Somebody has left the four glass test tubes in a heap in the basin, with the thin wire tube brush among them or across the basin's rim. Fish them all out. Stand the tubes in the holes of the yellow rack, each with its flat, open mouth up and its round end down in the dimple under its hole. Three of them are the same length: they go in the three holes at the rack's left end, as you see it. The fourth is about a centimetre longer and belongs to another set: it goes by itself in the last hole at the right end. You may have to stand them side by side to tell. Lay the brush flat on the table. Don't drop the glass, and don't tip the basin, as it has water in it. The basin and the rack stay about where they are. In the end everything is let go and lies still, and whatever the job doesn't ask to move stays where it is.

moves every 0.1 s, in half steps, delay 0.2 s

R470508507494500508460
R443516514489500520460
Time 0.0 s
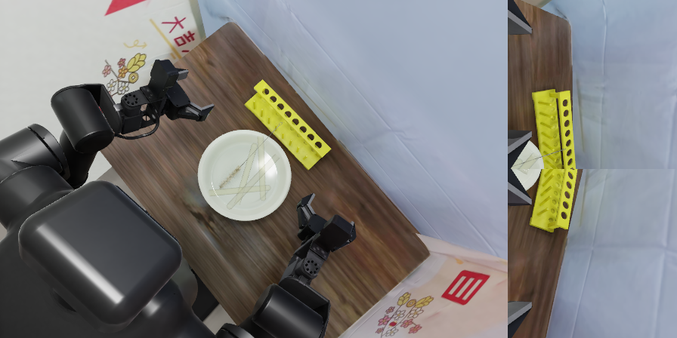C583 R548697253548558566581500441107e478691161 L467696328567556548560497420107e374691257

R432510526494500520460
R467502513493502513460
R470506504487502516467e582504506
R459506504483502520479e578504518
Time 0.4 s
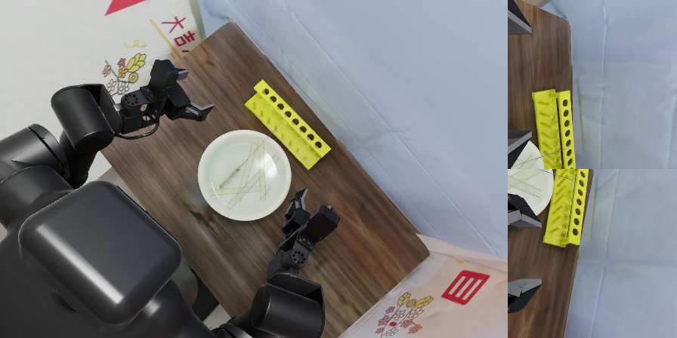C583 R535700257540566563581506441053e480692166 L467696328567556548560497420107e374691257

R434508510482502527493e574500511
R445506507486502523500e562496497
R435516506483500525500e561492490
R429522511483498525500
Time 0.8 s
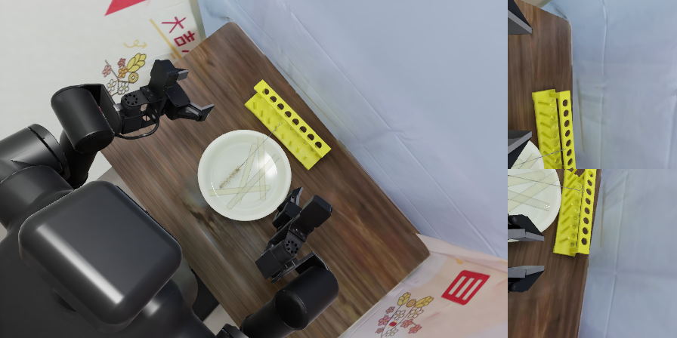C583 R528700259534574557579510439033e490692166 L467696328567556548560497420107e374691257

R425520518486498523500
R429522520486498523500e639446469
R434524516484496521500e624448494
R448524513487496516500
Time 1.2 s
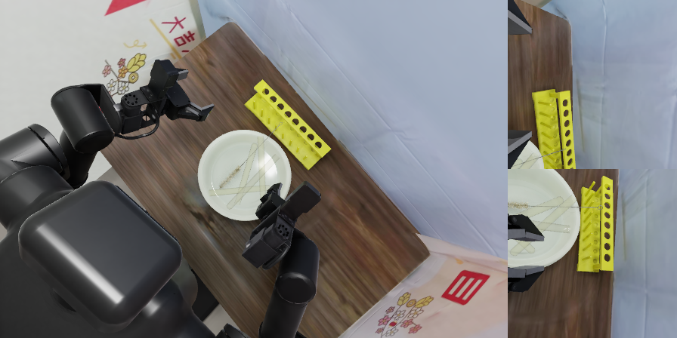C583 R515704261522584550575518437033e504688162 L467696328567556548560497420107e374691257

R467514510493496510500
R476514510493498510500e534486517
R482518510493500510500e533486518
R483518508494500508500
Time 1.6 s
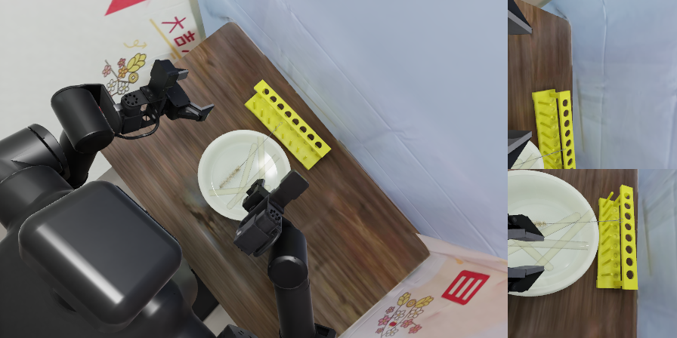C583 R506708264511590543574522436033e520682163 L467696328567556548560497420107e374691257

R486514508494500508500
R487512507496500507500e524488513
R490510507497500506500e533480510
R493508504
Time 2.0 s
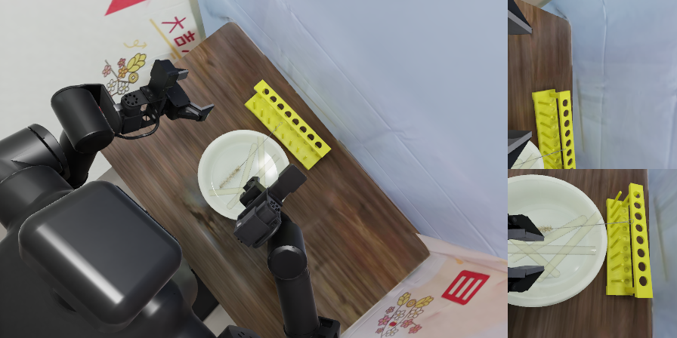C583 R502711266504592540572524435033e523681166 L467696328567556548560497420107e374691257

R493508504497500503500
R490508504497500506500e520488511
R493508504e527482510
R500504503
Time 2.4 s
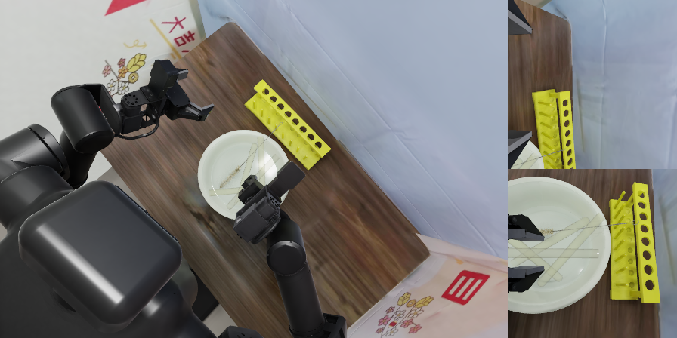C583 R500712267501593538571526435033e527679168 L467696328567556548560497420107e374691257

hold
hold
hold
R496530501496500504500
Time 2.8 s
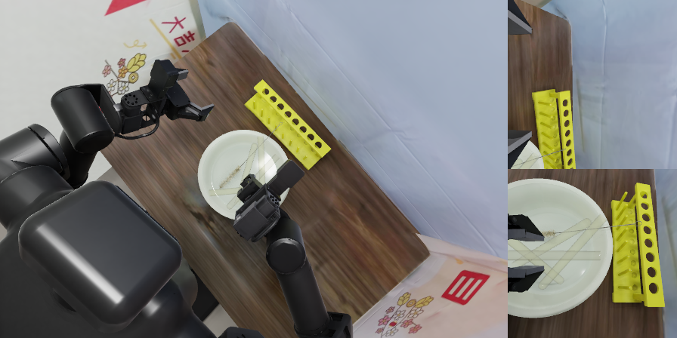C583 R500713267500593537571526435033e530677169 L467696328567556548560497420107e374691257

R490556504493498507500
R489560503490498507500
R492536500493498504500e511494511
R496526507e516490510
R501528510
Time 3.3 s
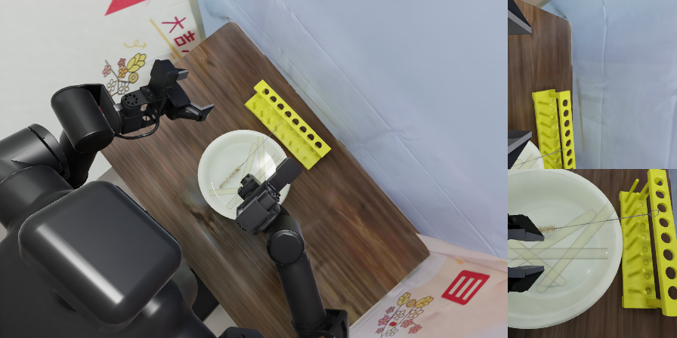C583 R498722268496594533571526434033e529678171 L467696328567556548560497420107e374691257

R500530508
R499524507
R497520506
R497514506
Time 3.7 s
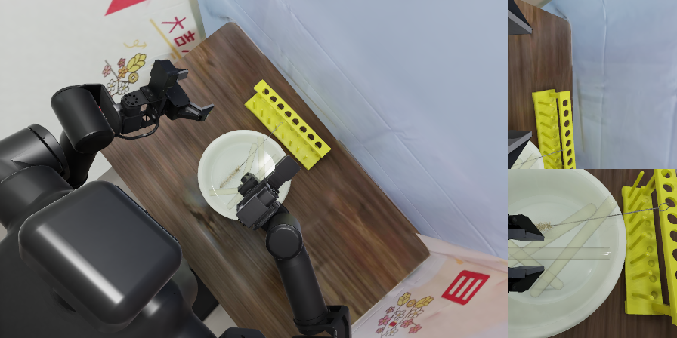C583 R498728269496594533571525434033e530678172 L467696328567556548560497420107e374691257

R497512503e511492506
R499512504e513490504
R503514503
R501512504
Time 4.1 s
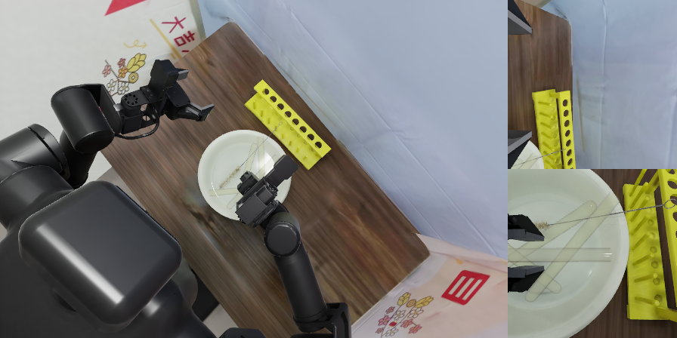C583 R498731271496594532571526435033e530678174 L467696328567556548560497420107e374691257

R499508504
hold
hold
hold
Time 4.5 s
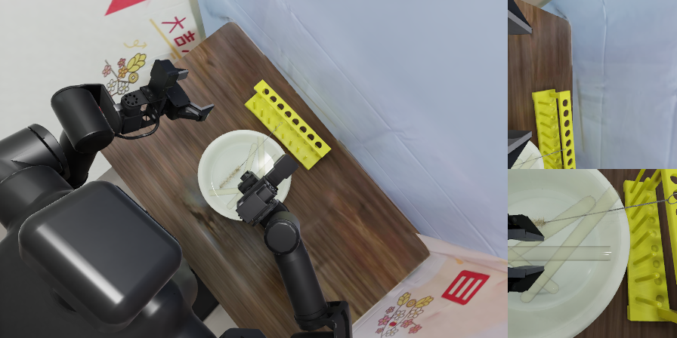C583 R498733271496595532571525434033e531678174 L467696328567556548560497420107e374691257

hold
R500500500501500499468
R500500500501500499468
R497500497501500501480
R497500497499500501483
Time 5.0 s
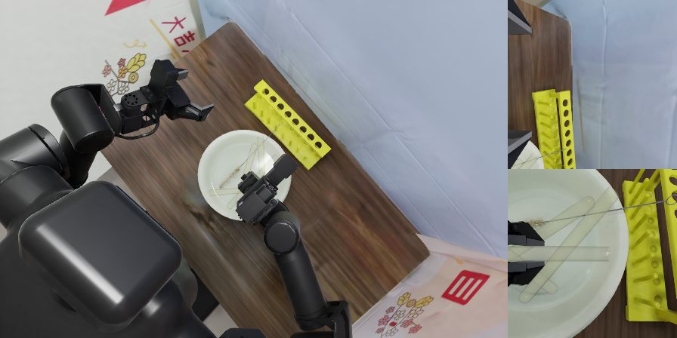C583 R498733271497594533571525435019e531678174 L467696328567556548560497420107e374691257

R499500496499500501483
R499500499500500500483
R500480500
R497458500
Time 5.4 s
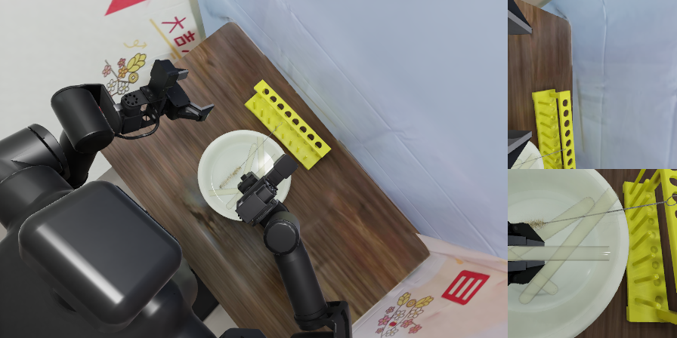C583 R498732271496594533571526435018e531678174 L467696328567556548560497420107e374691257

R501430510507500493490
R507414518514502483490
R507424521520502475490
R503440520523500472490e506496506
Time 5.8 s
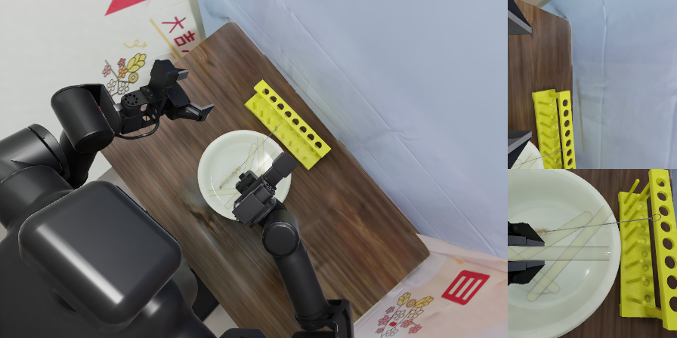C583 R498723272501594535572524435018e532677175 L467696328567556548560497420107e374691257

R496470507513498484490e508494503
R497492500
hold
hold
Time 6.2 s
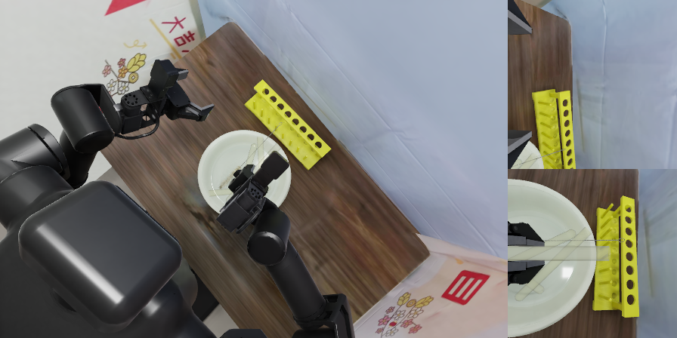C583 R499713275514588546575520438018e532677176 L467696328567556548560497420107e374691257

hold
R508484506510502490490
R513466513520502477490
R508464514523500475490
R510466516524500476490
R516468516525500477490
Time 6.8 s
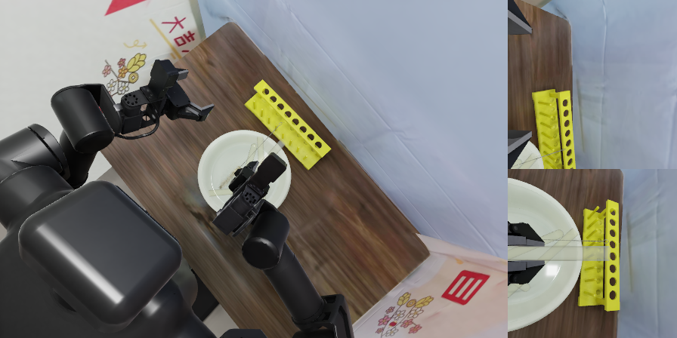C583 R502708278525581554577517438018e532677175 L467696328567556548560497420107e374691257

R520472514525502477490
R525476514525500477490
R527478516527498479490
R535480516528498480490e490496462
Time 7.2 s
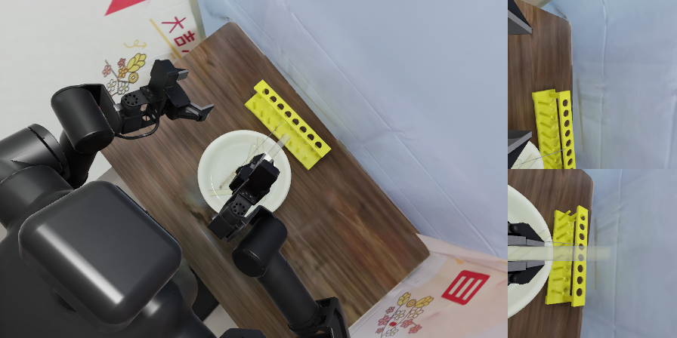C583 R507701282539562568580515441018e531677172 L467696328567556548560497420107e374691257

R538486516527496482490e491494460
R550488516527494484490
R554490517527492484490
R558492516527490484490
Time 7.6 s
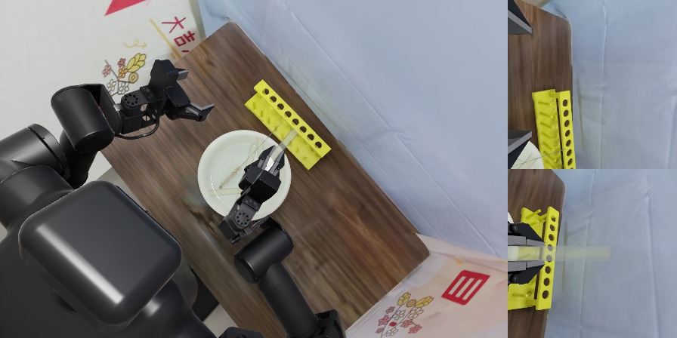C583 R514695287544538581584515448018e531675166 L467696328567556548560497420107e374691257

R558494516527486484490
R562496514524482484490
R561500516523480486490
R561498516523480483490e501498496
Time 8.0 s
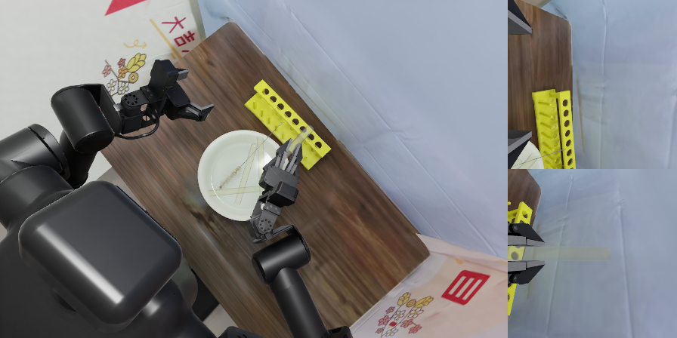C583 R524692291537515592591516461018e533671161 L467696328567556548560497420107e374691257

R559498514520478483490e499504504
R555502513518478484490
R552504513517478483490
R545508514513484487490
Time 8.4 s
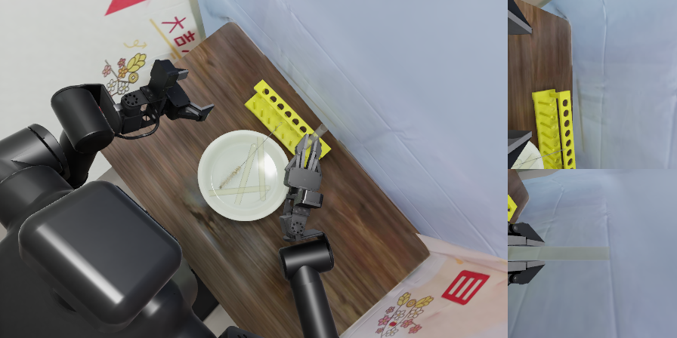C583 R535691295519496598598510481018e534670161 L467696328567556548560497420107e374691257

R540510514508492492490
R528510511506494494490
R524508510504494496490
R520506508503496497490
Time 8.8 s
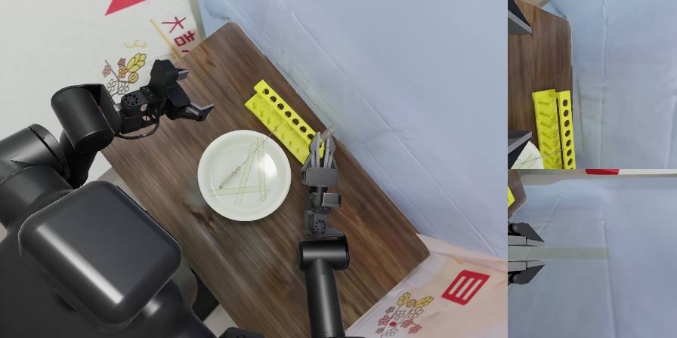C583 R542693297507487599600503494018e534672165 L467696328567556548560497420107e374691257

R516502507503498497490
R513500504
R508502503
R504506501
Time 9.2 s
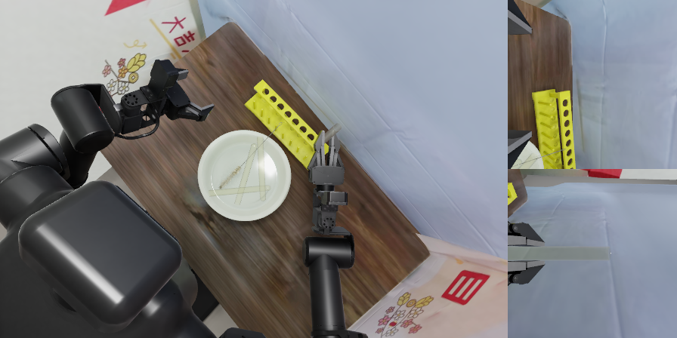C583 R545695298503485599600500497018e533674169 L467696328567556548560497420107e374691257

R501510501
R500508500
R500504500
hold
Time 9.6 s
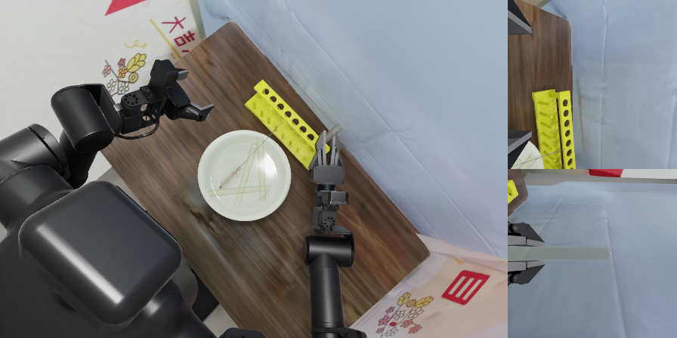C583 R546696299503484599600500497018e533675170 L467696328567556548560497420107e374691257

hold
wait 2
R500508500
R501514501497500500490
R500516503
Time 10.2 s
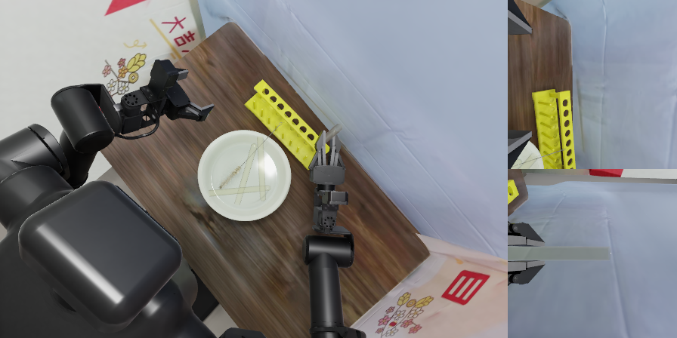C583 R546697299503484599600500497018e532675170 L467696328567556548560497420107e374691257

R499516501
R499522501
R500528500
R499540501
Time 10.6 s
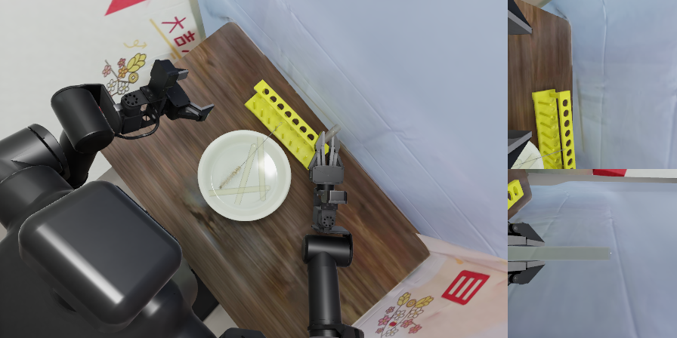C583 R546700299503485599600500497018e531676171 L467696328567556548560497420107e374691257

R499548504
R499532504
R500526500
R500528500
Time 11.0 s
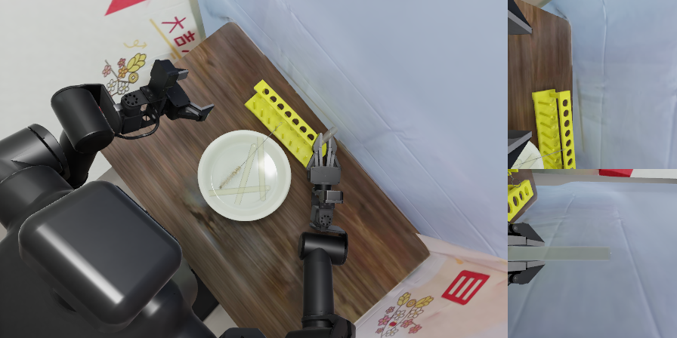C583 R546707300503485599600500497018e528680175 L467696328567556548560497420107e374691257

R500530500
R500522500
R501518499
R500514500
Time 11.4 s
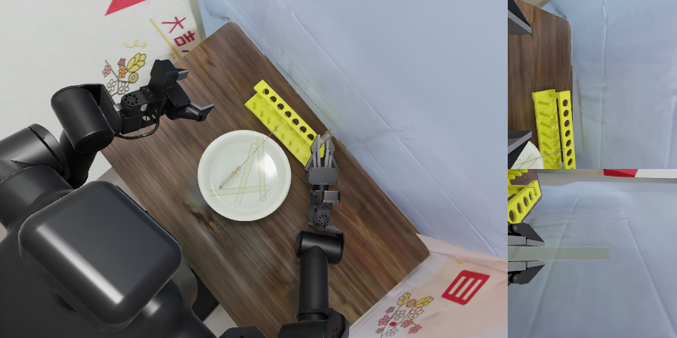C583 R545713300503485599600500497018e526682178 L467696328567556548560497420107e374691257

R501514501
R501512501
R503512500
R503510500
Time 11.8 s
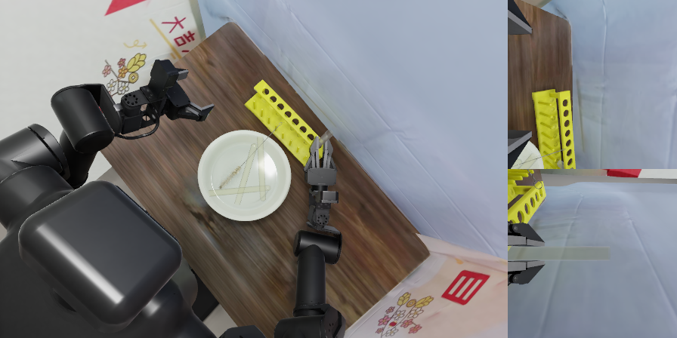C583 R545716300503486599600500497018e524683180 L467696328567556548560497420107e374691257

R504508501
R504502501
R504496501
R504496501
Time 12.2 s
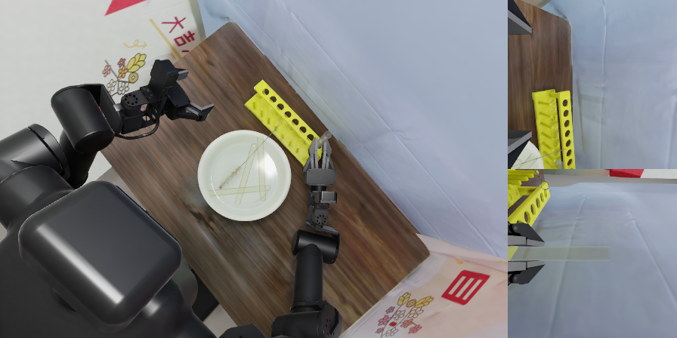C583 R545718299503486599600500497018e523684182 L467696328567556548560497420107e374691257

R506496500
R506496500
R504496501
R504496501
R504496501
R504496501
R504496501
R503496500
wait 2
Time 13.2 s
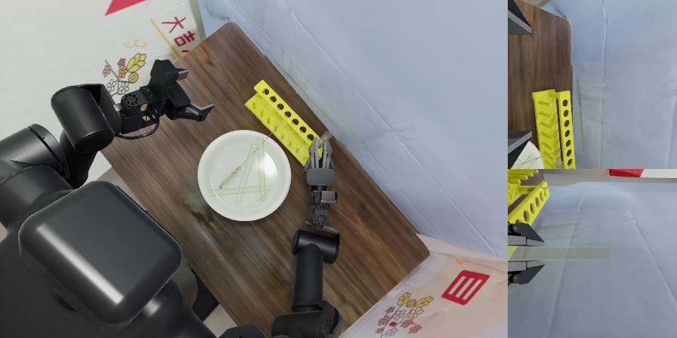C583 R545718300503486599600500497018e523684182 L467696328567556548560497420107e374691257

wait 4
R500502500500500500515
R500502500500500500515
R500500500500500500513
hold
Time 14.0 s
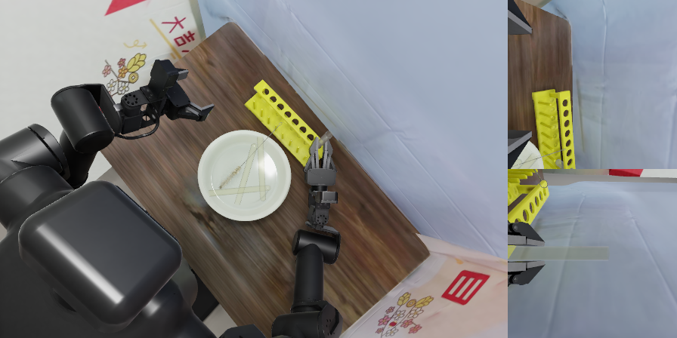C583 R546718300503486599600500497024e523684182 L467696328567556548560497420107e374691257

hold
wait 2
R491488475497504500500
R486474449496506501500
R482486459
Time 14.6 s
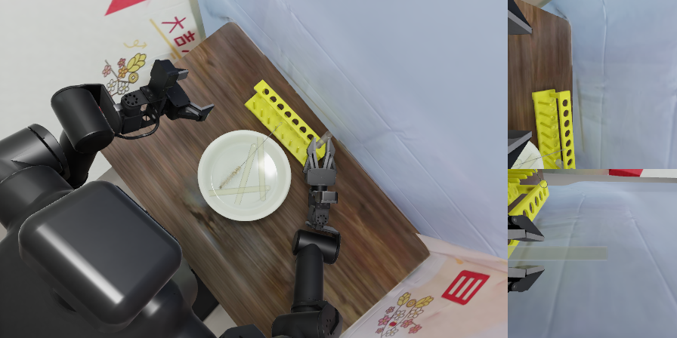C583 R546717299504486599600500496032e523684180 L467696328567556548560497420107e374691257

R470488479490512501500
R463482483483528503500
R445474484480526500500
R438474494477524497500
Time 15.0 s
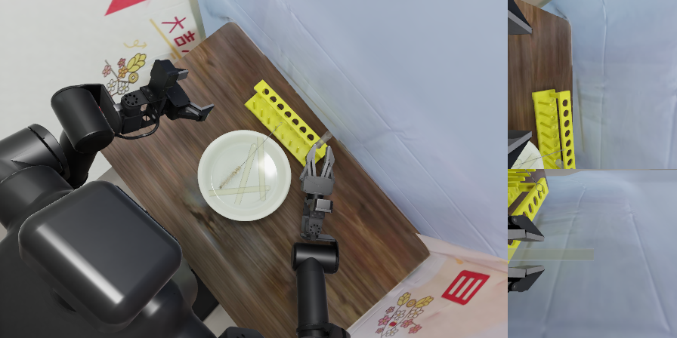C583 R544713292516492598599500484032e527679169 L467696328567556548560497420107e374691257

R432472503473518496500
R425472510467512496500
R428472516467504496500
R431470521467498499500e503508523
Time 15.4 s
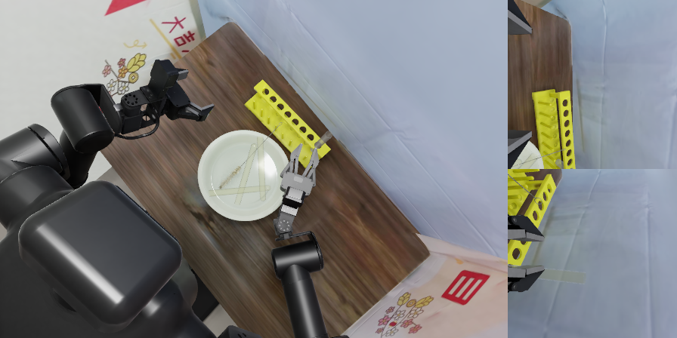C583 R533709291534512593594492467032e529674161 L467696328567556548560497420107e374691257

R438478520466494500500e503512534
R443476523467490501500
R455480520469488503500
R460480520470488504500
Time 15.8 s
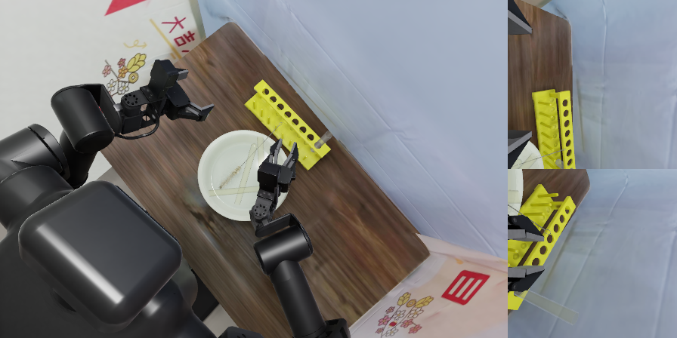C583 R520707294533537587594482472032e531675166 L467696328567556548560497420107e374691257

R466486517469488506500
R469486517470488507500
R479490513470488507500
R483494511469488509500
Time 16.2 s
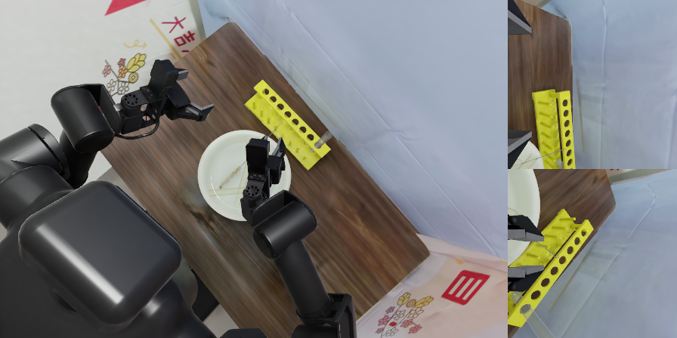C583 R510707296523560577597481486032e533677180 L467696328567556548560497420107e374691257

R487498510469490509500e497496582
R489500508469490511500e507482578
R492504503467490513500
R497506500469490511500
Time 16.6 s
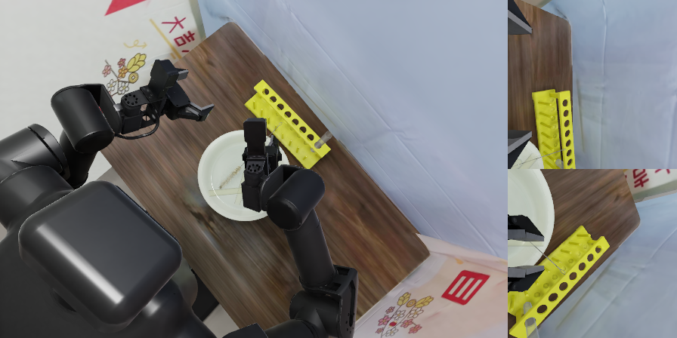C583 R505707296511579561599487499032e533676196 L467696328567556548560497420107e374691257

R496510496467488513500e540440554
R500512492466490511500e545428551
R510514487466490509500
R510518484466490511500
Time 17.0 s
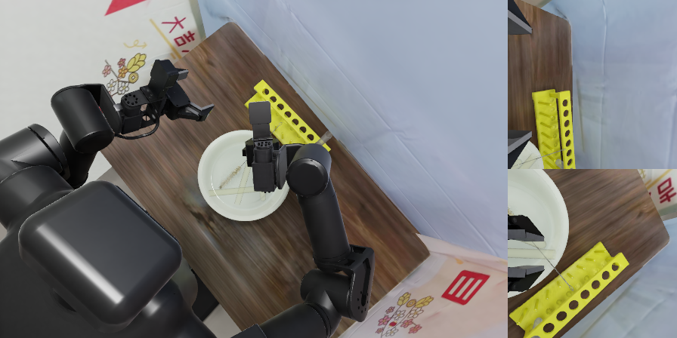C583 R502709294496592540600500510032e538668209 L467696328567556548560497420107e374691257

R510518482467492513500
R513516482472494511500e518440535
R511512486480496508500e518446527
R520508489484498501500
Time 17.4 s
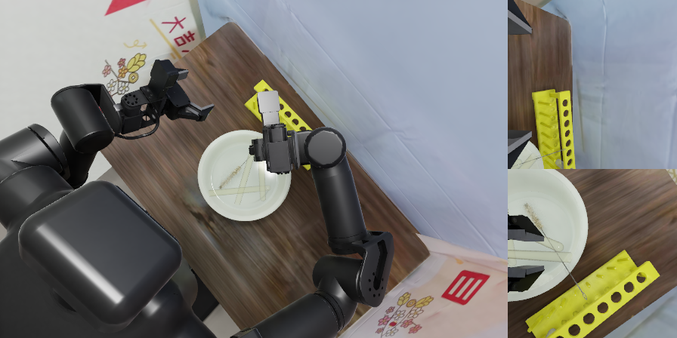C583 R503712290484597516598513515032e542657217 L467696328567556548560497420107e374691257

R513510487486498503500
R506508492489496503500
R504508490490498504500e507470513
R504506490490498504500e510464513
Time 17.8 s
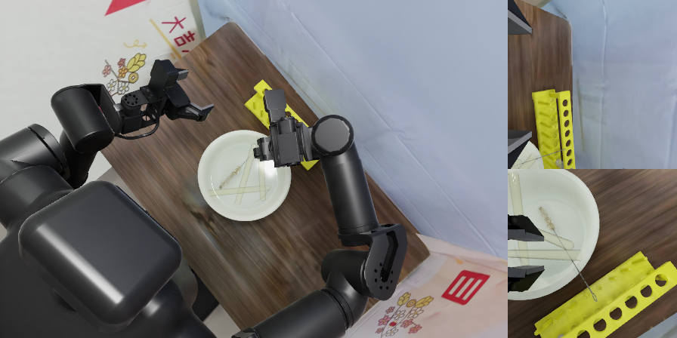C583 R506714287480598505597519516032e544650221 L467696328567556548560497420107e374691257

R516506490490498501500
R507506493493498501500
R503504497
Re504484504
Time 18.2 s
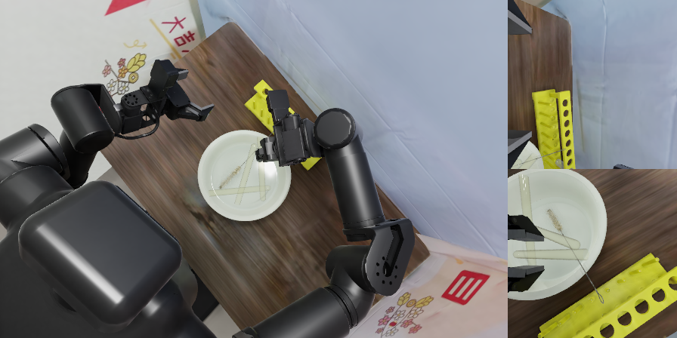C583 R507715285477597498596523516032e545645224 L467696328567556548560497420107e374691257

Re504484504
hold
hold
hold
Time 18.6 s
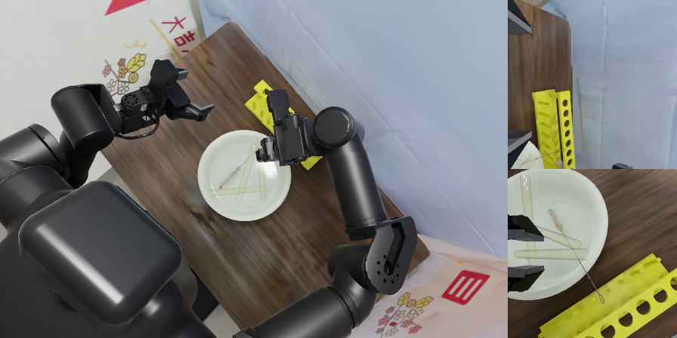C583 R507715285477597497596523516032e545644225 L467696328567556548560497420107e374691257

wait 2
R499514493487496499494
R497528486476494496494
R490544484479494496500
R492550486483496497500e475496534
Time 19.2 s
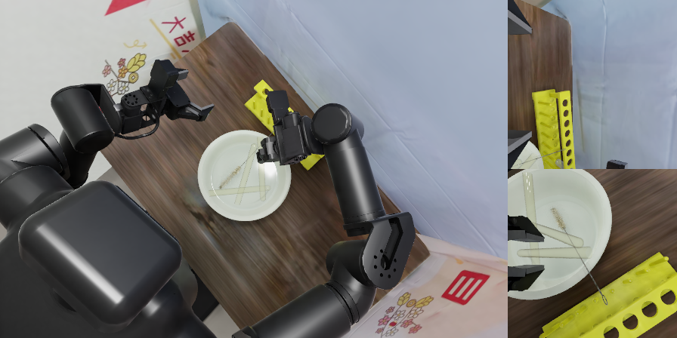C583 R507717284478597491596523516029e543643227 L467696328567556548560497420107e374691257

R489544486487498499500e482492527
R499532493496498496500
R497528494
R490526493
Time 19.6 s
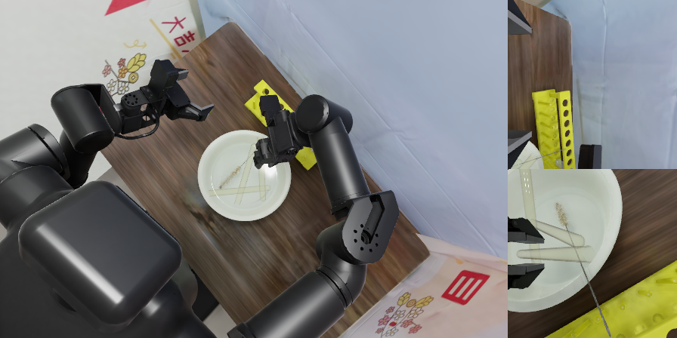C583 R505726281480596481596523516027e538643234 L467696328567556548560497420107e374691257

R490520496e500486506
R492516497e503476508
R504512496
R499512496
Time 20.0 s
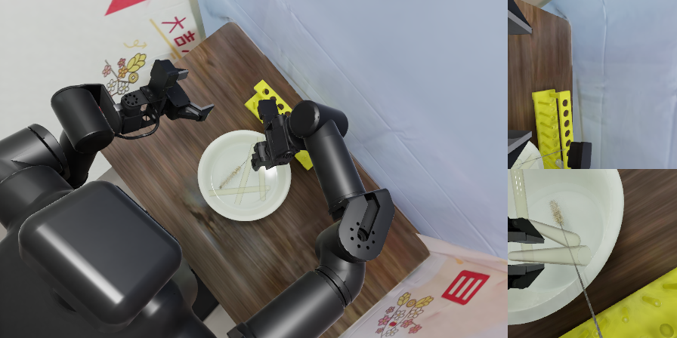C583 R504731281479596480596524515027e538643234 L467696328567556548560497420107e374691257

R494512497
R493514496e499484510
R494512497e500478511
R506504497
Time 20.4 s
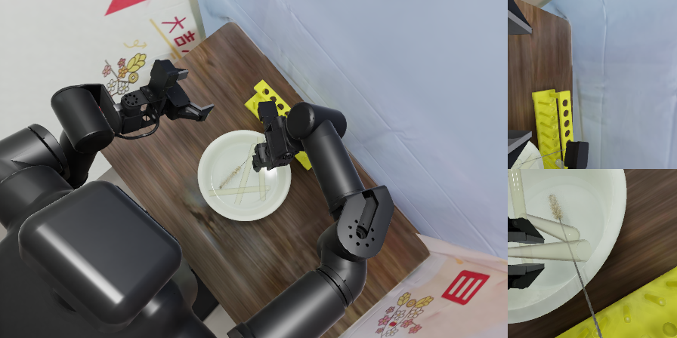C583 R503733280479596481596524515027e538642235 L467696328567556548560497420107e374691257

R501500499
hold
hold
hold
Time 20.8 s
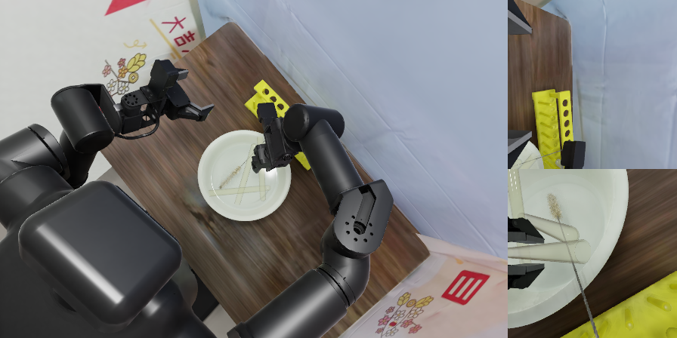C583 R504734280480596480596523516027e538640236 L467696328567556548560497420107e374691257

R499500501500500500474
R499500501500500500474
R500500500500500500484
R500500500500500500484
R500500500500500500484
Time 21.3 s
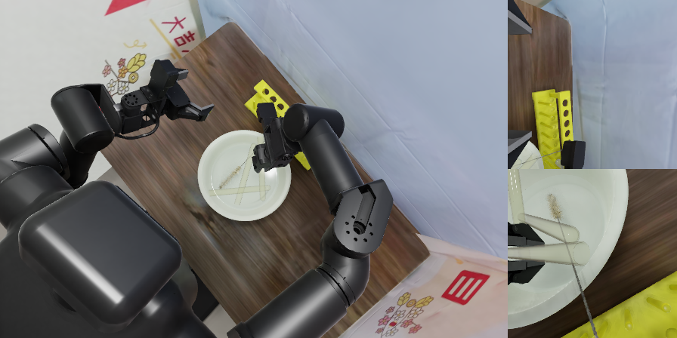C583 R503734280480596480596523516017e538639236 L467696328567556548560497420107e374691257

R497476500
R497454500
R501422507503498500490
R501402510507500499490
R506396523521502499490
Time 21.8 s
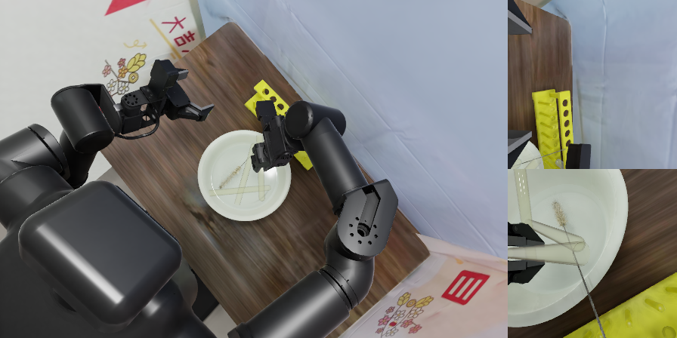C583 R502727279480596480596524516017e540636234 L467696328567556548560497420107e374691257

R510400527534502500490e548432443
R506438517523500500490e530456462
R501478504506498500490
hold
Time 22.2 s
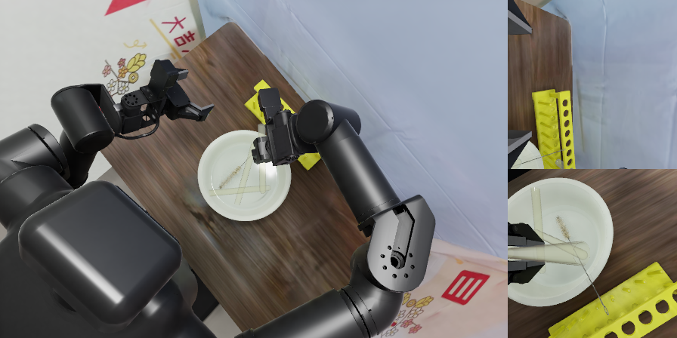C583 R504707284480598496596520519017e547624228 L467696328567556548560497420107e374691257

hold
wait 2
R503472520517500500490
R507442538534502500490
R513436549541504501490
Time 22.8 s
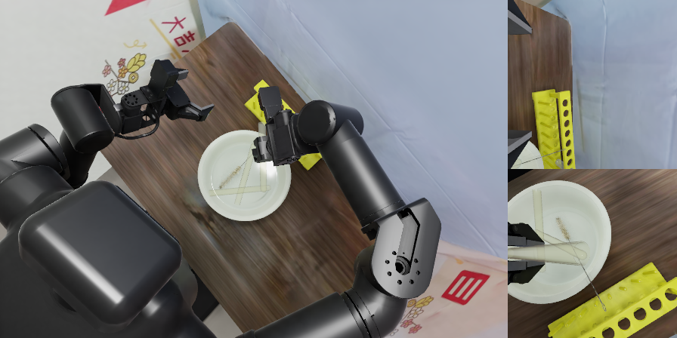C583 R503706284480598498596520519017e548622226 L467696328567556548560497420107e374691257

R514444554541502501490
R514458557538502501490
R516468558538502501490
R517480559538504501490
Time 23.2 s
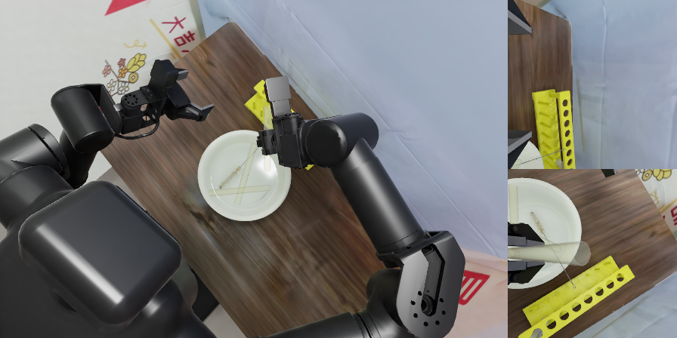C583 R507695295480595526596514523017e553622216 L467696328567556548560497420107e374691257

R517486559537504503490
R517494557537502503490
R520500557538502501490e501554467
R518508549537502503490e500560466
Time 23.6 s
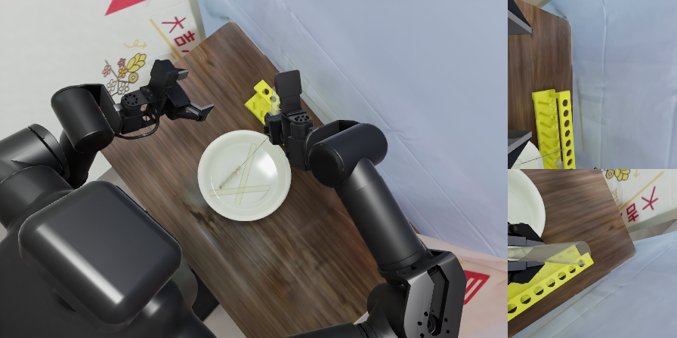C583 R511691309481583552597508524017e555628210 L467696328567556548560497420107e374691257

R514512545535502504490
R509510523520502503490
R504518513510502501490
R510518521511502500490
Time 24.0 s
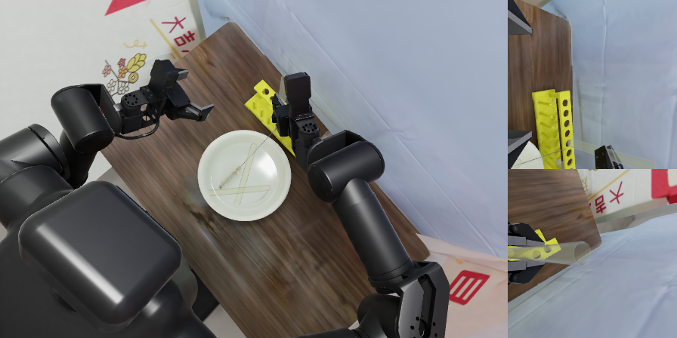C583 R515691320481566572597502524017e555637204 L467696328567556548560497420107e374691257

R508526517508500503490
R506520514507500501490
R506516511506502500490
R503514511506500500490
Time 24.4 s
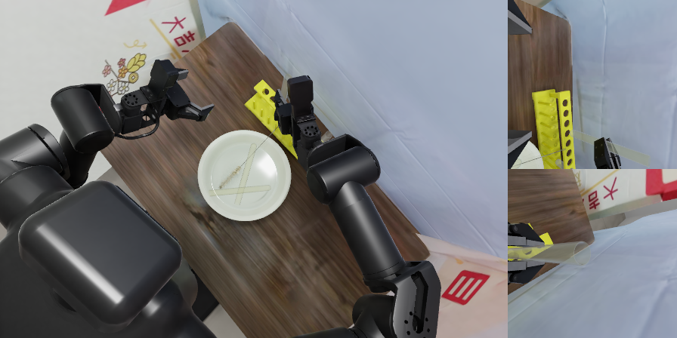C583 R517694324481560578597500523017e554641203 L467696328567556548560497420107e374691257

R503512508
R501512501
R500512500
R499516499
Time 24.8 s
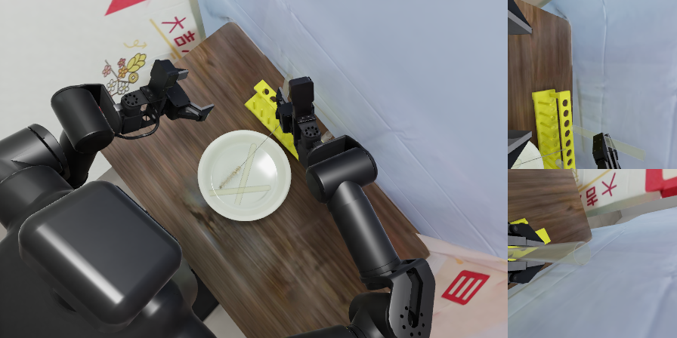C583 R518696326481558579597500523017e554643203 L467696328567556548560497420107e374691257

R499514499
R499508499
hold
hold
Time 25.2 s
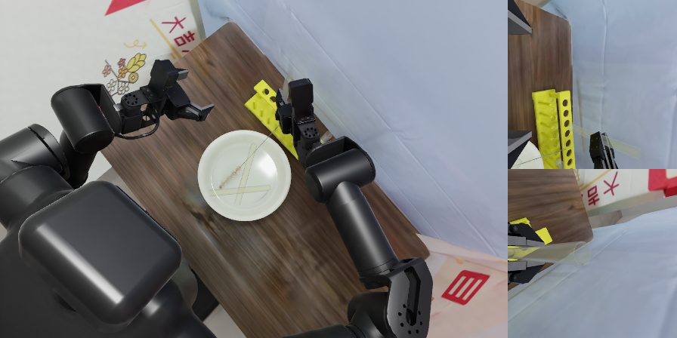C583 R518698326481558579597500523017e553644204 L467696328567556548560497420107e374691257

hold
R497504503
R496506504501500501490
R497512503
R500518500
R500518500
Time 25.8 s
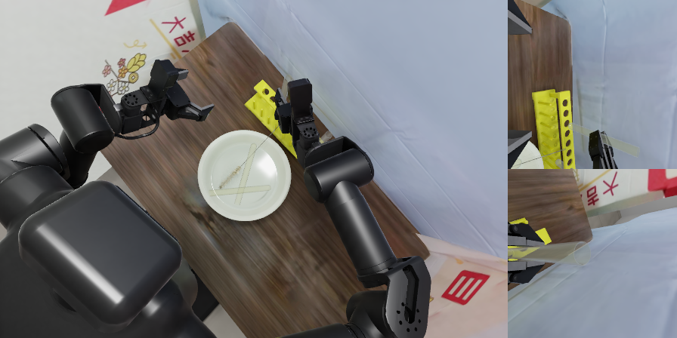C583 R517699327481557580597500523017e553645204 L467696328567556548560497420107e374691257

R499518499
R499524499
R500530500
R499540501
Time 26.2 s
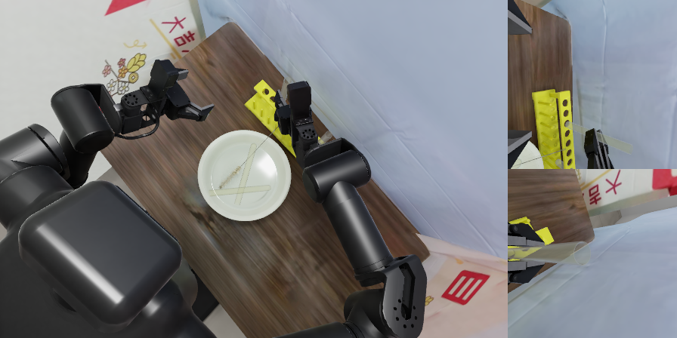C583 R517703327481557580597500523017e552647204 L467696328567556548560497420107e374691257

R499546504
R499532501
R500526500
R500526500
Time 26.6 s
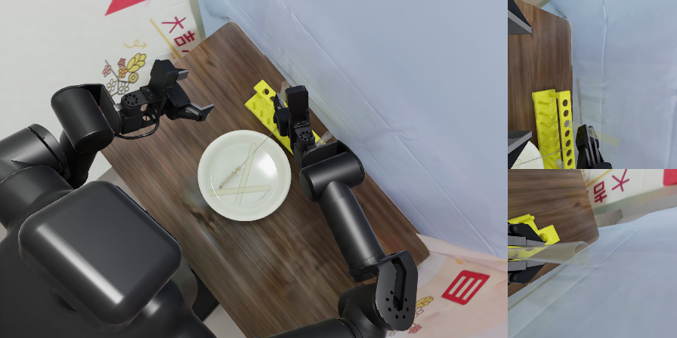C583 R517710327481557580597500523017e550650205 L467696328567556548560497420107e374691257

R497532497e489524497
R499522499e492520497
R500514500
R501512501
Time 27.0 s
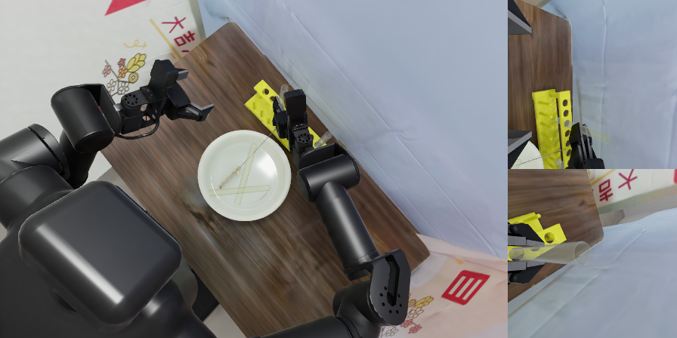C583 R517716327481557580597500523017e549653205 L467696328567556548560497420107e374691257

R501514501
R500514500
R500514500
R500512500
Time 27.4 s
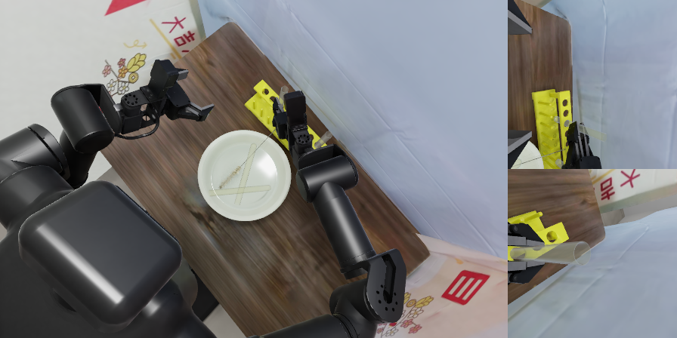C583 R517719327481557580597500523017e548655206 L467696328567556548560497420107e374691257

R499510499
R499506499
hold
hold
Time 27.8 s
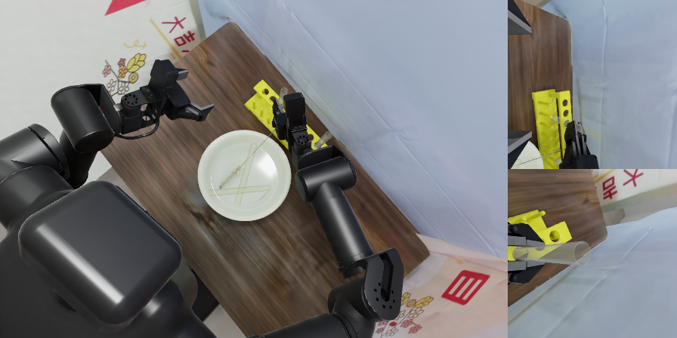C583 R517720327481557580597500523017e547656206 L467696328567556548560497420107e374691257

hold
R500500500500500500516
R500500500500500500516
R500500500500500500513
hold
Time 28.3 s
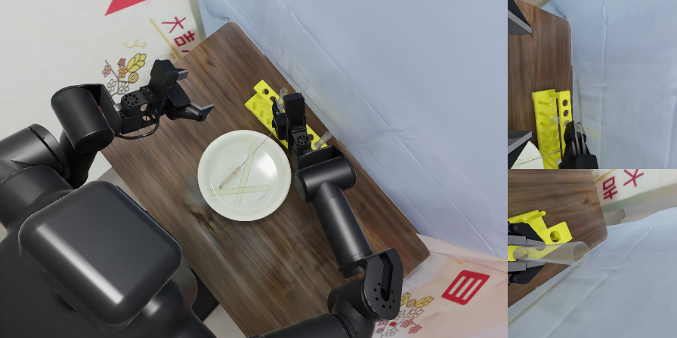C583 R517720327481557580597500523023e547656206 L467696328567556548560497420107e374691257

hold
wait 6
Re489526489
Re475550477
Re465560476
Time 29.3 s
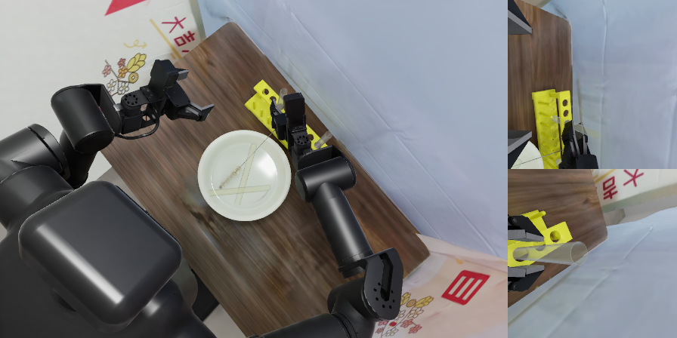C583 R517721327481558579597499524031e546659205 L467696328567556548560497420107e374691257

R499496501e460560477
R499496501e456556482
Re453554484
Re449552489
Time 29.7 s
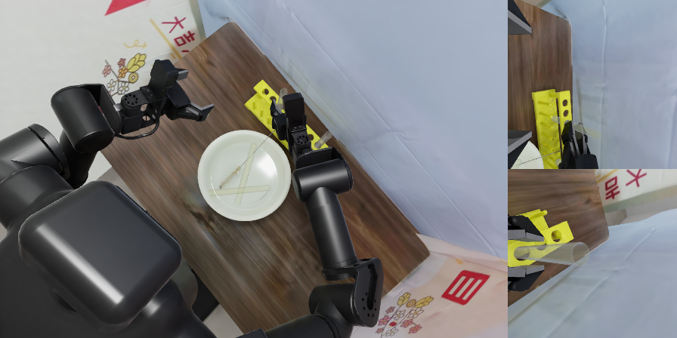C583 R517721327481558579597499524031e540668202 L467696328567556548560497420107e374691257

Re446550492
Re443546494
Re441542497
Re438540500
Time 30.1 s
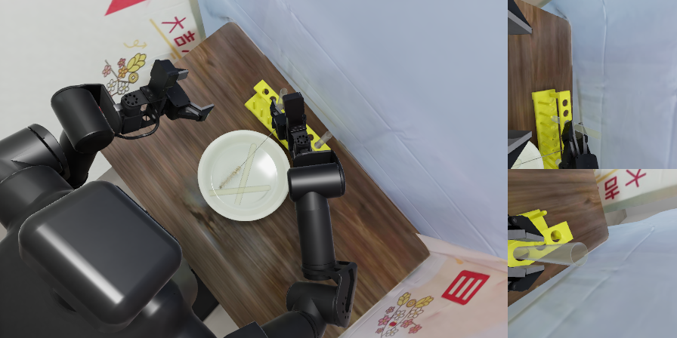C583 R517721327481558579597499524031e529679200 L467696328567556548560497420107e374691257

Re436536504
Re435532506
Re435528509
Re432524511
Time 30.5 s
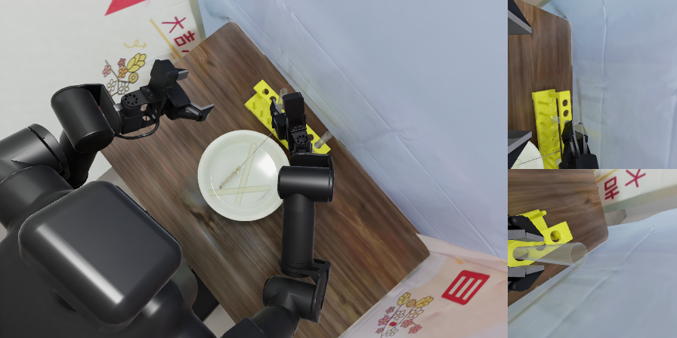C583 R517721327481558579597499524031e516686201 L467696328567556548560497420107e374691257

Re432520514
hold
hold
R506500497
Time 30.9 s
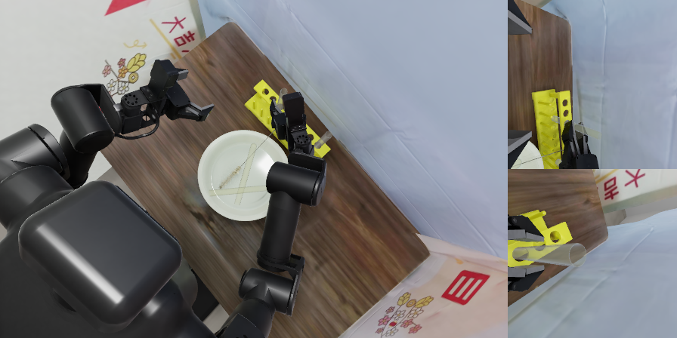C583 R517720327481557580597499524031e504691203 L467696328567556548560497420107e374691257

R504500499
hold
hold
R510484476501504499500 L504504487503516500460
R516468450501506499500 L508506475508532500460
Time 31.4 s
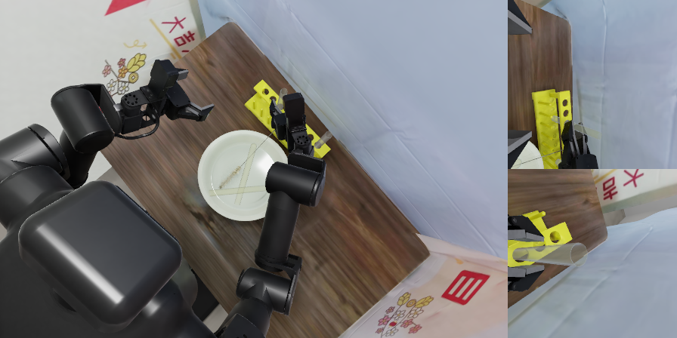C583 R517721327481557580597500523031e503691203 L467696328567556548560497420107e373691258

R513478462e523500463 L500512483506520503460
R516482462500510500500e521500462 L497514486503516503460
R523478446499514499500 L504508482504522501467e443464537
R521472439500516500500 L501512482506524503480e441458542
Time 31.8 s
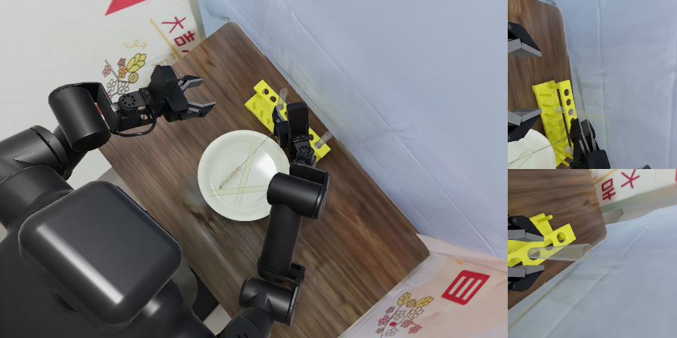C583 R519716320484557581598500519031e504692197 L469696324574554539547500412059e364686262

R524478436500516500500 L501510482507524501493
R527482434500514500500 L500510480506524500500
R530486434500514500500e503498441 L501512479504526501500
R530486434500514500500e506494441 L500512480506524503500
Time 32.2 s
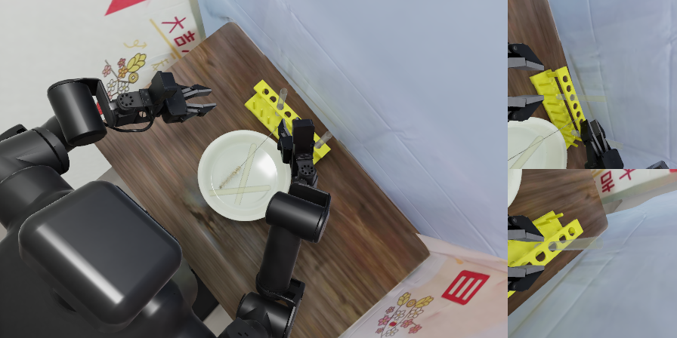C583 R524711308493557582600500509031e503693187 L470697320581552528530504405033e354679269

R531486432499512499500 L503510480507524501500
R530486434500510500500 L504510479506526500500
R530488434500510500500 L501510479504526501500
R531490432499510499500 L501510479504524501500
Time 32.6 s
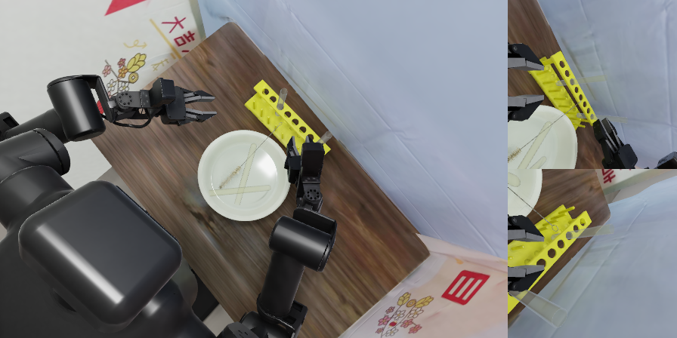C583 R530708295500557582600500500031e502692176 L472698315585551514512508401033e348673275

R528490432500510500500 L503508480506524500500
R528490432500510500500 L503510480506524500500
R530490434499510501500 L503510480504526501500
R530490434499510501500 L504510479504526501500e497478540
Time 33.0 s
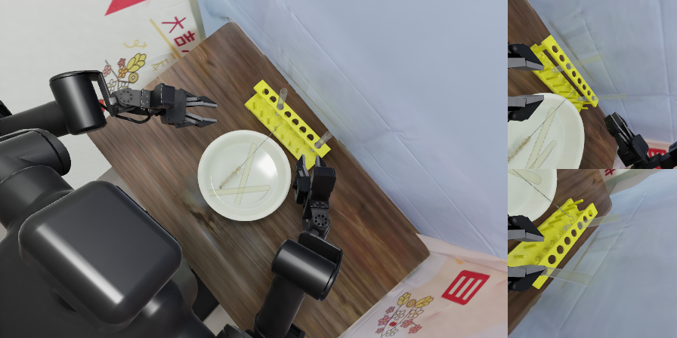C583 R536706281506557582600500493031e498691165 L473699311587550500493512401033e346668281

R531490432500512500500 L504506482506524500500
R531490432499512499500 L503508480506524500500
R530490434500510500500 L504506482506524500500
R530490434500512500500 L504506482506526500500
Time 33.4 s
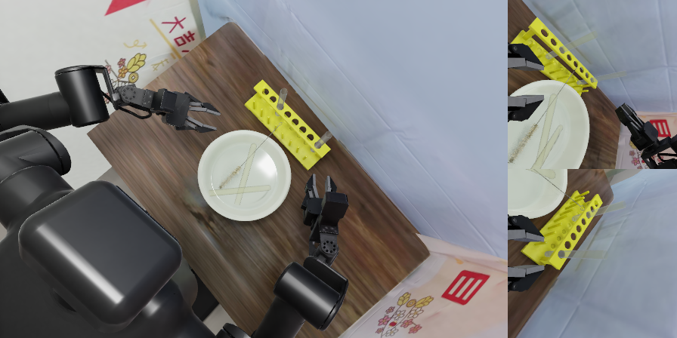C583 R542704268512557581599500485031e493688157 L473700306585550486475515404033e345664289

R531490432500516500500 L506506483507526501500
R528488435500516500500 L504508484507524501500
R517492460500510500500e487486476 L504506479508530500500
R504496487e504490484 L504508473510536501500
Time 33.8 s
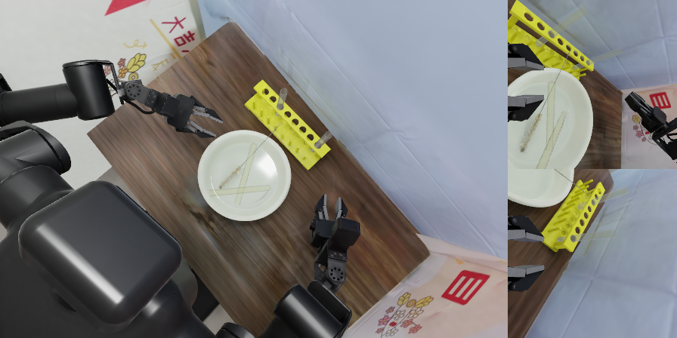C583 R548701254520557580597500476031e487686150 L474701302581551472457519412033e347662296

L506506475511536500500
L507506476511536500500
L507508476513536501500
L507506476514536500500
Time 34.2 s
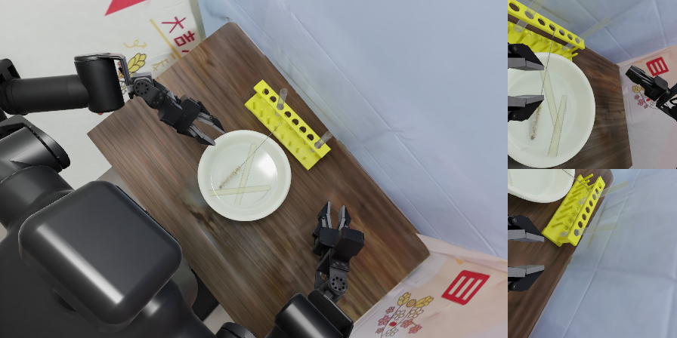C583 R549701251522557579596500473031e486684147 L475702296571554456436525427033e352662303

L507506476514536500500
L507506476516536499500
L508504477516534499500
Re511494492 L506506477516534499500
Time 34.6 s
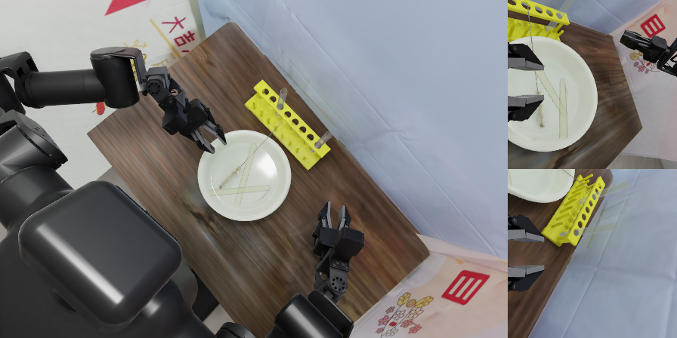C583 R549701251522557579596500473031e486684147 L475704290557560444419530450033e359665308

Re511494492 L506506477516534496500
R503502497 L506506480517534494500
L506508480520534494500
L506508480520532494500
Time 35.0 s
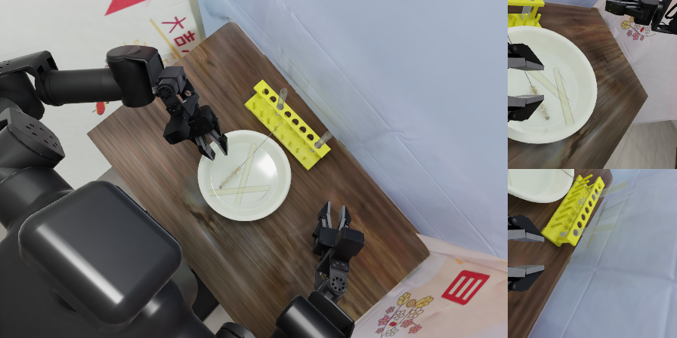C583 R549700251522557579596500473031e487683146 L476706285543566438410536477033e367669311

L503506480518532493500
L501508482520532492500
L503508483520532489500
L503508483518532487500
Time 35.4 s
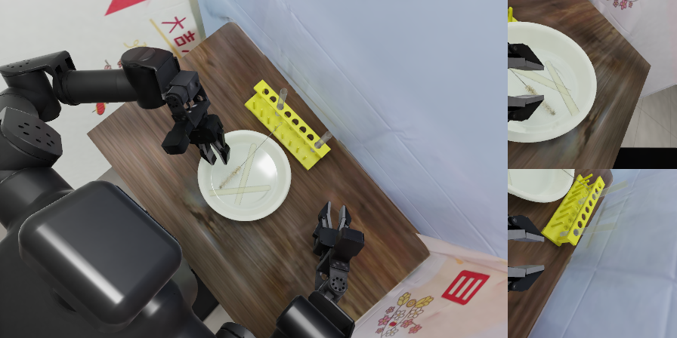C583 R549700251522557579596500473031e487683146 L476707281531574440409542505033e375672313

L500510486518530487500
L500510486520530486500
L499510487518528484500
Re510494493 L499510487517528483500
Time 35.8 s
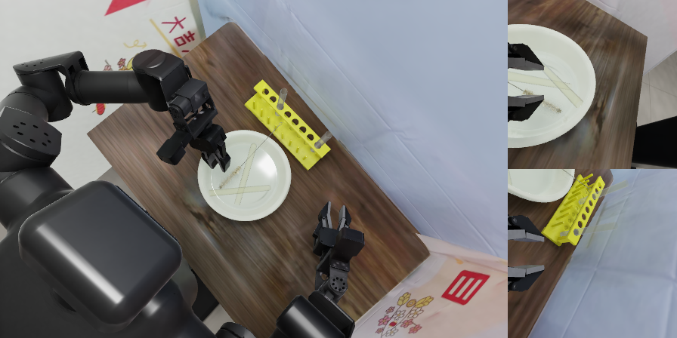C583 R550701251522557579596500473031e487683146 L476709278524580444418547532033e380673314

Re510494493 L497512489516528479500
L497512489514530477500
L496512493513526482500
L497510494510522482500
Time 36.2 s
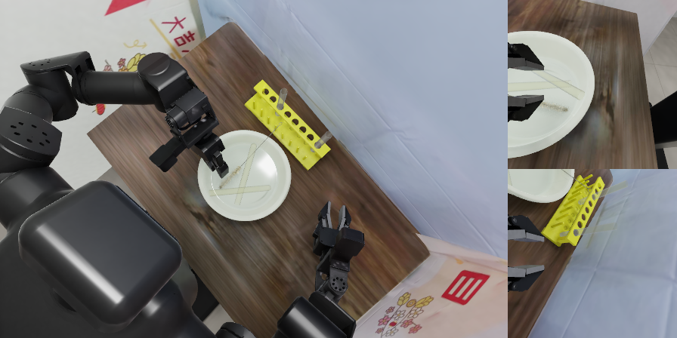C583 R549700251522557579596500474031e488682145 L475712275525583450435553554033e383674315

L499508496507518484500
L497508497506516486500
L497508497506518483500
L496508499506516483500
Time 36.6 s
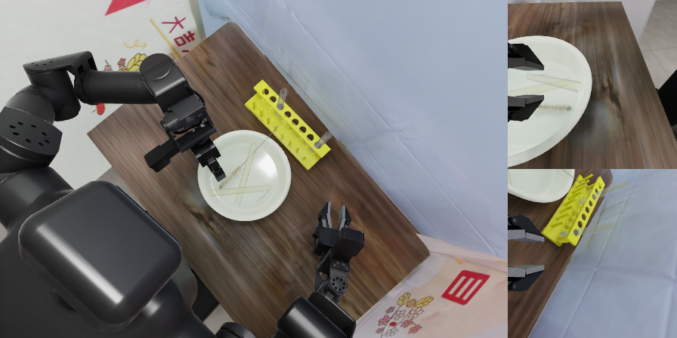C583 R549700251522557579596500473031e488682145 L474714273527583451451556567033e384674315

L497504500503508492500
hold
hold
hold
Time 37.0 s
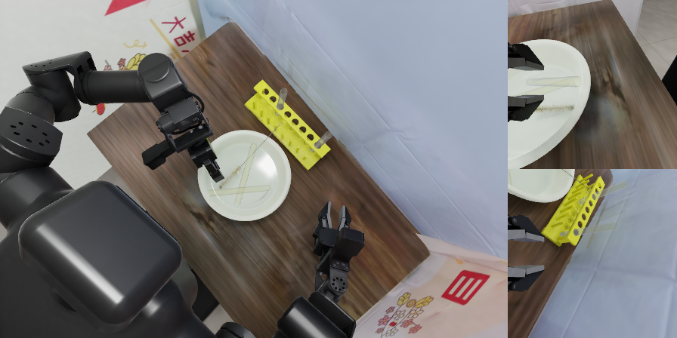C583 R549701251522557579596500473031e488682145 L473715273530582451463557573033e384675314

L511524486
L523548472
L523554460
L514536472
L508530477
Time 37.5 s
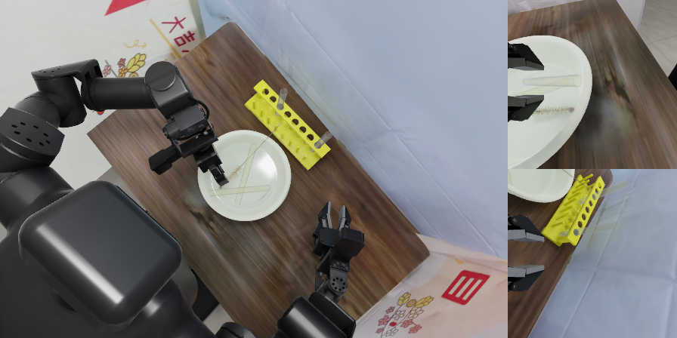C583 R549701251522557579596500473031e488682145 L476721270531582452463557573033e387678311

L508532480
L507530479
L506524483
L504520487
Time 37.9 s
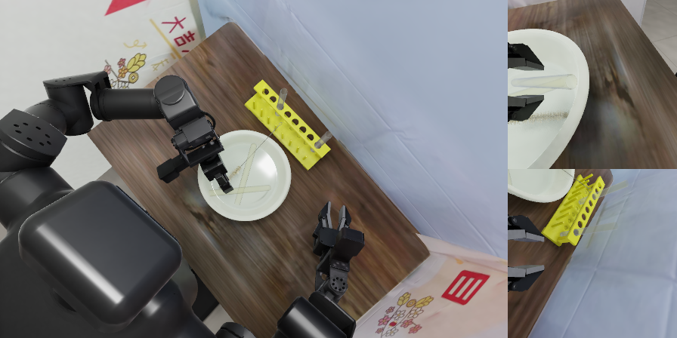C583 R549701251522557579596500473031e488682145 L479728266531582451463557573033e390681307

L503516489
L503514489
L503512489
L501512490
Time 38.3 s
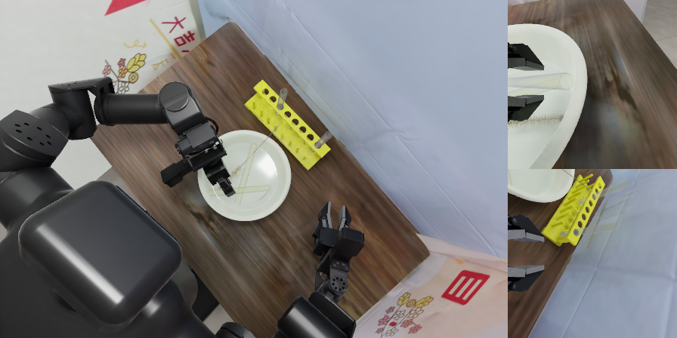C583 R549701251522557579596500473031e488682145 L480731264531582451463557573033e391683305

L503514492
L501512493
L500506494
L497502497
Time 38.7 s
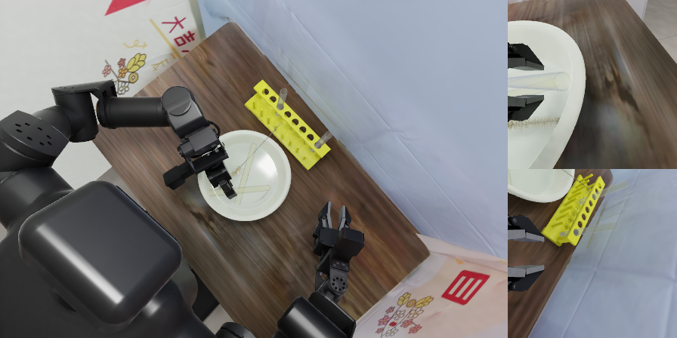C583 R549701251522557579596500473031e488682145 L481733262531582451463558573033e392684304

hold
hold
L499502499499500501468
L499502499499500501468
L499502499499500501481
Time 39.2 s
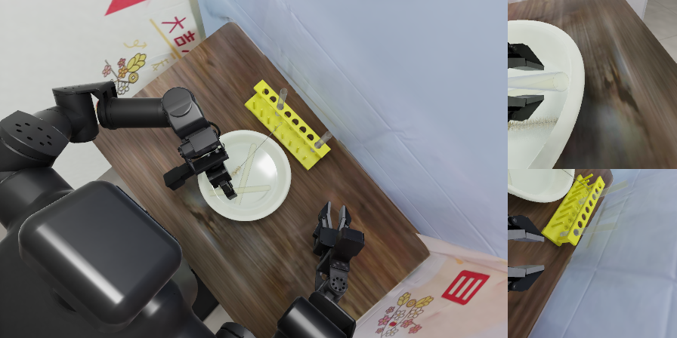C583 R549701251522557579596500473031e488682145 L481734262530582451462558573026e392684304

L500502500501500501483
L500502500501500501483
L500502500500500500483
L500480503
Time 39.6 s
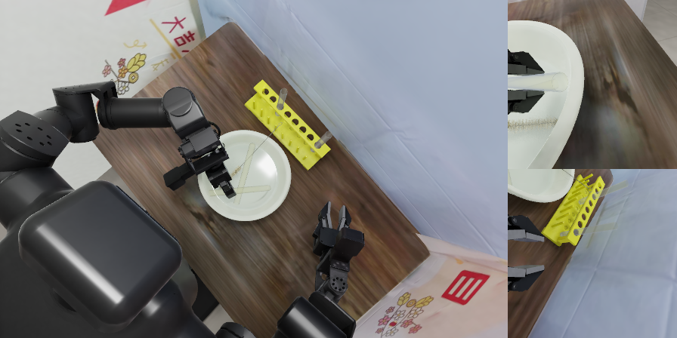C583 R549701251522557579596500473031e488682145 L481734262530582450462558572018e392684304

L503456506
L508426517496492504490
L511410525490484510490
L513422535486478511490
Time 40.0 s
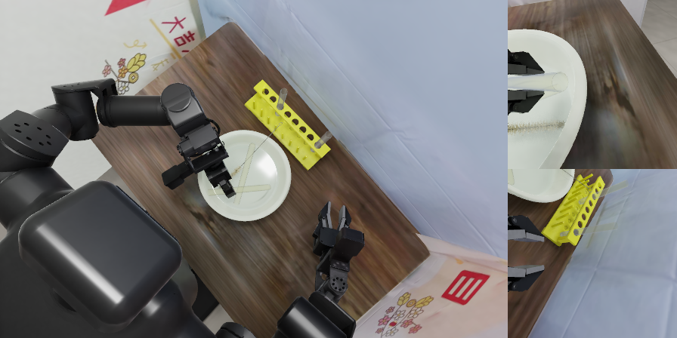C583 R549701251522557579596500473031e488682145 L481727262529581450460558571018e392683306

L514436540483472514490
L507468527492482508490
L503490508
hold
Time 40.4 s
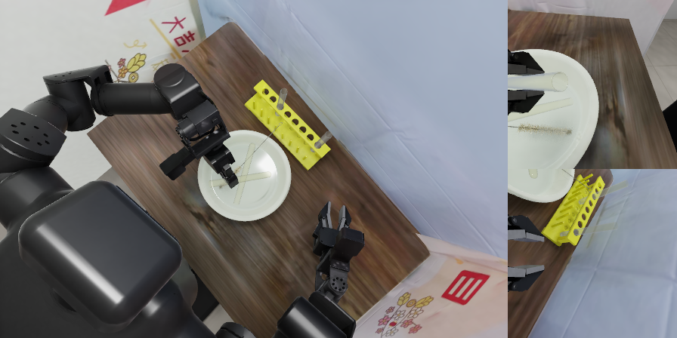C583 R549701251522557579596500473031e488682145 L483713268530578446444561557018e391680310

hold
hold
L506480520490488507490
L510460538483476514490
L513456555483470517490
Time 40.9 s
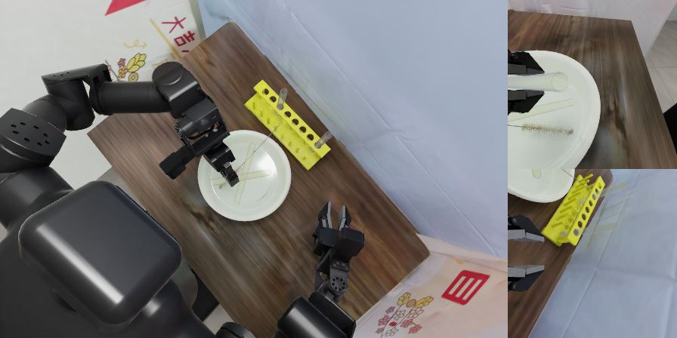C583 R549701251522557579596500473031e488682145 L484711269531578445442561554018e390679311

L513454555482472516490
L514458559482472516490
L517462565482472516490
L511478542490482510490
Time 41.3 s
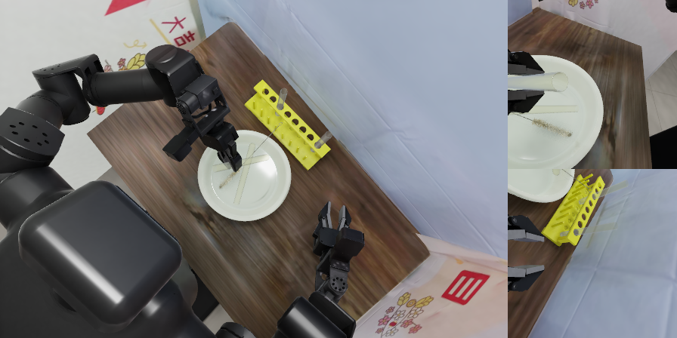C583 R549701251522557579596500473031e488682145 L486702279533573440426559532018e388676314

L511482542492482508490
L514474554484476513490
L511480545490482510490
L514482545490482510490
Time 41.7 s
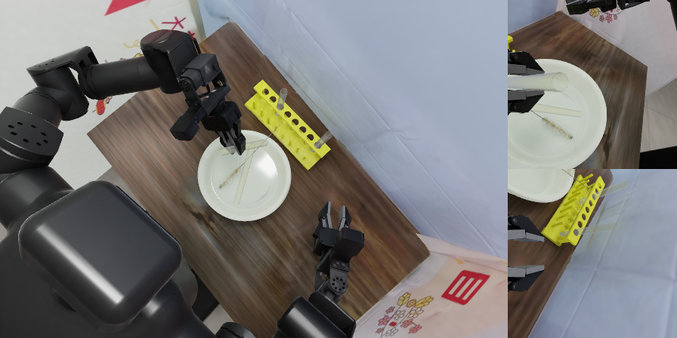C583 R549701251522557579596500473031e488682145 L488697289536570438417554513018e388674316

L517478557483476514490
L514482545489484508490
L517484545489482508490
L524480555483476514490
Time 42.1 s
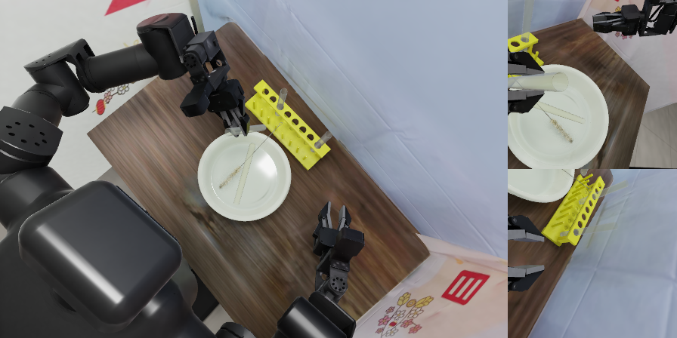C583 R550701251522557579596500473031e488682145 L491693299539567437412547496018e389673318

L517484542489484508490
L520484540489482508490e508484517
L524484552483474514490e514480520
L528482562482472516490
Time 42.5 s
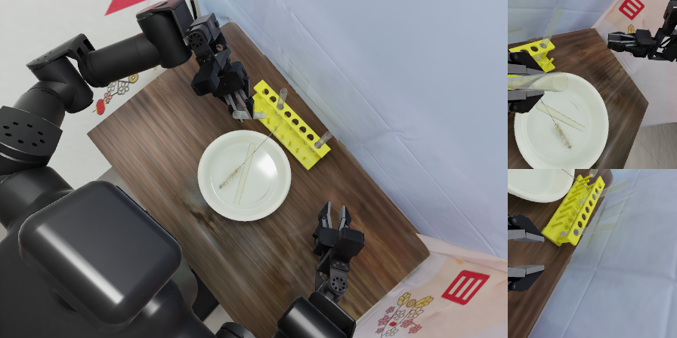C583 R550701251522557579596500473031e488682145 L494690307542564436410539480018e392671319

L533484558480472517490
L534486551480472517490
L534486548480472514490
L535488541480470514490
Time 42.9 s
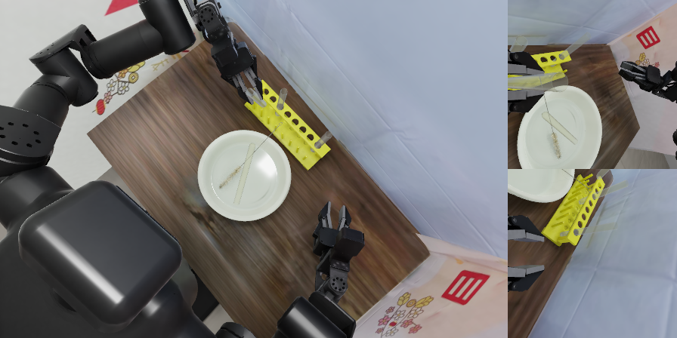C583 R550701251522557579596500473031e488682145 L500688319547561437413523457018e396669322

L535490538482470516490
L534498528486480511490
L531504520492488506490
L527510513493492504490
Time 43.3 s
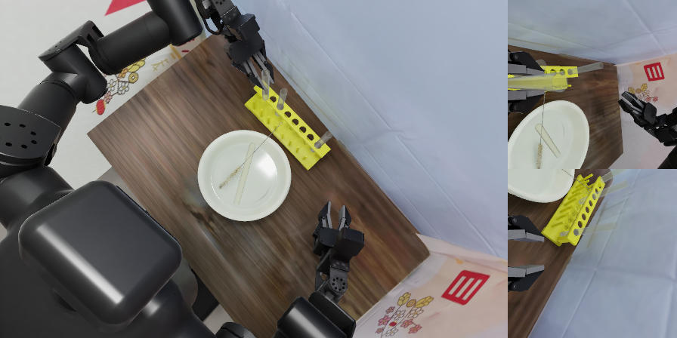C583 R550701251522557579596500473031e488682145 L507687327554559439422506437018e401668323

L521508510496494504490
L517506508497494503490
L514504508497496503490
L511504506
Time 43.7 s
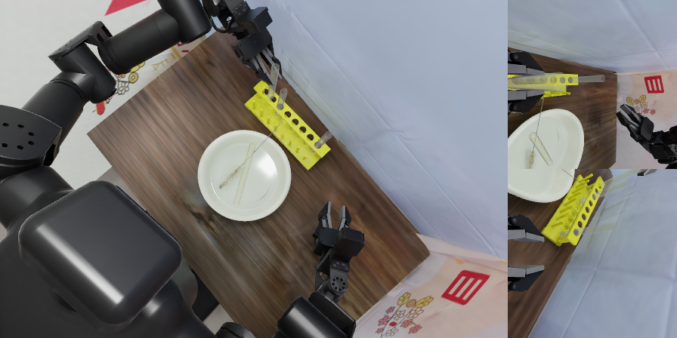C583 R550701251522557579596500473031e488682145 L511688330555558440426501433018e406667323

L507506501
L503510500
L500514500
L501512499
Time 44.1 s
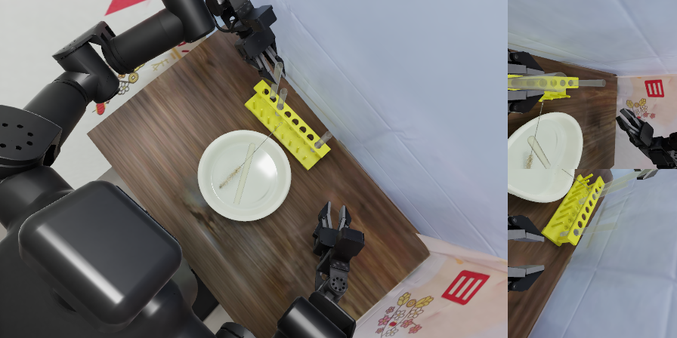C583 R550701251522557579596500473031e488682145 L513689331556558440427499432018e408667323

L501508499
hold
hold
hold
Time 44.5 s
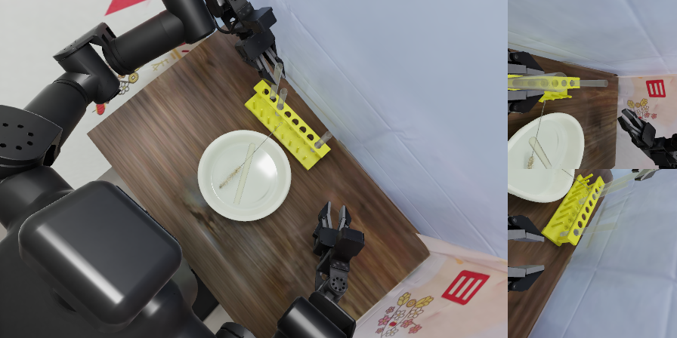C583 R550701251522557579596500473031e488682145 L513691331556558440427499432018e408668323

L500510497499500499490
L499518496
L497522497
L499518499
L500522500
L500528500
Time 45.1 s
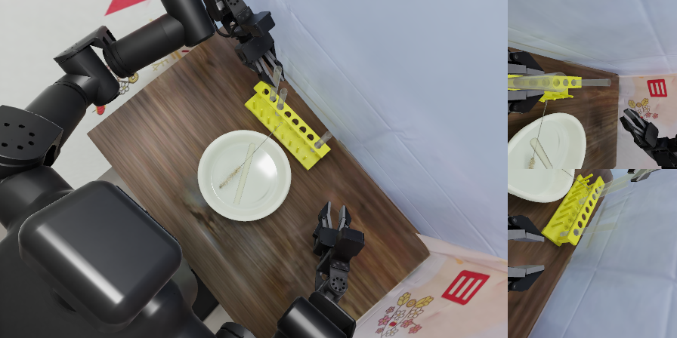C583 R550701251522557579596500473031e488682145 L513694331556557440427500432018e408669322

L500540497499500499490
L500546497
L500532497
L501526499
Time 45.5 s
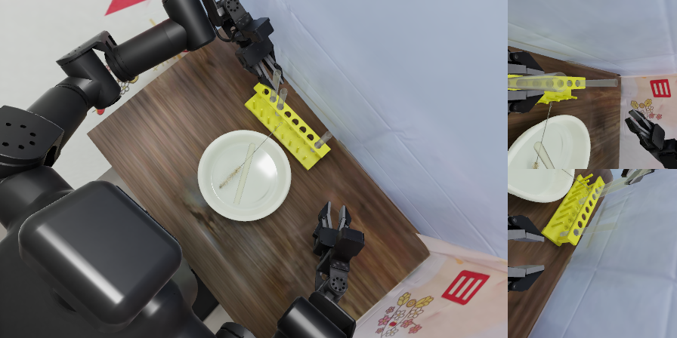C583 R550701251522557579596500473031e488682145 L513700331557556440427500432018e408670321

L501528499
L499530499
L499522499
L501516499
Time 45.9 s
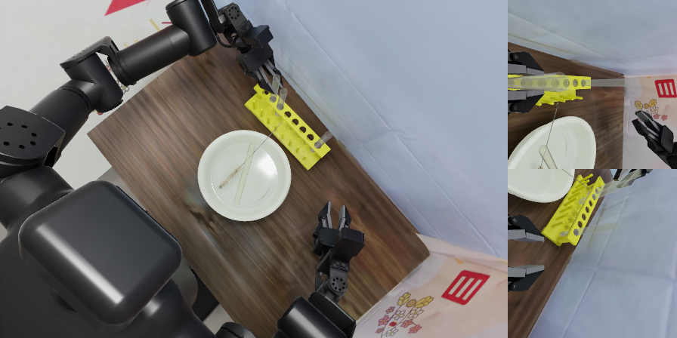C583 R550701251522557579596500473031e488682145 L513706331557556440427500432018e409672319

L501516499
L501516499
L500514500
L500514500
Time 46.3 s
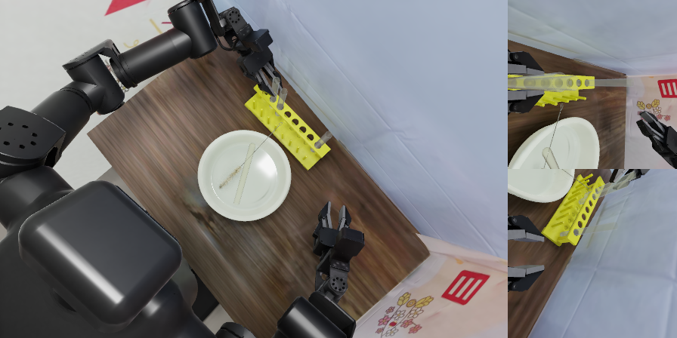C583 R550701251522557579596500473031e488682145 L513710331557556440427500432018e410673318

L500514500
L500510497
L500504497
hold
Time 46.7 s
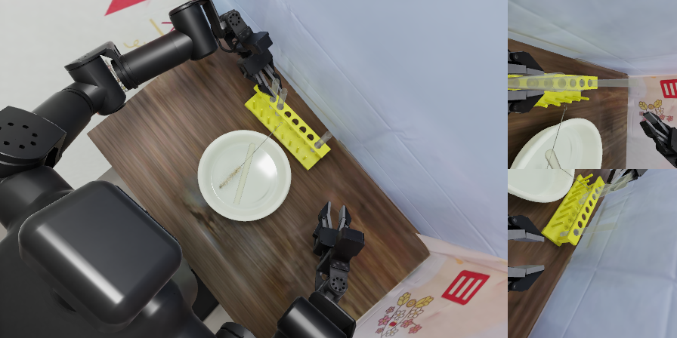C583 R550701251522557579596500473031e488682145 L513712331557556440427500432018e410673318

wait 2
L500500500500500500515
L500500500500500500515
L500500500500500500513
hold
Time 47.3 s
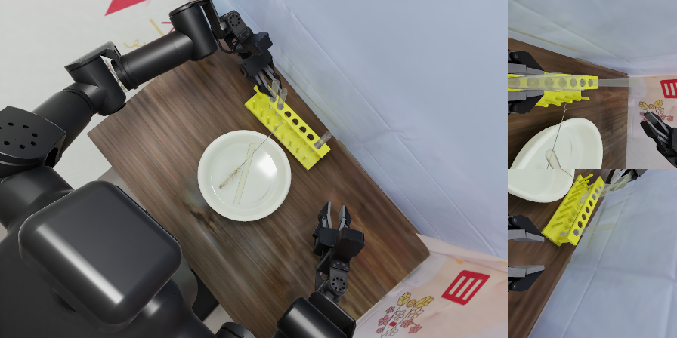C583 R550701251522557579596500473031e488682145 L513713331556556440427500432024e410673318

hold
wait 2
L483478517
L466456534
L458436534513506499500
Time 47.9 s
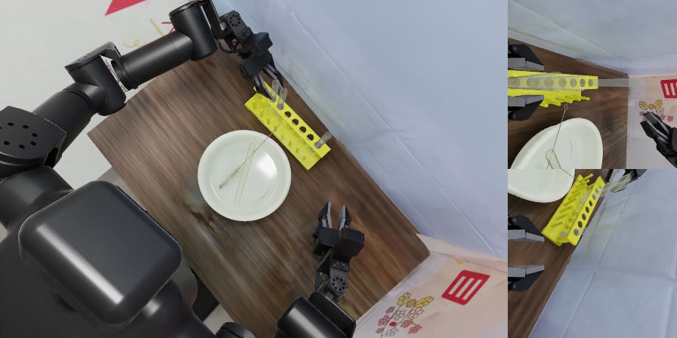C583 R550701251522557579596500473031e488682145 L513712331556556439427499432032e409673318

L460428520524514499500
L472440500530518499500
L480456486533520499500
L482468465531524500500
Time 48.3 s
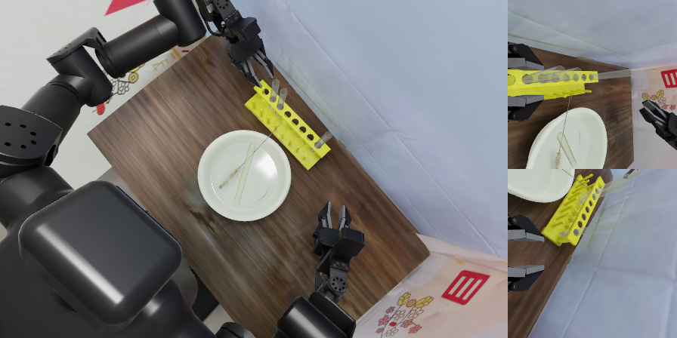C583 R550701251522557579596500473031e488682145 L505701335552563442422507437032e403669322

L483470455531524500500
L486478443531522500500
L486484435531522500500
L489492458520514500500
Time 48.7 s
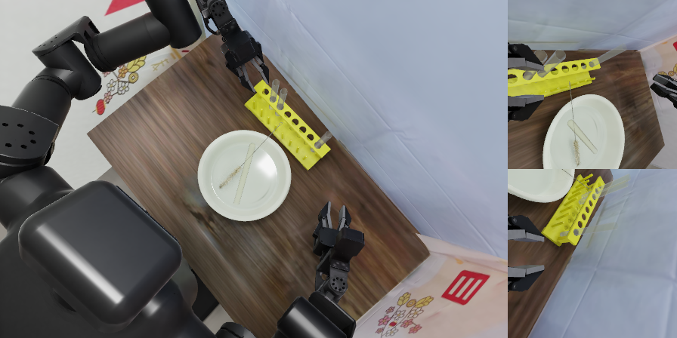C583 R550701251522557579596500473031e488682145 L501694328544575450414520453032e398665325

L490500456517512500500
L489504443521514501500
L489502438517514500500
L487506439517514500500
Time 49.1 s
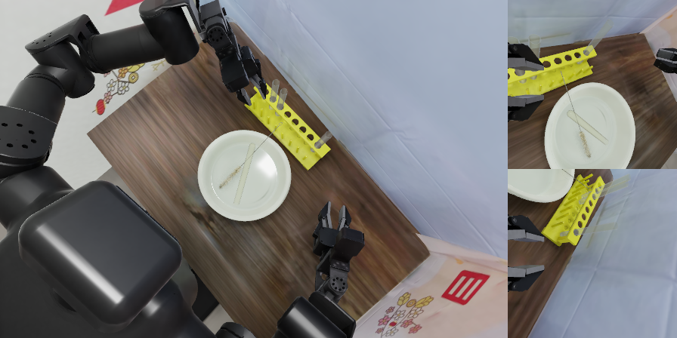C583 R550701251522557579596500473031e488682145 L499693318539583460409526467032e395664325

L487510436521514501500e497494503
L487512428521516501500e503496503
L487514431520516500500
L489518429518516501500
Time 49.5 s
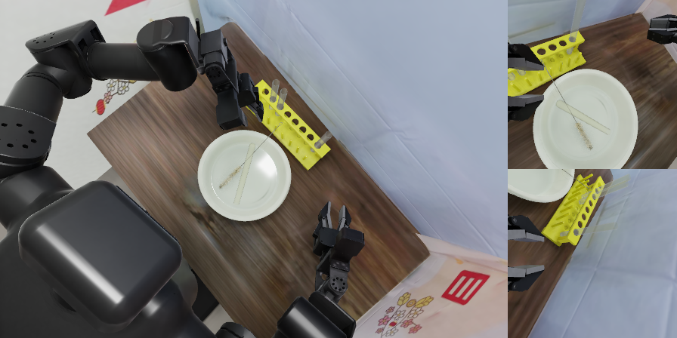C583 R550701251522557579596500473031e488682145 L497695304535588468407530480032e395665325

L487518428518514501500
L493510451511510500500
L491516452511512500500
L490524448517512500500
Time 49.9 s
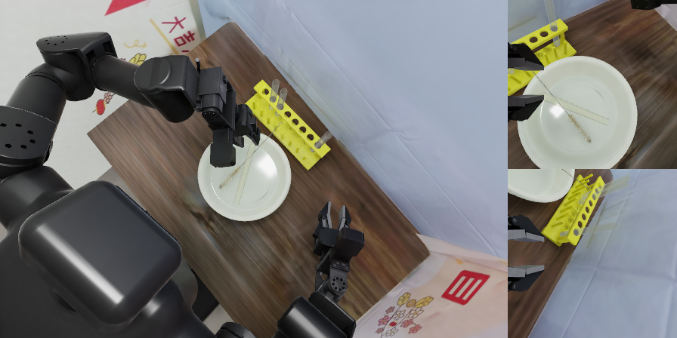C583 R550701251522557579596500473031e488682145 L495698290532592477405531495032e397667324

L483528429517514500500
L490518453510510501500e520498503
L487522456510512501500e521496504
L486530455520512500500
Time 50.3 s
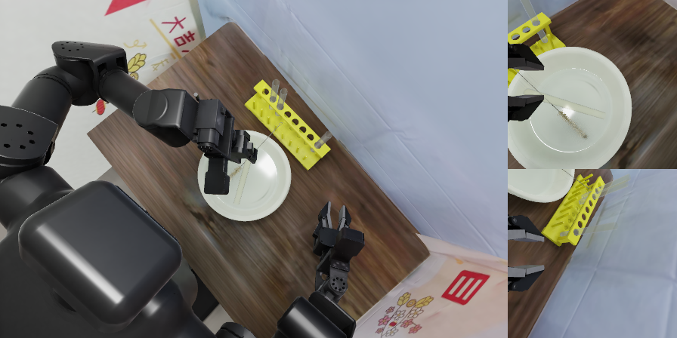C583 R550701251522557579596500473031e488682145 L493703281531594485405532504032e400669322

L479540436518516501500
L487526456510510501500
L483532466511510503500
L479542465518512501500e524502496
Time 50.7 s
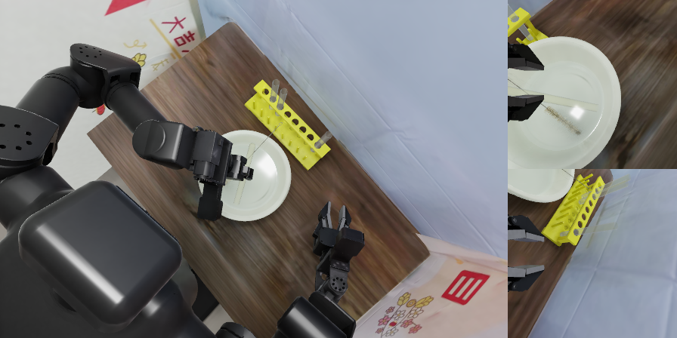C583 R550701251522557579596500473031e488682145 L491709272530595494406531516032e405671321

L475546460517514503500e525502494
L484530476513510501500
L486528489510508501500
L486528494510508501500
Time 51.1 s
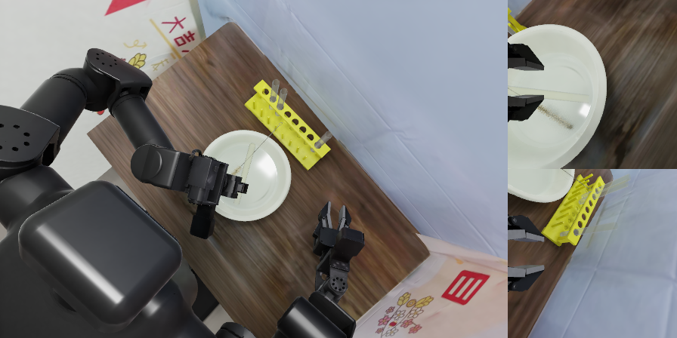C583 R550701251522557579596500473031e488682145 L487716265530595502408529526032e409672319

L484528496510506501500
L486524497508504503500
L489520497506504503500e511492506
L493516499506504500500e511490508
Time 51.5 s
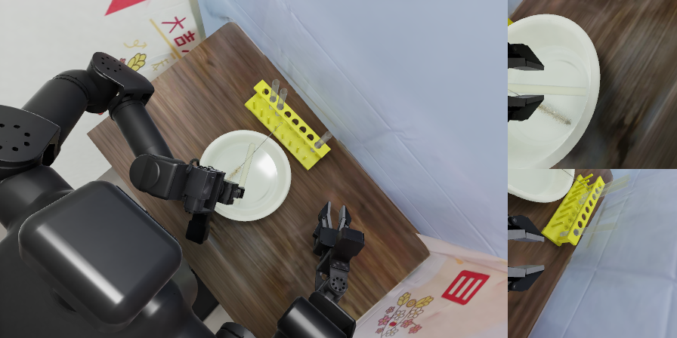C583 R550701251522557579596500473031e488682145 L484721263530595508409526533032e409673318

L494512503506504500500
L494512500504502501500
L496512501506502500500
L494512500
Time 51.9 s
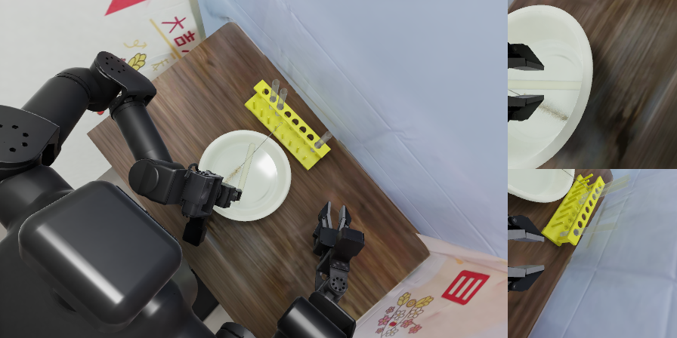C583 R550701251522557579596500473031e488682145 L483724263530595509410525536032e410672319

L494508500
L499504501e507494504
Le507494504
hold
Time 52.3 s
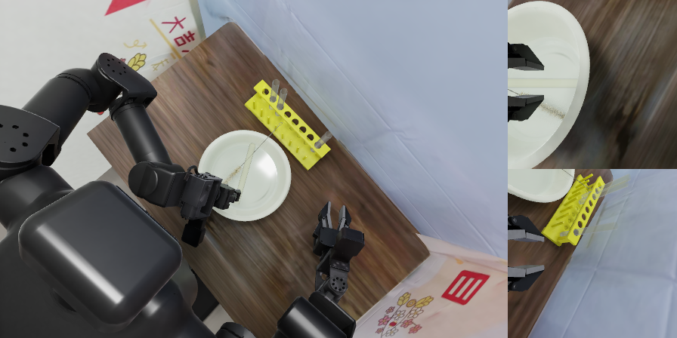C583 R550701251522557579596500473031e488682145 L482725262530595511410524537032e410673318

hold
hold
L510528507504500499500
L520552511507498499500
L517556511506498500500
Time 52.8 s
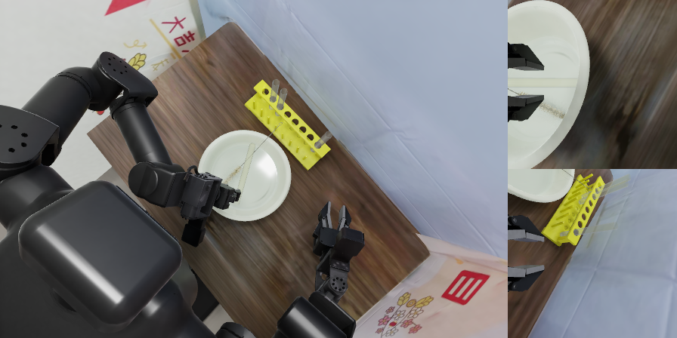C583 R550701251522557579596500473031e488682145 L483726263531594511411525538032e411672319

L508534506
L504528504
L507530504
L507530504
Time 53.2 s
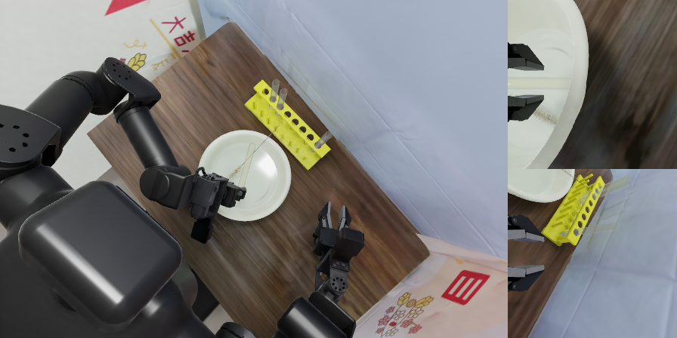C583 R550701251522557579596500473031e488682145 L486735265532594514411524537032e412674317

L506524503
L504520501
L503516503
L501514501
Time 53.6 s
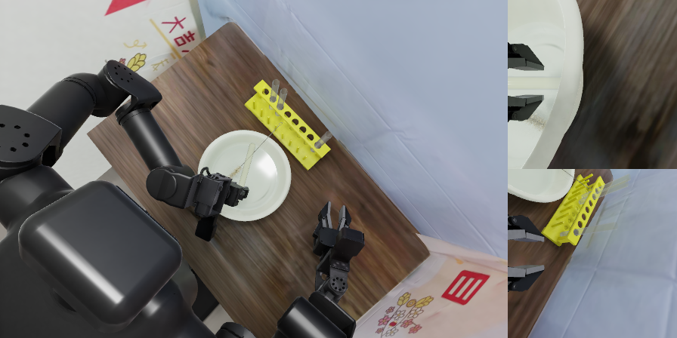C583 R550701251522557579596500473031e488682145 L488740265532594514411524538032e412675316

L504512501
L504512501
L504512501
L500508500
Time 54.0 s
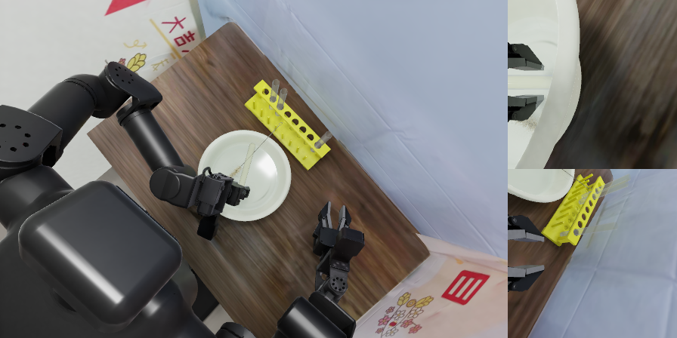C583 R550701251522557579596500473031e488682145 L488743266531594514411524538032e412675315

hold
hold
hold
L500500500500500500468
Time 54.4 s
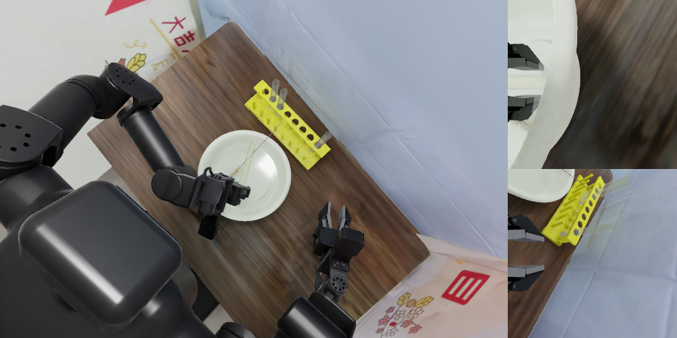C583 R550701251522557579596500473031e488682145 L489744266531594515411524538032e413676315

L500500500500500500468
L500500500500500500481
L500500500500500500484
L501500501500500500484
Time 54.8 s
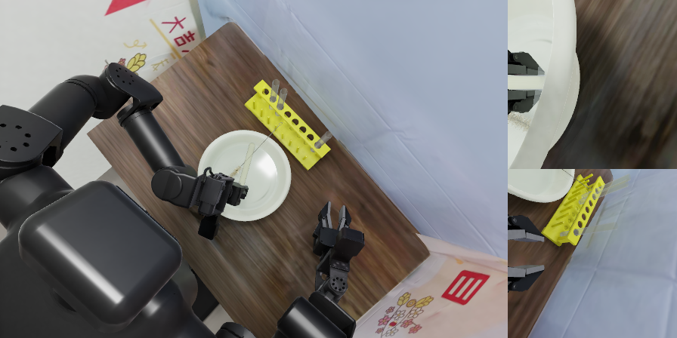C583 R550701251522557579596500473031e488682145 L489744266531594514411524538017e413676315

L501500501500500500484
L503478500
L504454501
L521426501489494494490
L531412503479490490490
L533418507473486487490
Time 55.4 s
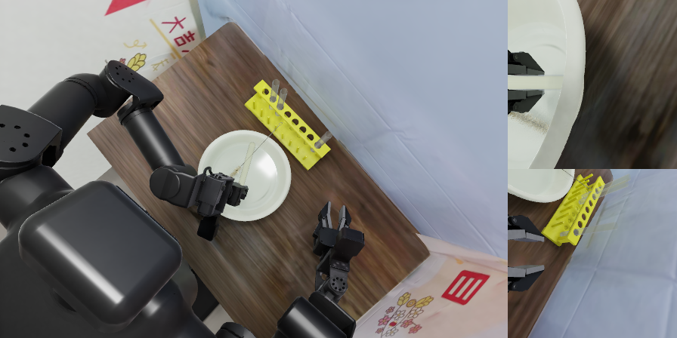C583 R550701251522557579596500473031e488682145 L489738265531594513410524537017e413674316

L531434508469484486490
L516466507482490490490
L504488504496498496490
hold
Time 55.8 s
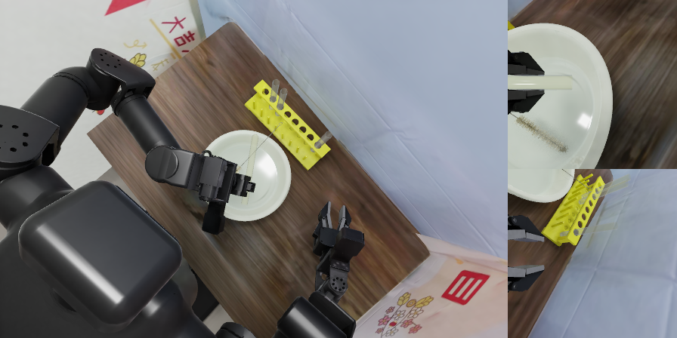C583 R550701251522557579596500473031e488682145 L495724266538593498410537523017e410671320

hold
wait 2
L510480504486494494490
L520460511470488490490
L524452521467484487490
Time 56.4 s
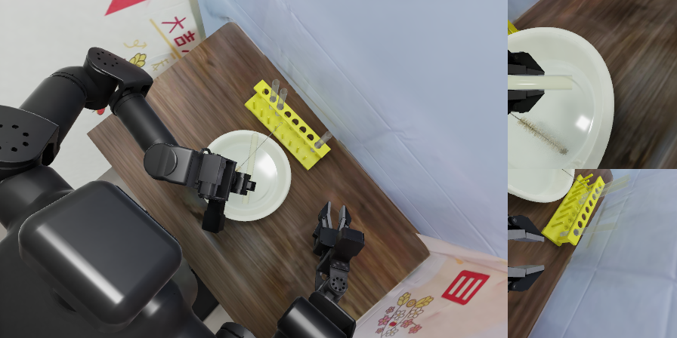C583 R550701251522557579596500473031e488682145 L495723266539592496410539521017e408671320

L524452524467484487490
L520456525467484487490
L521456533467482487490
L518460535467484487490
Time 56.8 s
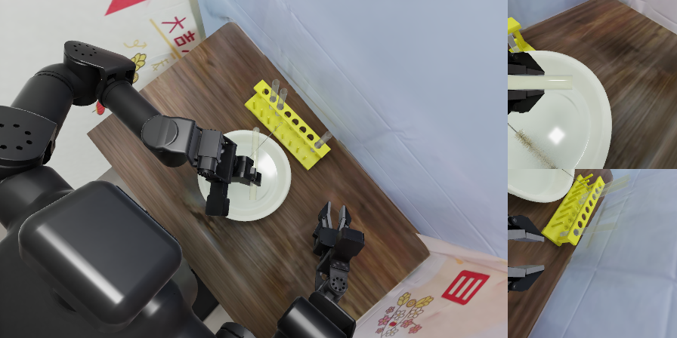C583 R550701251522557579596500473031e488682145 L500714269548585478413550501017e400669322

L518460541467484487490
L516466549469484489490
L516466552467484487490
L511470557467482487490
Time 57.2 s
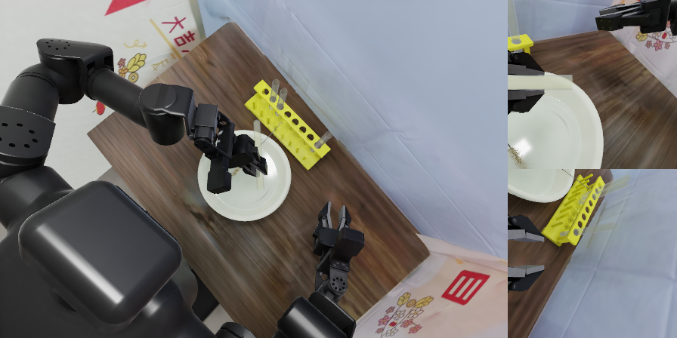C583 R550701251522557579596500473031e488682145 L504704275559572464419555478017e391667323

L510472561469482489490
L509474562467484490490
L509474565467484490490
L506478568467484490490
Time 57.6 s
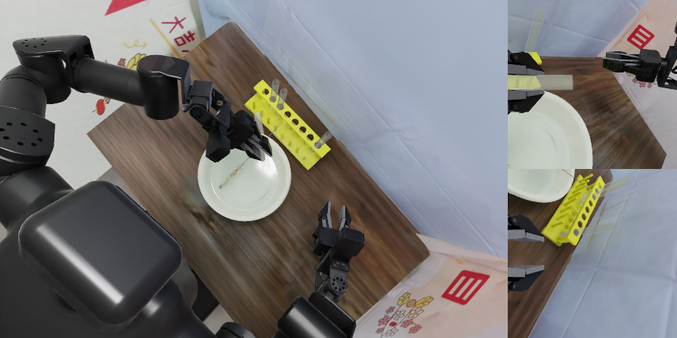C583 R550701251522557579596500473031e488682145 L507697286570556455428554456017e383665322

L503478568467484487490
L501482569466482489490
L501484569467484490490
L500486568467484490490
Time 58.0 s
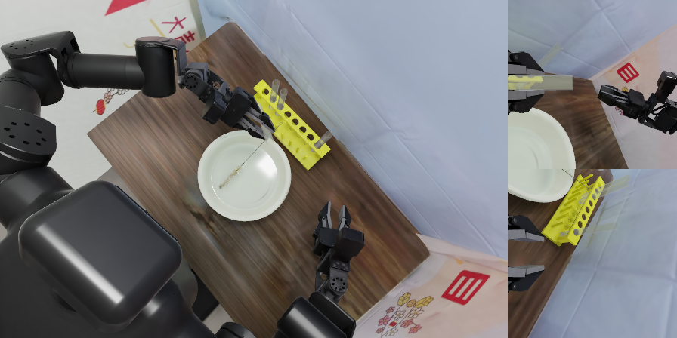C583 R550701251522557579596500473031e488682145 L508690298579536451439547436017e379665321

L500486565466484489490
L499490564466484489490
L499492564466484489490
L500494559466484489490e508532475
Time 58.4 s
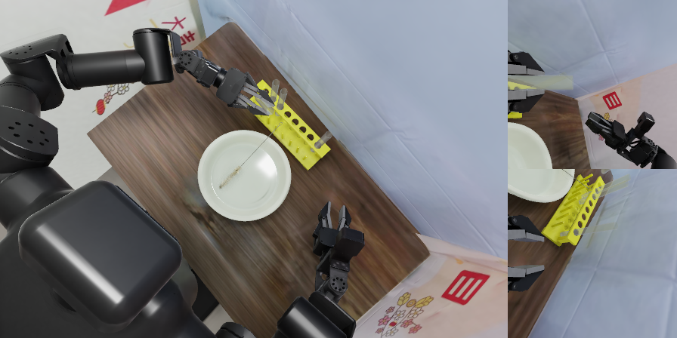C583 R550701251522557579596500473031e488682145 L508685314588515454452531418017e378668318

L500494557467486490490e511532475
L499496555466486489490
L499496555467484487490
L499504530480490494490
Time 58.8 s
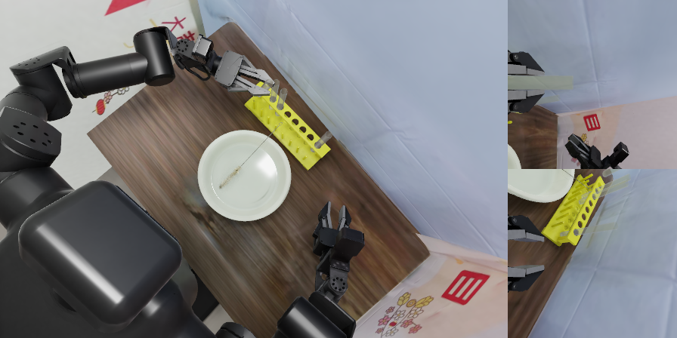C583 R550701251522557579596500473031e488682145 L508682326593496462463513408017e380673314

L501510524489496497490
L503512531490496496490
L504512533490494496490
L503508525492496497490
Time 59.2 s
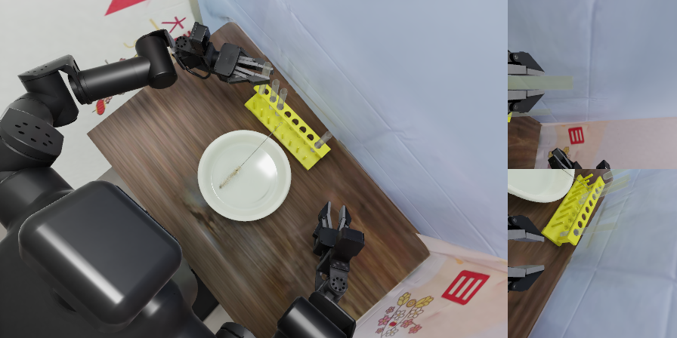C583 R550701251522557579596500473031e488682145 L508683332594489468468504405017e382676312

L503504520493498499490
L503504517496498499490
L503504514496498499490
L501508507
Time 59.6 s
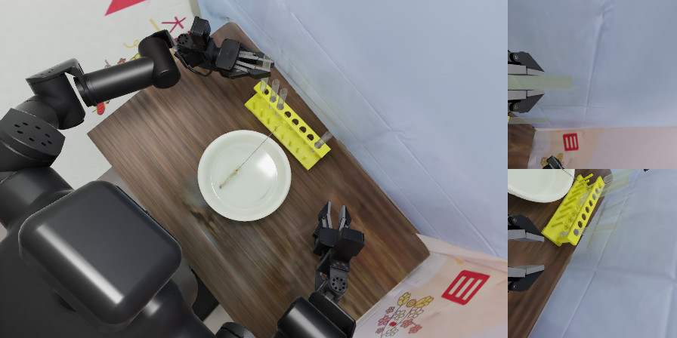C583 R550701251522557579596500473031e488682145 L508685336594485471471500404017e385678311

L500510503
L500514500
L501512499
L503508497
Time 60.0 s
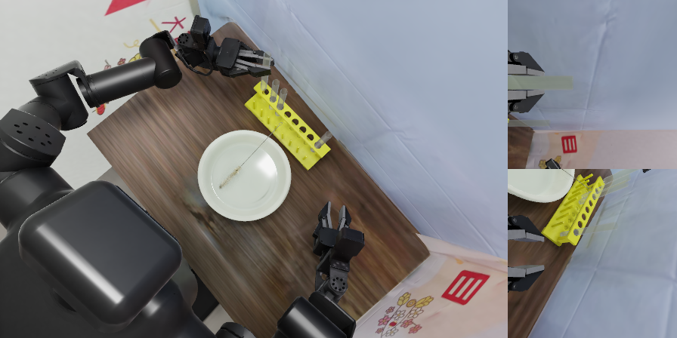C583 R550701251522557579596500473031e488682145 L508686338595484472471498404017e386678310

L503504497
hold
hold
L500504497
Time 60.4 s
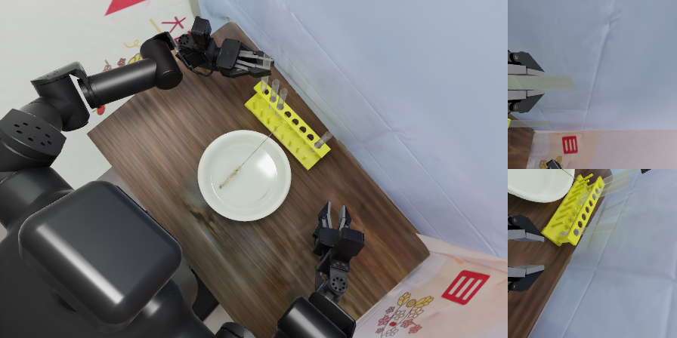C583 R550701251522557579596500473031e488682145 L508687338595484472471498404017e387679310

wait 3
L501504496500500497490
L501506493501500496490
L501510493
L500512497
L500516500
L500518500
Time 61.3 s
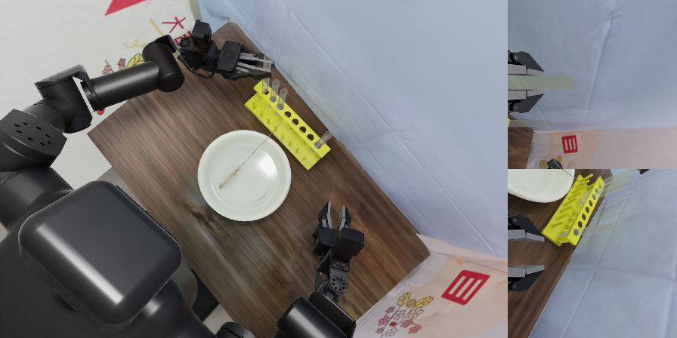C583 R550701251522557579596500473031e488682145 L509688337594482472471500404017e388680309

L500524500
L500526500
L501538499499500499490
L501546499500500497490
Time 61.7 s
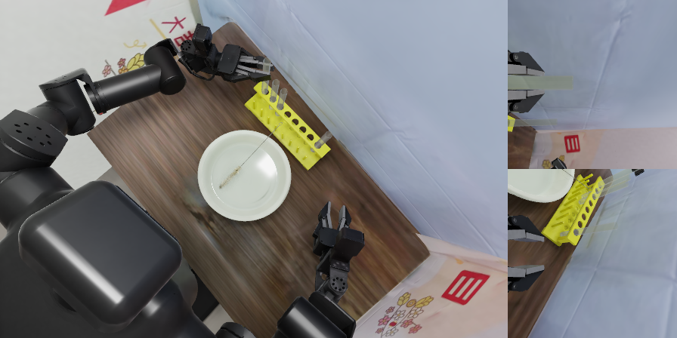C583 R550701251522557579596500473031e488682145 L509692337594482472471500404017e390681308

L503530500
L503524503
L501526501
L503528500
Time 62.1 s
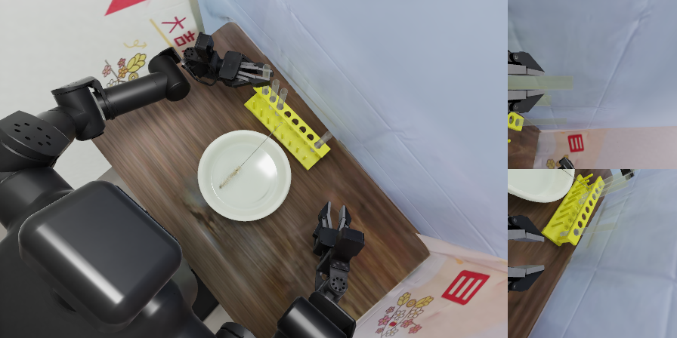C583 R550701251522557579596500473031e488682145 L509700337594481471471500404017e395684305

L503520500
L501514501
L501514501
L501514501
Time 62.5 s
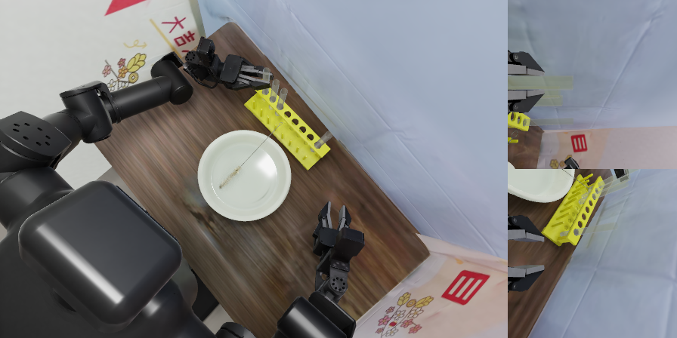C583 R550701251522557579596500473031e488682145 L509704337594481472471500404017e399685304

L503512500
L501512501
L501512501501500501490
L501506501
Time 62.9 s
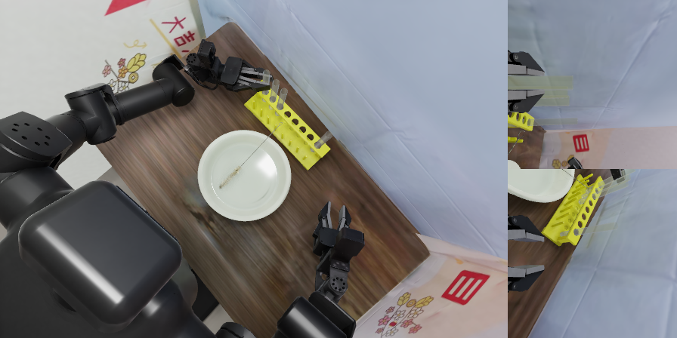C583 R550701251522557579596500473031e488682145 L509707336594481472471500404017e401685303

hold
hold
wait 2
L500500500500500500516
L500500500500500500516
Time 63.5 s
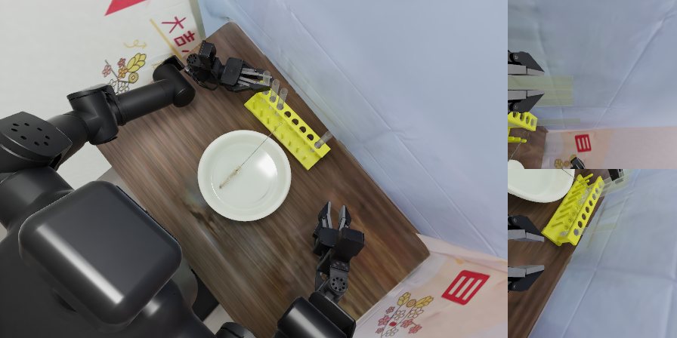C583 R550701251522557579596500473031e488682145 L509709337594482471471500404017e402685303

L500500500500500500513
hold
hold
hold
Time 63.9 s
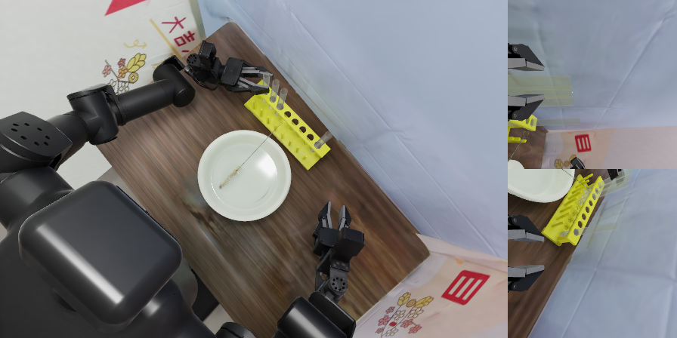C583 R550701251522557579596500473031e488683145 L509709337594482471471500404032e402685303

hold
R472508511494502506500 L489496503
R443516520489506511500 L477490509
R429512531490508513500 L469492511
R453504524494504508500 L477494509
R452502525494504508500 L472490509
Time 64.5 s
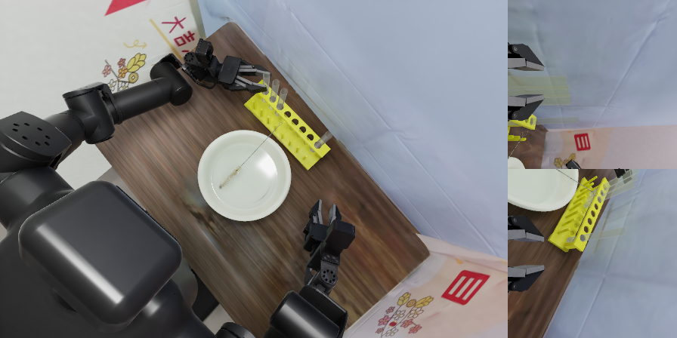C583 R543704253522563574595503469031e487685149 L507707337594482471471501404032e399685304

R442510524492508511500 L463482511
R428506533493506513500 L456480516
R452502523494504508500 L469486509
R451504521493504510500e545502506 L469482509
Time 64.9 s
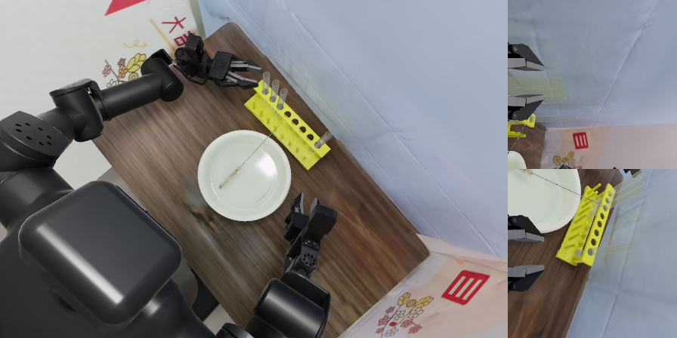C583 R530707257521570568592509463031e485690158 L499703340594482471471501404032e392683305

R451512518486510511500e559506520 L463476511
R436512518483512514500e548510534 L456472516
R442506516486510514500e538508530 L470482507
R431508518484510518500e514512542 L487494501
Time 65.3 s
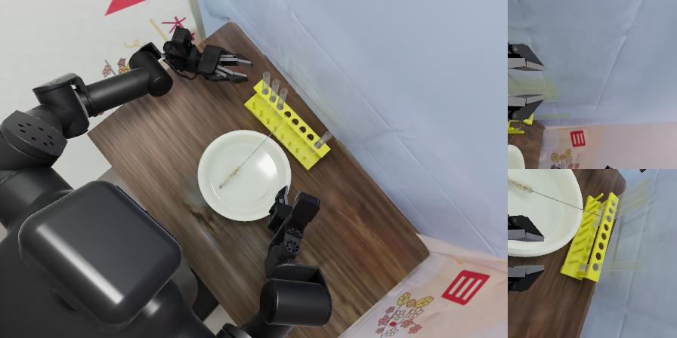C583 R522708261519573566591511461031e486691162 L494699341594482471471501404032e385681306

R424516523483512520500e500512542
R415520528483510520500e493512538
R435516523489504514500
R445516524492504511500 L497500503
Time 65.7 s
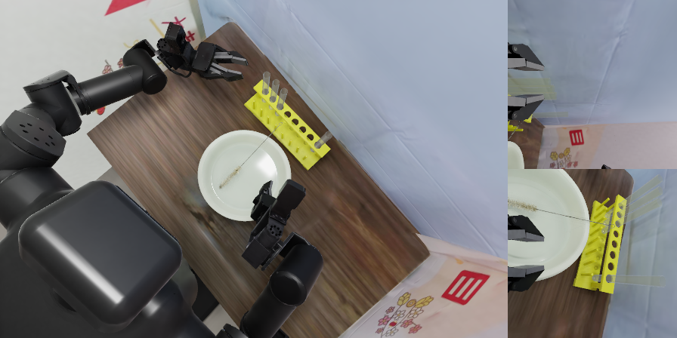C583 R510711264517580557586516452031e489692167 L491698342594482471471501404032e382680307

R443520525489508514500e503504517
R434520527489506517500e513502516
R455518517492504508500
R463518517494504508500
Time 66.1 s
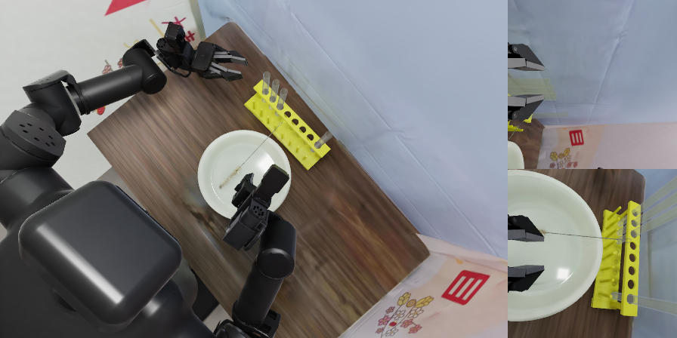C583 R498715269511586549581521446031e488694172 L491698342594482471471501404032e381680307

R470518516493506510500e576490500
R476518513490504507500e591488500
R484516510493500501500
R484512510497500503500e524496513
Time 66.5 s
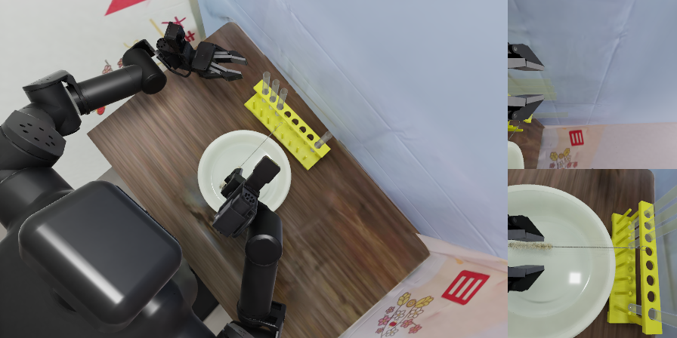C583 R491719273506590543577523440031e496693173 L491698342594482471471501404032e381680307

R486508508496502504500
R490508507
R492506506497500503500e510498510
R492506506
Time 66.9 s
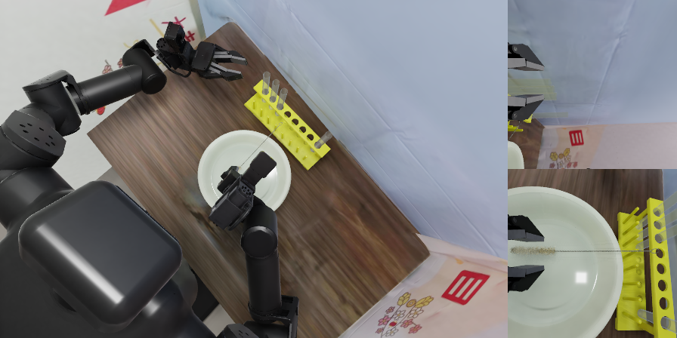C583 R488721274505591540576523439031e504692175 L491698342594482471471500404032e381680307

R493506507497502503500
R492506506
R497502503
hold
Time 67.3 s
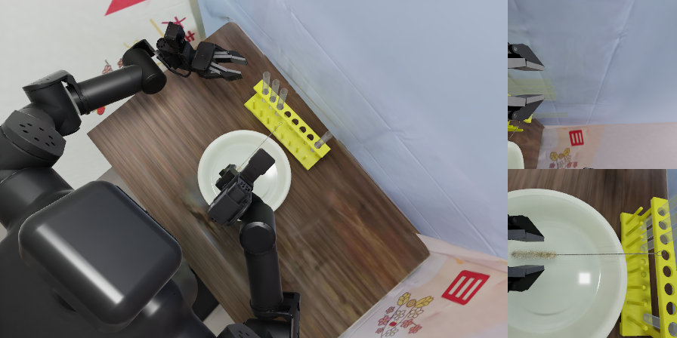C583 R486722275503592539574524438031e506691177 L491698342594482471471500404032e381680307

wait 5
R496530501487496510500
R492556503476490518500
R504542504484494510500
R506532508
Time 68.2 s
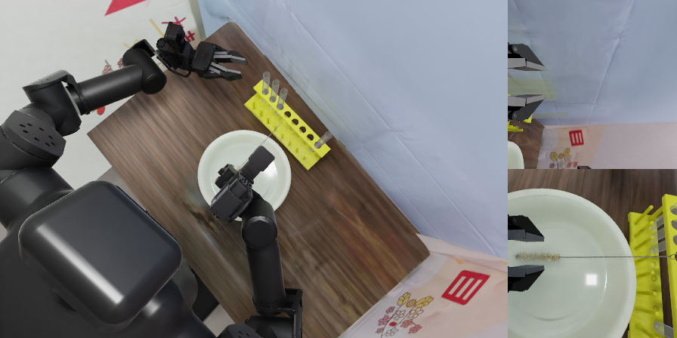C583 R485726275496594533575524438031e507691179 L491698342594482471471500404032e381680307

R496536510e524492507
R497536508e528490508
R503528506
R501522504
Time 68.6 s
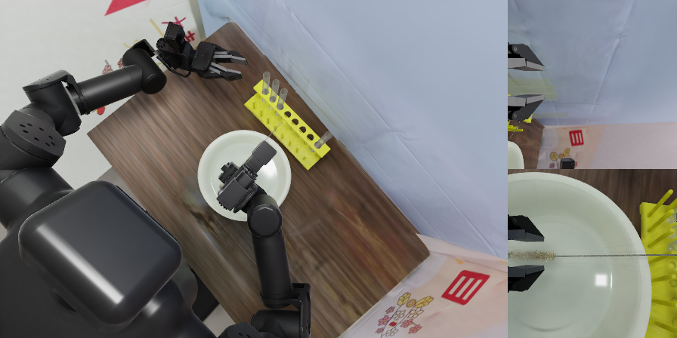C583 R484734277493595529575525438031e512690182 L491698342594482471471500404032e381680307

R499518504
R499514504e514494508
R499512504e518492510
R503512503
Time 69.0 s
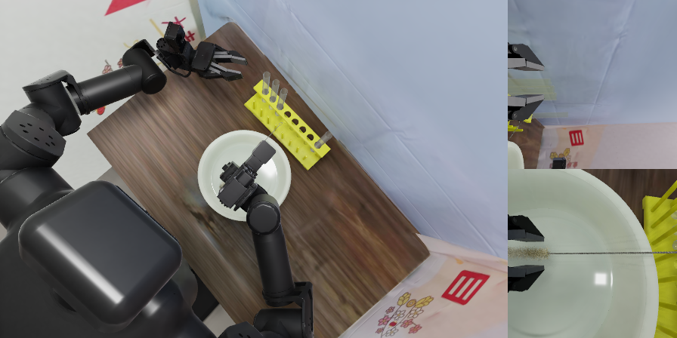C583 R484738278493596529575524438031e513689183 L491698342594482471471500404032e381680307

R500512503
R500512503
R500508503
Re508496506
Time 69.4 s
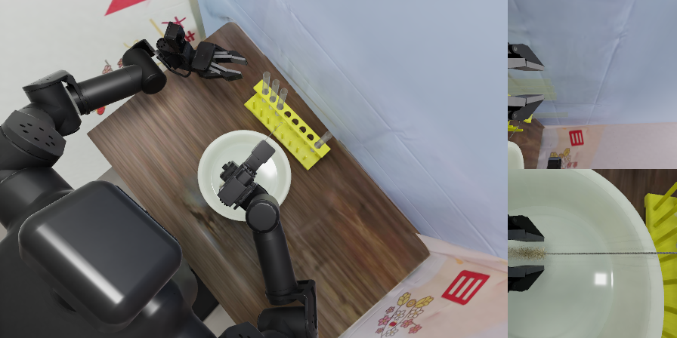C583 R484741279493596529575524438031e515688184 L491698342594482471471500404032e381680307

Re508496506
hold
hold
hold
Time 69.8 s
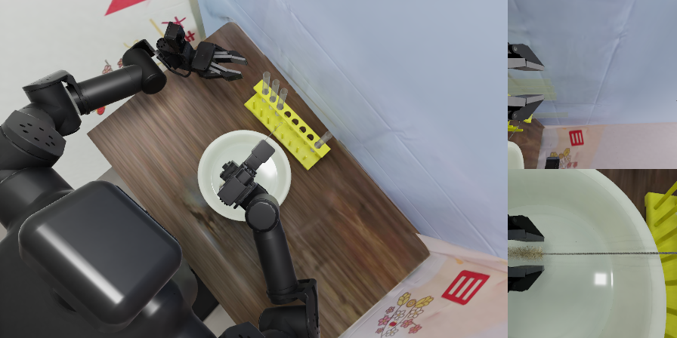C583 R484741279493596529575524438031e516688184 L491698342594482471471500404032e381680307

R500498500499500501469
R500498500499500501469
R501500501499500499481
R500500500500500500491
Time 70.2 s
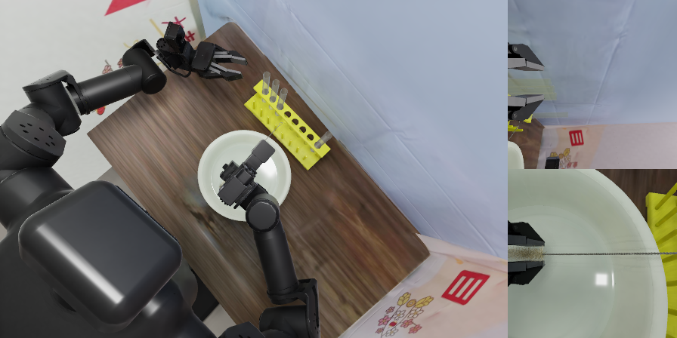C583 R484741279493596528575524438015e516688185 L491698342594482471471500404032e381680307

R500502500500500500491
R501502499500500500491
R500474500
R500448500
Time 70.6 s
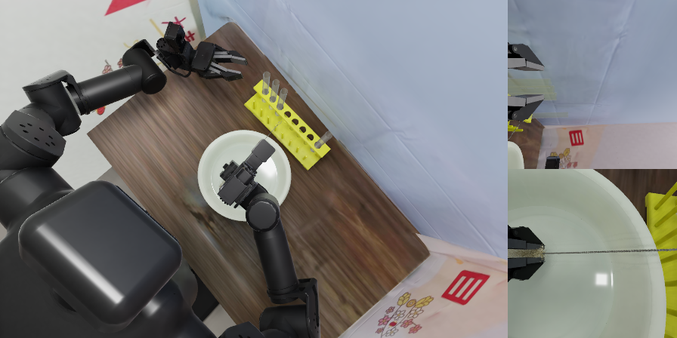C583 R484741279493596528575524438010e516688185 L491698342594482471471500404032e381680307

R506422503497500489491
R510410501492500480491
R514418494490496476491e685344617
R549434473483492460491e680288643
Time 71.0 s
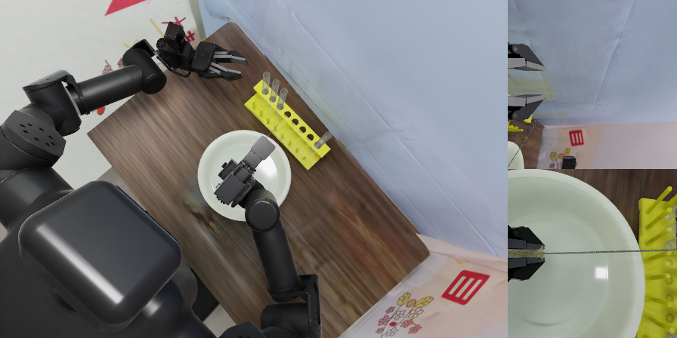C583 R484730278496597525575519437010e520684189 L491698342594482471471500404032e381680307

R547462476487494470491e602348596
R537482489494496480491e544420544
R516496499500498492491
hold
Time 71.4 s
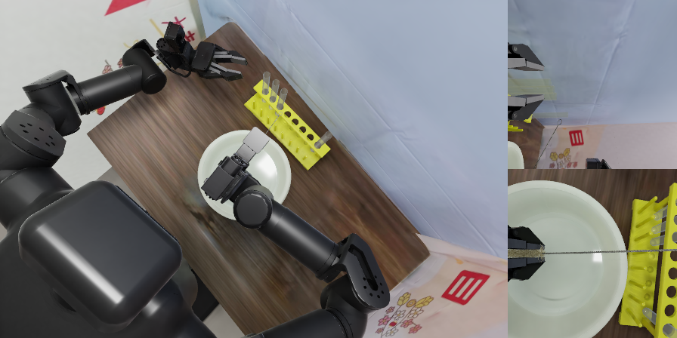C583 R488720276510598517578503437010e545660207 L491698342594482471471500404032e381680307

hold
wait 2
R523490480493498496491
R544482462487494490491
R558478459487494487491
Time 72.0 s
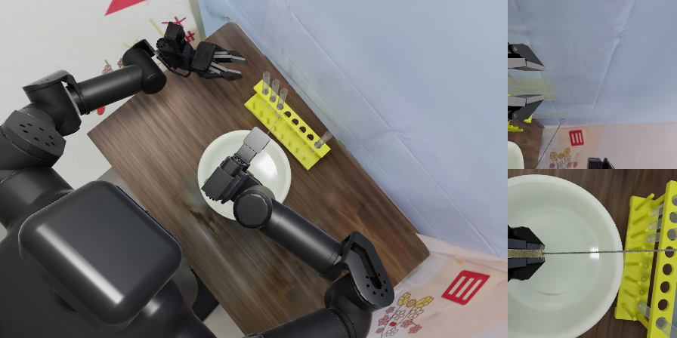C583 R490719274512598516579500438010e546656208 L491698342594482471471500404032e381680307

R557486458490494493491
R558494456490494499491
R558500453490494501491e531436458
R559502455492494506491e528432455
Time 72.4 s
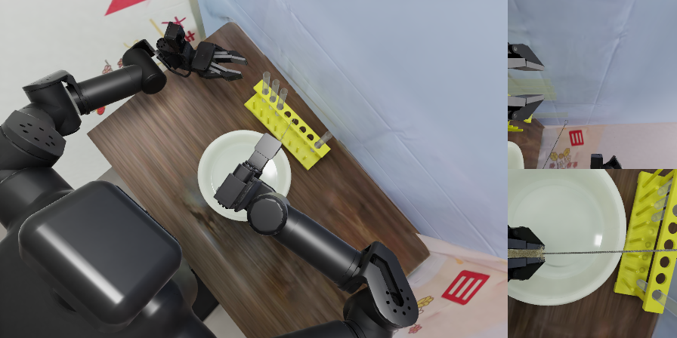C583 R500716266517598508581491442010e552646203 L491698342594482471471500404032e381680307

R564504453490494507491
R562506455490498507491
R559510455489498511491
R557514455489496514491e507466453
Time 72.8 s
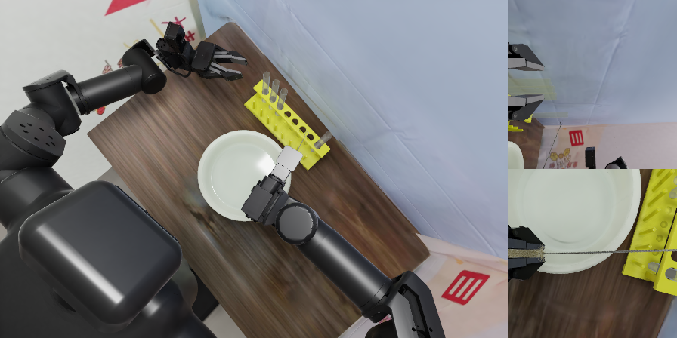C583 R511717256511599502585491447010e557636193 L491698342594482471471500404032e381680307

R561516456489498514491e504470459
R559518455489498517491
R558522456489498520491
R552522459487498518491
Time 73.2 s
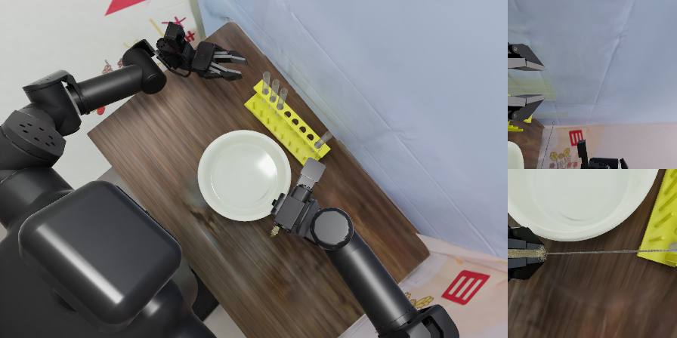C583 R521720246499600494587497451010e558631184 L491698342594482471471500404032e381680307

R552528462489500517491
R551532460487500518491
R549534459487500516491
R542542463493500510491
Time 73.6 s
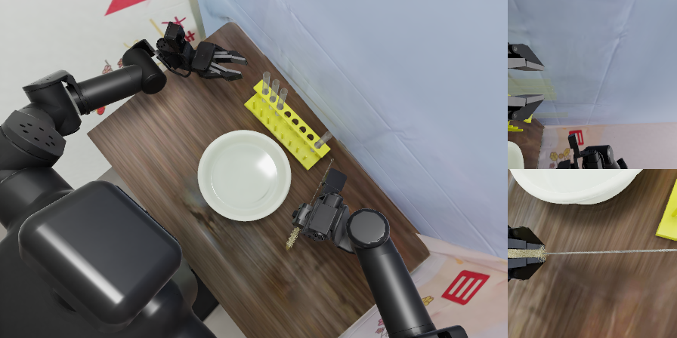C583 R531725238485598485588507453010e558630181 L491698342594482471471500404032e381680307

R540550463
R534546466
R521528479497502503491
R511528489
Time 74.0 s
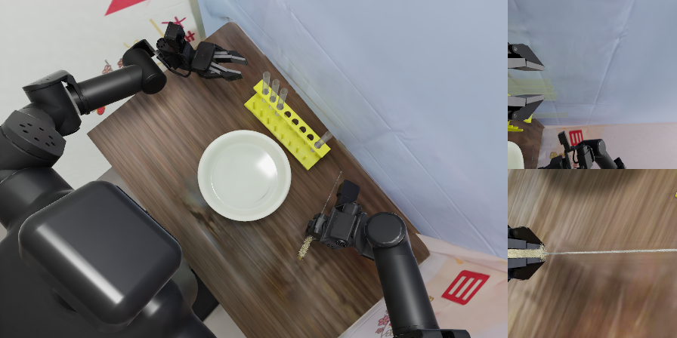C583 R540734230479596481588510454010e558632182 L491698342594482471471500404032e381680307

R507532496
R504532493
R504526496
R503520497
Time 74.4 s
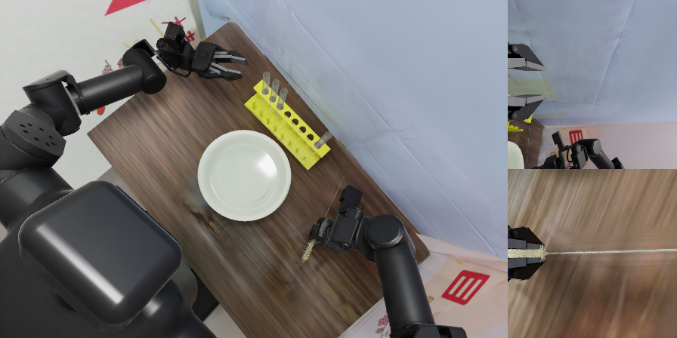C583 R543741227478596480588510453010e558635183 L491698342594482471471500404032e381680307

R501516499
R501514499
R501512499
R503512500
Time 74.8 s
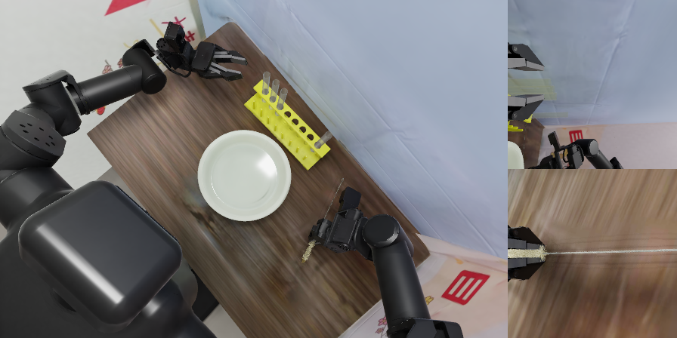C583 R544744227478596480588510453010e557637184 L491698342594482471471500404032e381680307

R504512499
R501510499
R500506500
hold
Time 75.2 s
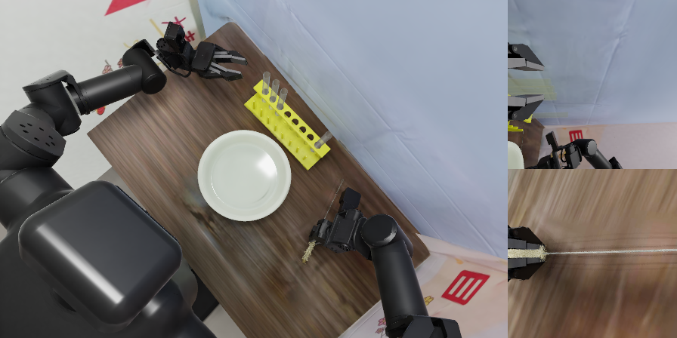C583 R544747226478596480588510453010e557638184 L491698342594482471471500404032e381680307

hold
hold
R500500500500500500523
R500500500500500500523
R500500500500500500518
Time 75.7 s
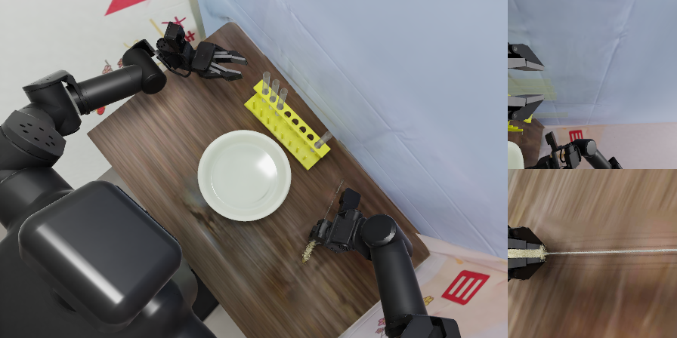C583 R544747226478596480588510453012e557638185 L491698342594482471471500404032e381680307

hold
hold
hold
hold
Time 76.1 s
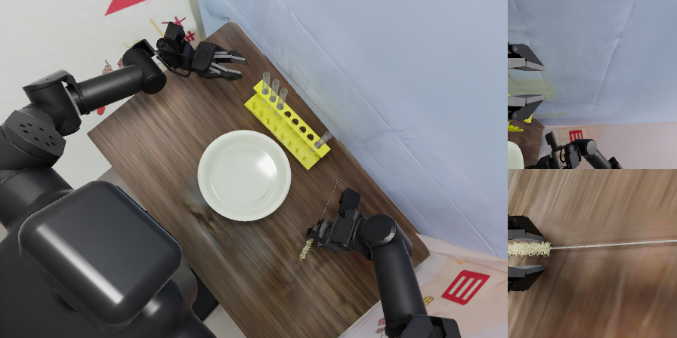C583 R544747226478596480588510453031e557638185 L491698342594482471471500404032e381680307

R500478500
R500458500
R503434503
R503420503
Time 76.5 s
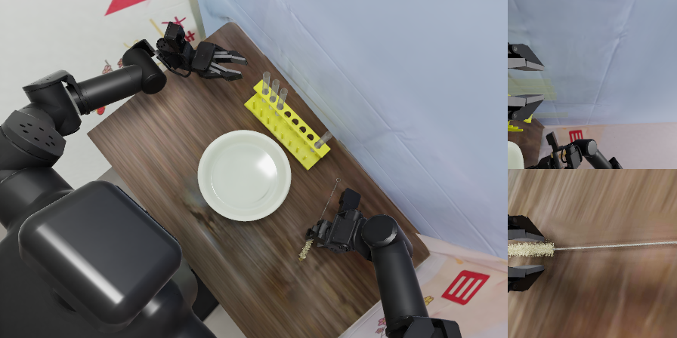C583 R544745226478595480588510453031e557637183 L491698342594482471471500404032e381680307

R504416504
R503416503
R501450501
R503484500
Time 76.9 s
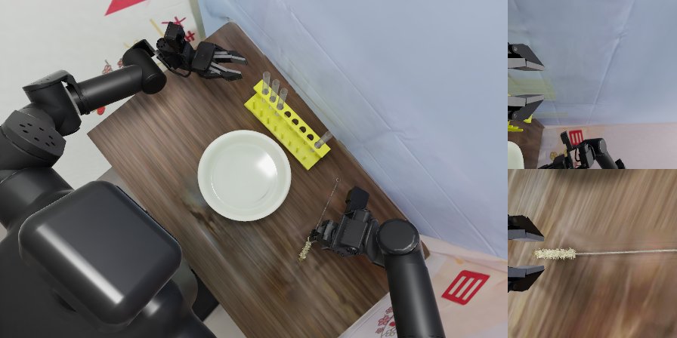C583 R544727226478595480588510453031e558630178 L491698342594482471471500404032e381680307

R500500497
hold
hold
hold
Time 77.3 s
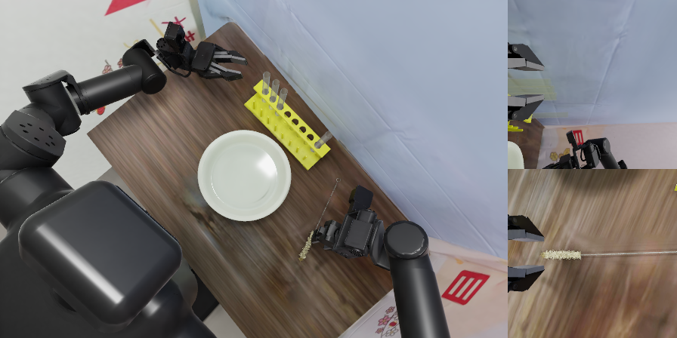C583 R544725227478596481588510453031e558628177 L491698342594482471471500404032e381680307

hold
hold
hold
hold
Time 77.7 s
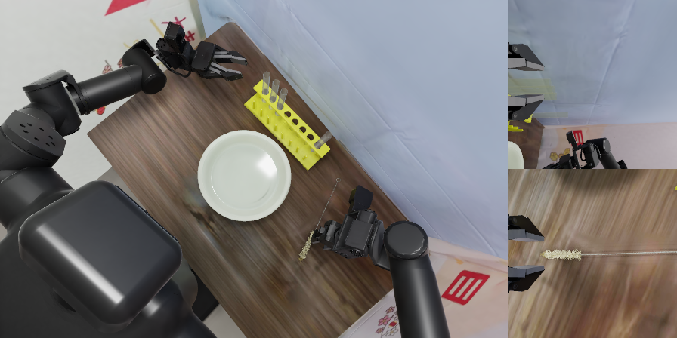C583 R544725226478596480588510453031e558628177 L491698342594482471471500404032e381680307

hold
hold
hold
hold
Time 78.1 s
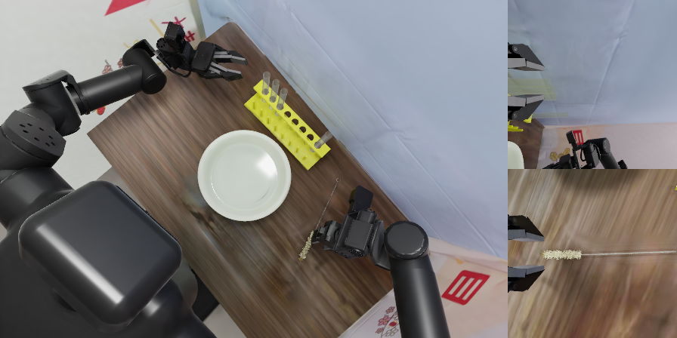C583 R544725226478596480588510453031e558628177 L491698342594482471471500404032e381680307

hold
hold
hold
hold
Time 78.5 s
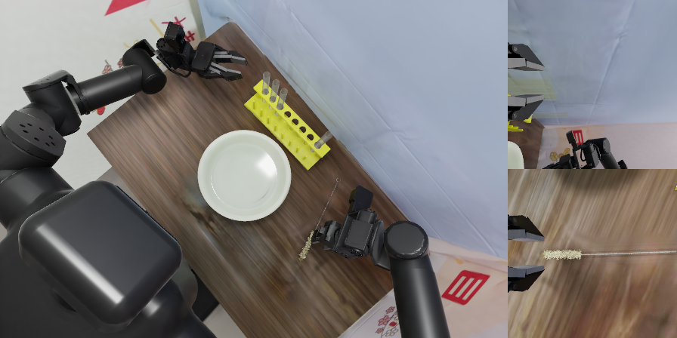C583 R544725226478596480588510453031e558628177 L491698342594482471471500404032e381680307

done
